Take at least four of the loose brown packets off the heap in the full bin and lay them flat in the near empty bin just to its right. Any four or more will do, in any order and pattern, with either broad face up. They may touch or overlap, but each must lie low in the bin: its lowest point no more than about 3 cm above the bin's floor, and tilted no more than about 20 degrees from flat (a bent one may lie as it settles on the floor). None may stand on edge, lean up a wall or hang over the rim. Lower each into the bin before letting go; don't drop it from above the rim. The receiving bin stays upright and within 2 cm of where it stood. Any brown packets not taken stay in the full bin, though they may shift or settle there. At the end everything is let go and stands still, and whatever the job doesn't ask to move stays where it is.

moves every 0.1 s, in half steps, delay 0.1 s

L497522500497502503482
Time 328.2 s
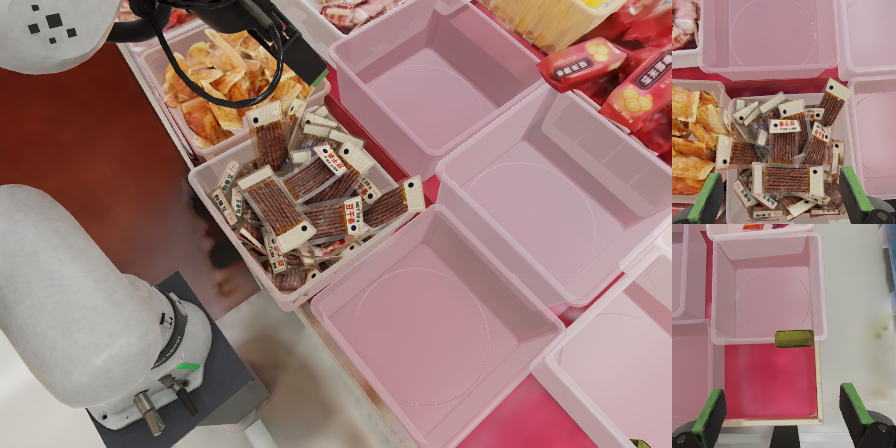C566 R593595226538586533563502423090e468554140 L489597349536588530562501422091e385553241

L496542498491504505482
L493570498488506507484
L493588501484508508494
L497578503485508507500
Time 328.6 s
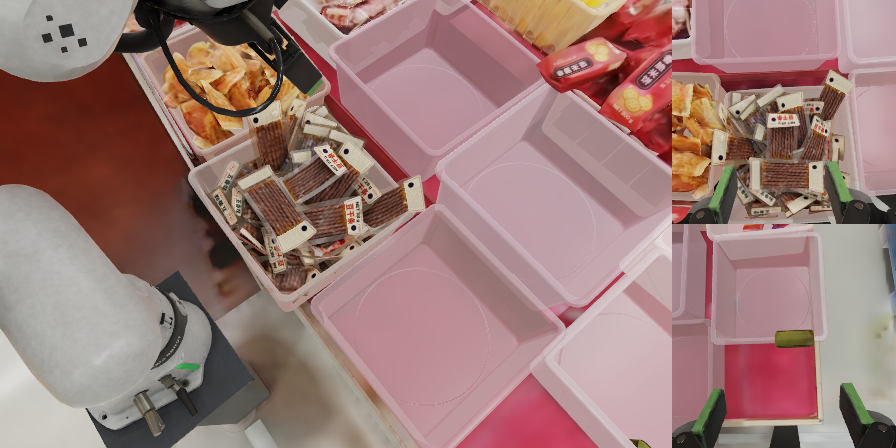C566 R593595226538586533563502423090e468554140 L487603348534590526561500421073e385552242

L500582503484508508500
L501584502484510508500
L503588500484510508500
L504594502482510510500
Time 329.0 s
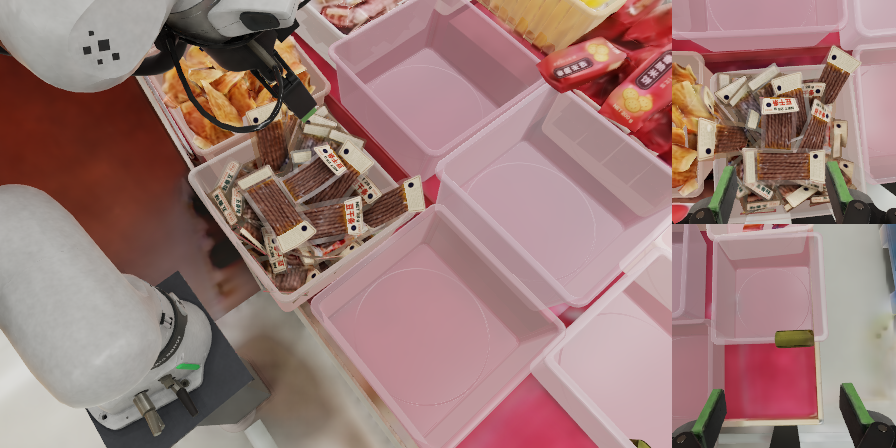C566 R593595226538586533563502423090e468554140 L486615348530594517559496420073e388548246

L504598502482510510500
L504596502482510510500
L503598503482510510500
L501598502481510508500
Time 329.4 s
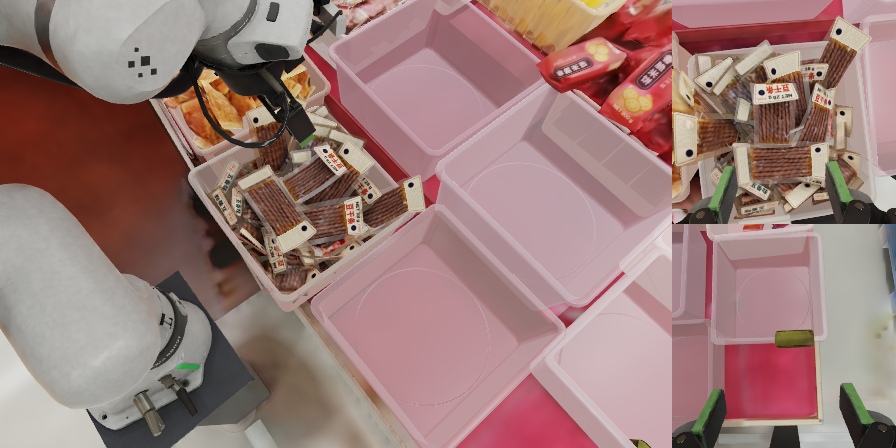C566 R593595226538586533563502423090e468554140 L484629347525596508557492418073e392542253

L501596502481510508500
L503590503481510508500
L505578503485510507500
L508566504487508506500
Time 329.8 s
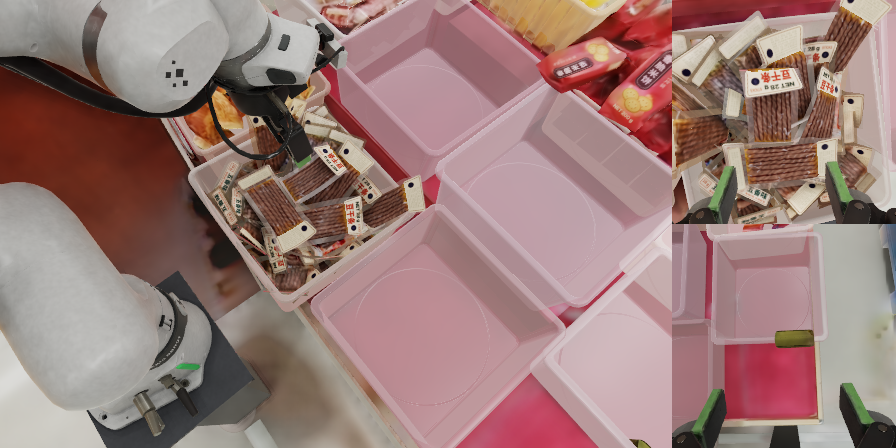C566 R593595226538586533563502423090e468554140 L483643347520598499554487417073e398535262

L508552504488506505500
L511536504491504502500
L511528507494504499500
L512522508
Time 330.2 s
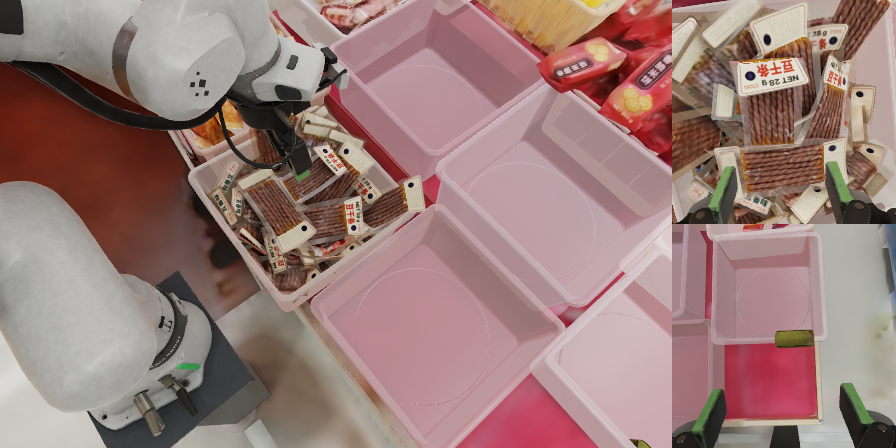C566 R593595226538586533563502423090e468554140 L482651346517598493553485416073e404532270

L512518508
L512518505
L511520504496502498500
L510520502
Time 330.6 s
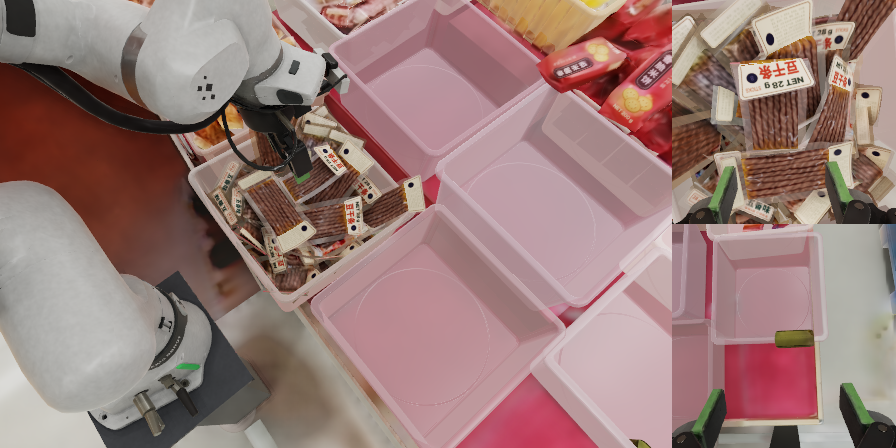C566 R593595226538586533563502423090e468554140 L482654347516598493553485416073e406531272

L510516502
L511510504
L513506503
L513502503
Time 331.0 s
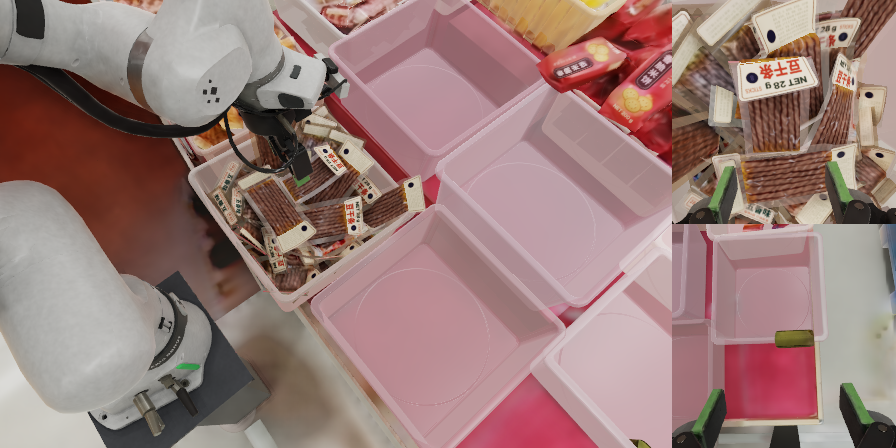C566 R593595226538586533563502423090e468554140 L482657347516598492553484416073e408530274

L513500503
L513500503
L510500502
L507500505
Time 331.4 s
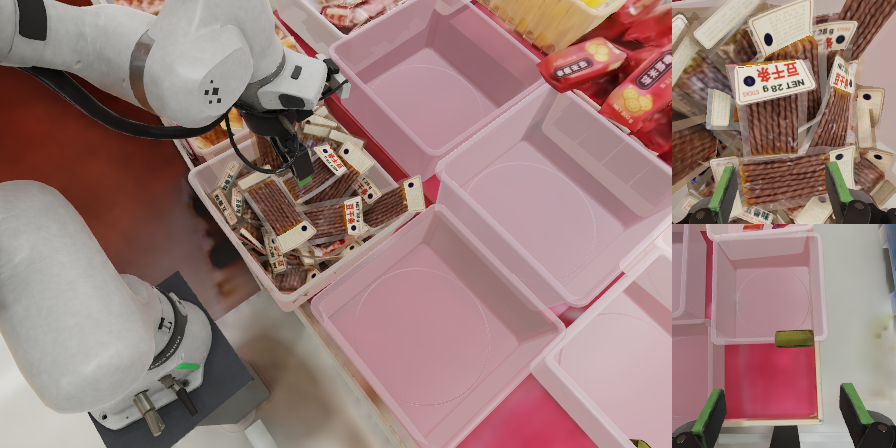C566 R593595226538586533563502423090e468554140 L483657347517598491552484416073e408530275

L504500505
hold
hold
hold
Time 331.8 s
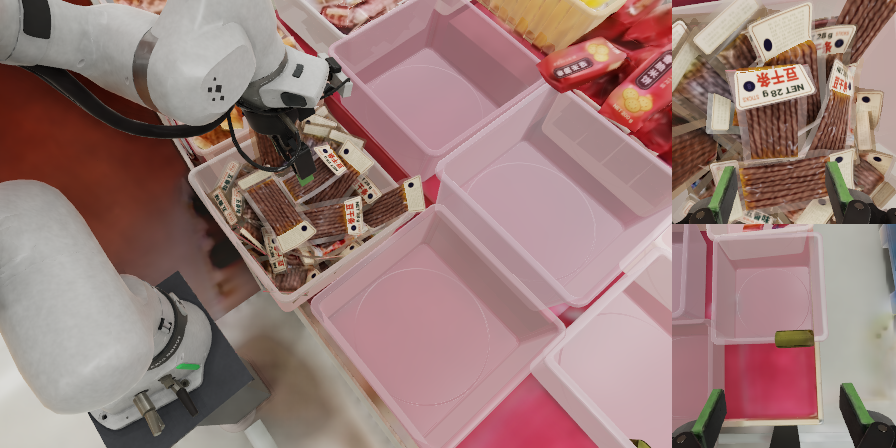C566 R593595226538586533563502423090e468554140 L483657347517598491552483416073e409529276

hold
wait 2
L499522498
L499544498
L500560497502500499500
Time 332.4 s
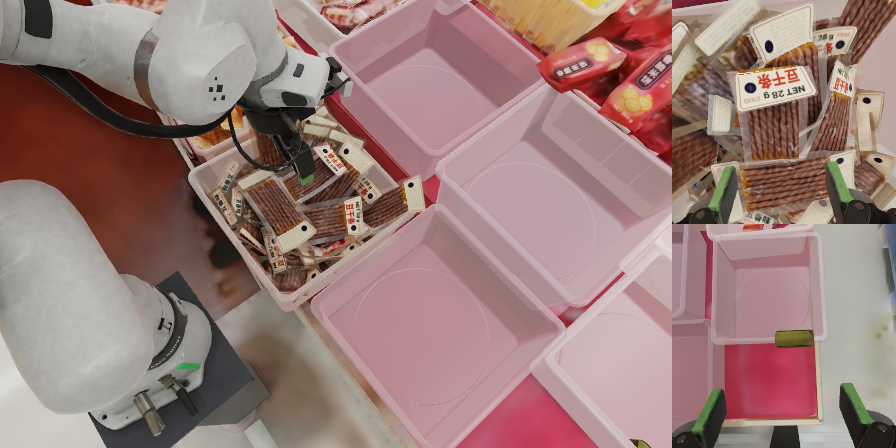C566 R593595226538586533563502423090e468554140 L484657348518598491552483416073e410529277

L498568494
L498564494
L498554494
L498536494
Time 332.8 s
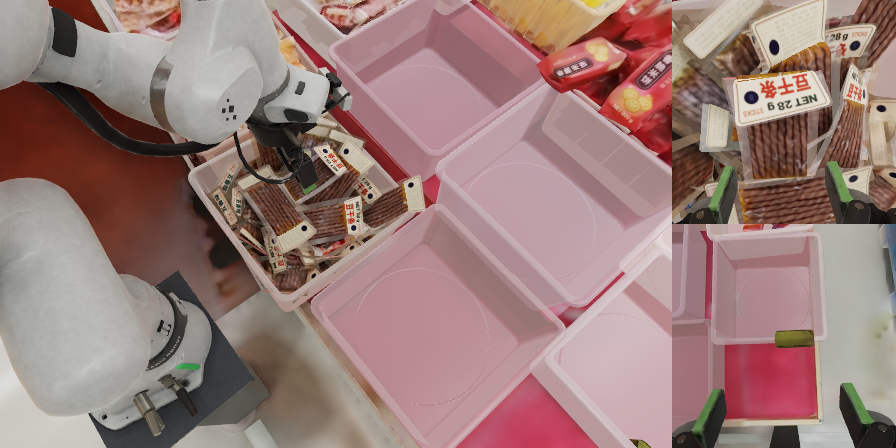C566 R593595226538586533563502423090e468554140 L484666348518598492552483416073e415528283

L498528494
L499524493
L499522493
L501524492
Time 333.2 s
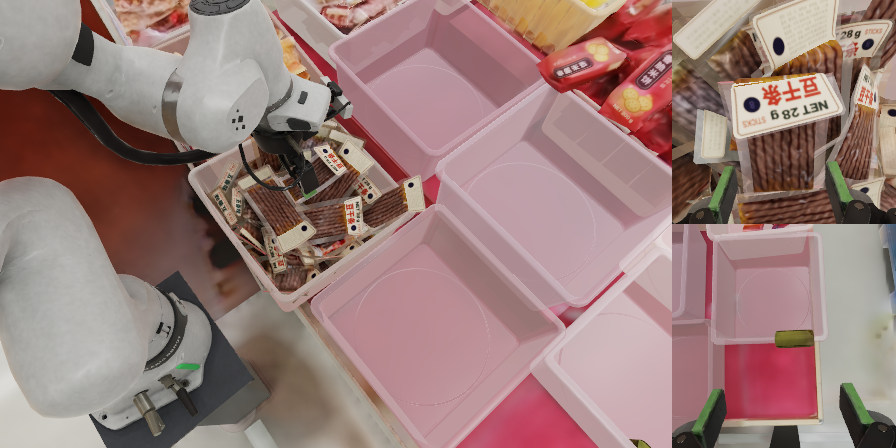C566 R593595226538586533563502423090e468554140 L484670348518598492552483416073e420527287

L501524492
L500524490
L498518491
L496512493
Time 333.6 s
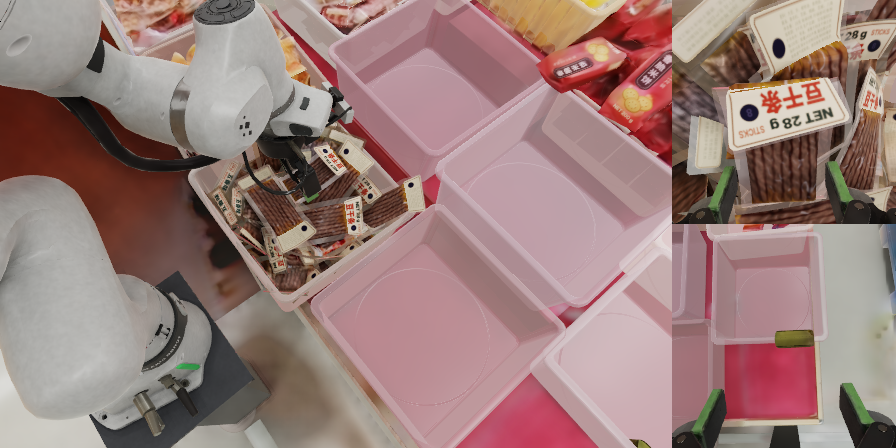C566 R593595226538586533563502423090e468554140 L485673348518598492552483416073e422527289

L496508493
L498504494
L499502493
L499502493
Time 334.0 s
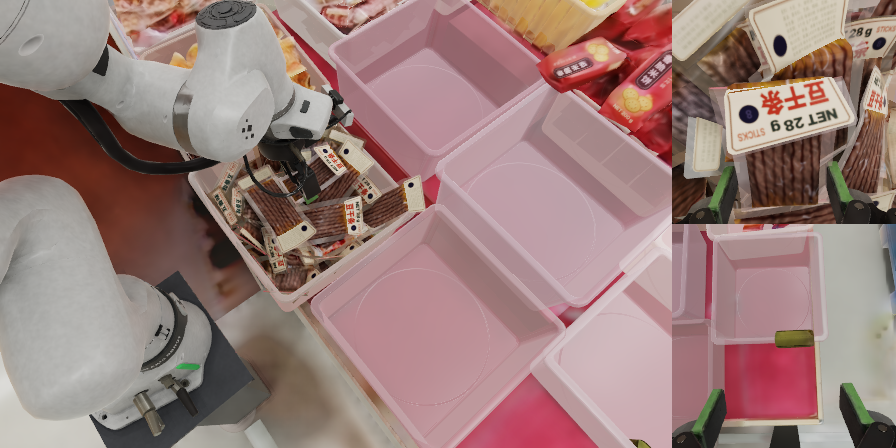C566 R593595226538586533563502423090e468554140 L484674348518598492552484416073e424527290

L499500496
hold
hold
hold
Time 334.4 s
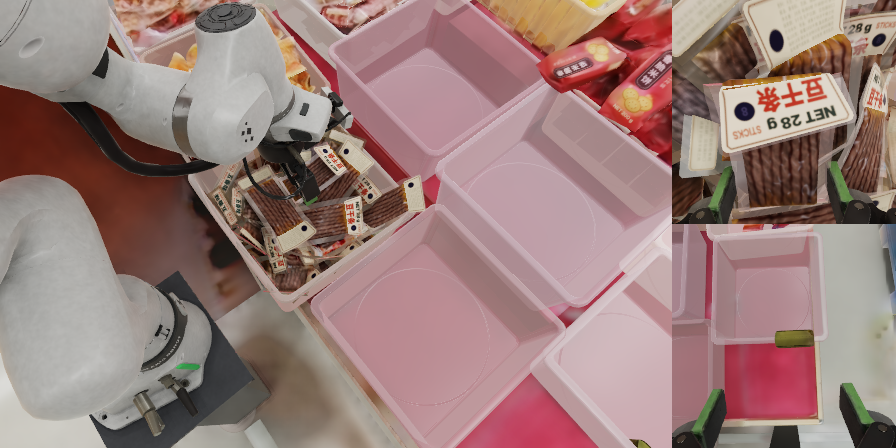C566 R593595226538586533563502423090e468554140 L484674347517598492552484416073e423527290

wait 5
L500498497502500499460
L499498498500500500460
L499500498500500500460
L499500498500500500460
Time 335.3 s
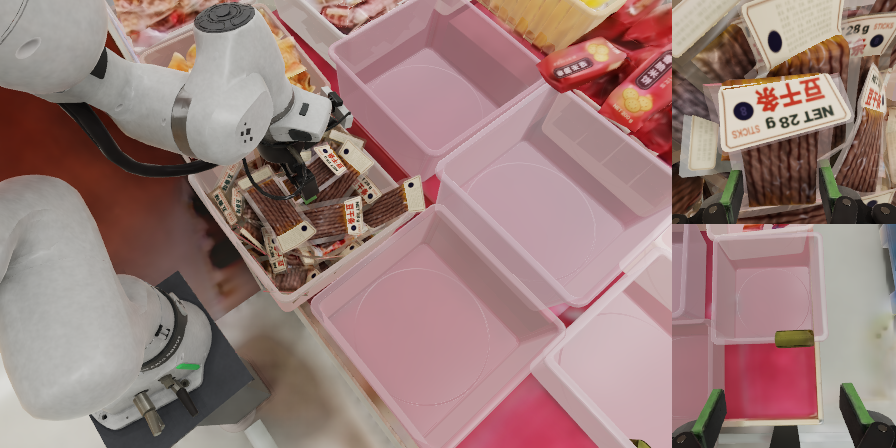C566 R593595226538586533563502423090e468554140 L484674347518598492552484416058e423527290

L500500500500500500460
L500500500500500500460
L498500501500500500460
hold
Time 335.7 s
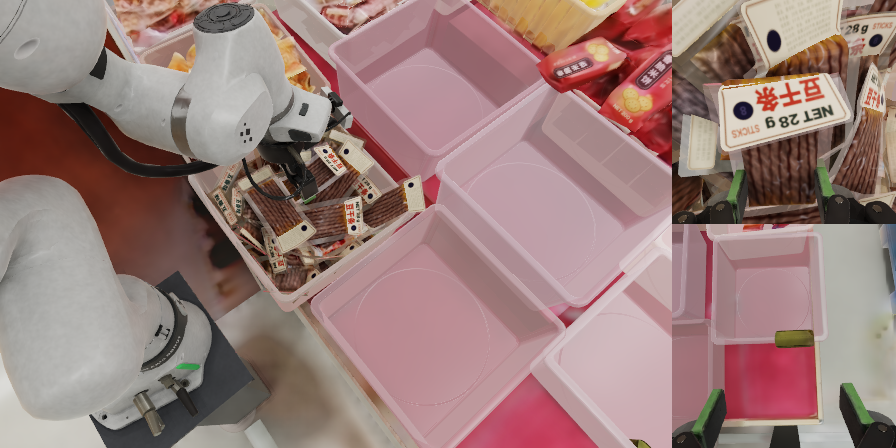C566 R593595226538586533563502423090e468554140 L484674347518598492552484416054e423527289

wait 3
L503478503
L509456505
L519424495495500504490
L527398485489498509490
L534388475486496512490
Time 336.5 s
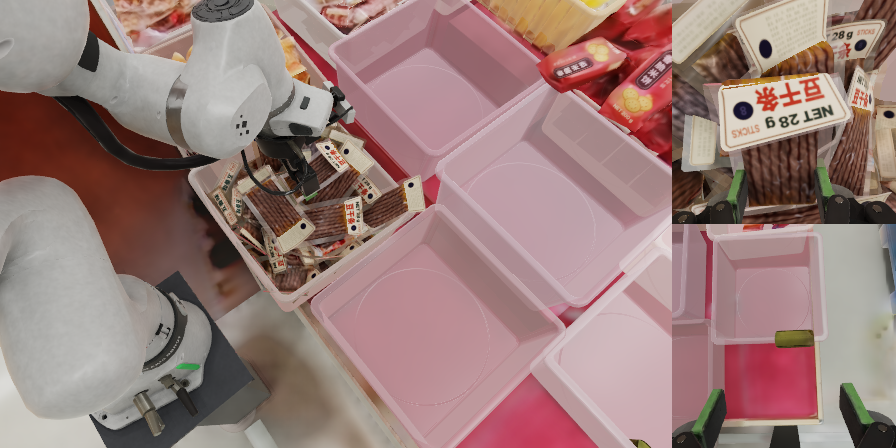C566 R593595226538586533563502423090e468554140 L486669346518598490550482416054e419527286

L536390468486494514490
L521424478490494513490
L507458489496496511490
L494484499499496511490
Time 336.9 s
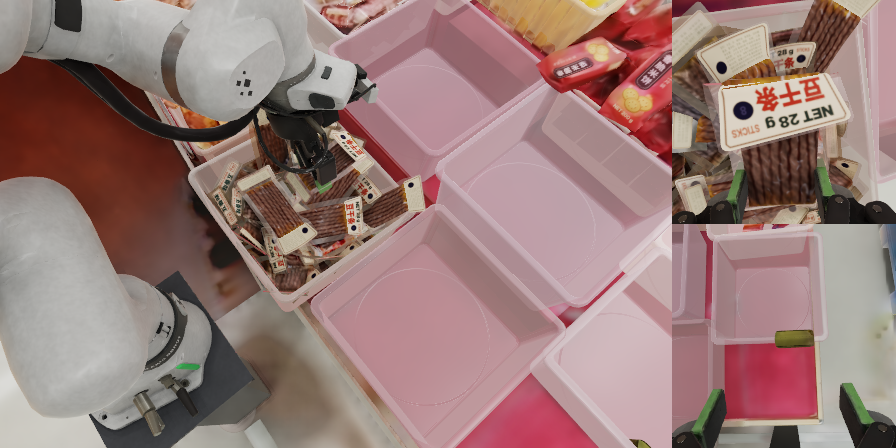C566 R593595226538586533563502423090e468554140 L492655342517597484551477417054e411529279

L490496503499496511490
L491498505499496511490
L492498506500496510490
L495496507502498509490
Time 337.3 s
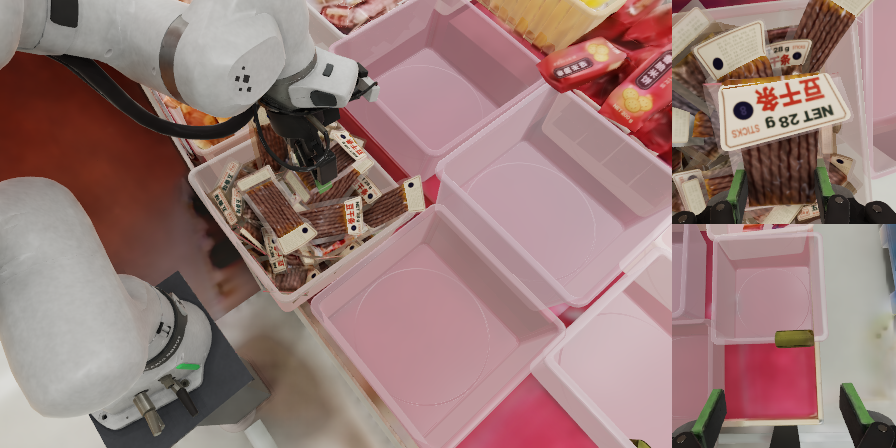C566 R593595226538586533563502423090e468554140 L492654341515597483552477418054e411529278

L498498507501498507490
L499500506
L500502503
L500504503
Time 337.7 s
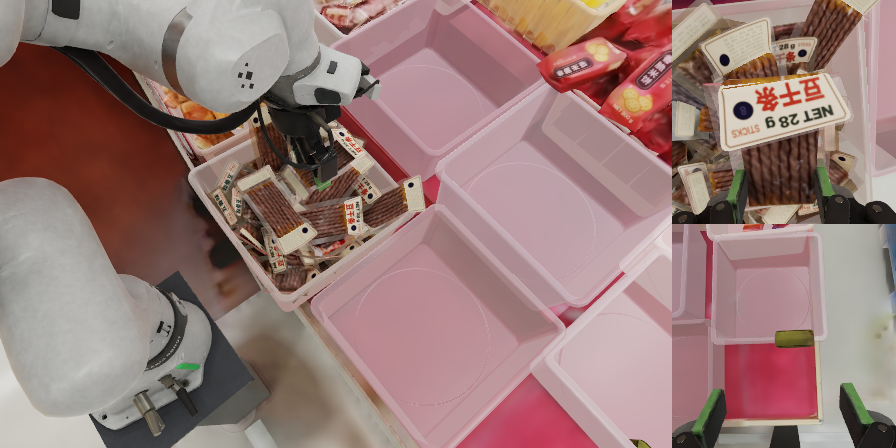C566 R593595226538586533563502423090e468554140 L491653341513598484554480418054e411529278

L500504500
hold
hold
hold
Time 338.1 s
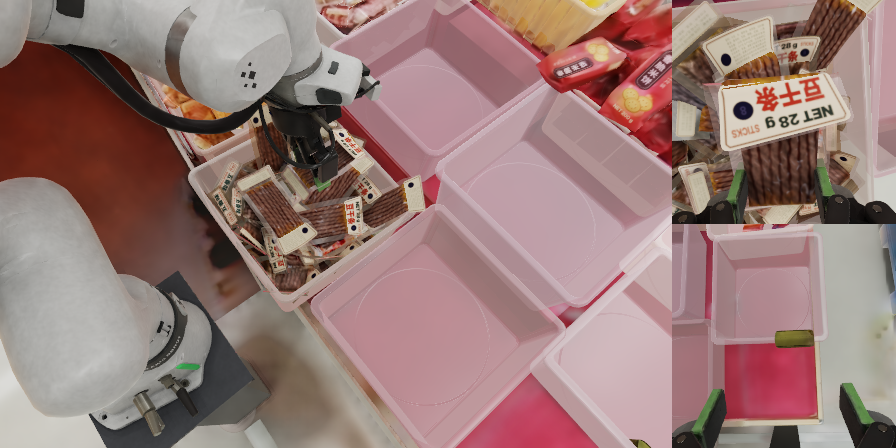C566 R593595226538586533563502423090e468554140 L491654342512598483554480418054e412529278

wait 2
L515498480
L529498460
L544498437497500500490
L556498417
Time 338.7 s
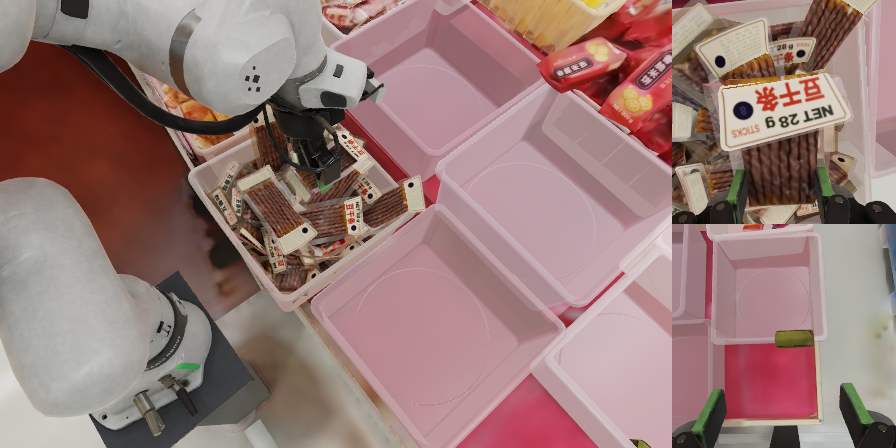C566 R593595226538586533563502423090e468554140 L493653340510598484554481418054e413528278

L556498411493498498490
L557500406493498498490
L557498406493496498490
L557498403492496496490
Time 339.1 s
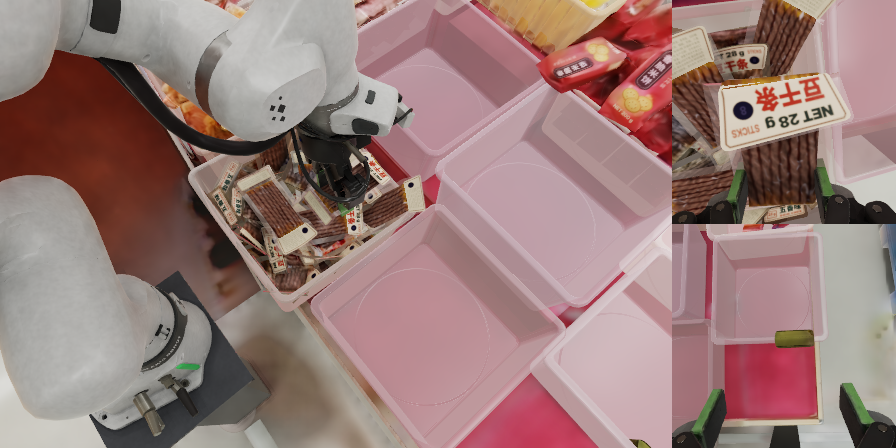C566 R593595226538586533563502423090e468554140 L501653329509598483554481418054e414528278

L543500423493496495490
L542500426495498497490
L545500423495496497490
L555500413495496497490
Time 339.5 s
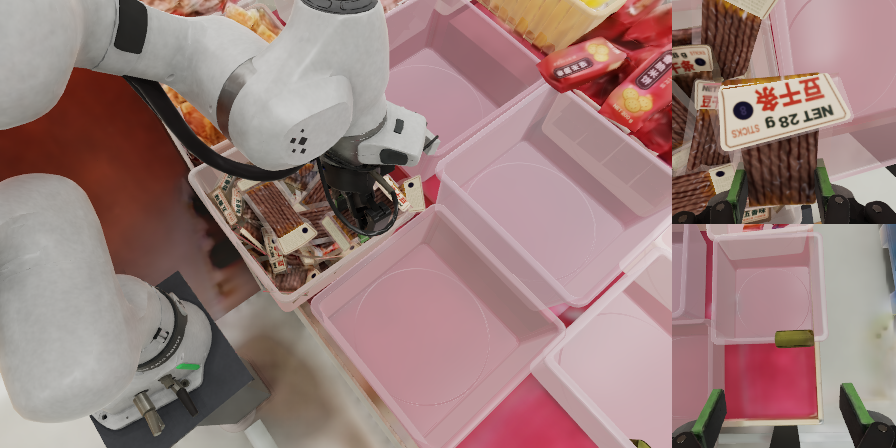C566 R593595226538586533563502423090e468554140 L508653319508598481554480418054e414528278

L548502429495496497490
L552502431495496497490
L557502431495496497490
L565502422495496497490
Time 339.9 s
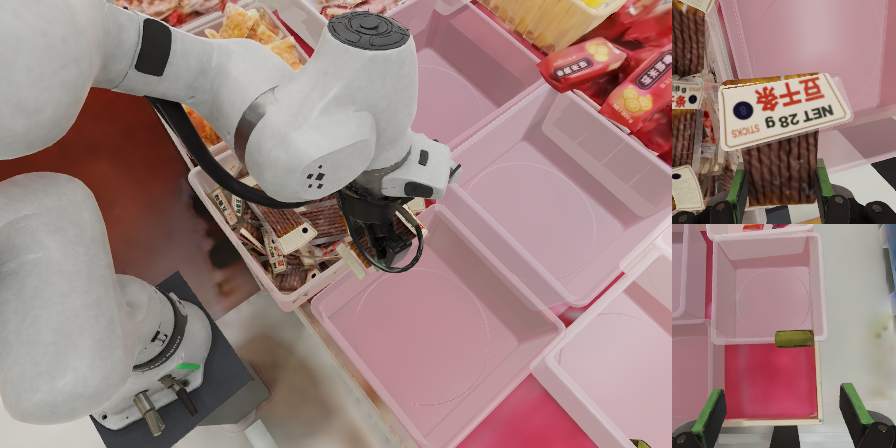C566 R593595226538586533563502423090e468554140 L513652308507598480554479419054e415528278

L556502436495496497490
L557504434493496498490
L560504432493496498490
L567504424493496498490
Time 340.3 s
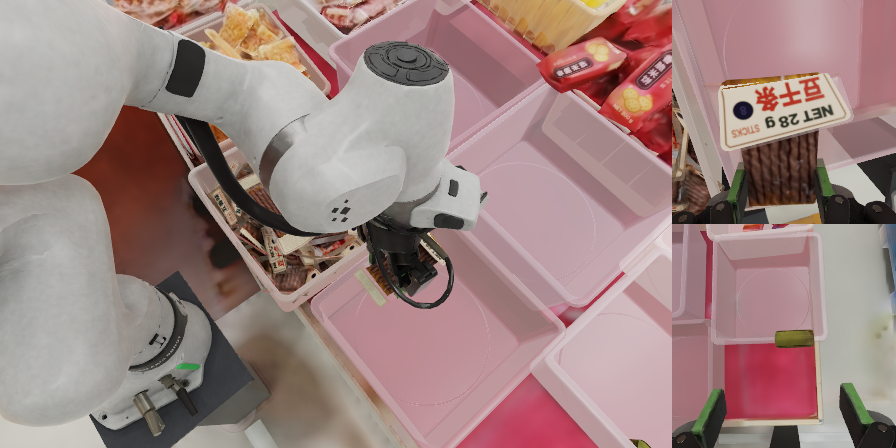C566 R593595226538586533563502423090e468554140 L520652298506597479555479419054e419527279

L556504436495496497490
L557514434495496497490
L559522433493496498490
L564528426493496498490
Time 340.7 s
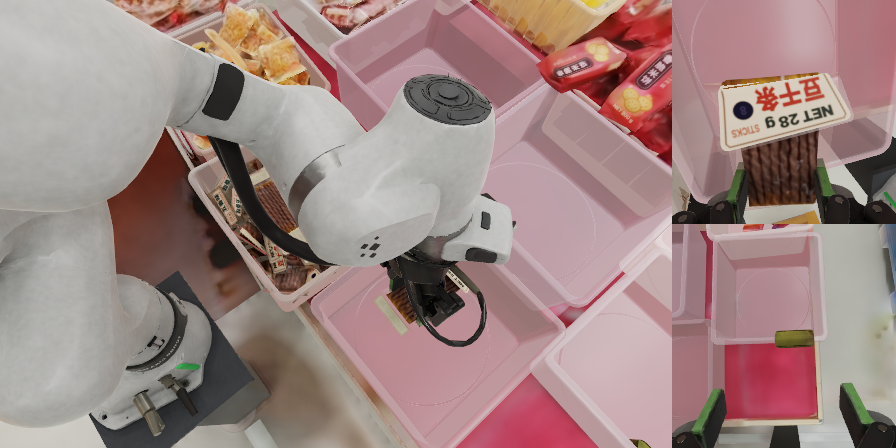C566 R593595226538586533563502423090e468554140 L527653288506597477555478419054e425527280

L554526440494496499490
L551540445494494499490
L550554448493494498490
L552566447493494498490
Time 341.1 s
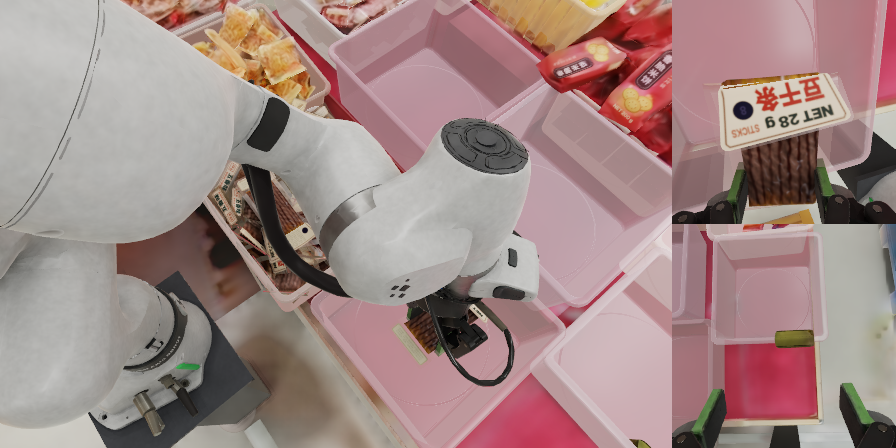C566 R593595226538586533563502423090e468554140 L533657279505597476555477420054e434527280

L542556457496496498490
L537566467496496498490
L535576473496494498490
L534588475495494497490
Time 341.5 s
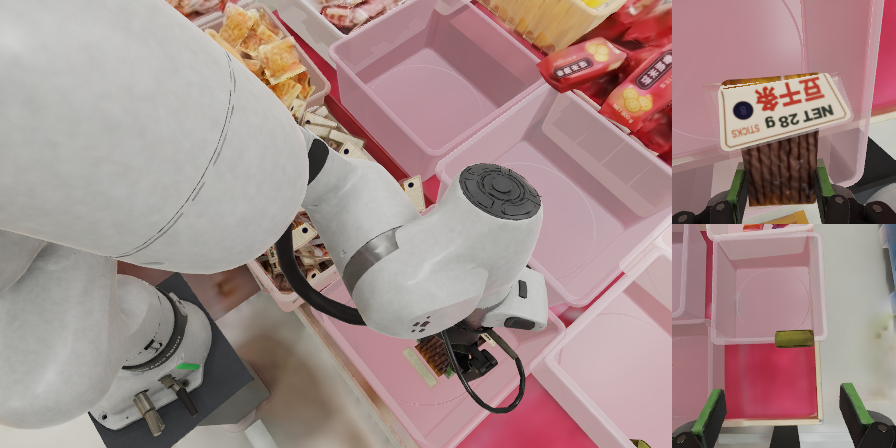C566 R593595226538586533563502423090e468554140 L537666273504596474556476421054e445528282

L527572483495498497490
L524578488
L522582492
L520592493
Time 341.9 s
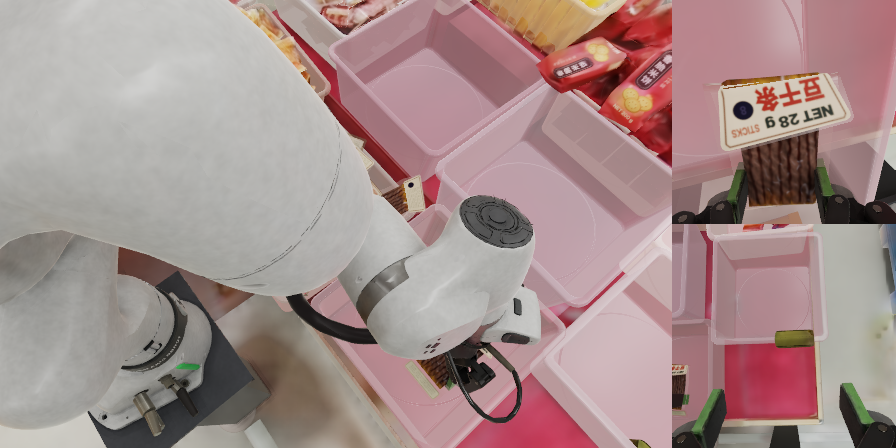C566 R593595226538586533563502423090e468554140 L539677270503596472558475422054e457532283

L517576496
L519576497
L518570500
L517566502
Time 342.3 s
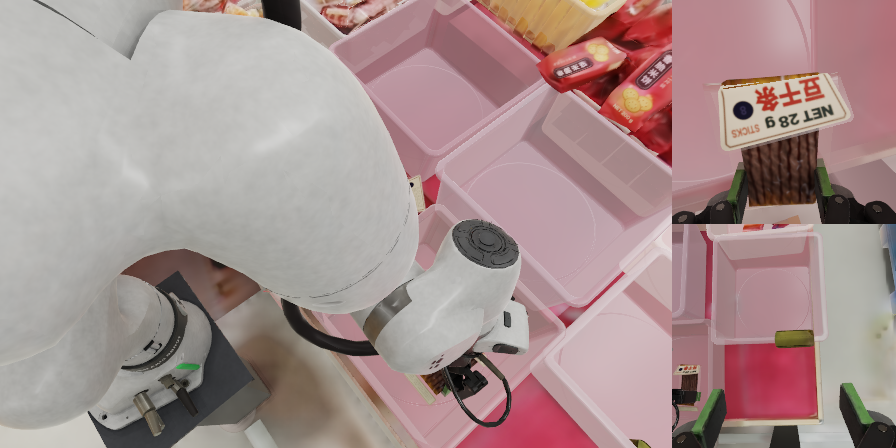C566 R593595226538586533563502423090e468554140 L540689268503596471557475422054e467536284

L515560503
L514548507
L513538510
L513532513
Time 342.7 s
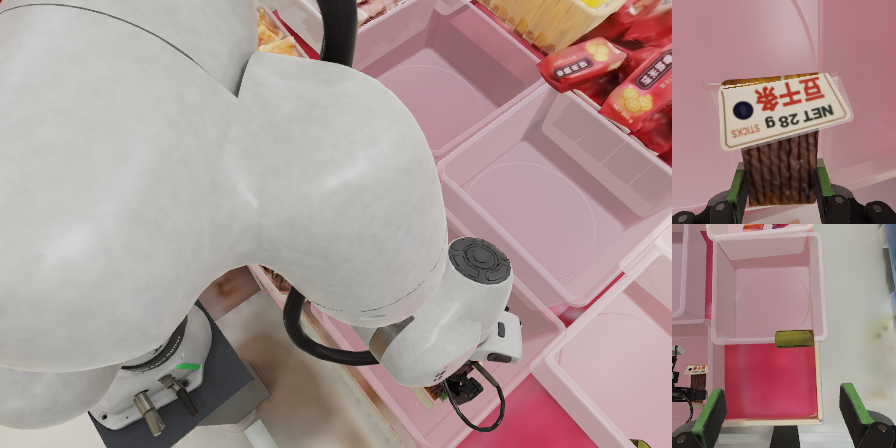C566 R593595226538586533563502423090e468554140 L541697267503596471557475422054e475541285

L512526514
L510524512
L507522512
L507522512
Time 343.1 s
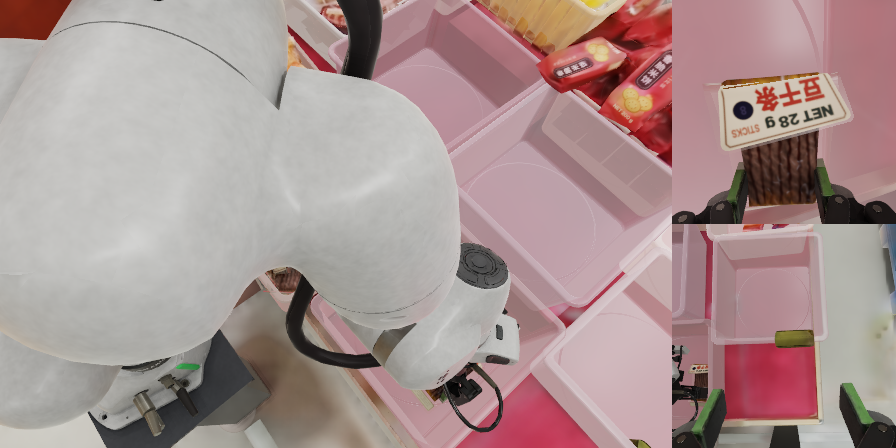C566 R593595226538586533563502423090e468554140 L542701267503596471557474422054e479544286

L506522513
L507516515
L507510515
L506504516
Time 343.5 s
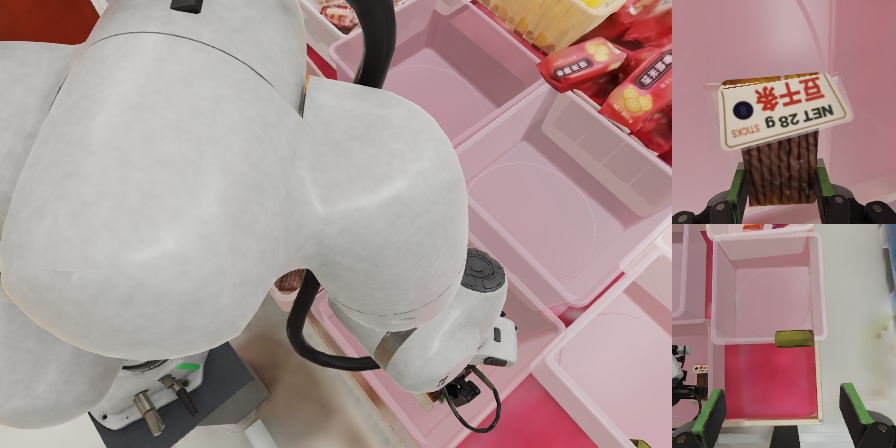C566 R593595226538586533563502423090e468554140 L542703266503596471557474422054e481546286

L504502515
L504500515
L503500516
L500500513
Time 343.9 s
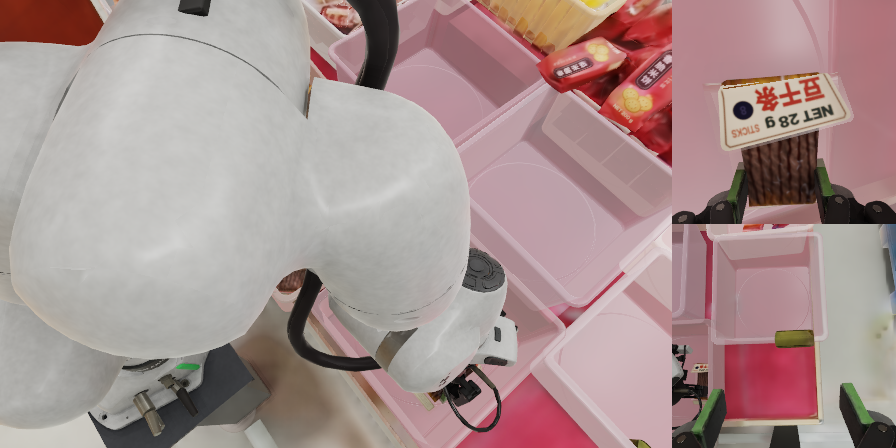C566 R593595226538586533563502423090e468554140 L543704267504596471557474422054e482546286

L498500510
L497500505
L496500501
L494500499
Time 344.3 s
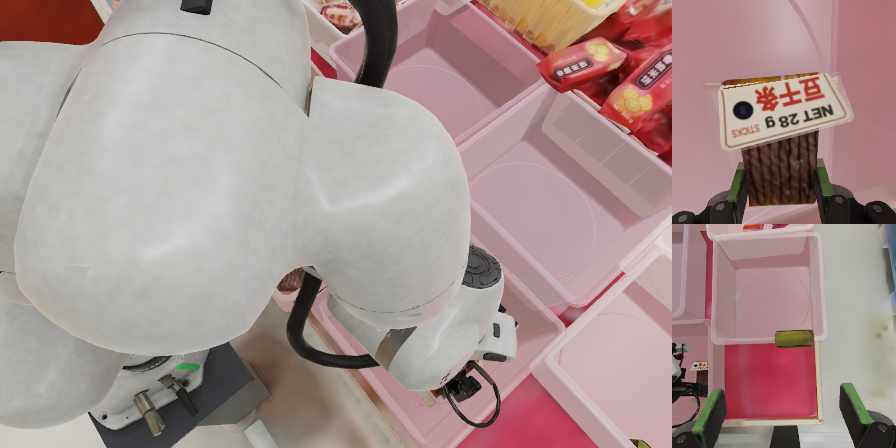C566 R593595226538586533563502423090e468554140 L544704268506596471557473422054e482546287

L494500499
L496500501
hold
hold
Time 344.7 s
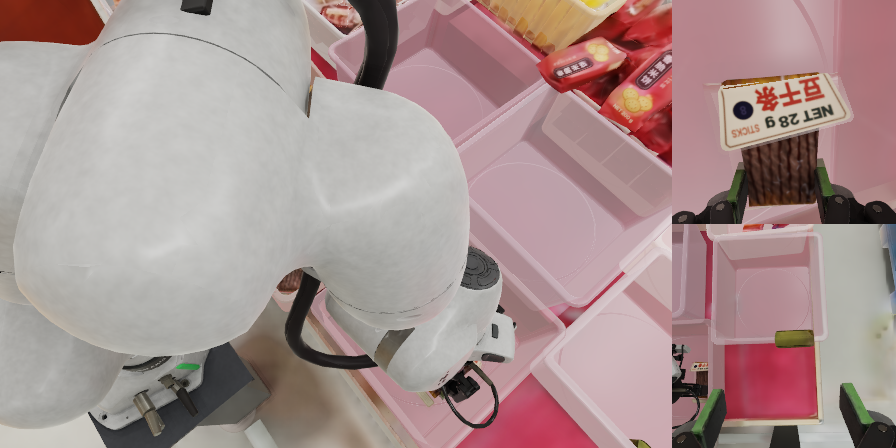C566 R593595226538586533563502423090e468554140 L543704268505596472557474422054e482546287

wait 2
L500498500498498501519
L500498500498498501519
L500498500498500501519
L499498498498500501513
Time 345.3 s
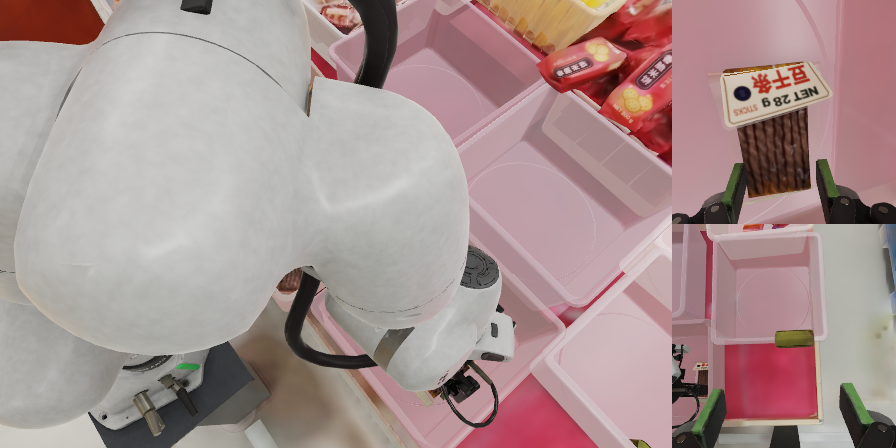C566 R593595226538586533563502423090e468554140 L543704268506596472557474422064e482546287

L500498497
hold
hold
hold
hold
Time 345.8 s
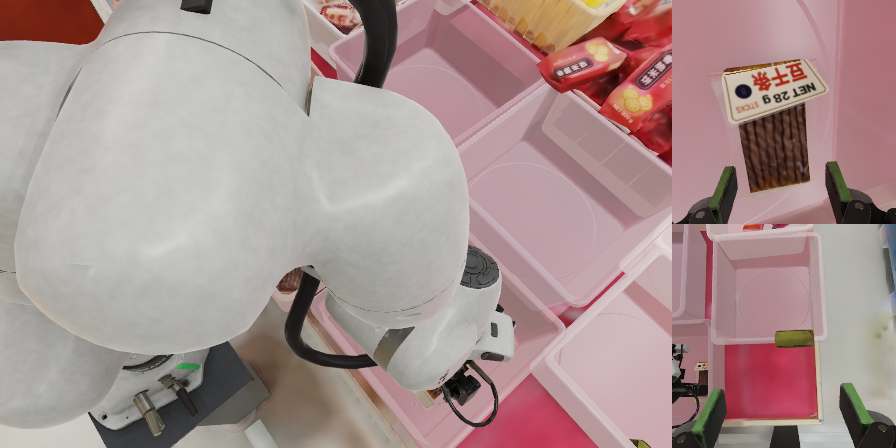C566 R593595226538586533563502423090e468554140 L543704268505596471557474422073e482546287

hold
hold
L503496500
L503474503
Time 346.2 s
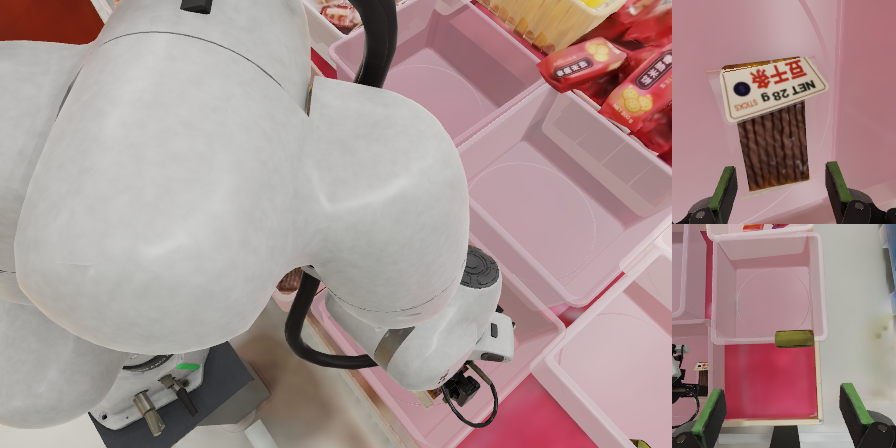C566 R593595226538586533563502423090e468554140 L543704268505596471557473422073e481546287

L499452506
L495416509
L487388513
L479368515505492503500
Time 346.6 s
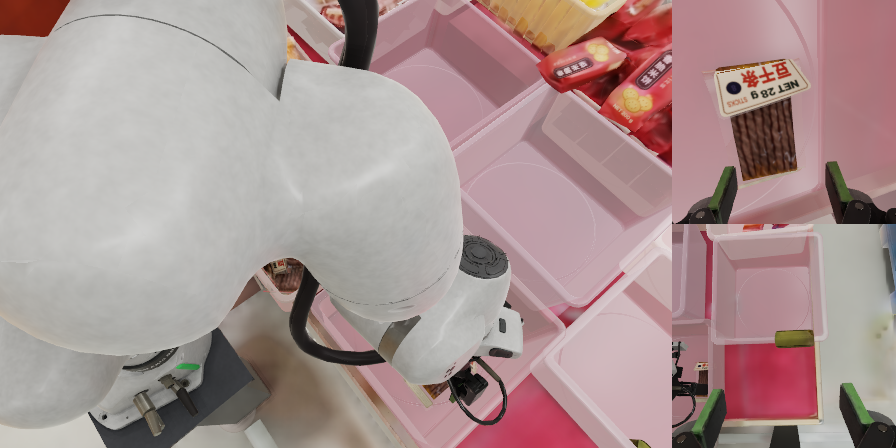C566 R593595226538586533563502423090e468554140 L545698268505595469557472423073e477542286

L470356514507486505500
L464358517509474508500
L458364519510462512500
L449376529512454514500
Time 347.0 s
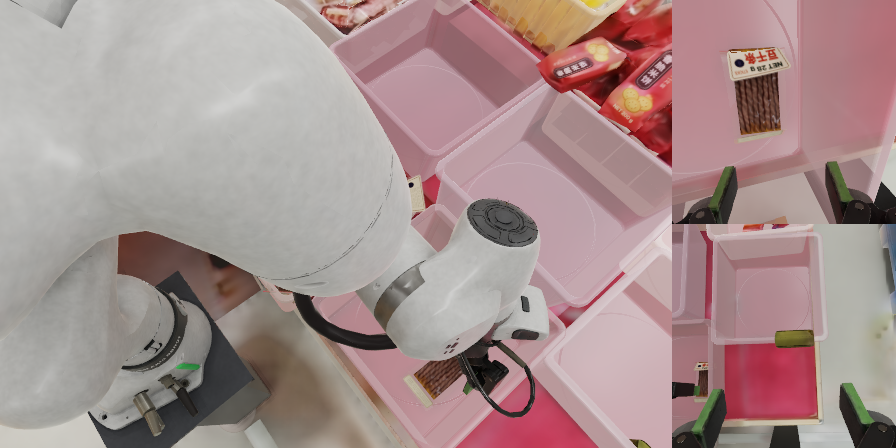C566 R593595226538586533563502423090e468554140 L544677270505595470564474427073e460533284

L443384537510450515500
L430402550510450515500
L420416564510448515500
L415440573512452514500
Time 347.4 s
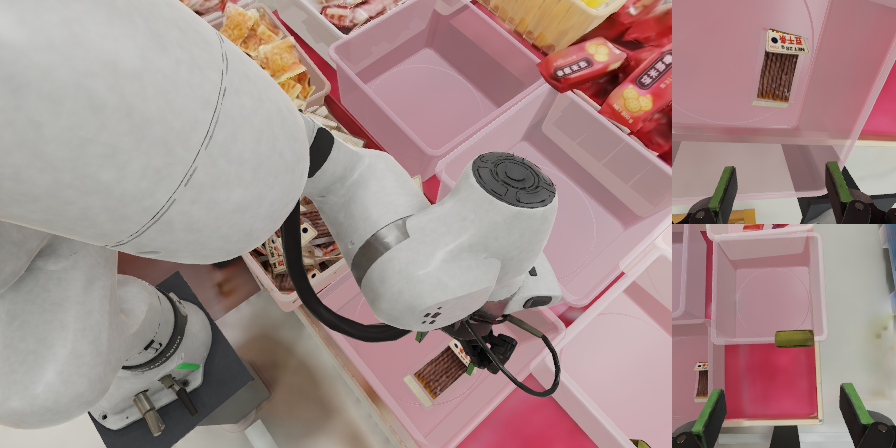C566 R593595226538586533563502423090e468554140 L538660275504597474581482444073e441528281

L415460576510454512500
L426476564510462509500
L427490563510462509500
L429498564510462509500
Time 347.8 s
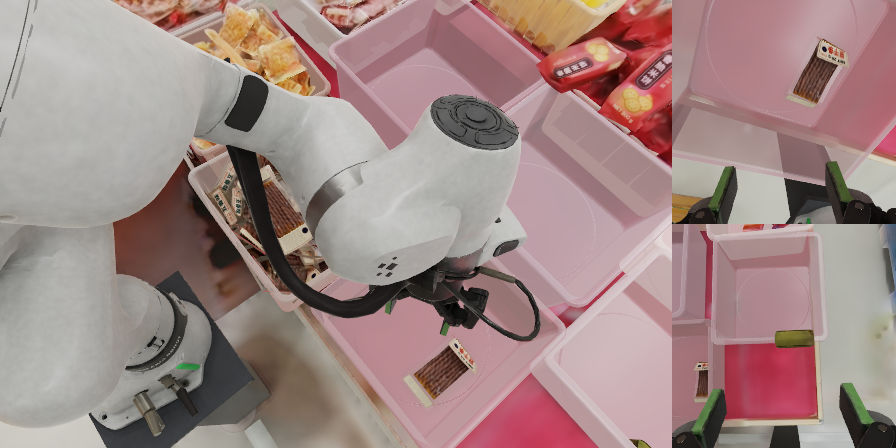C566 R593595226538586533563502423090e468554140 L527653286503597478592489463073e426527279

L435502559509466508500
L433504563508466509500
L433504566508464509500
L439504561508466509500
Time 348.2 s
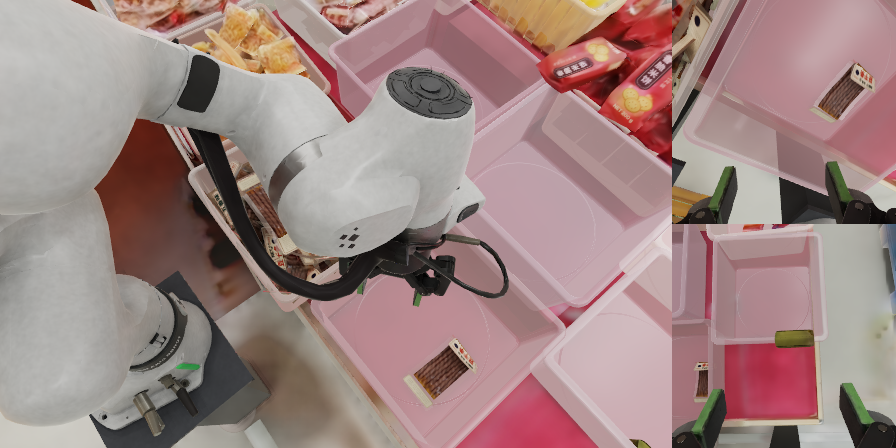C566 R593595226538586533563502423090e468554140 L517653294501598480598495479073e419527277

L437502562509466508500
L434502565510464509500
L439502558510466509500
L436504564509464511500
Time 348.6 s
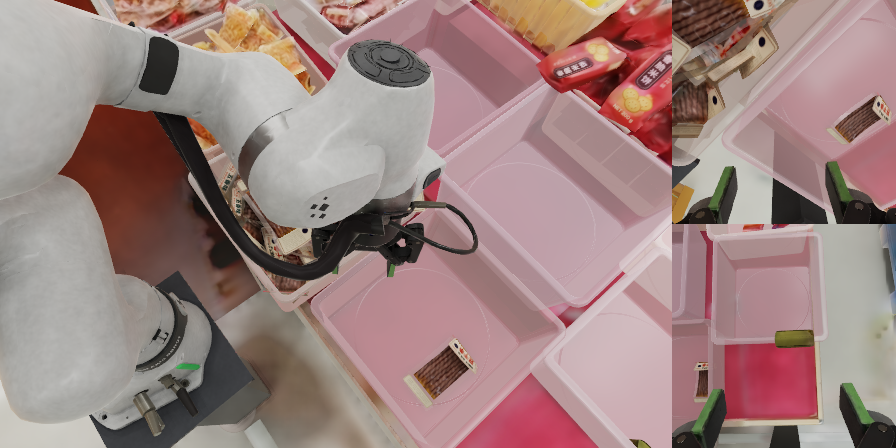C566 R593595226538586533563502423090e468554140 L508654303499598482600500496073e415528274

L433504566509464511500
L439504561508468509500
L437504562509466508500
L436504564510464509500
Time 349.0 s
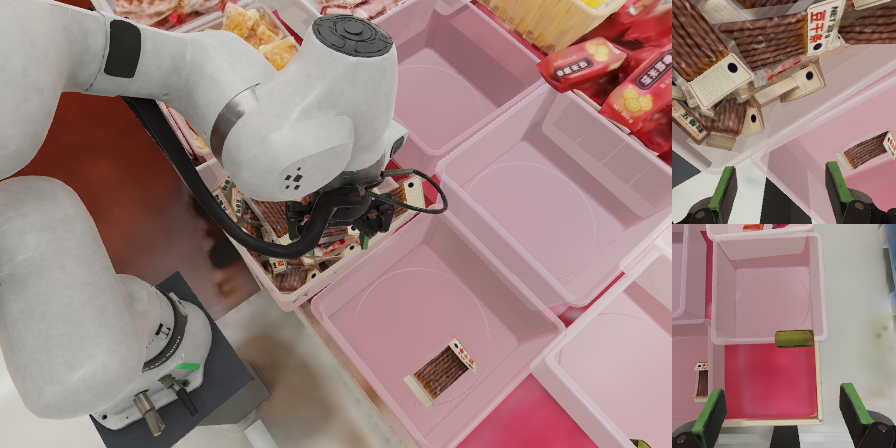C566 R593595226538586533563502423090e468554140 L499654312497599484599506513073e412529270

L440504560510466509500
L437504562509466511500
L436504566509464511500
L442504561508466509500
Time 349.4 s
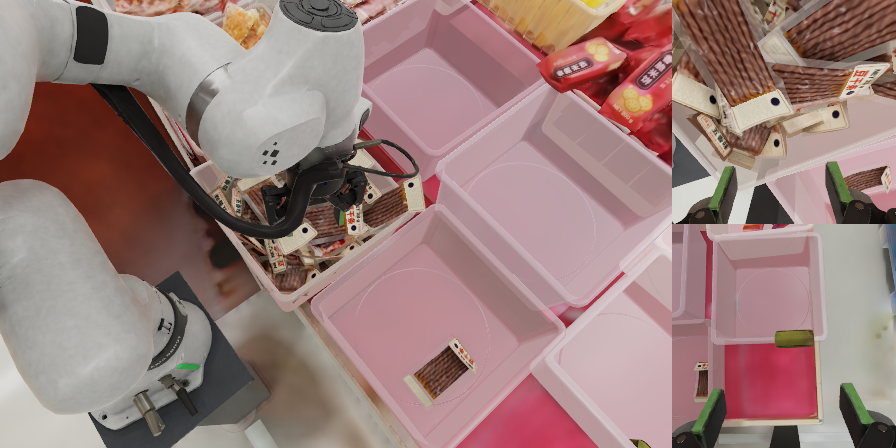C566 R593595226538586533563502423090e468554140 L490654321494599486595510531073e411530267

L445504559508468509500
L450504552508472509500
L456504547508474509500
L462504539506478508500
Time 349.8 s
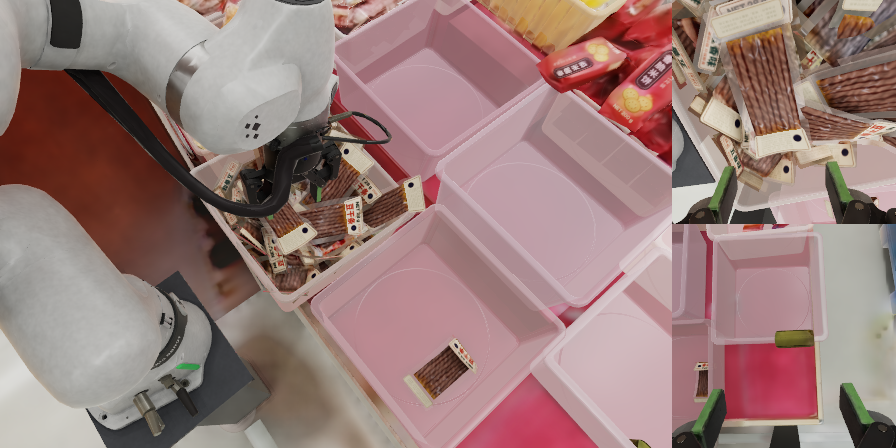C566 R593595226538586533563502423090e468554140 L482654329493599486588513545073e412530265

L473504530505484506500
L478504526505488506500
L482504525504492505500
L482504525504494505500
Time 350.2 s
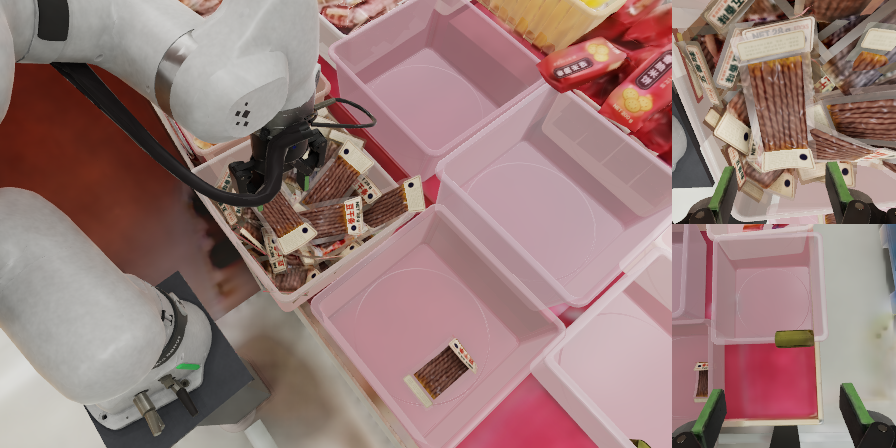C566 R593595226538586533563502423090e468554140 L477655333492599486584514553073e413530264

L484504524504494505500
L484504524504494505500
L485504526504494505500
L486506524504496505500
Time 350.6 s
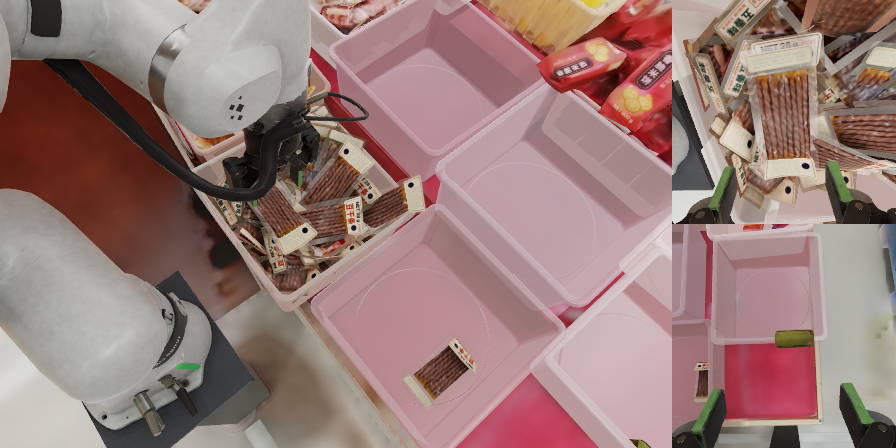C566 R593595226538586533563502423090e468554140 L475655335491599487582515555073e414530264

L491506520
L496506517
L499506514
L500504513
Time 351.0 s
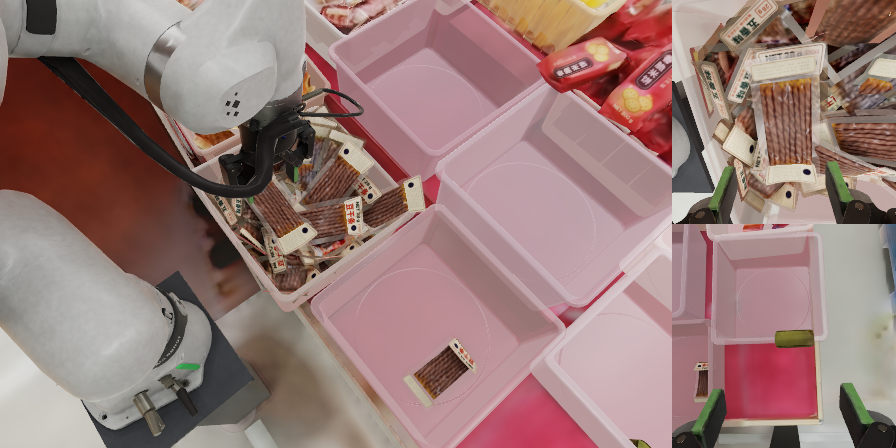C566 R593595226538586533563502423090e468554140 L473655336491599487582515556073e414530264

L502504512
L505504509
L506502508
L507502505
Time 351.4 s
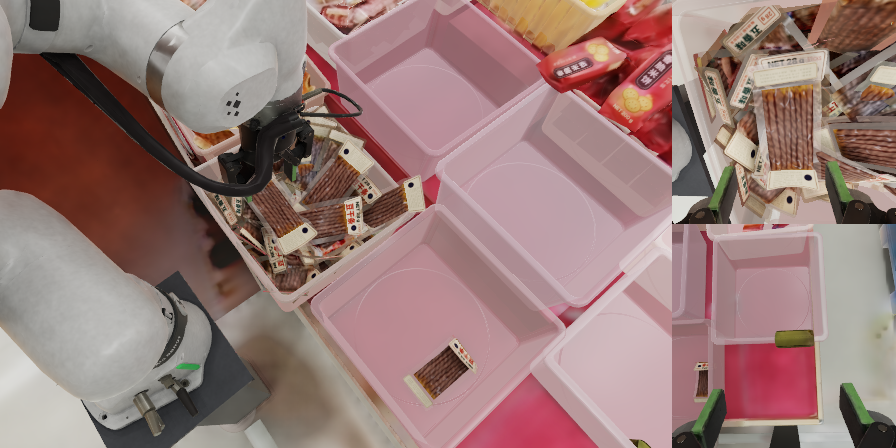C566 R593595226538586533563502423090e468554140 L473655337489599488581516556073e415530264

L507500502
L504500499
hold
hold
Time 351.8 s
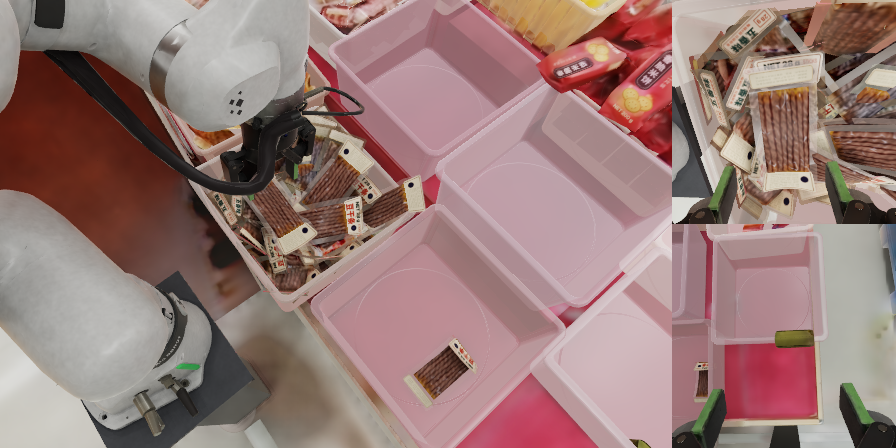C566 R593595226538586533563502423090e468554140 L473655338489599488581516556073e415530265

hold
hold
hold
hold
hold
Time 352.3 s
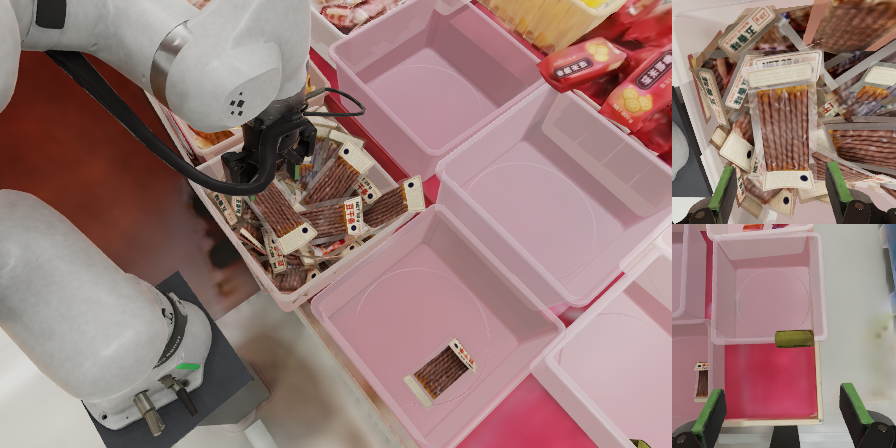C566 R593595226538586533563502423090e468554140 L474655338489599488581516556073e415530266

L499522498500498503500
L499546498498498507500
L496566495496498508500
L496574493496498511500
L496568493496498511500
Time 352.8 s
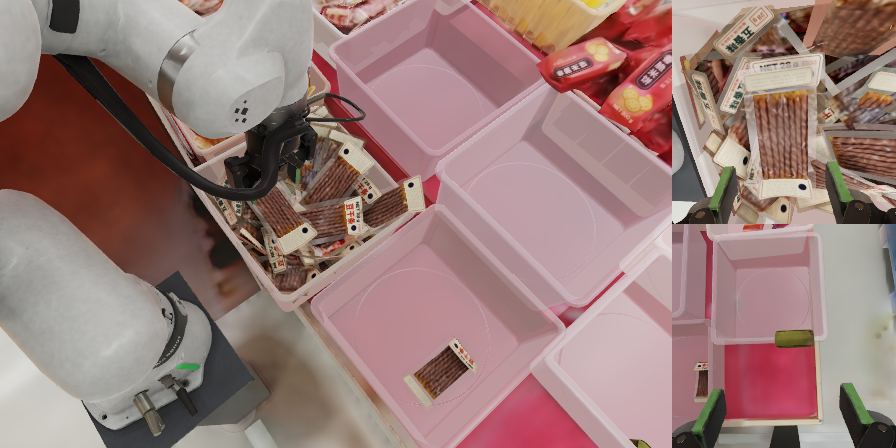C566 R593595226538586533563502423090e468554140 L474660338488599488580517557073e418529269

L496558493496498511500
L498540494496500508500
L497532497498500507500
L499526498
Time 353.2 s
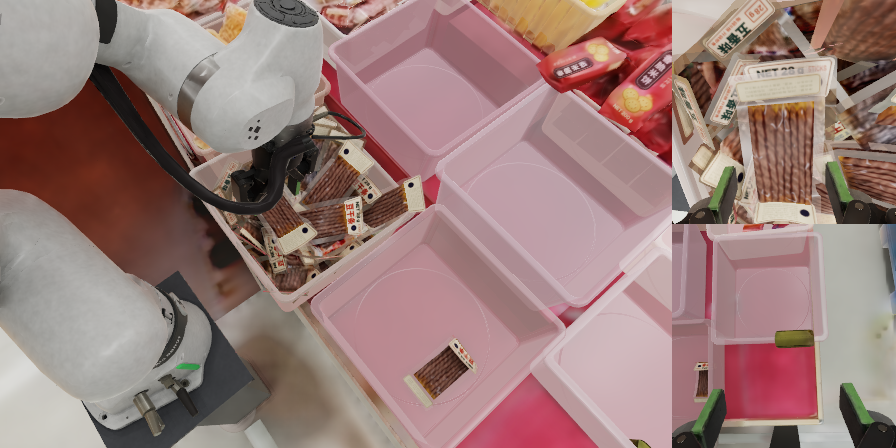C566 R593595226538586533563502423090e468554140 L473668337484598485579521558073e424527276

L499522498
L499522498
L497524497
L497524497
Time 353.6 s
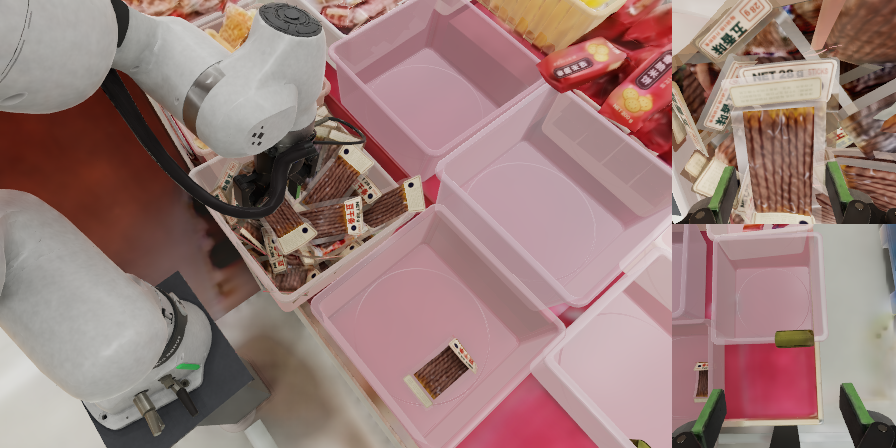C566 R593595226538586533563502423090e468554140 L473671337484598485578522558073e427527279

L496522495
L496516495
L495512497
L495508497
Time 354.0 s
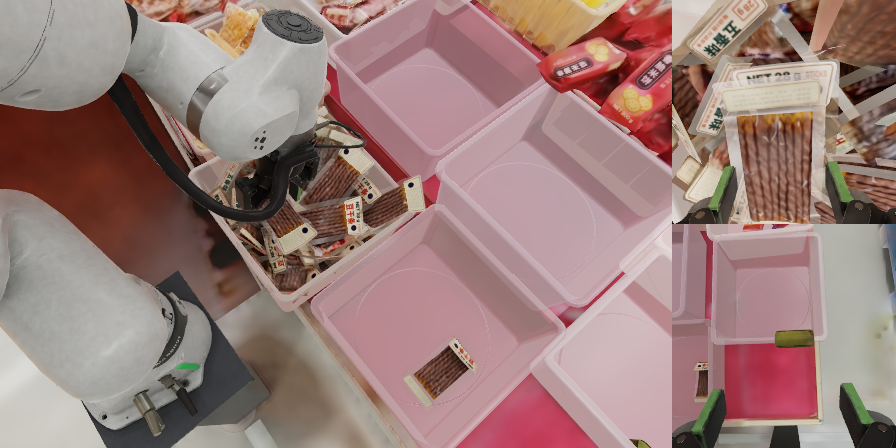C566 R593595226538586533563502423090e468554140 L473673337483597485578522558073e428527281

L495506497
L495506497
L495506497
L495504497
L494504499
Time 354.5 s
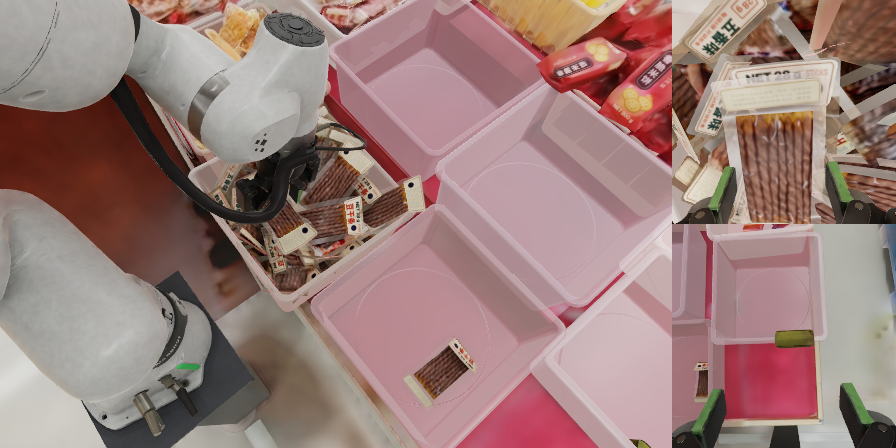C566 R593595226538586533563502423090e468554140 L473673336483597485579523558073e429527281

L496502501
L497500503
hold
hold
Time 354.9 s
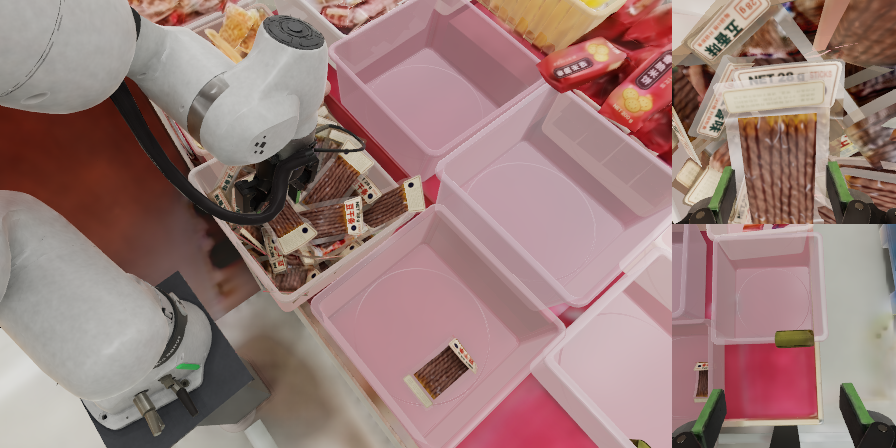C566 R593595226538586533563502423090e468554140 L472674336482597485578523558073e429527281

hold
hold
L500500500500500500460
L500500500500500500460
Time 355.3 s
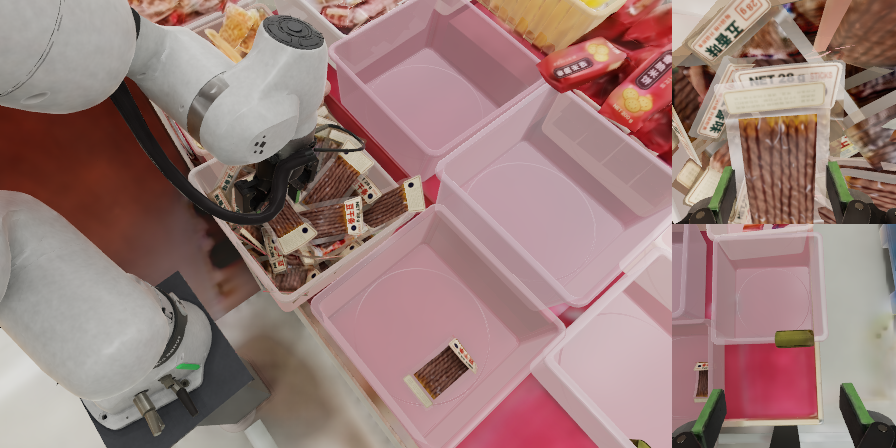C566 R593595226538586533563502423090e468554140 L472674336482597485578523558072e429527281

L500500500500500500460
L500500500500500500460
L500500500500500500460
L500500500500500500460
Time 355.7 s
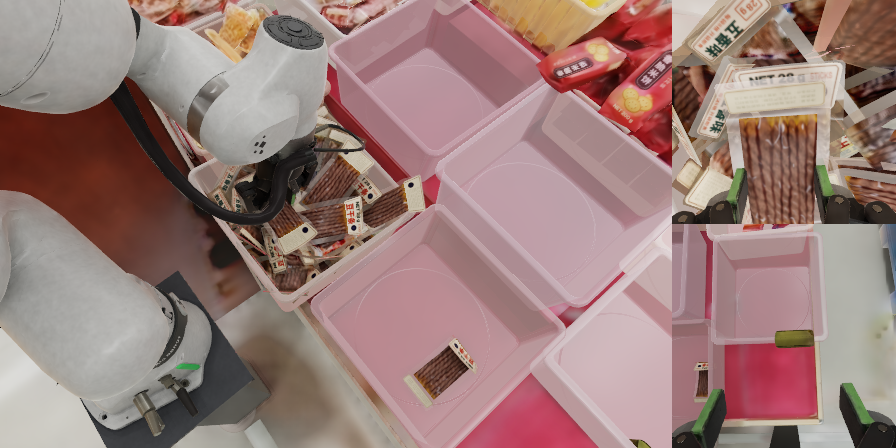C566 R593595226538586533563502423090e468554140 L472674336482597485578523558054e429527281

L500500500500500500460
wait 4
L505476496
L508452494
L518422485500514500490
L528396477500528500490
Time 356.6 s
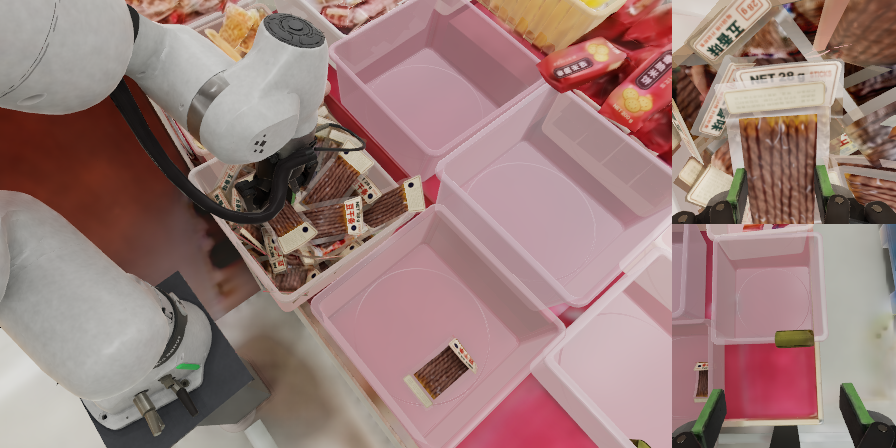C566 R593595226538586533563502423090e468554140 L473672336482597486579523557054e428527279

L537386467502542499490
L544386459500550497490
L530416464499538498490
L518446475499524498490
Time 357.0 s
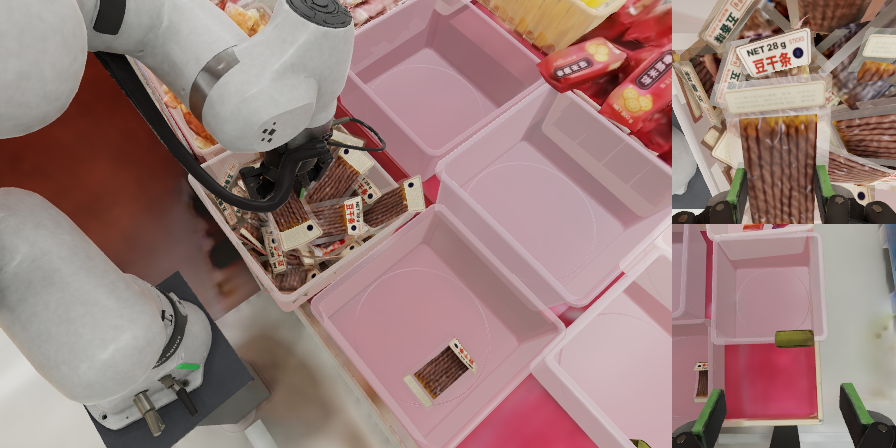C566 R593595226538586533563502423090e468554140 L478659333479597491587523543054e421528270

L504472483496512498490
L500484487494508499490
L500490487494506499490
L500490487494506499490
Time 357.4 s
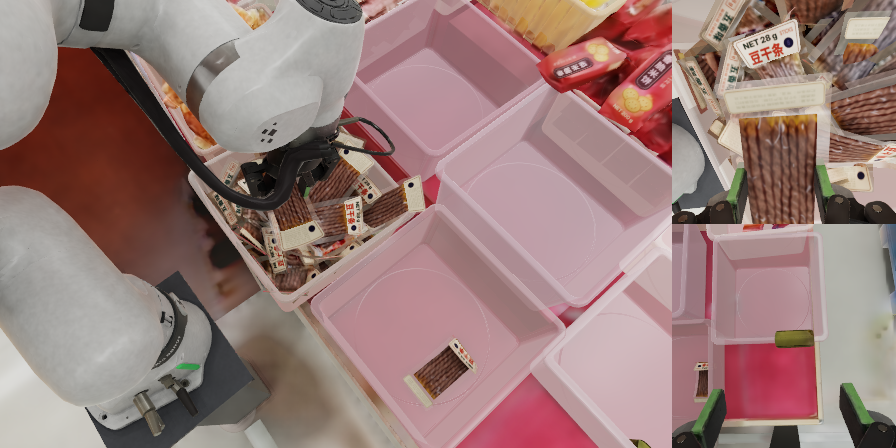C566 R593595226538586533563502423090e468554140 L479655332479598493590522538054e417529267

L502490490494504499490
L504490492
L506492495
L506494498
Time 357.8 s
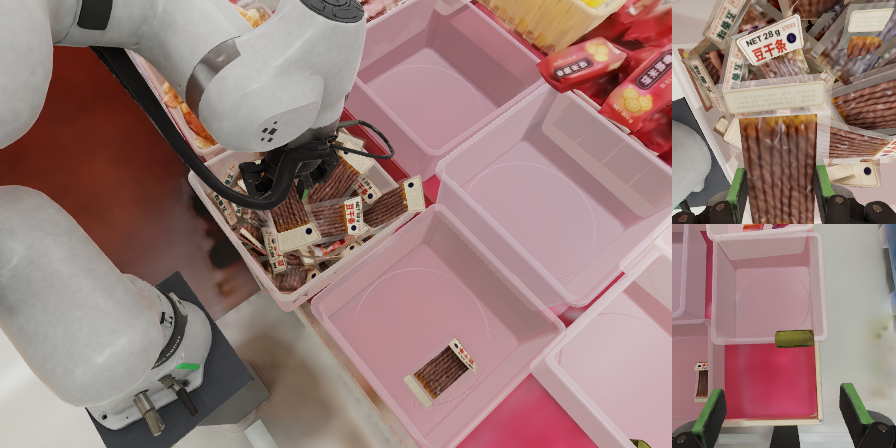C566 R593595226538586533563502423090e468554140 L479654331478597492591523536054e416529266

L506498498
L503500497
hold
hold
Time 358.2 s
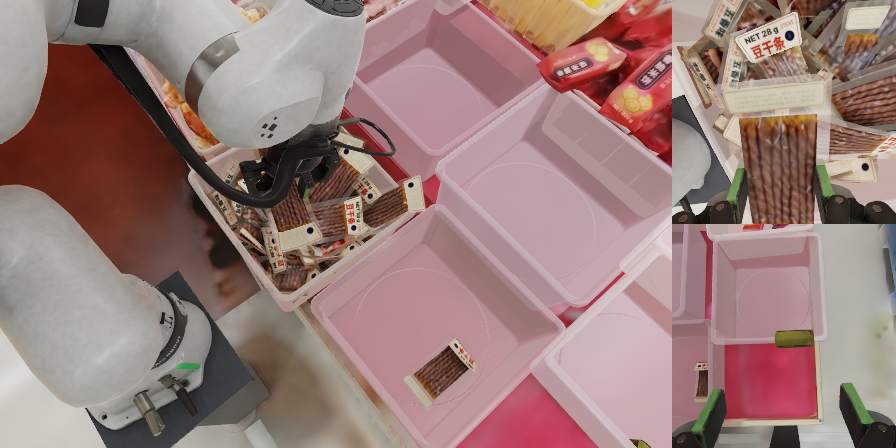C566 R593595226538586533563502423090e468554140 L479653331479597491591523536054e416529266

hold
hold
L520502486500512500490
L538500474500526500490
L561500457503540500490
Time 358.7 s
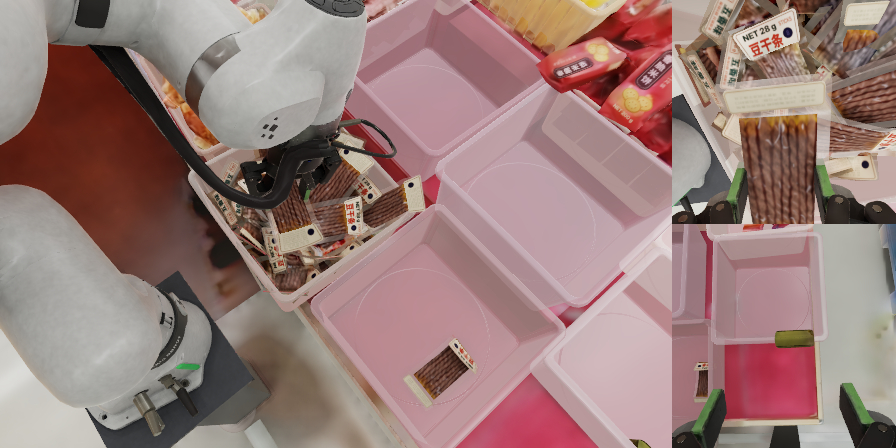C566 R593595226538586533563502423090e468554140 L480653330479597491592523533054e416529267

L576500450503548500490
L583502447504552502490
L584504448503552500490
L563508466503536500490
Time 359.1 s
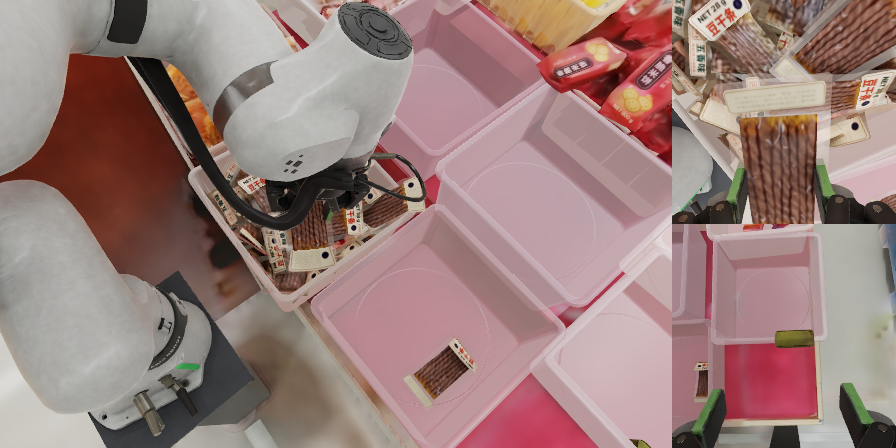C566 R593595226538586533563502423090e468554140 L490652322478597497597522511054e415529268

L564510468501538502490
L570510465500542500490
L582510458503550500490
L590510451503552500490
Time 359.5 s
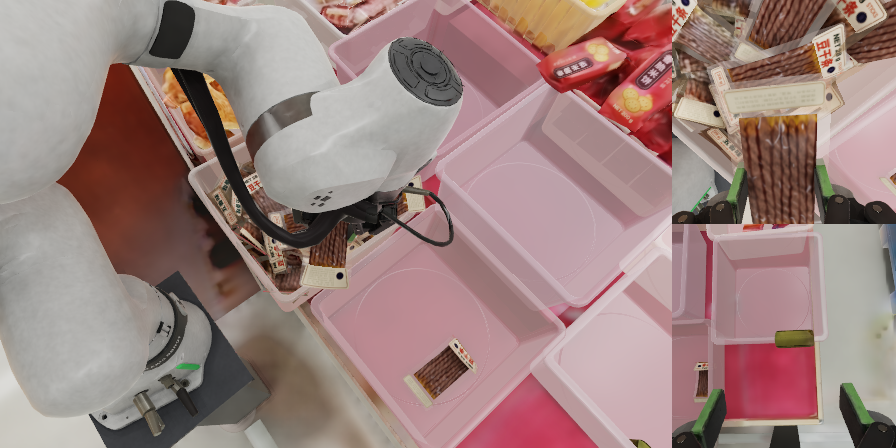C566 R593595226538586533563502423090e468554140 L499651315478597502597523490054e418528270

L568512467503538500490
L568512469503540500490
L571512470503544500490
L581514464506550501490
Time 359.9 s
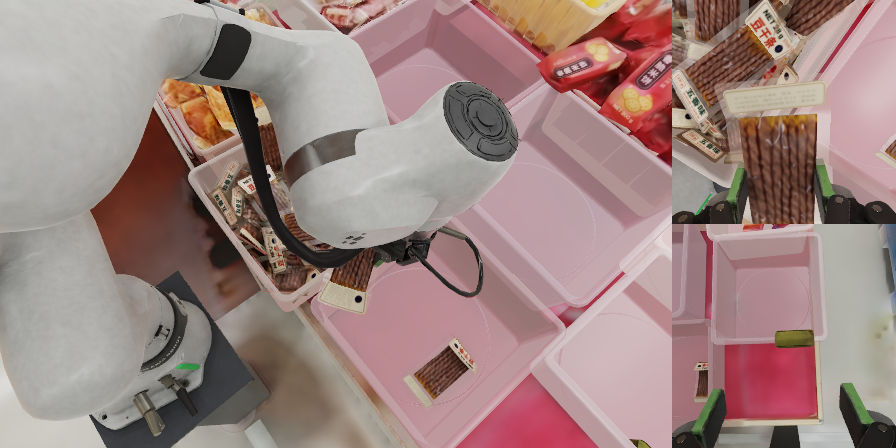C566 R593595226538586533563502423090e468554140 L509651307479598506593522470054e423528272

L588520458507554499490
L586538460506556501490
L583556462506558501490
L566578473504558502490
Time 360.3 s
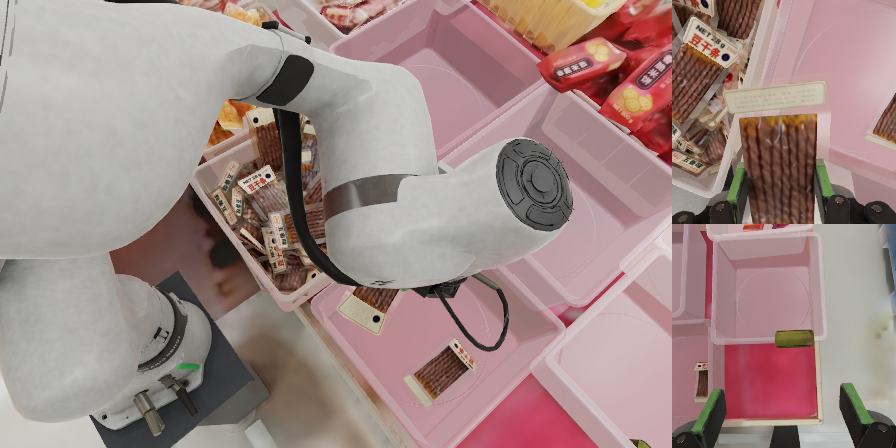C566 R593595226538586533563502423090e468554140 L519653300482597513582522447054e430527275

L553596482503556500490
L535608495501542502490
L521612501500528500490
L508616504500518500490
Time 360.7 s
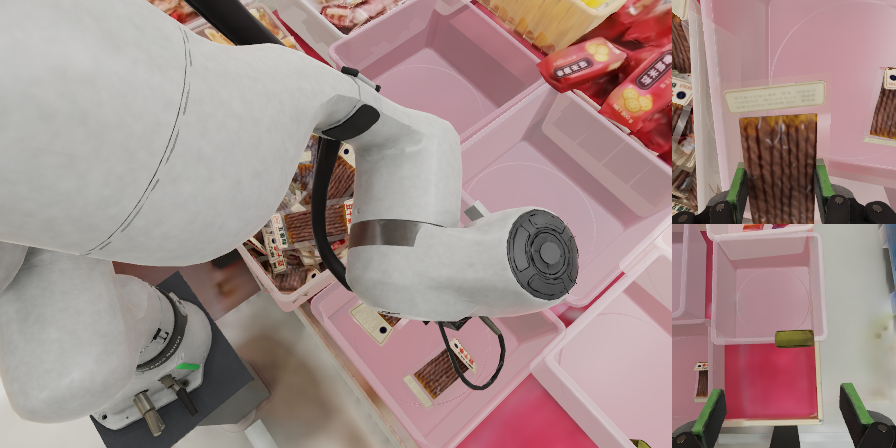C566 R593595226538586533563502423090e468554140 L526664297485597519566524429054e441528280

L504616507502510499490
L499616508
L498616507
L500590503
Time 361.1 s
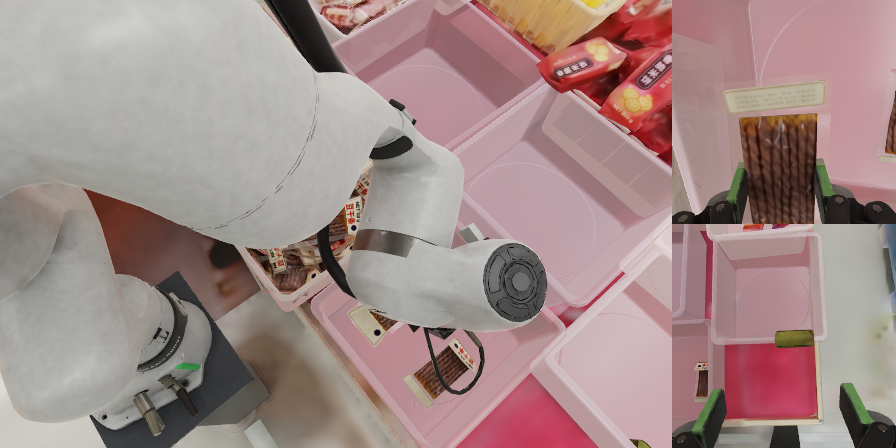C566 R593595226538586533563502423090e468554140 L526679299485597521561525425054e454531286

L501586502
L506576501
L508572501
L507568496
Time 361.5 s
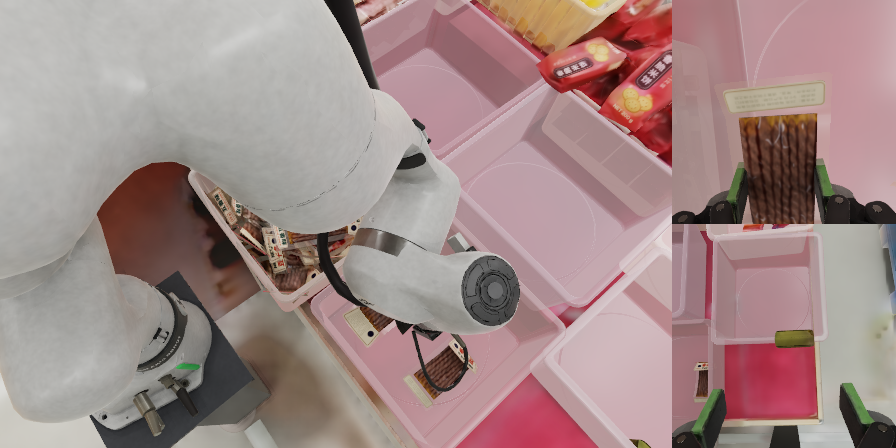C566 R593595226538586533563502423090e468554140 L524690300485597521561526425054e463535292

L509556492
L509548490
L509542490
L509536490
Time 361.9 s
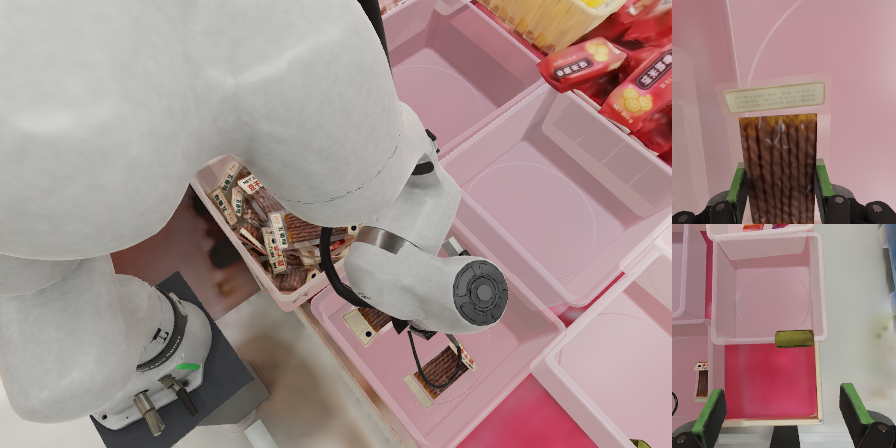C566 R593595226538586533563502423090e468554140 L524697301484597521561526425054e469538295

L508534488
L508532488
L507532489
L507530489
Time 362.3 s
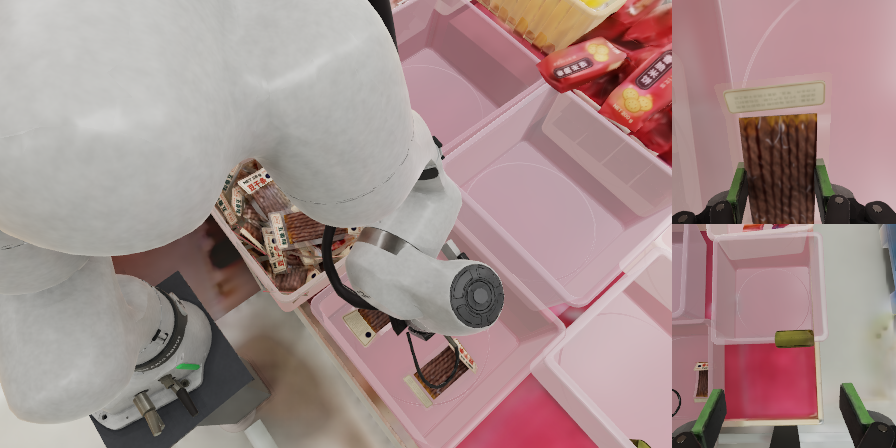C566 R593595226538586533563502423090e468554140 L524700301484597521561526425054e472540296

L505526488
L507520486498500494490
L507514486498500494490
L507512486
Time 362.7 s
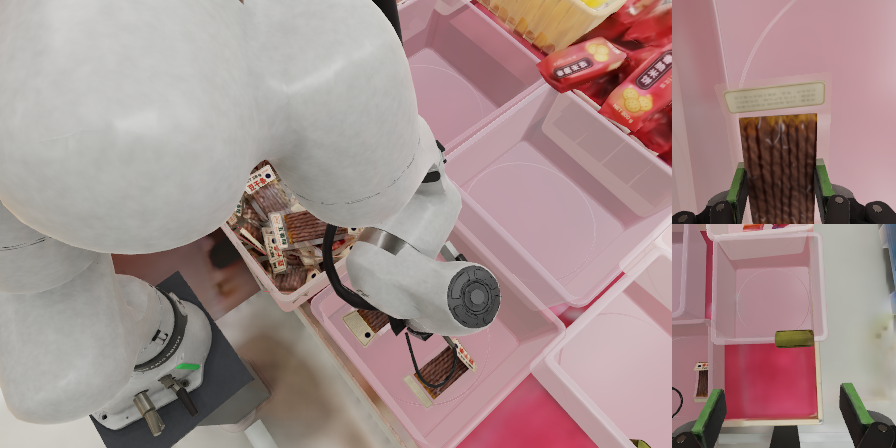C566 R593595226538586533563502423090e468554140 L524703302484597521561526425054e474542297

L507510486
L507510486
L503510487
L501508492
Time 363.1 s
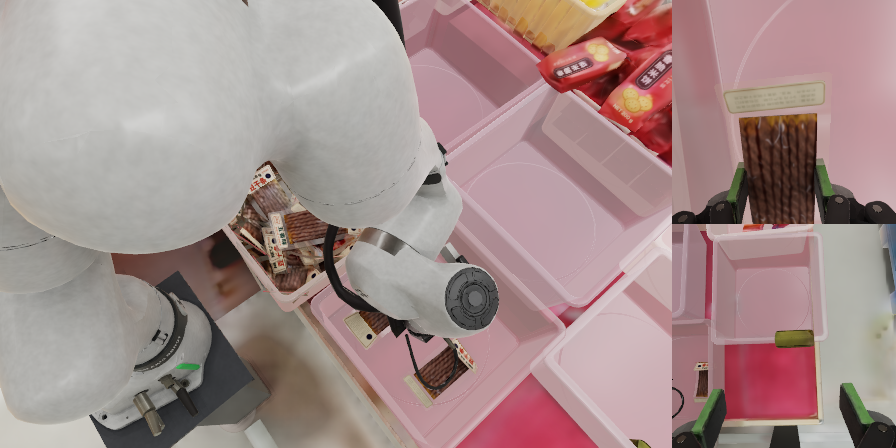C566 R593595226538586533563502423090e468554140 L525703301486597520562525425054e474542297

L499504496
hold
hold
hold
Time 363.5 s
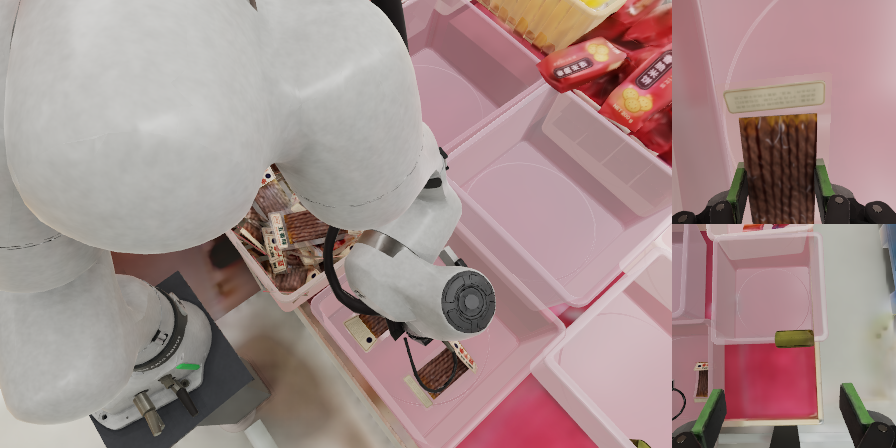C566 R593595226538586533563502423090e468554140 L525704300487597520562524425054e475543297

hold
L501498502500500500519
L501498502500500500519
L501498502500500500519
L501498502500500500513
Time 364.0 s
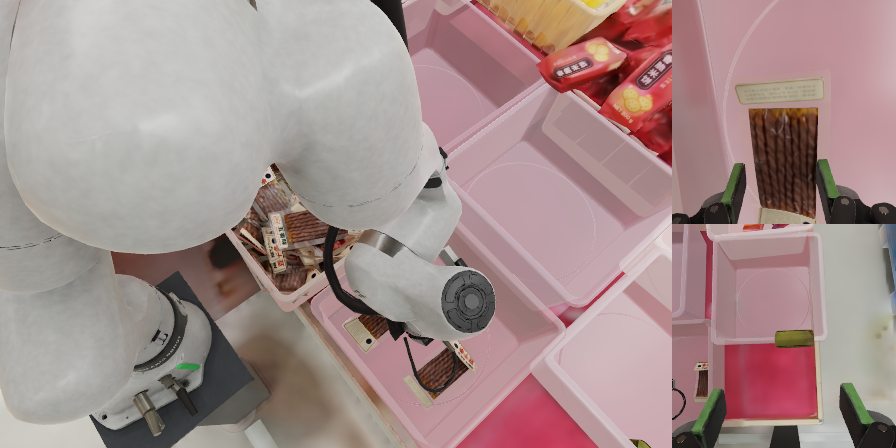C566 R593595226538586533563502423090e468554140 L525704300487597520562524425064e475543297

hold
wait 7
L499474498
L502450496
L502408493
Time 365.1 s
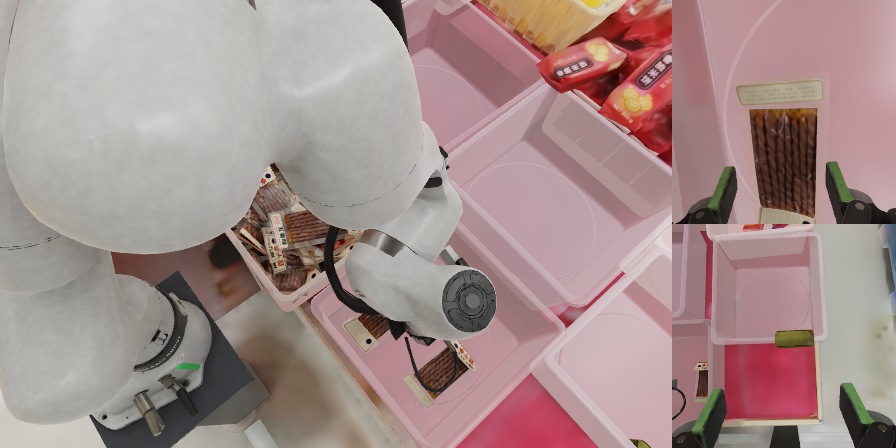C566 R593595226538586533563502423090e468554140 L526703300487597520562523425073e474542296

L498376491
L492346491
L485332492
L479326494503506503500
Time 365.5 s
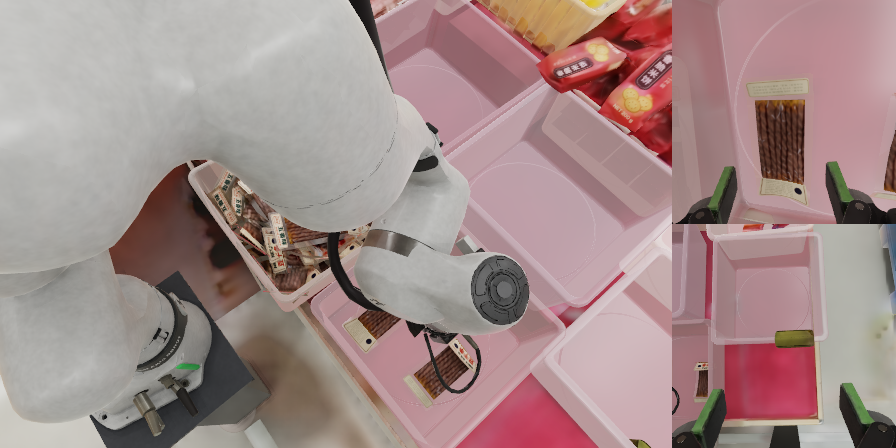C566 R593595226538586533563502423090e468554140 L530688298487597519563522426073e463535291

L475326495503510503500
L452344517501522504500
L428360536499532508500
L410410551499534508500
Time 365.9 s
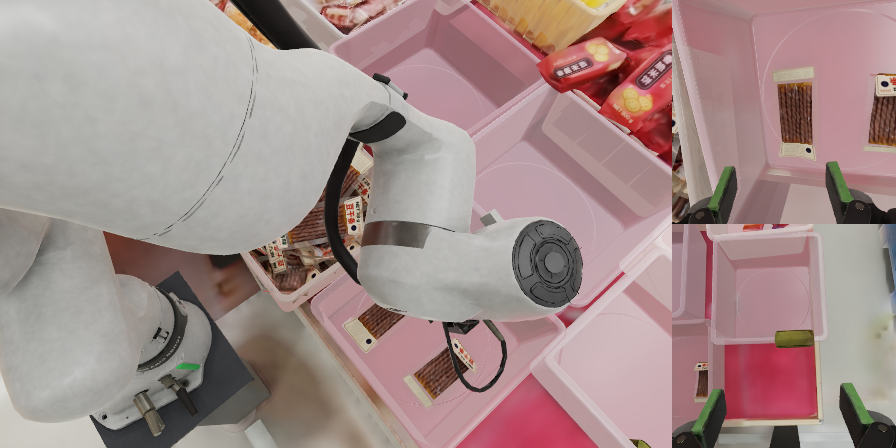C566 R593595226538586533563502423090e468554140 L529663299488597521558524422073e443528281

L404454559498532507500
L401488559496530508500
L420504541495522507500
L426510543497522505500
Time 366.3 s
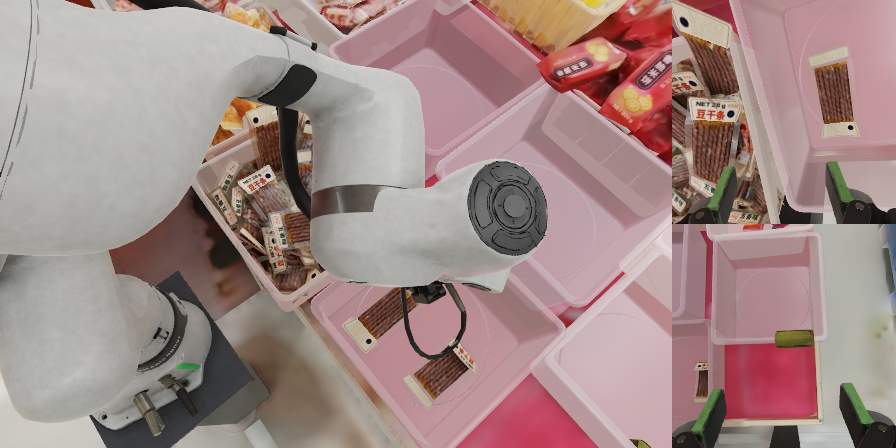C566 R593595226538586533563502423090e468554140 L518654309487596523545526415073e428527275

L430514548495524504500
L424516558497528503500
L436514551500524503500
L437512550500522503500
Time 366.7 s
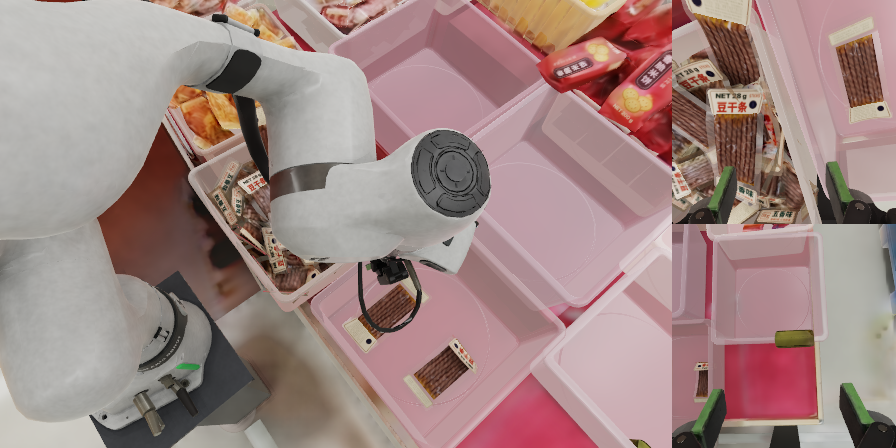C566 R593595226538586533563502423090e468554140 L509656316487597522535525410073e422528273

L442510546501522502500
L446510545501522502500
L451510541501520502500
L459508532501516502500
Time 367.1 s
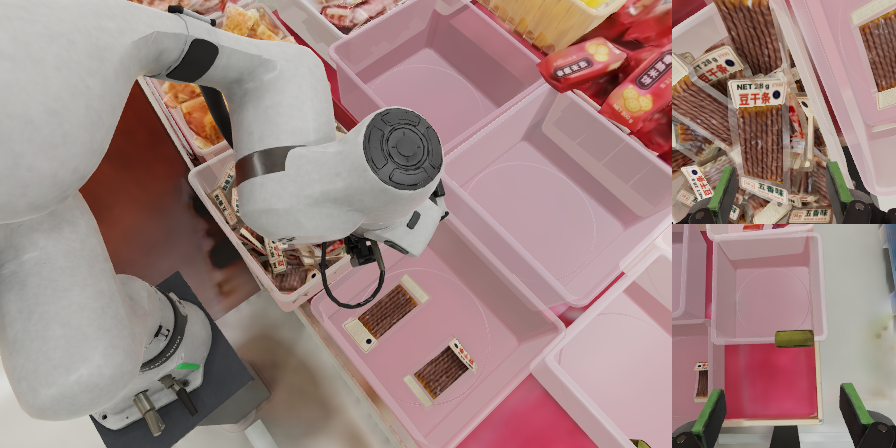C566 R593595226538586533563502423090e468554140 L501657322488597523526526407073e417528272

L465506527501514502500
L469506523501512502500
L473506520500510500500
L476506518500508500500
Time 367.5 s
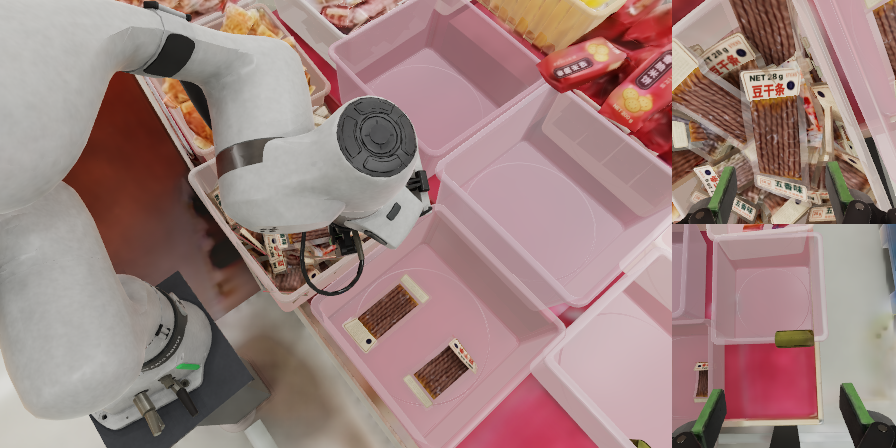C566 R593595226538586533563502423090e468554140 L497658326488596524522526406073e415529271

L476506518500506500500
L476506518501506502500
L476506518501508502500
L480506514500506500500
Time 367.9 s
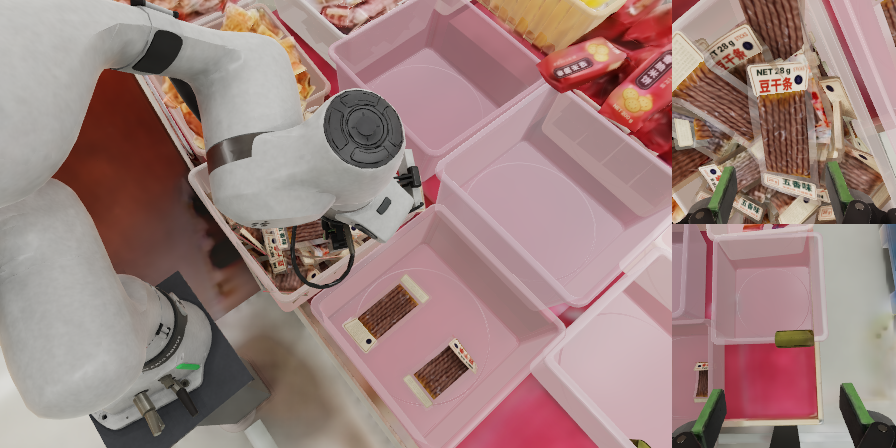C566 R593595226538586533563502423090e468554140 L495658328488596524520526405073e414529270

L485506510
L488504505
L490504503
L490504503
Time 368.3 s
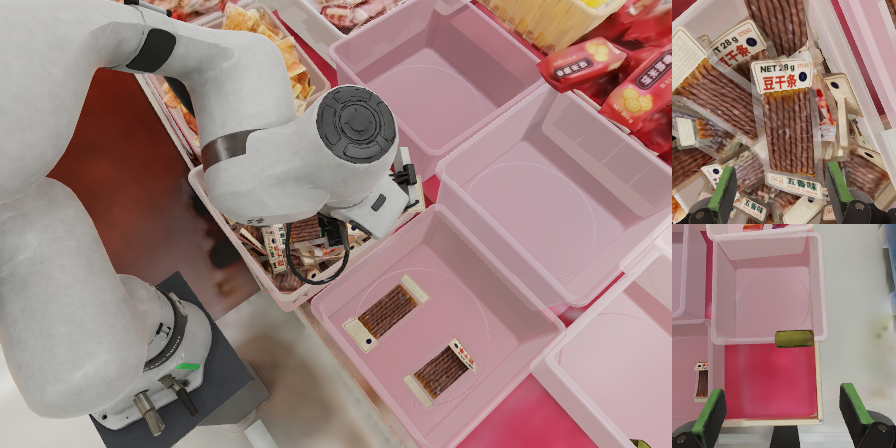C566 R593595226538586533563502423090e468554140 L494659329489597524520525405073e413529270

L490504503
L491504505
L494502502
hold
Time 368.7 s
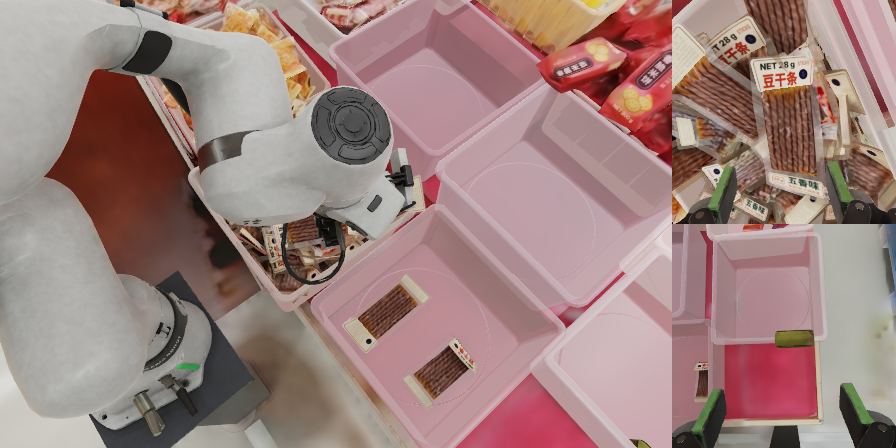C566 R593595226538586533563502423090e468554140 L493659329489596524518526405073e413529270

hold
hold
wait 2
L501522502500498503500
L500546503498496504500
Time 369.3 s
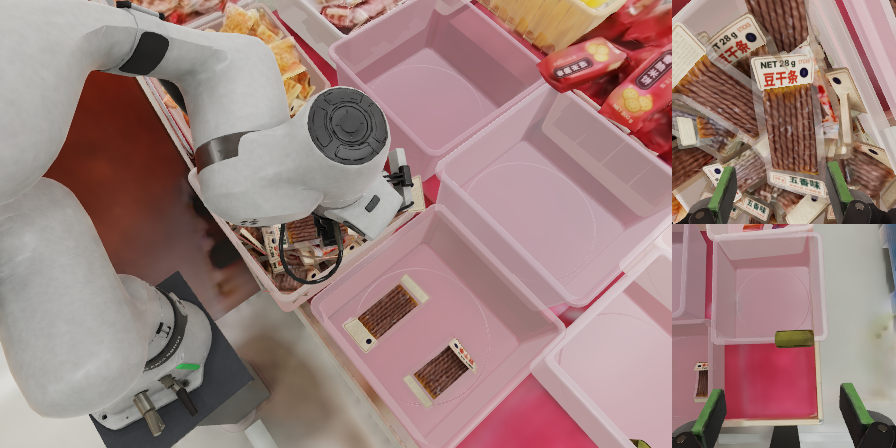C566 R593595226538586533563502423090e468554140 L493659329489596524518526405073e413529270

L500564503496494508500
L500574503495492509500
L506570501496490508500
L508562501496490508500
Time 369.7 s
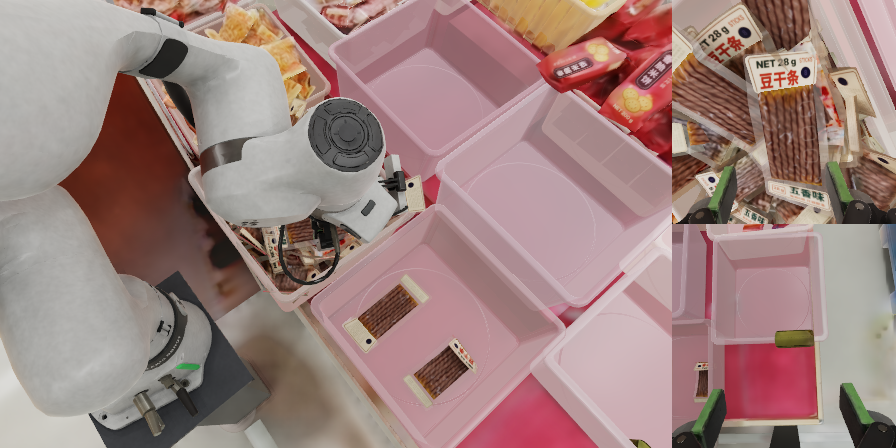C566 R593595226538586533563502423090e468554140 L491666330488596523518525405073e419528273

L513542500497492505500
L514534501498494504500
L515528503500494503500
L514526504500494503500
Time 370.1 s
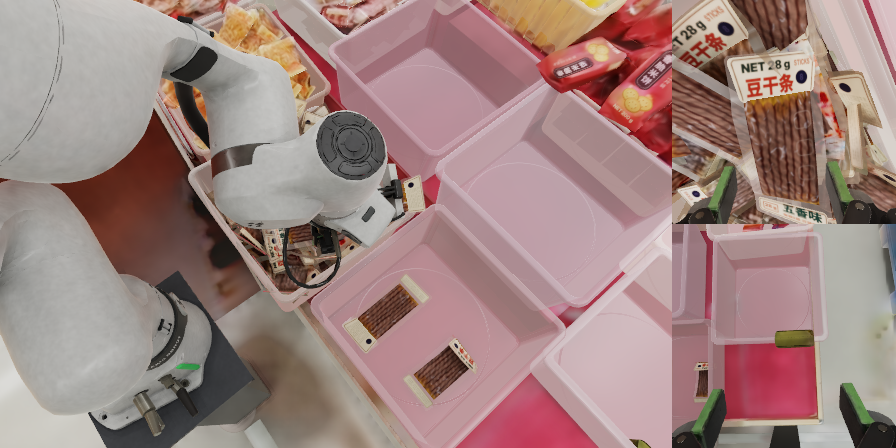C566 R593595226538586533563502423090e468554140 L491672330485597521518524405073e426527277

L513526503500494503500
L511528504500494503500
L511528504501494502500
L513524503501494502500
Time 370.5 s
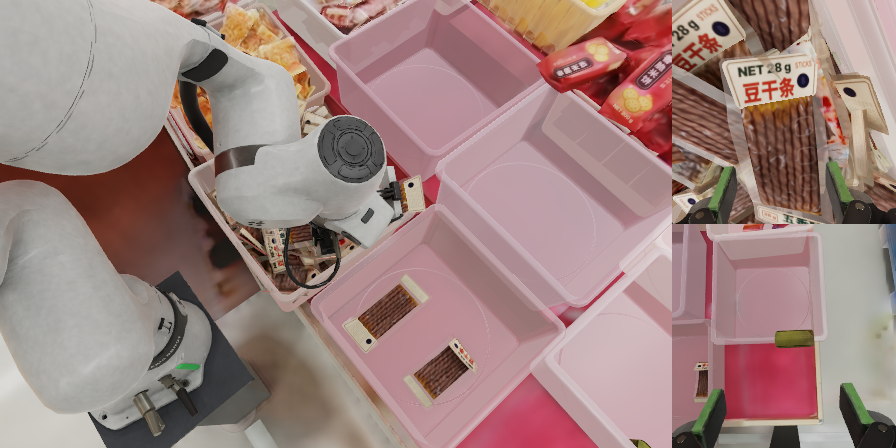C566 R593595226538586533563502423090e468554140 L490675331485597521519524405073e430527280

L514518501
L516512500
L516508500
L516508500
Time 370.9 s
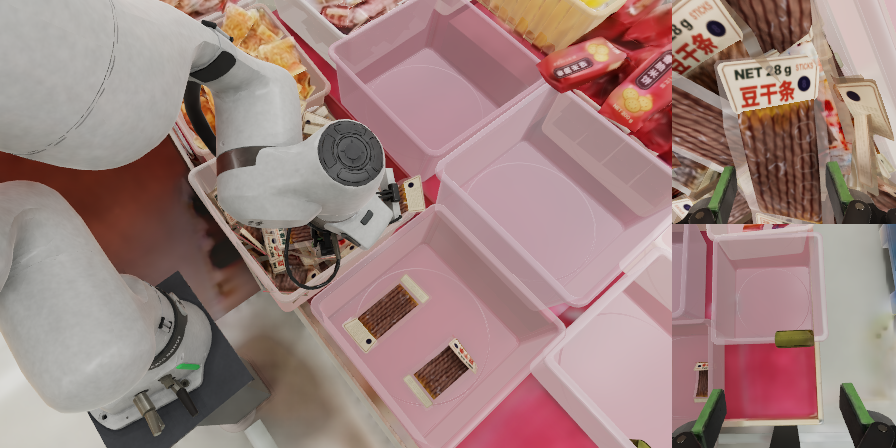C566 R593595226538586533563502423090e468554140 L490676331485597521519524405073e432527281

L513506500
L507506499
L503504500
hold
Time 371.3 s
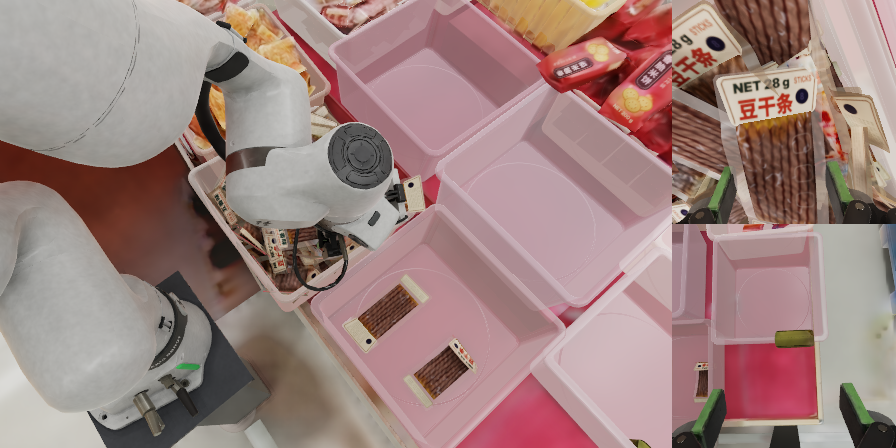C566 R593595226538586533563502423090e468554140 L492677331484596521521524405073e434527283

hold
L496498501
L496496501
L497496500
L497496500
L497496500
L497496500
L497496500
L497496500501500502460
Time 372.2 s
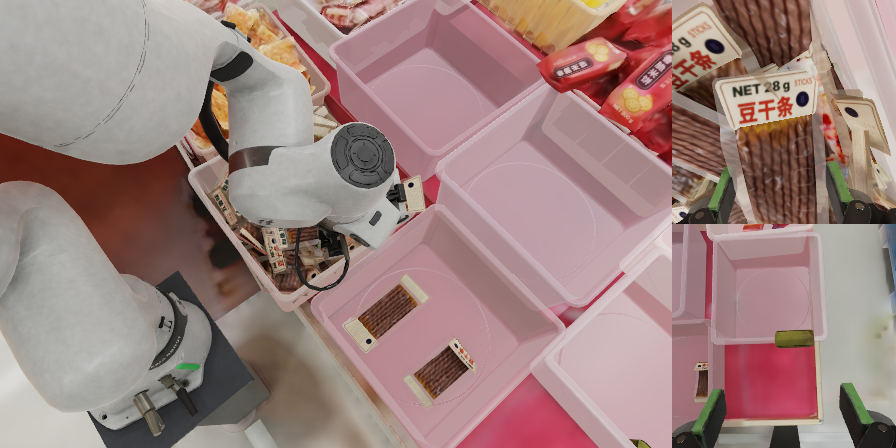C566 R593595226538586533563502423090e468554140 L492678331484596521521524405073e435527283

L497496500500500500460
L497496500500500500460
L499498498500500500460
L499500498500500500460
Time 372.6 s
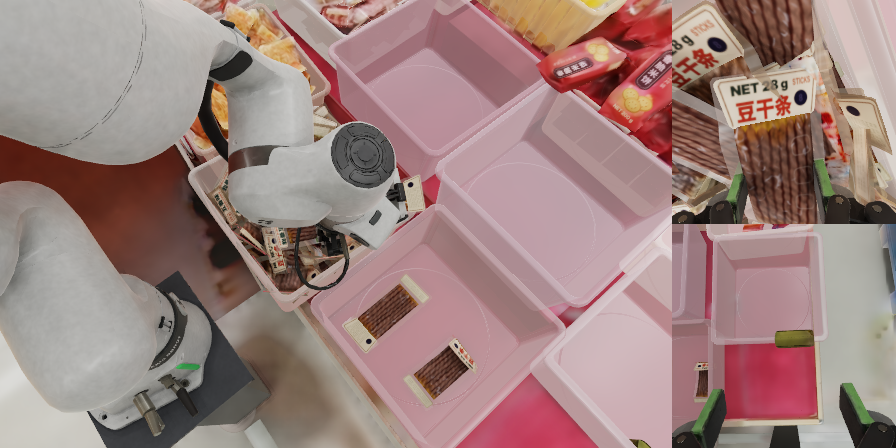C566 R593595226538586533563502423090e468554140 L492677331484596521521525405054e435527283

L499500498500502500460
L499500498500502500460
L499500498
L499500498
L499500498
L499500498
L502484496
L503466495
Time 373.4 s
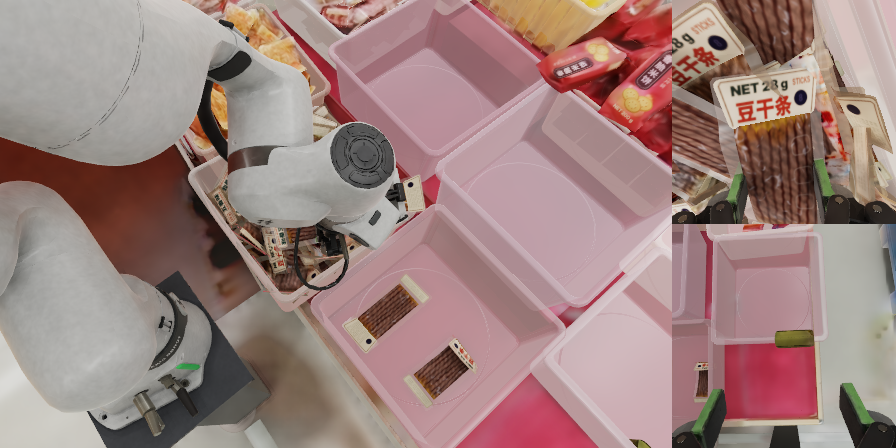C566 R593595226538586533563502423090e468554140 L492677331483596522521525405054e434527282

L508442488496496498490
L514422483491490495490
L524408475485482489490
L531398474480476485490
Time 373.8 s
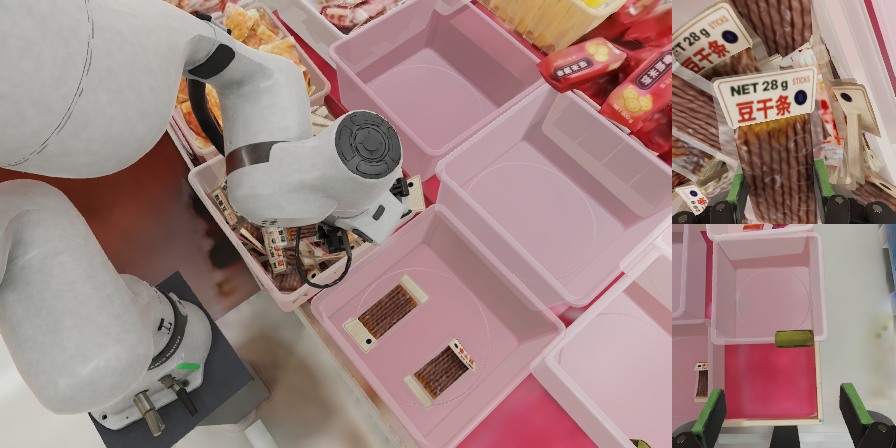C566 R593595226538586533563502423090e468554140 L492670330483596520523524406054e428527278

L534402472479472484490
L534408472477472485490
L526438478483482488490
L518466485486490493490
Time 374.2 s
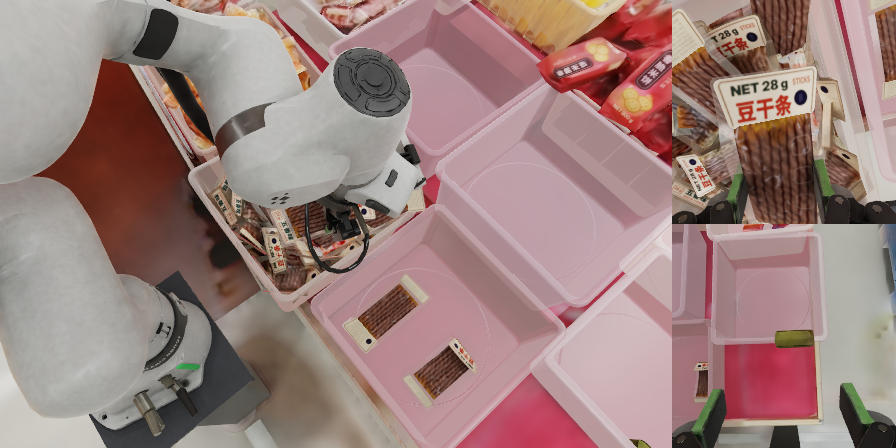C566 R593595226538586533563502423090e468554140 L496656327487599511537515408054e416528272

L514488488489494496490
L512498493490496498490
L512500493492498499490
L513500494493498498490
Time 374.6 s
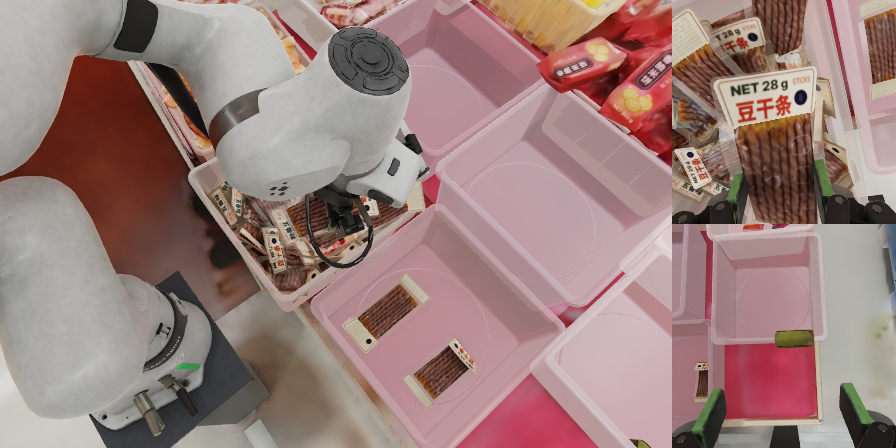C566 R593595226538586533563502423090e468554140 L496653326489599509540512409054e413529271

L512500495494498499490
L510500500
L506502501
L504502502
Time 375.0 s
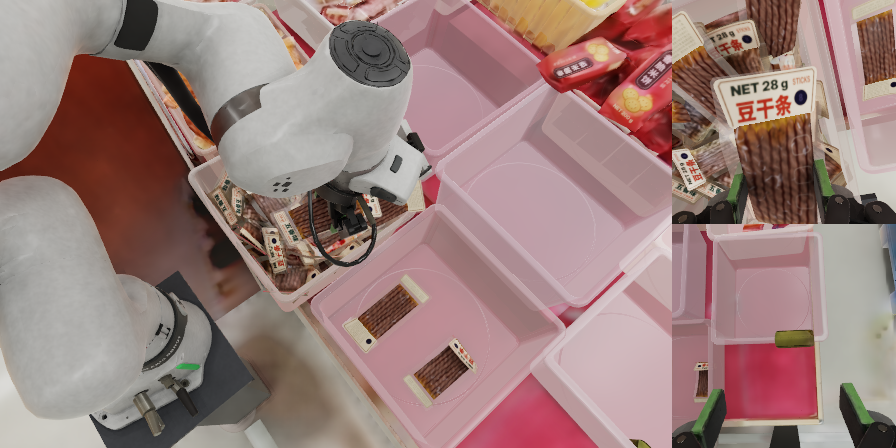C566 R593595226538586533563502423090e468554140 L497653325490599506540510409054e413529271

hold
hold
hold
hold
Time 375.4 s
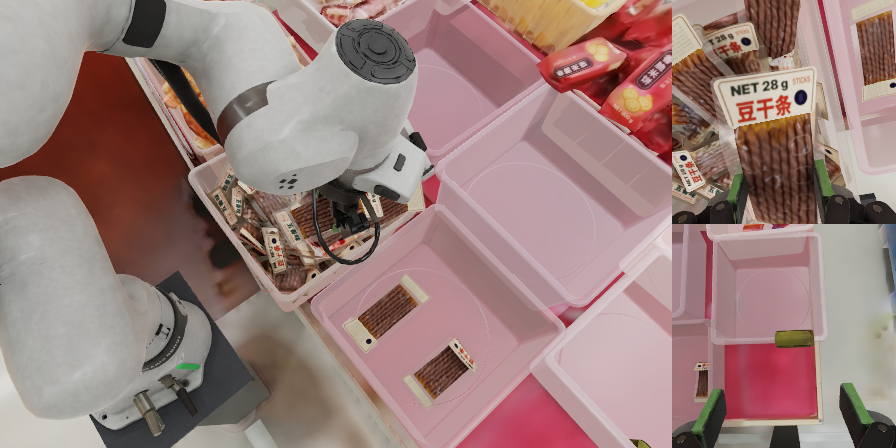C566 R593595226538586533563502423090e468554140 L498653325489599505540510409054e414529272

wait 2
L516498484499498498490
L531498469497496497490
L552498449495492497490
L563500438495490497490
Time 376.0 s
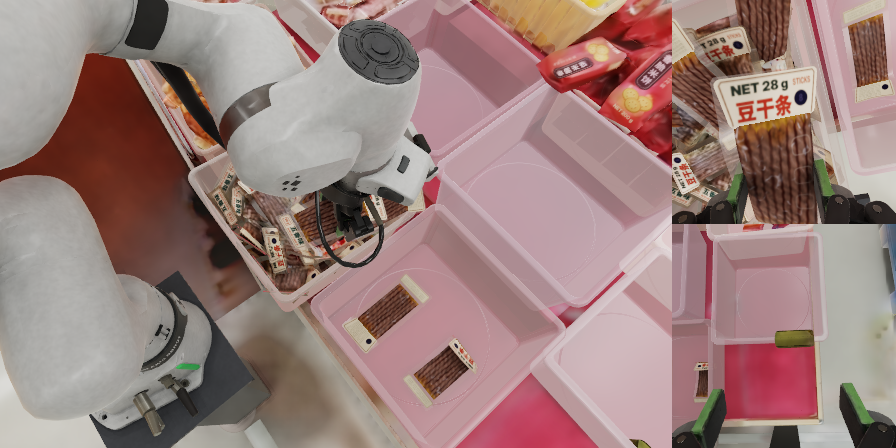C566 R593595226538586533563502423090e468554140 L500653323490599504541507409054e414529273

L561502442496488498490
L564502439496488498490
L567502439496486498490
L571502436495484497490
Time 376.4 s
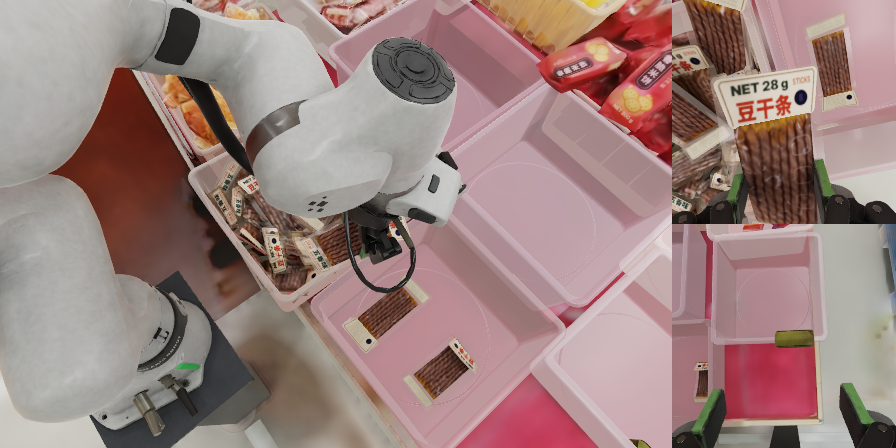C566 R593595226538586533563502423090e468554140 L509652313493600500544503410054e418528275

L554504455496488498490
L555506454496488498490
L561508452496486498490
L571508441496484495490
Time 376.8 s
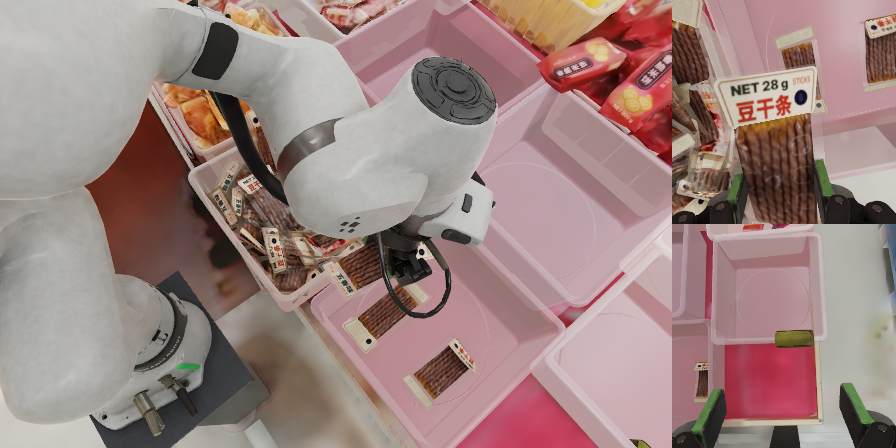C566 R593595226538586533563502423090e468554140 L517652305494600496547499412054e422527276

L575520437496484495490
L577532436496484495490
L577542439495484494490
L570560447495484494490
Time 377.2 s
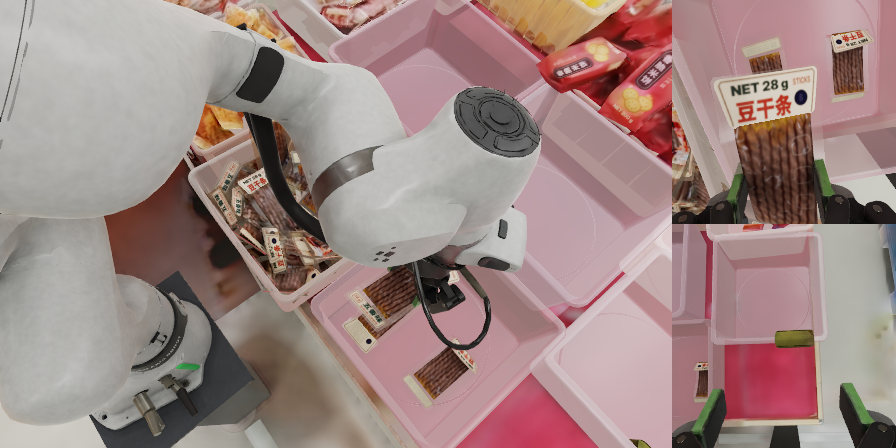C566 R593595226538586533563502423090e468554140 L526654295496600492552496415054e429527278

L563574453495484494490
L556584458493484495490
L545592470493484495490
L539598478493482495490
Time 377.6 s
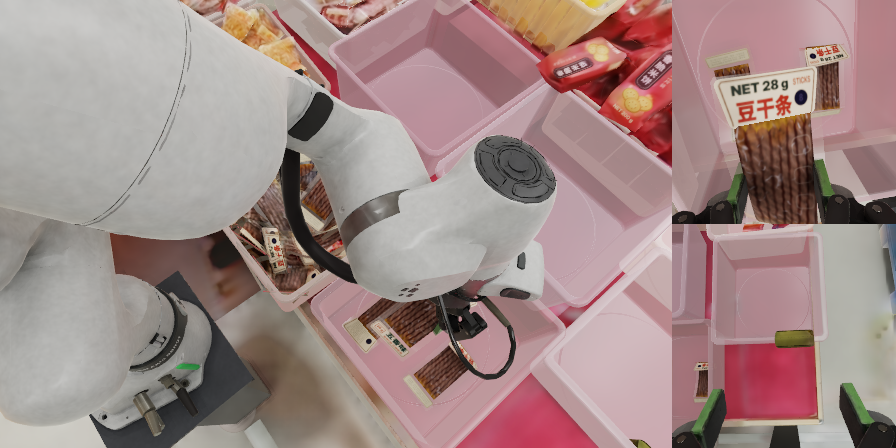C566 R593595226538586533563502423090e468554140 L534663288499599488556491418054e441528281

L531602484494482492490
L522604489495486494490
L518606493498490494490
L512604495499494496490
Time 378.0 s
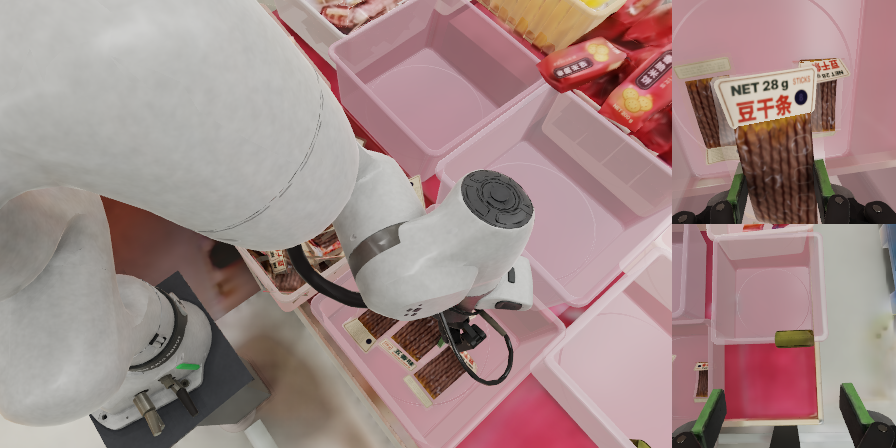C566 R593595226538586533563502423090e468554140 L537677286501599485562487422054e454531286

L512574498499496496490
L513568497
L516558497
L514556498501500494490
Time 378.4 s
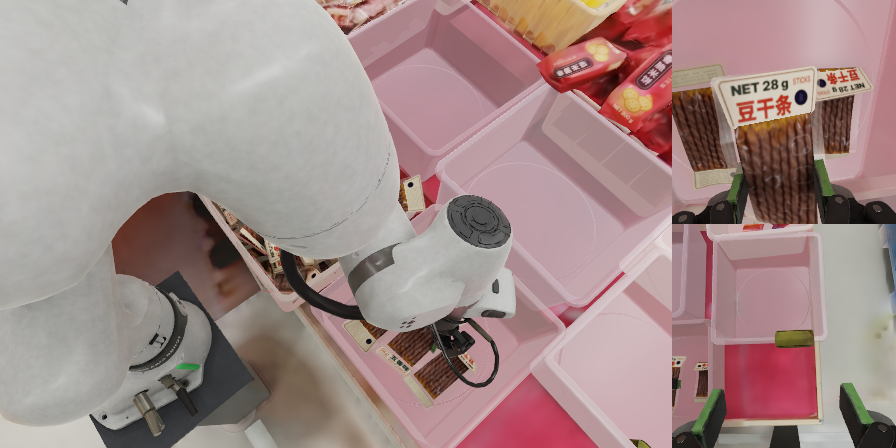C566 R593595226538586533563502423090e468554140 L537690285501599484563487424054e466536289

L512552498
L512540498
L512534498501500494490
L512526498501498494490
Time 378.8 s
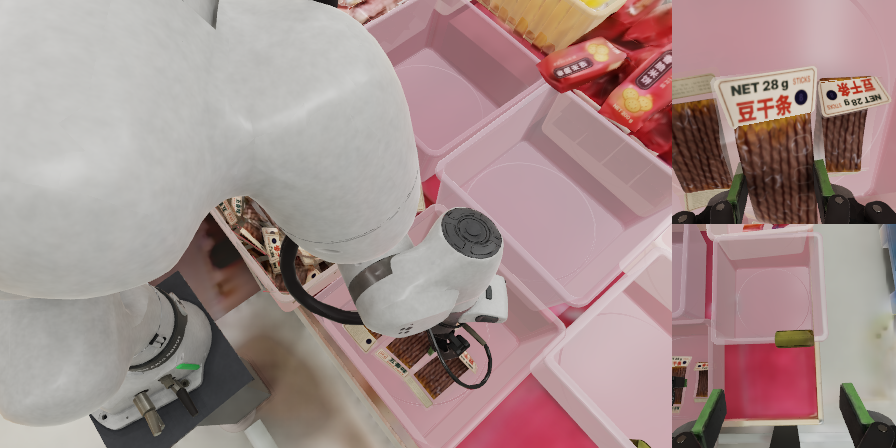C566 R593595226538586533563502423090e468554140 L537697285501599484563487424054e472540291

L512522498502498493490
L510520500502500493490
L510520500501500494490
L510520500
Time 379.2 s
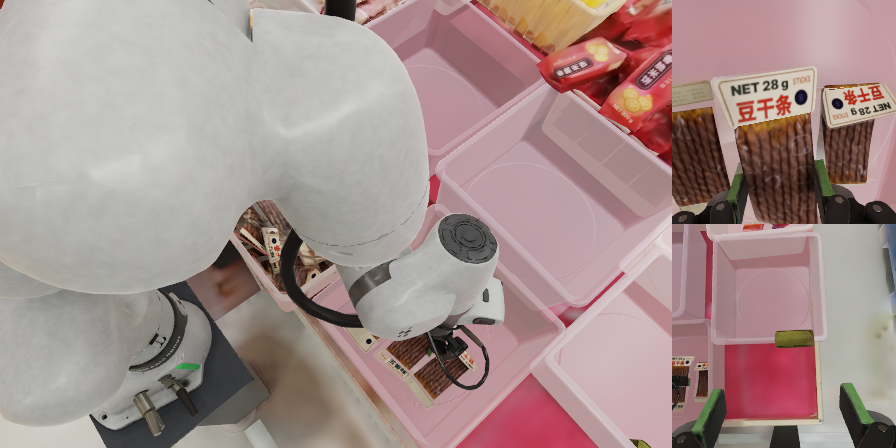C566 R593595226538586533563502423090e468554140 L537701285501599484564487424054e475542292

L510516500
L510512500501500494490
L508506501502500493490
L508502501502500493490
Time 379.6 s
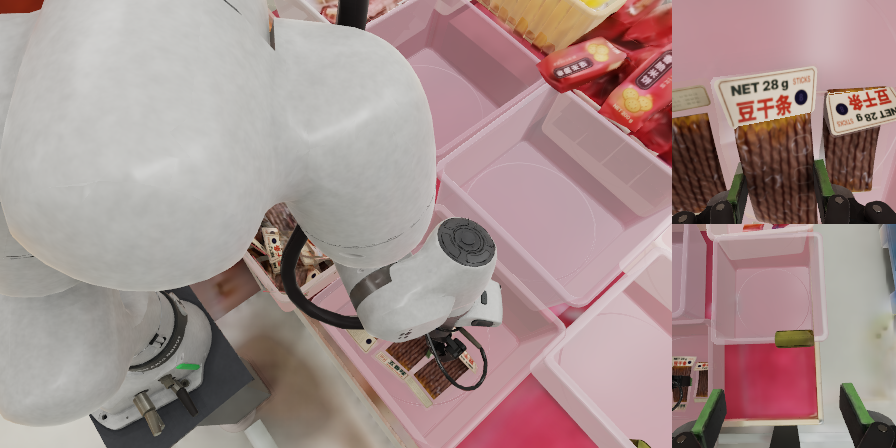C566 R593595226538586533563502423090e468554140 L538703285501599484563487424054e477543293

L508498501502500493490
L507498499
L507498499
hold
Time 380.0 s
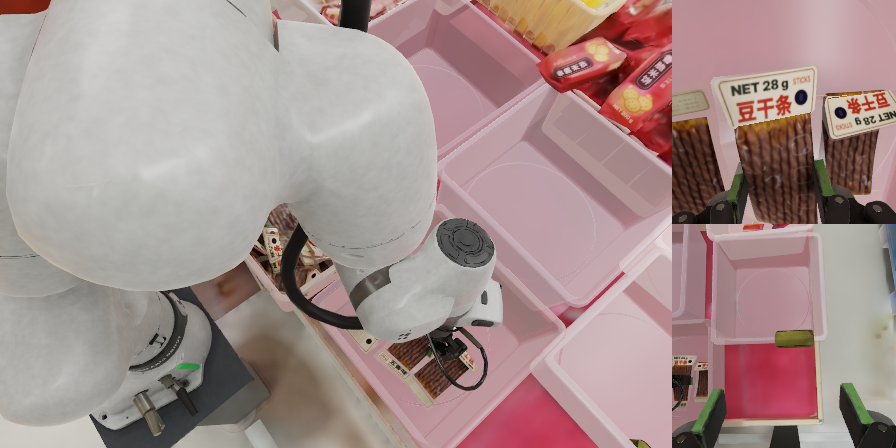C566 R593595226538586533563502423090e468554140 L538703285502599484563486424054e478544293

hold
L496498501
L494498502
L494498502
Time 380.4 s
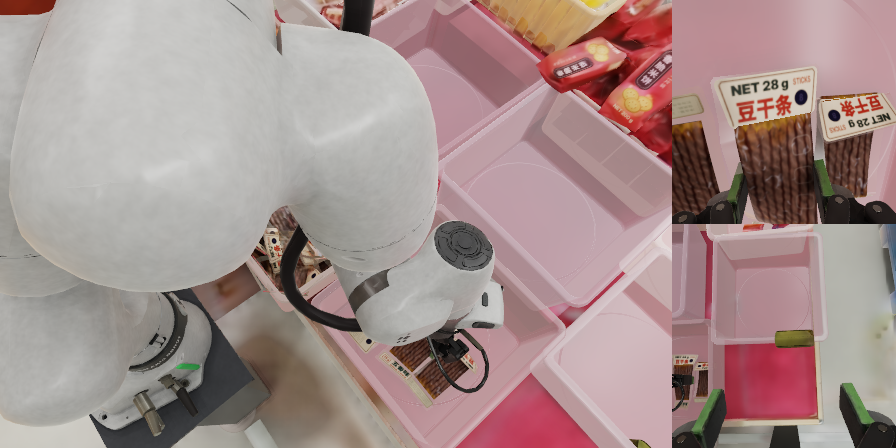C566 R593595226538586533563502423090e468554140 L539703285504599485563486424054e478544293

L497498503
L497498503
L498496501
hold
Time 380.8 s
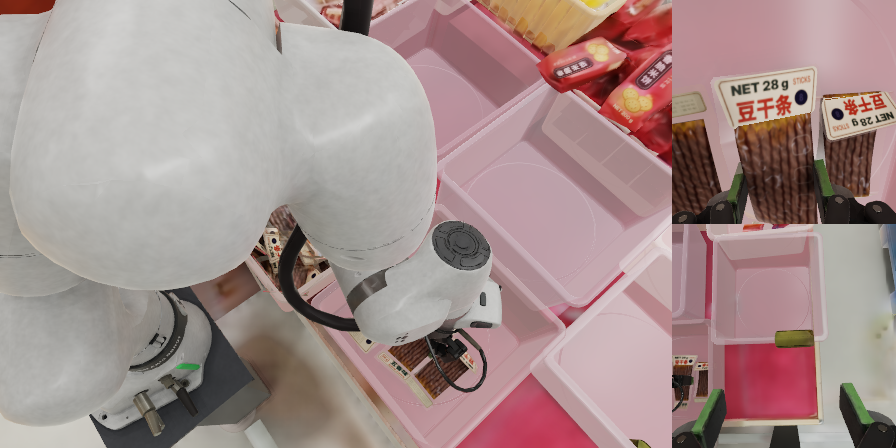C566 R593595226538586533563502423090e468554140 L539704285504599485563486424054e478544293

hold
hold
L500496500500500500519
L498496501500500500519
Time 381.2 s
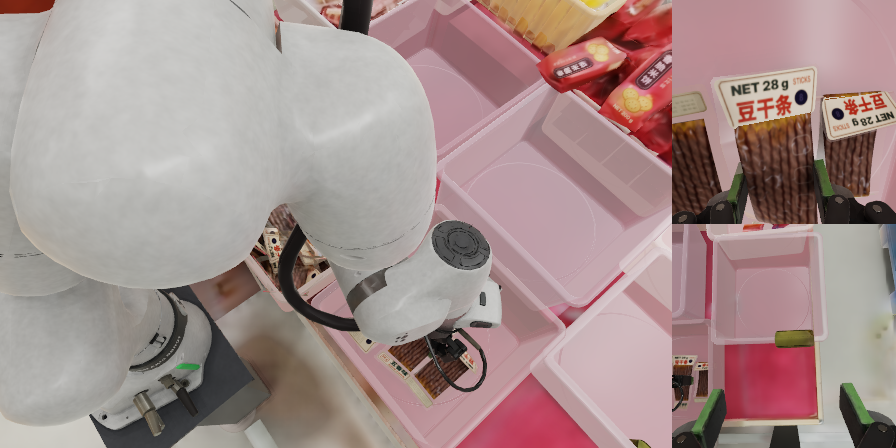C566 R593595226538586533563502423090e468554140 L539704285504599484563486424054e478544293

L498496501500500500519
L498498501500500500513
L498498501500500500505
hold
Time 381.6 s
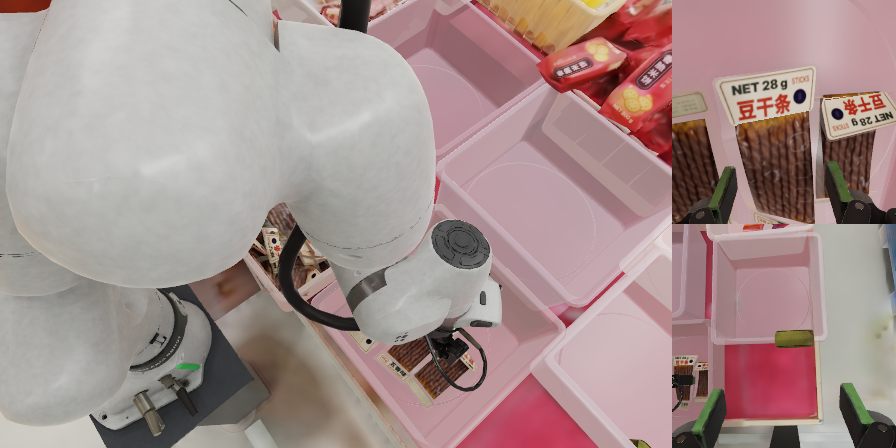C566 R593595226538586533563502423090e468554140 L539703285504599484563485424073e477544293

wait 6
L500476500
L500454500
L499414498
L496384498
L493356501501498502500
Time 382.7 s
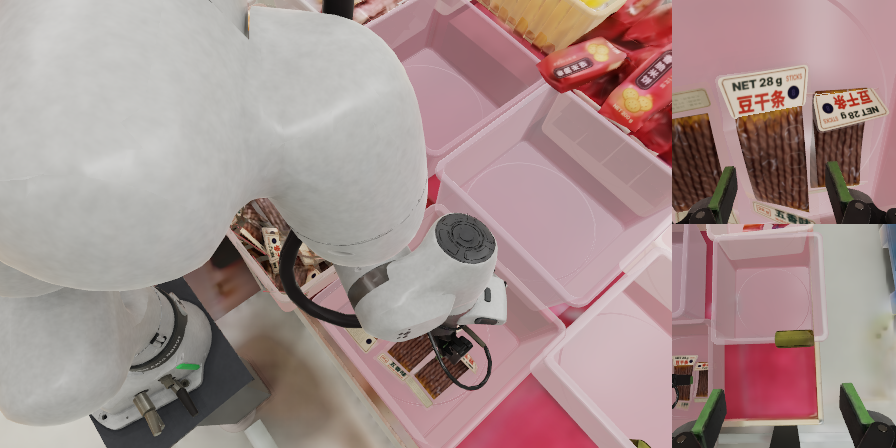C566 R593595226538586533563502423090e468554140 L540697285504599484562485423073e472540292

L488340502506496501500
L481336511512492498500
L471336521517490499500
L453354547522490498500
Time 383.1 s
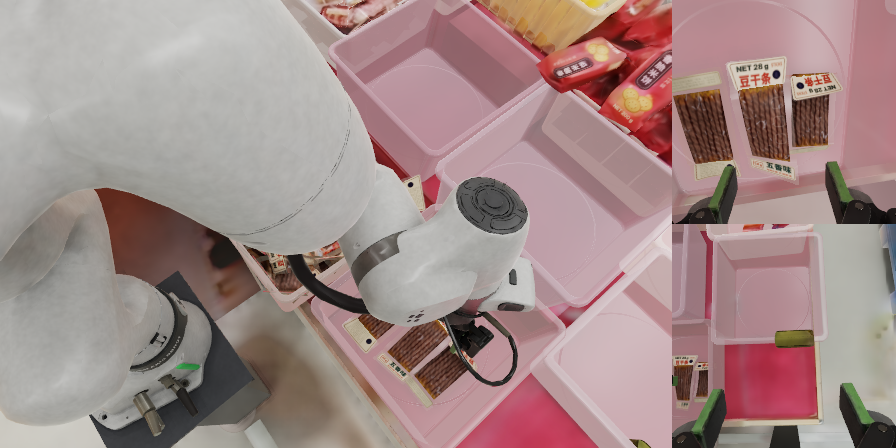C566 R593595226538586533563502423090e468554140 L540675286506599486562485423073e454531285

L437368571523488496500
L429408587522488498500
L426440593519488497500
L429464590517490499500
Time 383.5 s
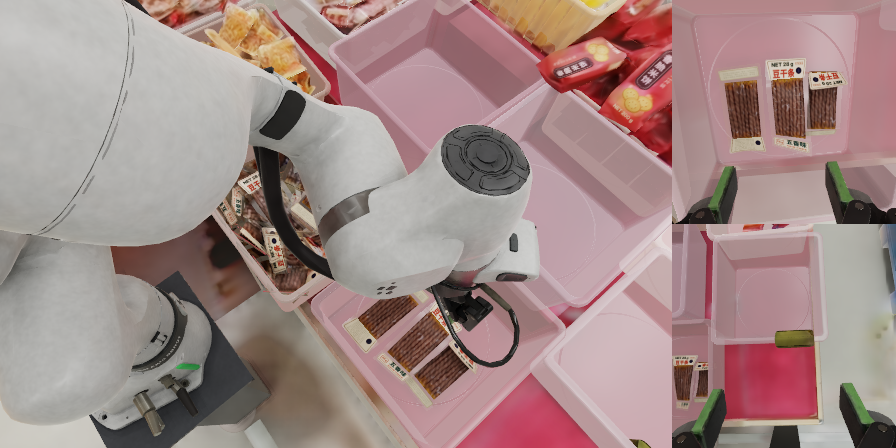C566 R593595226538586533563502423090e468554140 L534657294509599495565490424073e433527278

L447480565513492500500
L452490564513494500500
L450496568513496500500
L447500580514496498500
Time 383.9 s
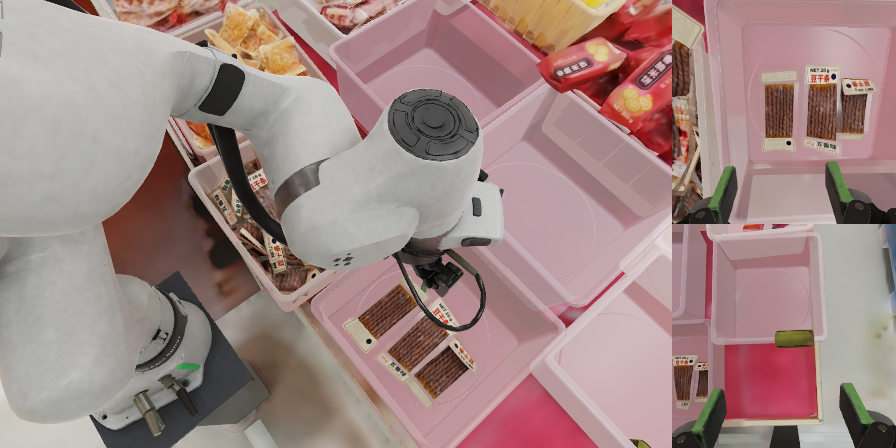C566 R593595226538586533563502423090e468554140 L525654305510600501568494427073e423527275

L460498564512498498500
L461500569512498495500
L461500572513498494500
L454502582513498494500
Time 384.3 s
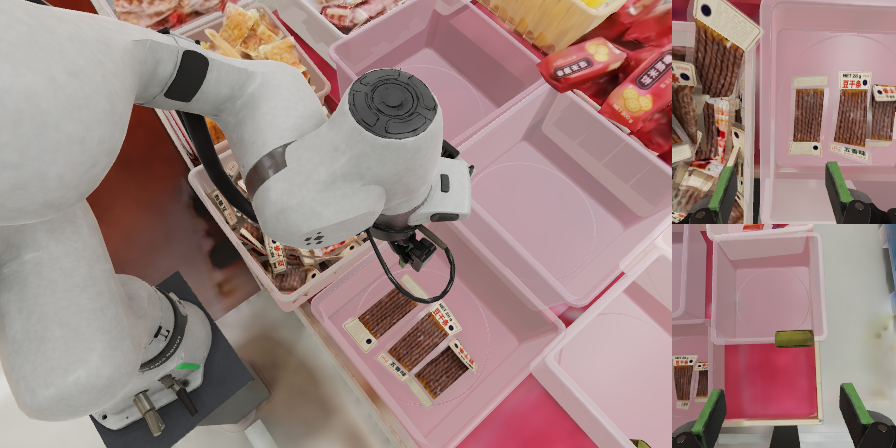C566 R593595226538586533563502423090e468554140 L518655314510599506570497428073e419528273

L463500565512498495500
L461500566512498495500
L459500570515498496500
L454500582515498496500
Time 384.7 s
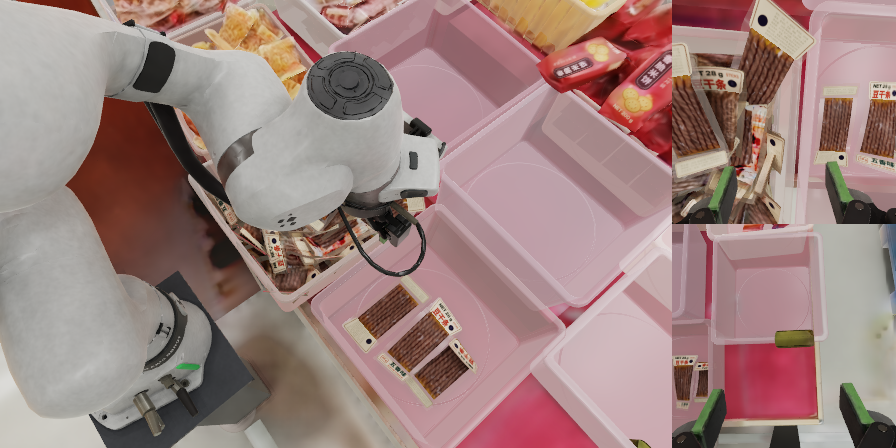C566 R593595226538586533563502423090e468554140 L511656324512599511571499430073e417528271

L466500565512498495500
L466500562510498497500
L471500556510500497500
L471500556510500497500
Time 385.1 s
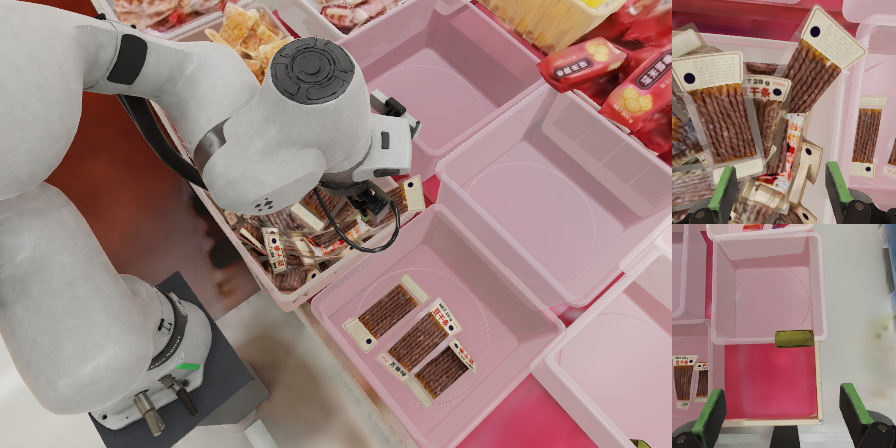C566 R593595226538586533563502423090e468554140 L505656333513598516572502431073e416529269

L475498552510500497500
L482498541507500496500
L485498536506500498500
L489498530
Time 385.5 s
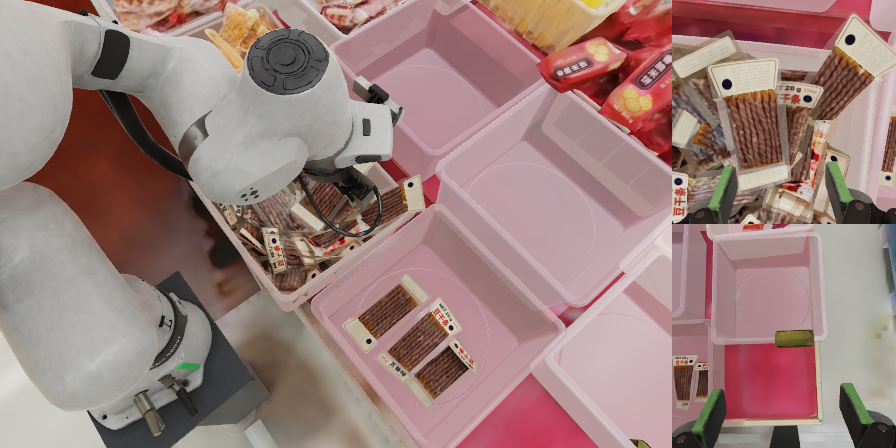C566 R593595226538586533563502423090e468554140 L500657339513597519573503432073e416529268

L490498529
L492498528506502498500
L493498526
L493500526
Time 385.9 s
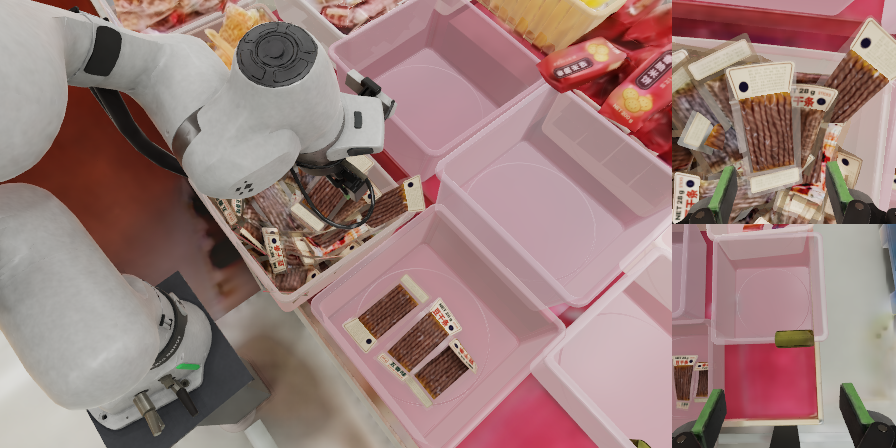C566 R593595226538586533563502423090e468554140 L498657342514597520573504432073e416529268

L494500524
L498500520
L500500516
L503500513
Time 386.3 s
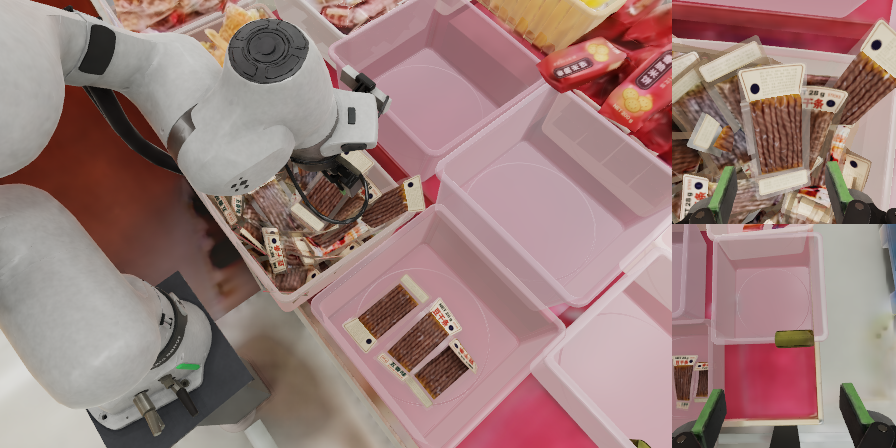C566 R593595226538586533563502423090e468554140 L497657344514597521573504432073e416529268

L505500512
L505500512
L505500512
L505500509
L504502505
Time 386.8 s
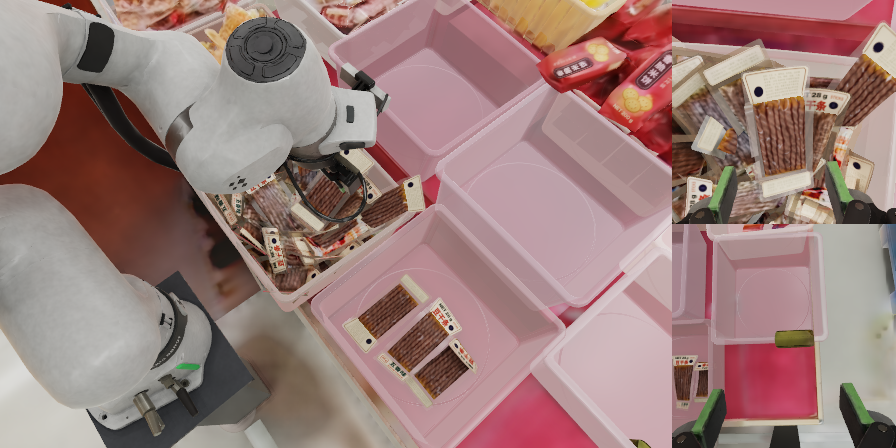C566 R593595226538586533563502423090e468554140 L497656345515597522573505431073e416529268

L506502501
L507502499
L507502499
L507500499
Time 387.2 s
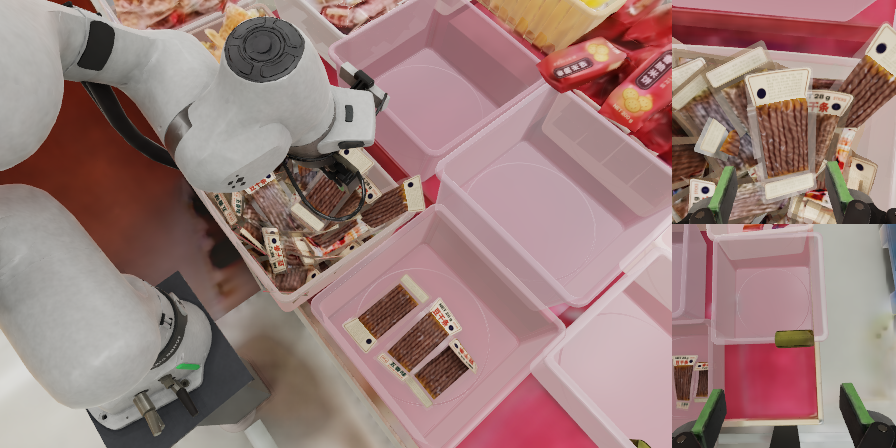C566 R593595226538586533563502423090e468554140 L497657346515596522572505431073e416529269

L507498499
L507498499
L504498499
hold
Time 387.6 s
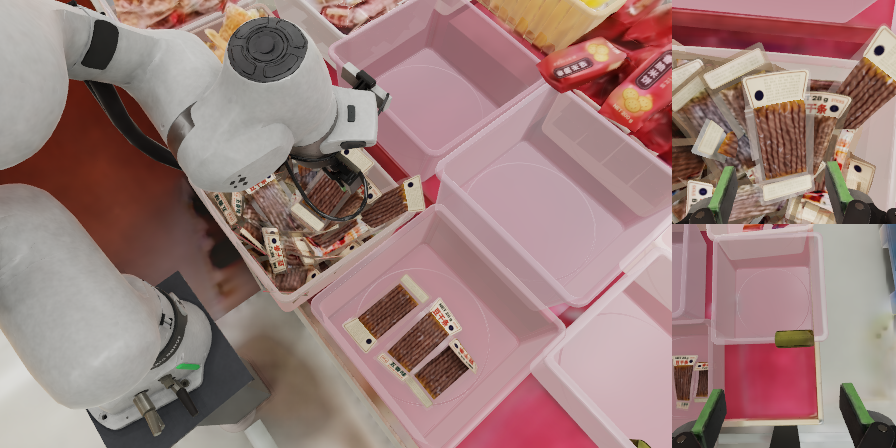C566 R593595226538586533563502423090e468554140 L497657346515596522573504431073e417529270

hold
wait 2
L498522501500498500500
L498544504500496497500
L499562506
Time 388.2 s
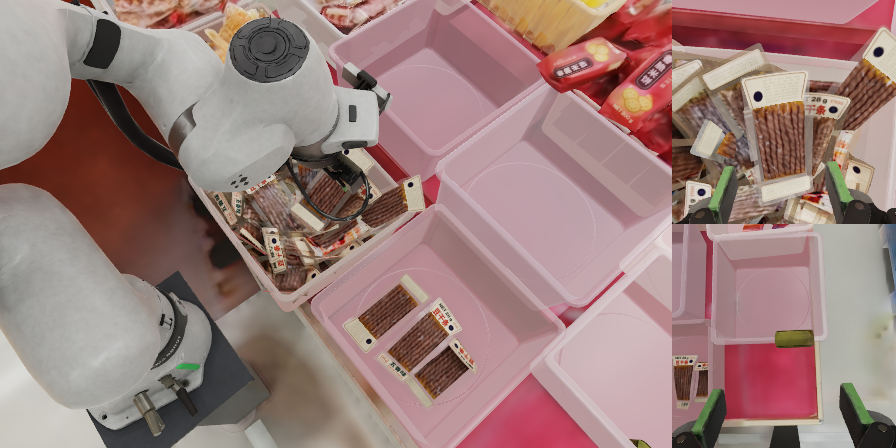C566 R593595226538586533563502423090e468554140 L498657346515596522573504432073e418528271

L495570507500494497500
L494566508
L495556507
L497538505
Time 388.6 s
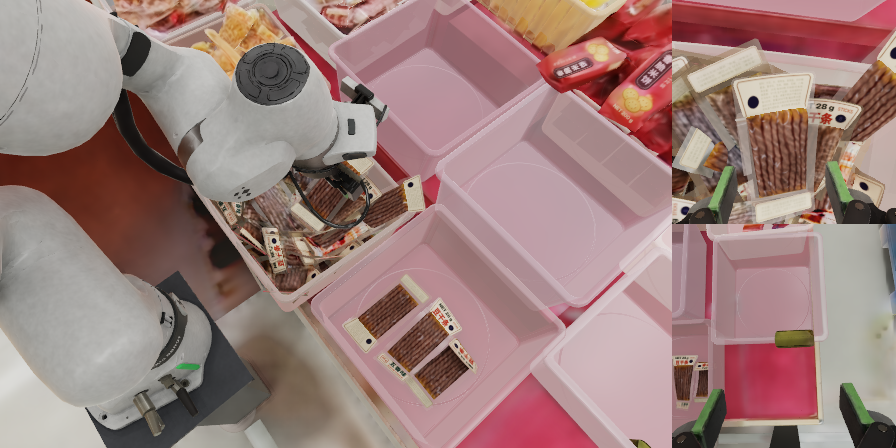C566 R593595226538586533563502423090e468554140 L498666347516596522575503433073e426527278

L499528506
L501522507
L502520509500498497500
L502520509
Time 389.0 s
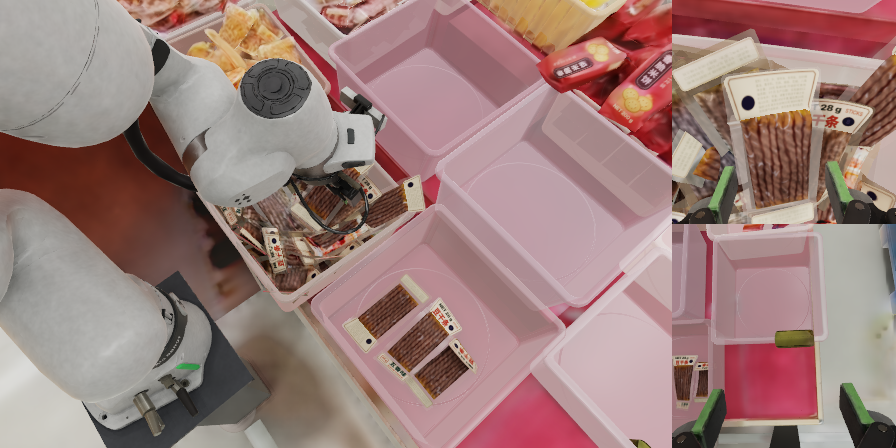C566 R593595226538586533563502423090e468554140 L498671347516596522575503434073e432527282

L502520509
L502520509
L502516509
L502510509
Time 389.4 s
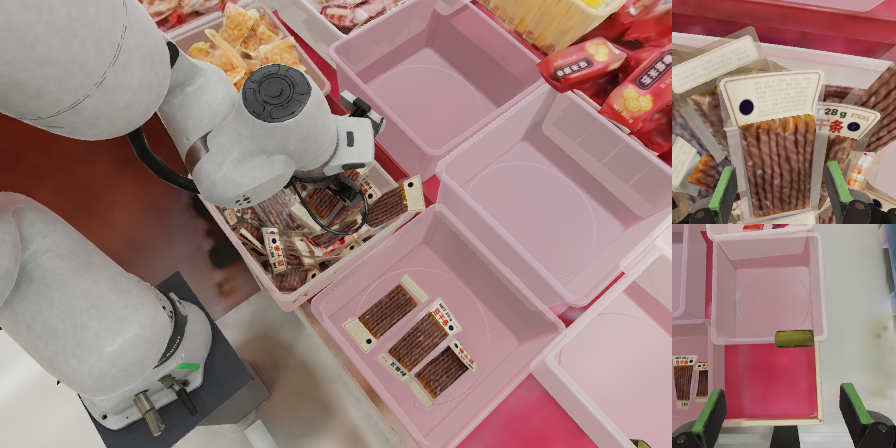C566 R593595226538586533563502423090e468554140 L498673347516596521575502434073e435527285

L501504507
L501500504
L501498504
L501498504
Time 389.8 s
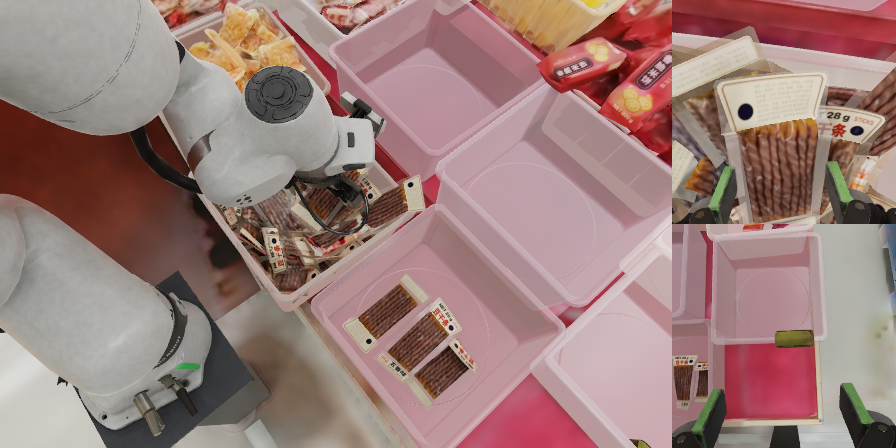C566 R593595226538586533563502423090e468554140 L499674348516596521575502434073e437527287

L498498504
hold
hold
hold
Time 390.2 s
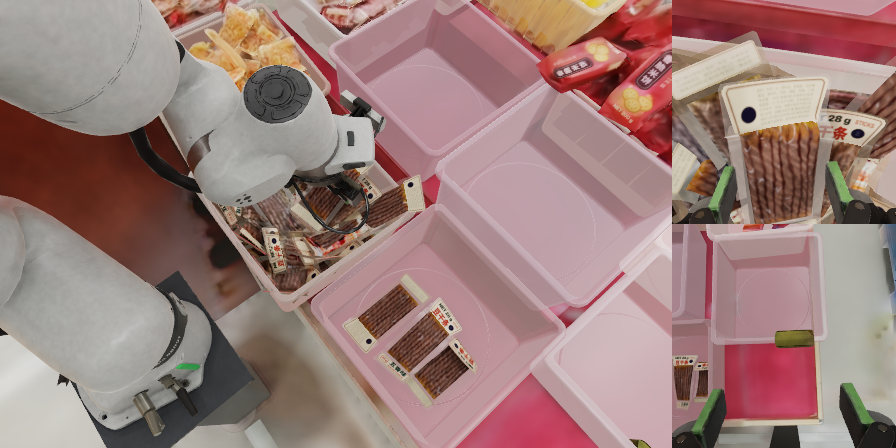C566 R593595226538586533563502423090e468554140 L499674348516596522576502435073e437527287

hold
hold
L499502498500500500460
L499502498500500500460
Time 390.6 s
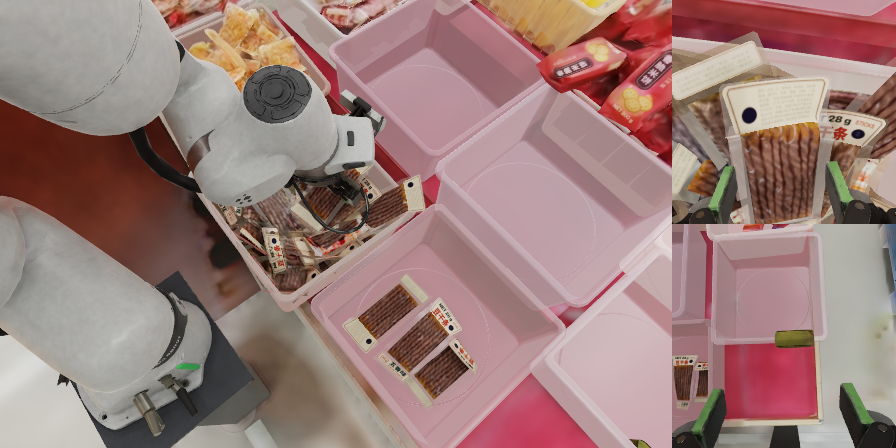C566 R593595226538586533563502423090e468554140 L499674348517596522576502435072e437527287

L499502498500500500460
L499500498500500500460
L499500498500500500460
L499500498500500500460
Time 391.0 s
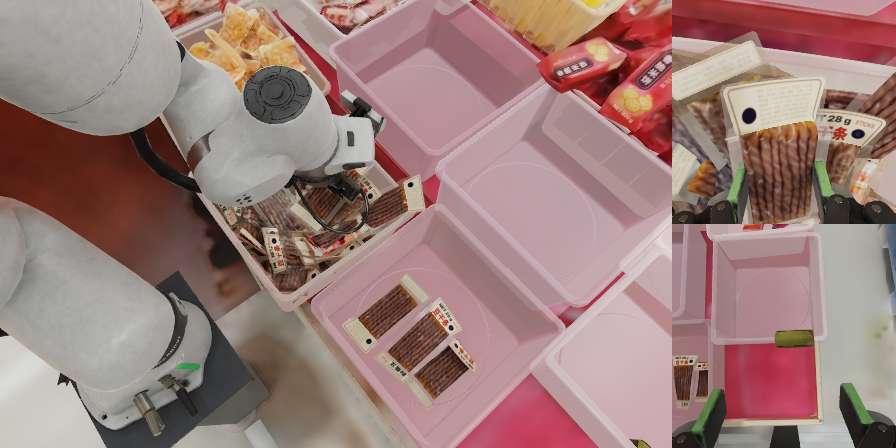C566 R593595226538586533563502423090e468554140 L499674348517596522575502434053e437527287

L499500498500500500460
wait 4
L498478494
L498456491
L503424479498502510490
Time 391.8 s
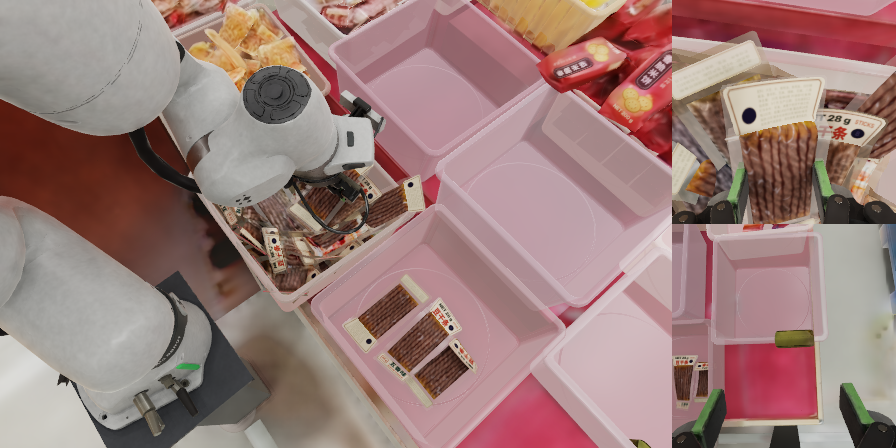C566 R593595226538586533563502423090e468554140 L499674348517596522576502435053e436527286

L508394470495506519490
L519378461493508526490
L530372457492510528490
L525404464493508519490
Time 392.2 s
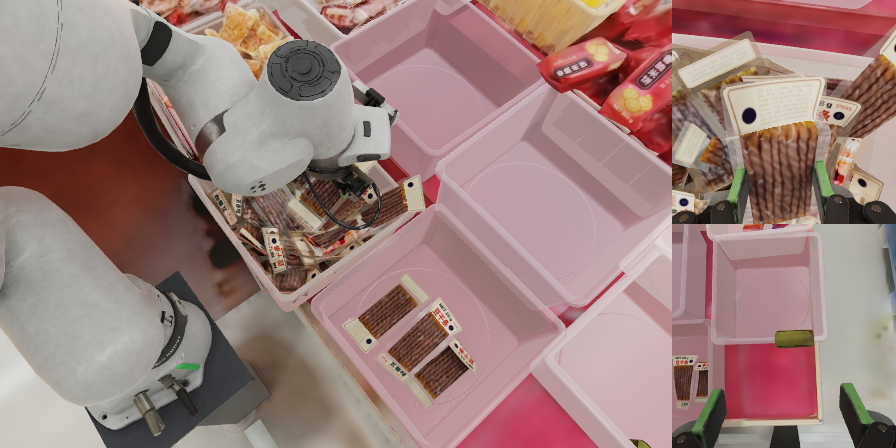C566 R593595226538586533563502423090e468554140 L499663345506598520574508434053e427527277

L520442473493506511490
L510474481494504505490
L506490485493502504490
L507492486491502502490
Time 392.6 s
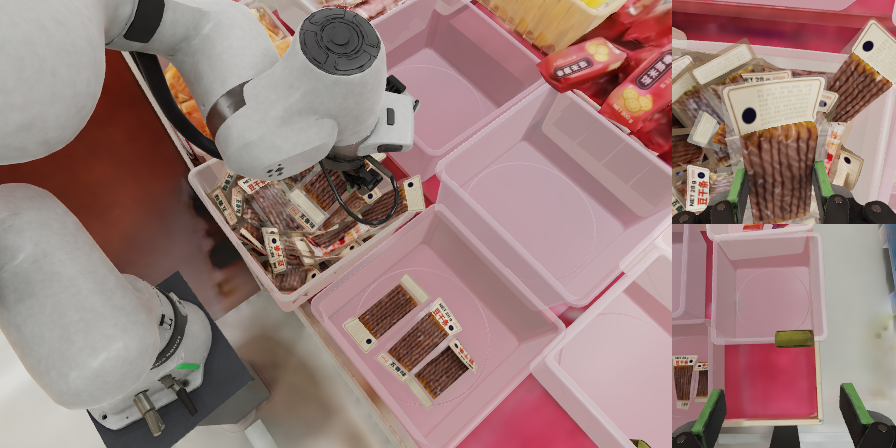C566 R593595226538586533563502423090e468554140 L501655343501598520572513432053e421528271

L510492487493502501490
L509490490494504499490
L508492494
L505494496
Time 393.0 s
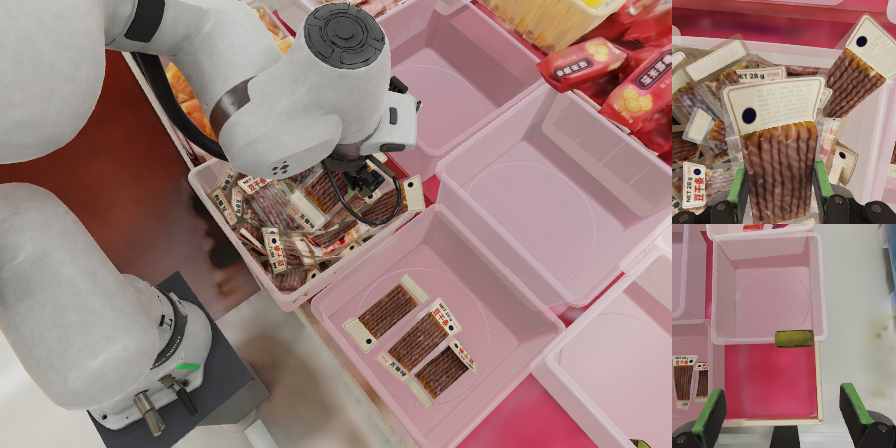C566 R593595226538586533563502423090e468554140 L502654341500599517572511431053e421528271

hold
hold
hold
hold
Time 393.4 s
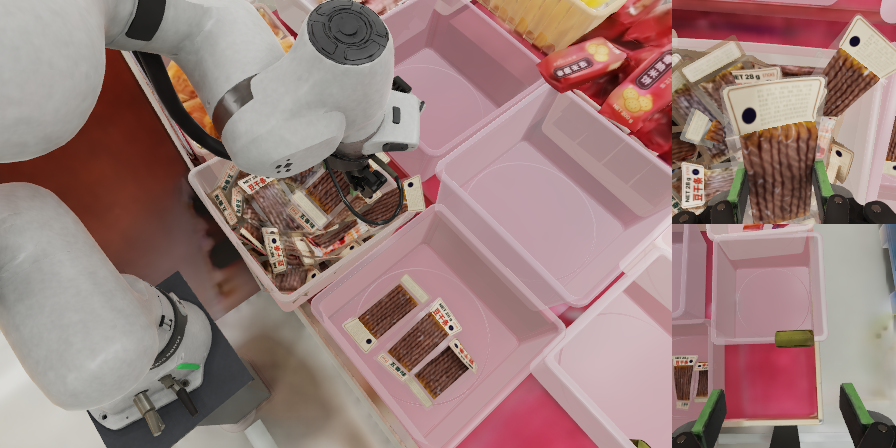C566 R593595226538586533563502423090e468554140 L502654341501599516571511431053e420528271

hold
hold
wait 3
L507500481500500503490
L518500462499500506490
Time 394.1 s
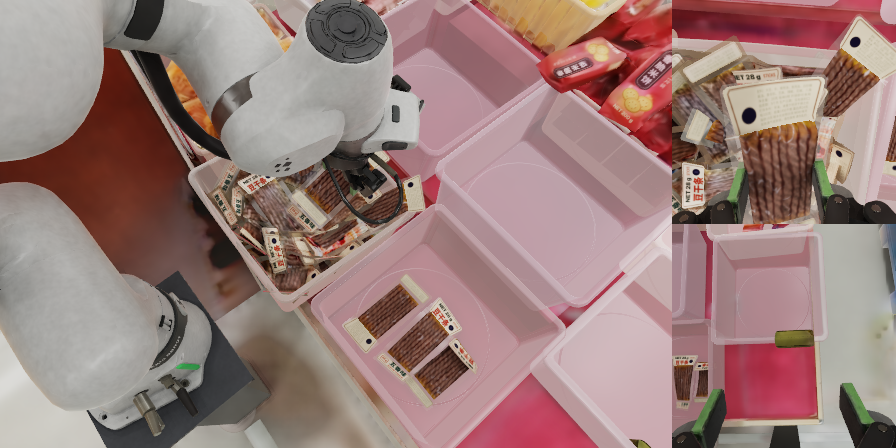C566 R593595226538586533563502423090e468554140 L502653341501599516571511431053e420528271

L533500439498500510490
L547498425499500511490
L546496430499498511490
L549498431499498511490
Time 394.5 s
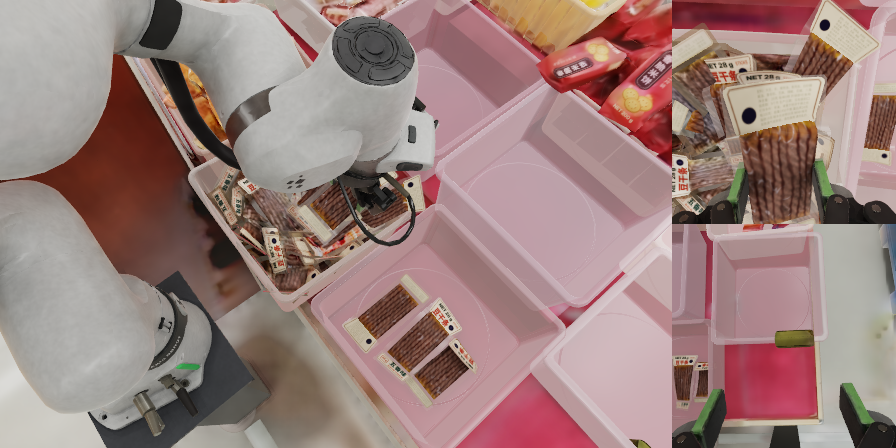C566 R593595226538586533563502423090e468554140 L506653332497599515569513429053e420528271

L551502429496498511490
L554506424497496513490
L557508419497496513490
L560510416496496514490
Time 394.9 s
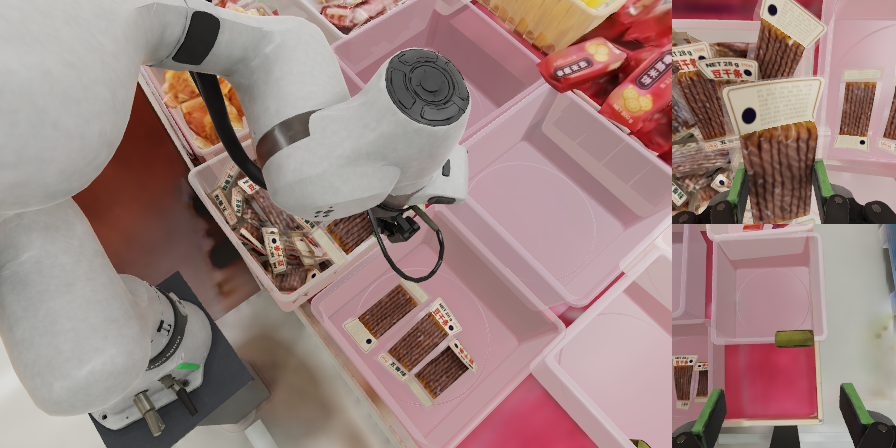C566 R593595226538586533563502423090e468554140 L512652321493599514567515427053e422528271

L560510419496498514490
L560520419496498514490
L560530419496496514490
L557538421496496514490
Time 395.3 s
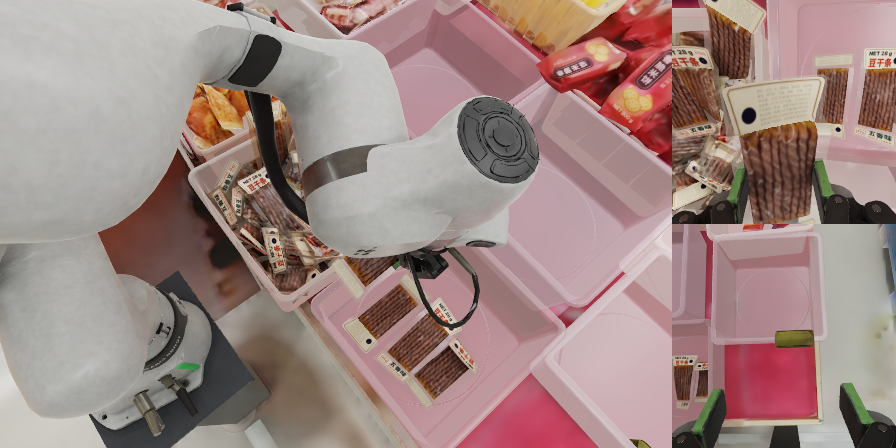C566 R593595226538586533563502423090e468554140 L519652309487598513565518426053e428527273

L548562436494496515490
L540582451494496515490
L533594465496496514490
L526606484499498508490
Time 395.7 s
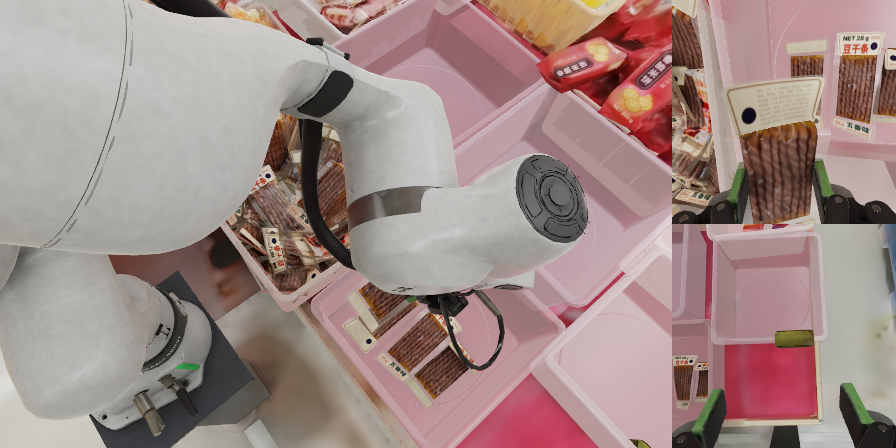C566 R593595226538586533563502423090e468554140 L523658299481598510563520425053e438527277

L525612495
L518612503
L515614506
L510614509
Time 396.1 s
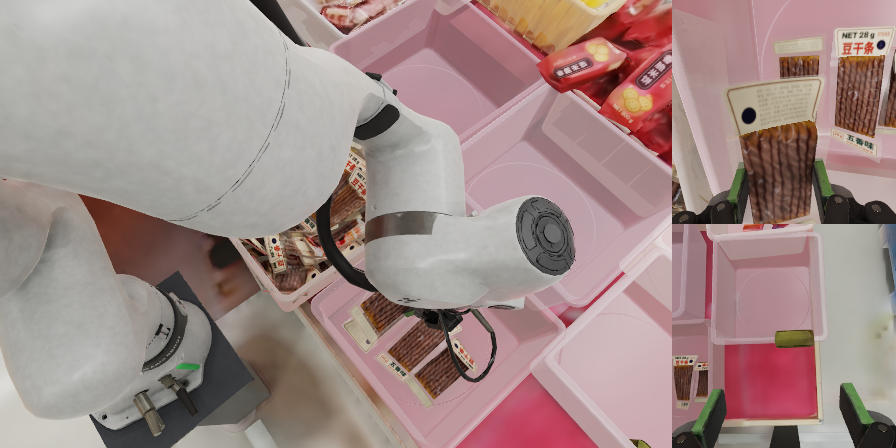C566 R593595226538586533563502423090e468554140 L524672297477597510562522425053e450530285

L507614512
L508608509
L508596506
L510582502
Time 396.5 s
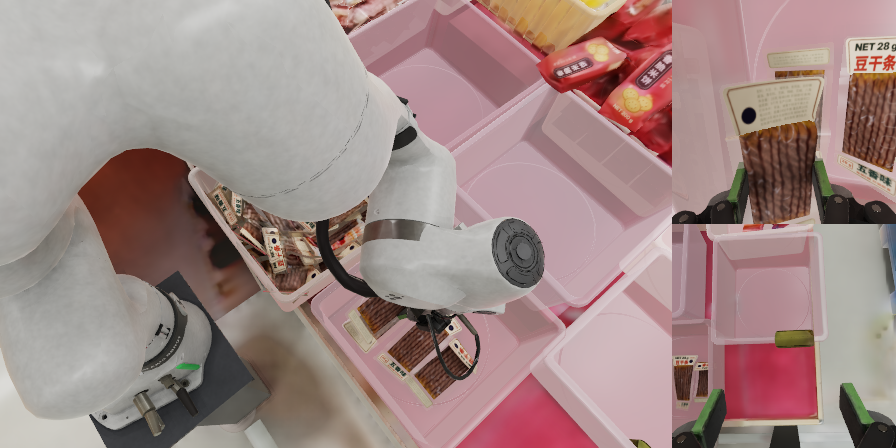C566 R593595226538586533563502423090e468554140 L523686299477597511562523425053e461534292

L513568500
L516554497
L516546494
L516540494
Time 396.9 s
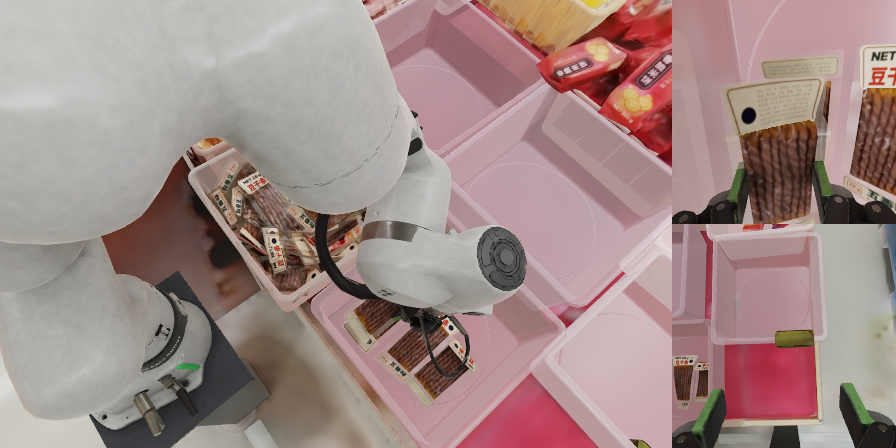C566 R593595226538586533563502423090e468554140 L523694300476597510562523425053e467537296

L515536496
L515536496
L515536496
L513536494
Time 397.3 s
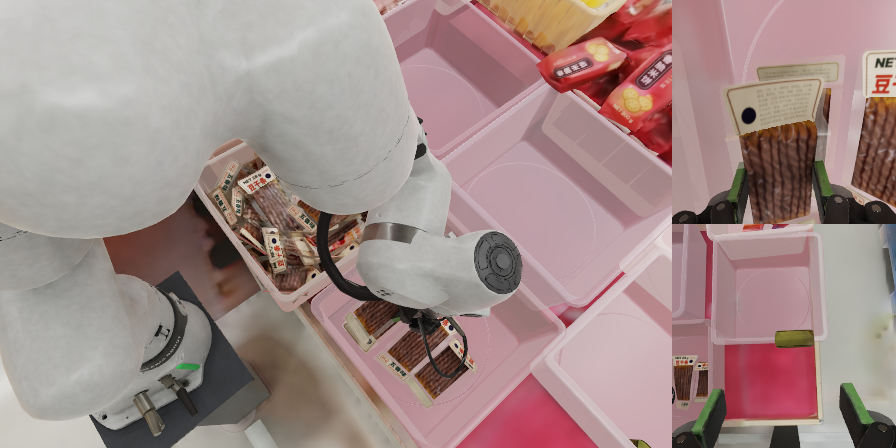C566 R593595226538586533563502423090e468554140 L523697301476597510562523425053e470539298

L513534494
L512528493
L512522493
L513518494
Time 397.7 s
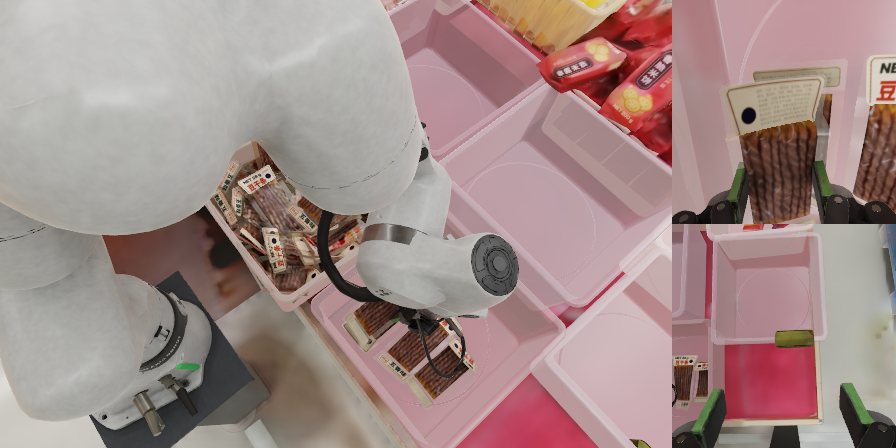C566 R593595226538586533563502423090e468554140 L523700301476597510562523425053e472541298

L513516494
L513516494
L511514494
L506510495
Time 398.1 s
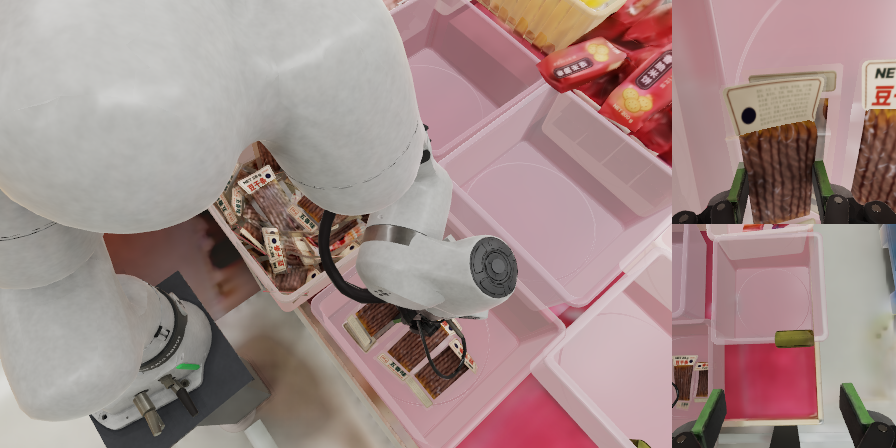C566 R593595226538586533563502423090e468554140 L524701300478597510563523426053e473541299

L503506497
hold
hold
hold
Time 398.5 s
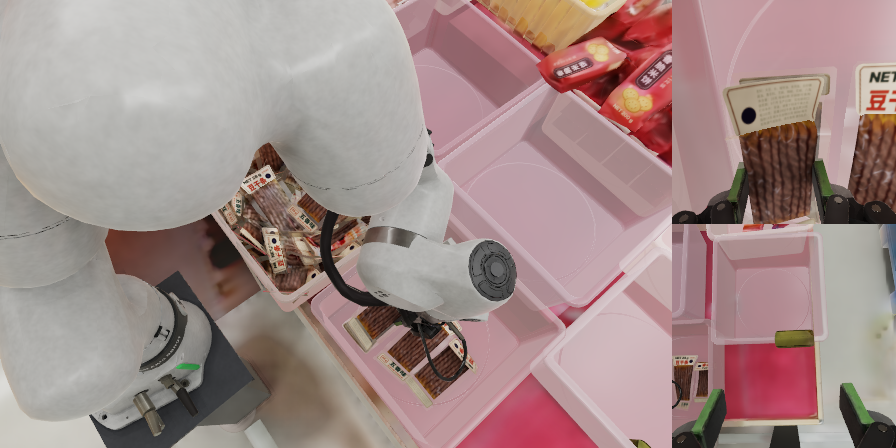C566 R593595226538586533563502423090e468554140 L524702300478597510563522426053e474542300

hold
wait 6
L498496501500500500515
L498496501500500500515
L498496501500500500515
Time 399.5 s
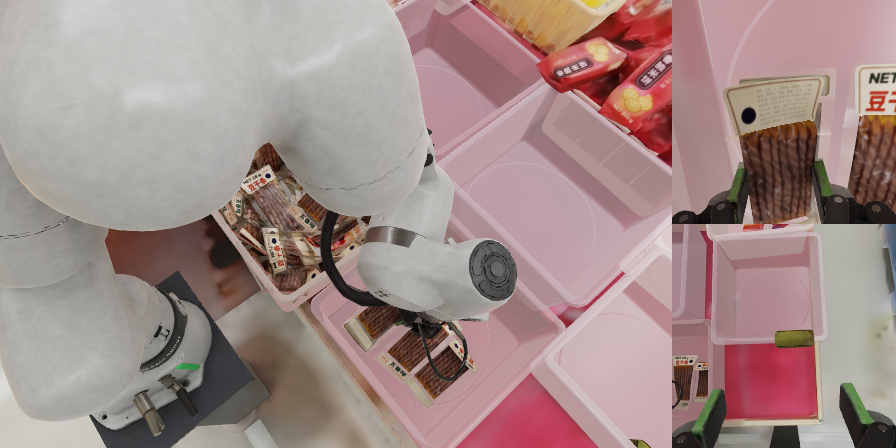C566 R593595226538586533563502423090e468554140 L525702300478597510563522426056e474542300

L498496501500500500510
hold
hold
hold
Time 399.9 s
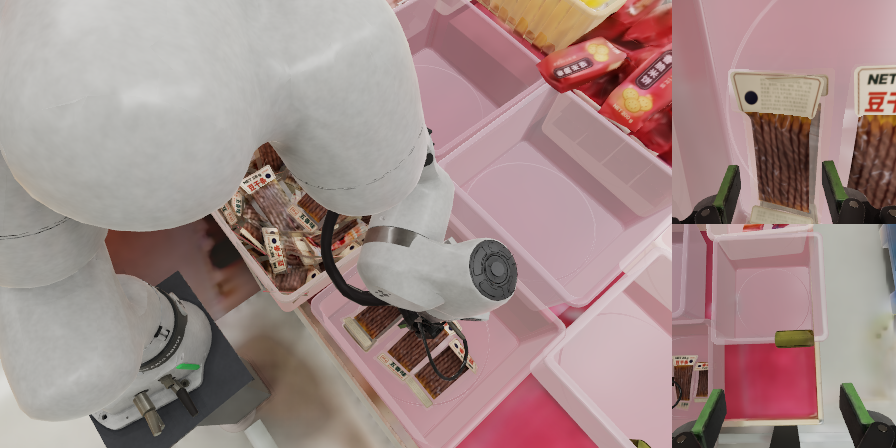C566 R593595226538586533563502423090e468554140 L525702300478597510563522426068e474542299

L496500498
L496500498
L496500498
L496500498
L496500498
L499478498
L502454496
L503416495
L504386492
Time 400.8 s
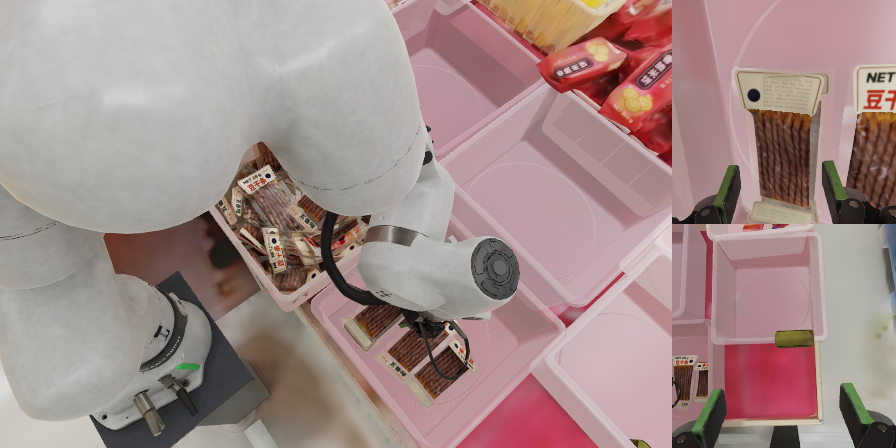C566 R593595226538586533563502423090e468554140 L525699300478597510564522426068e471540298

L502360490
L501346492
L500340490496504493500
L500340490493504485500
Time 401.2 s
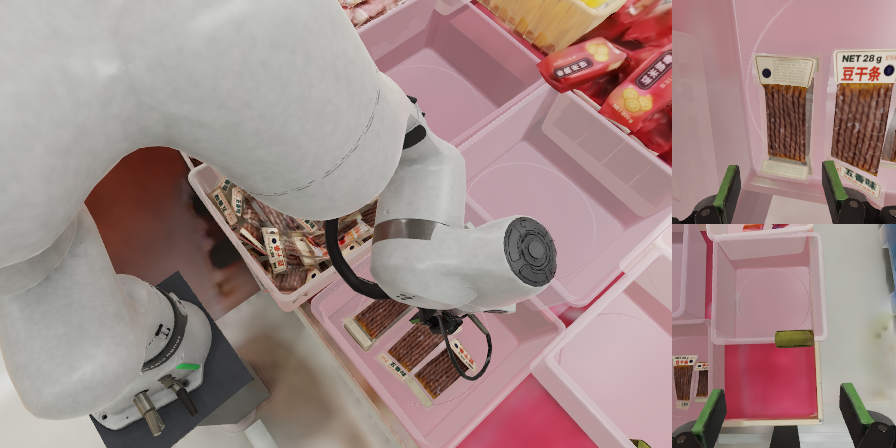C566 R593595226538586533563502423090e468554140 L527681298478597510564522426068e458533290

L497344490488504476500
L495348491486506470500
L494366492487506469500
L493380495490506472500
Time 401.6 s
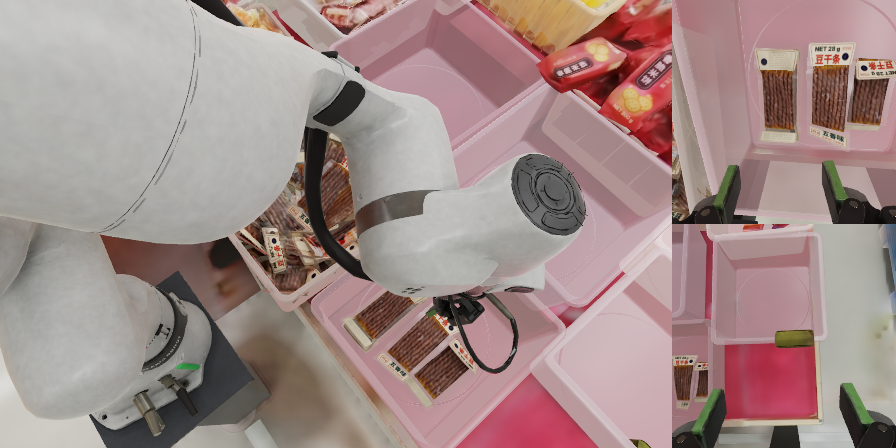C566 R593595226538586533563502423090e468554140 L529658296490599504565510425068e439528278

L492422494492504481500
L492458491494504489500
L495486488495504497500
L498502488494502499500
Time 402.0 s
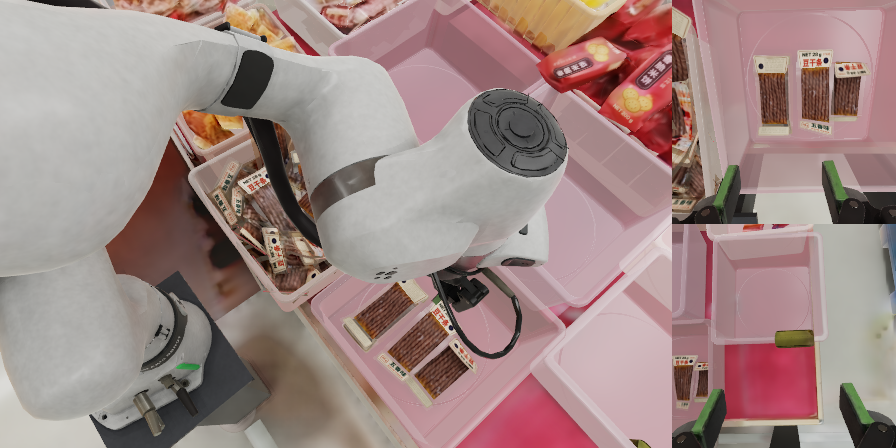C566 R593595226538586533563502423090e468554140 L528645297500600502565502424068e424528271

L503504487494502502500
L504504489493502501500
L505502491
L505502493
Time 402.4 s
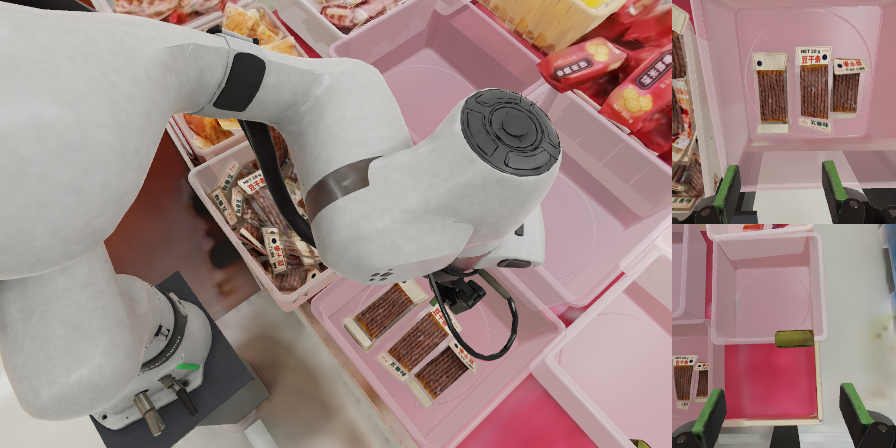C566 R593595226538586533563502423090e468554140 L528645296500600501565500424068e423528270

L505502496
L506502498
L504500499
L506498501
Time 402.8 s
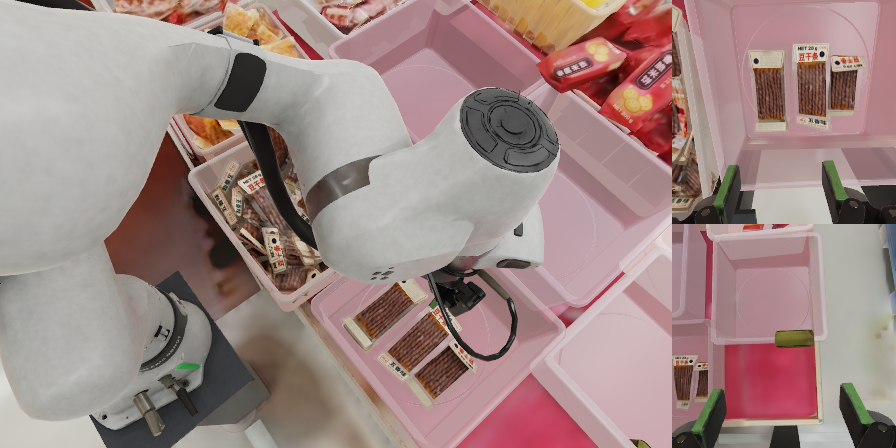C566 R593595226538586533563502423090e468554140 L528646296500600500564500423068e423528271

L506496501
L506496501
hold
hold
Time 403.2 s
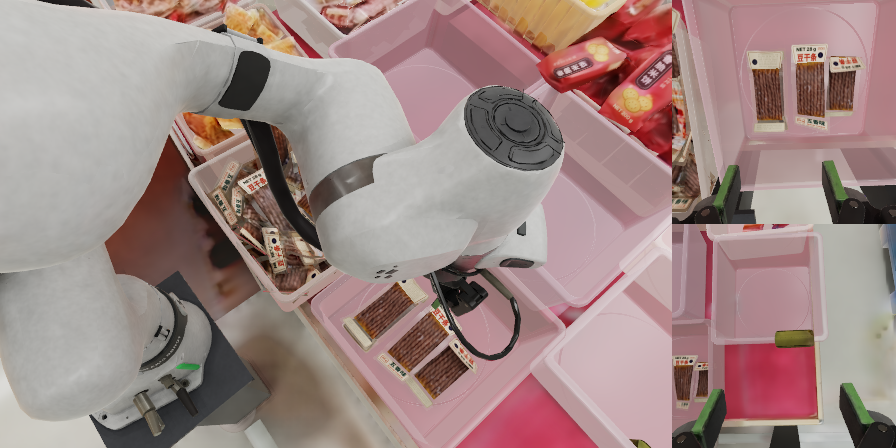C566 R593595226538586533563502423090e468554140 L529646296500600499564499423068e424528271

hold
hold
hold
hold
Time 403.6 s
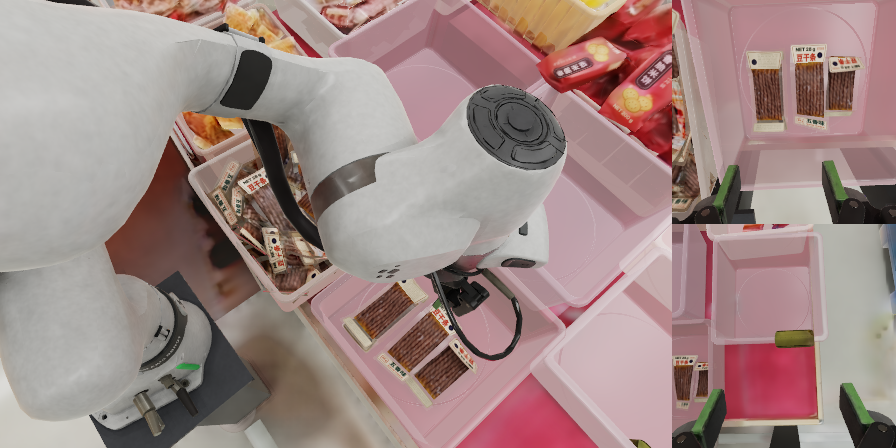C566 R593595226538586533563502423090e468554140 L529646295500600499564499423068e424528271

hold
hold
hold
hold
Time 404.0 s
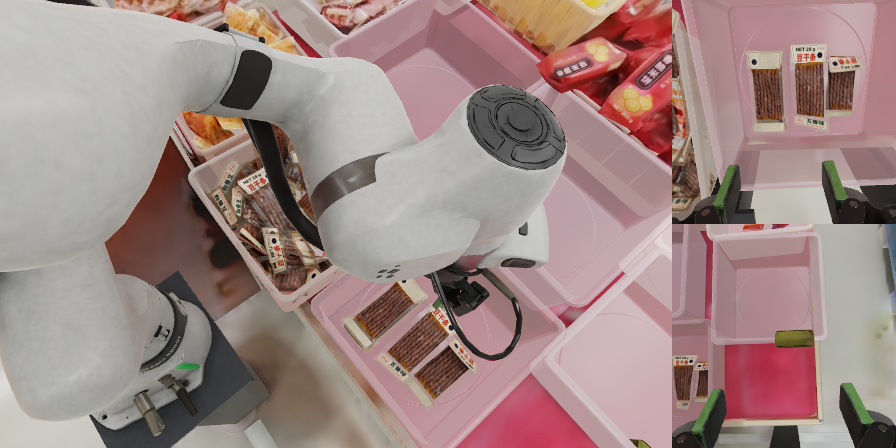C566 R593595226538586533563502423090e468554140 L529646295500600499564499423068e424528271

hold
hold
hold
hold
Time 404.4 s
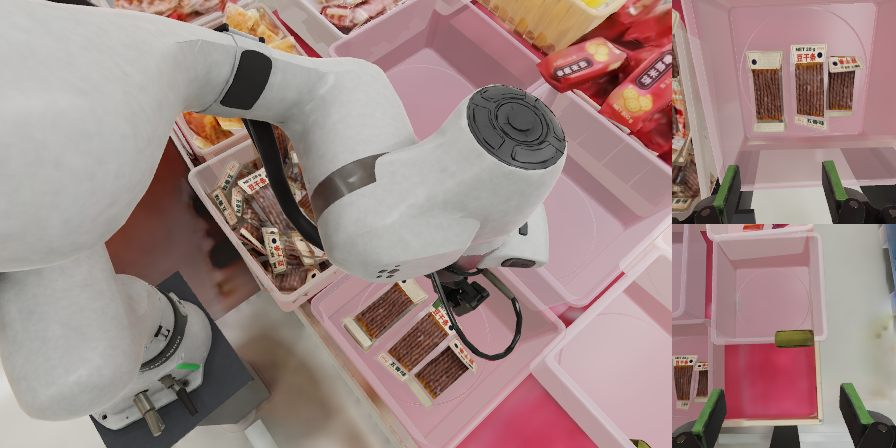C566 R593595226538586533563502423090e468554140 L529646295500600499564499423068e424528271

done
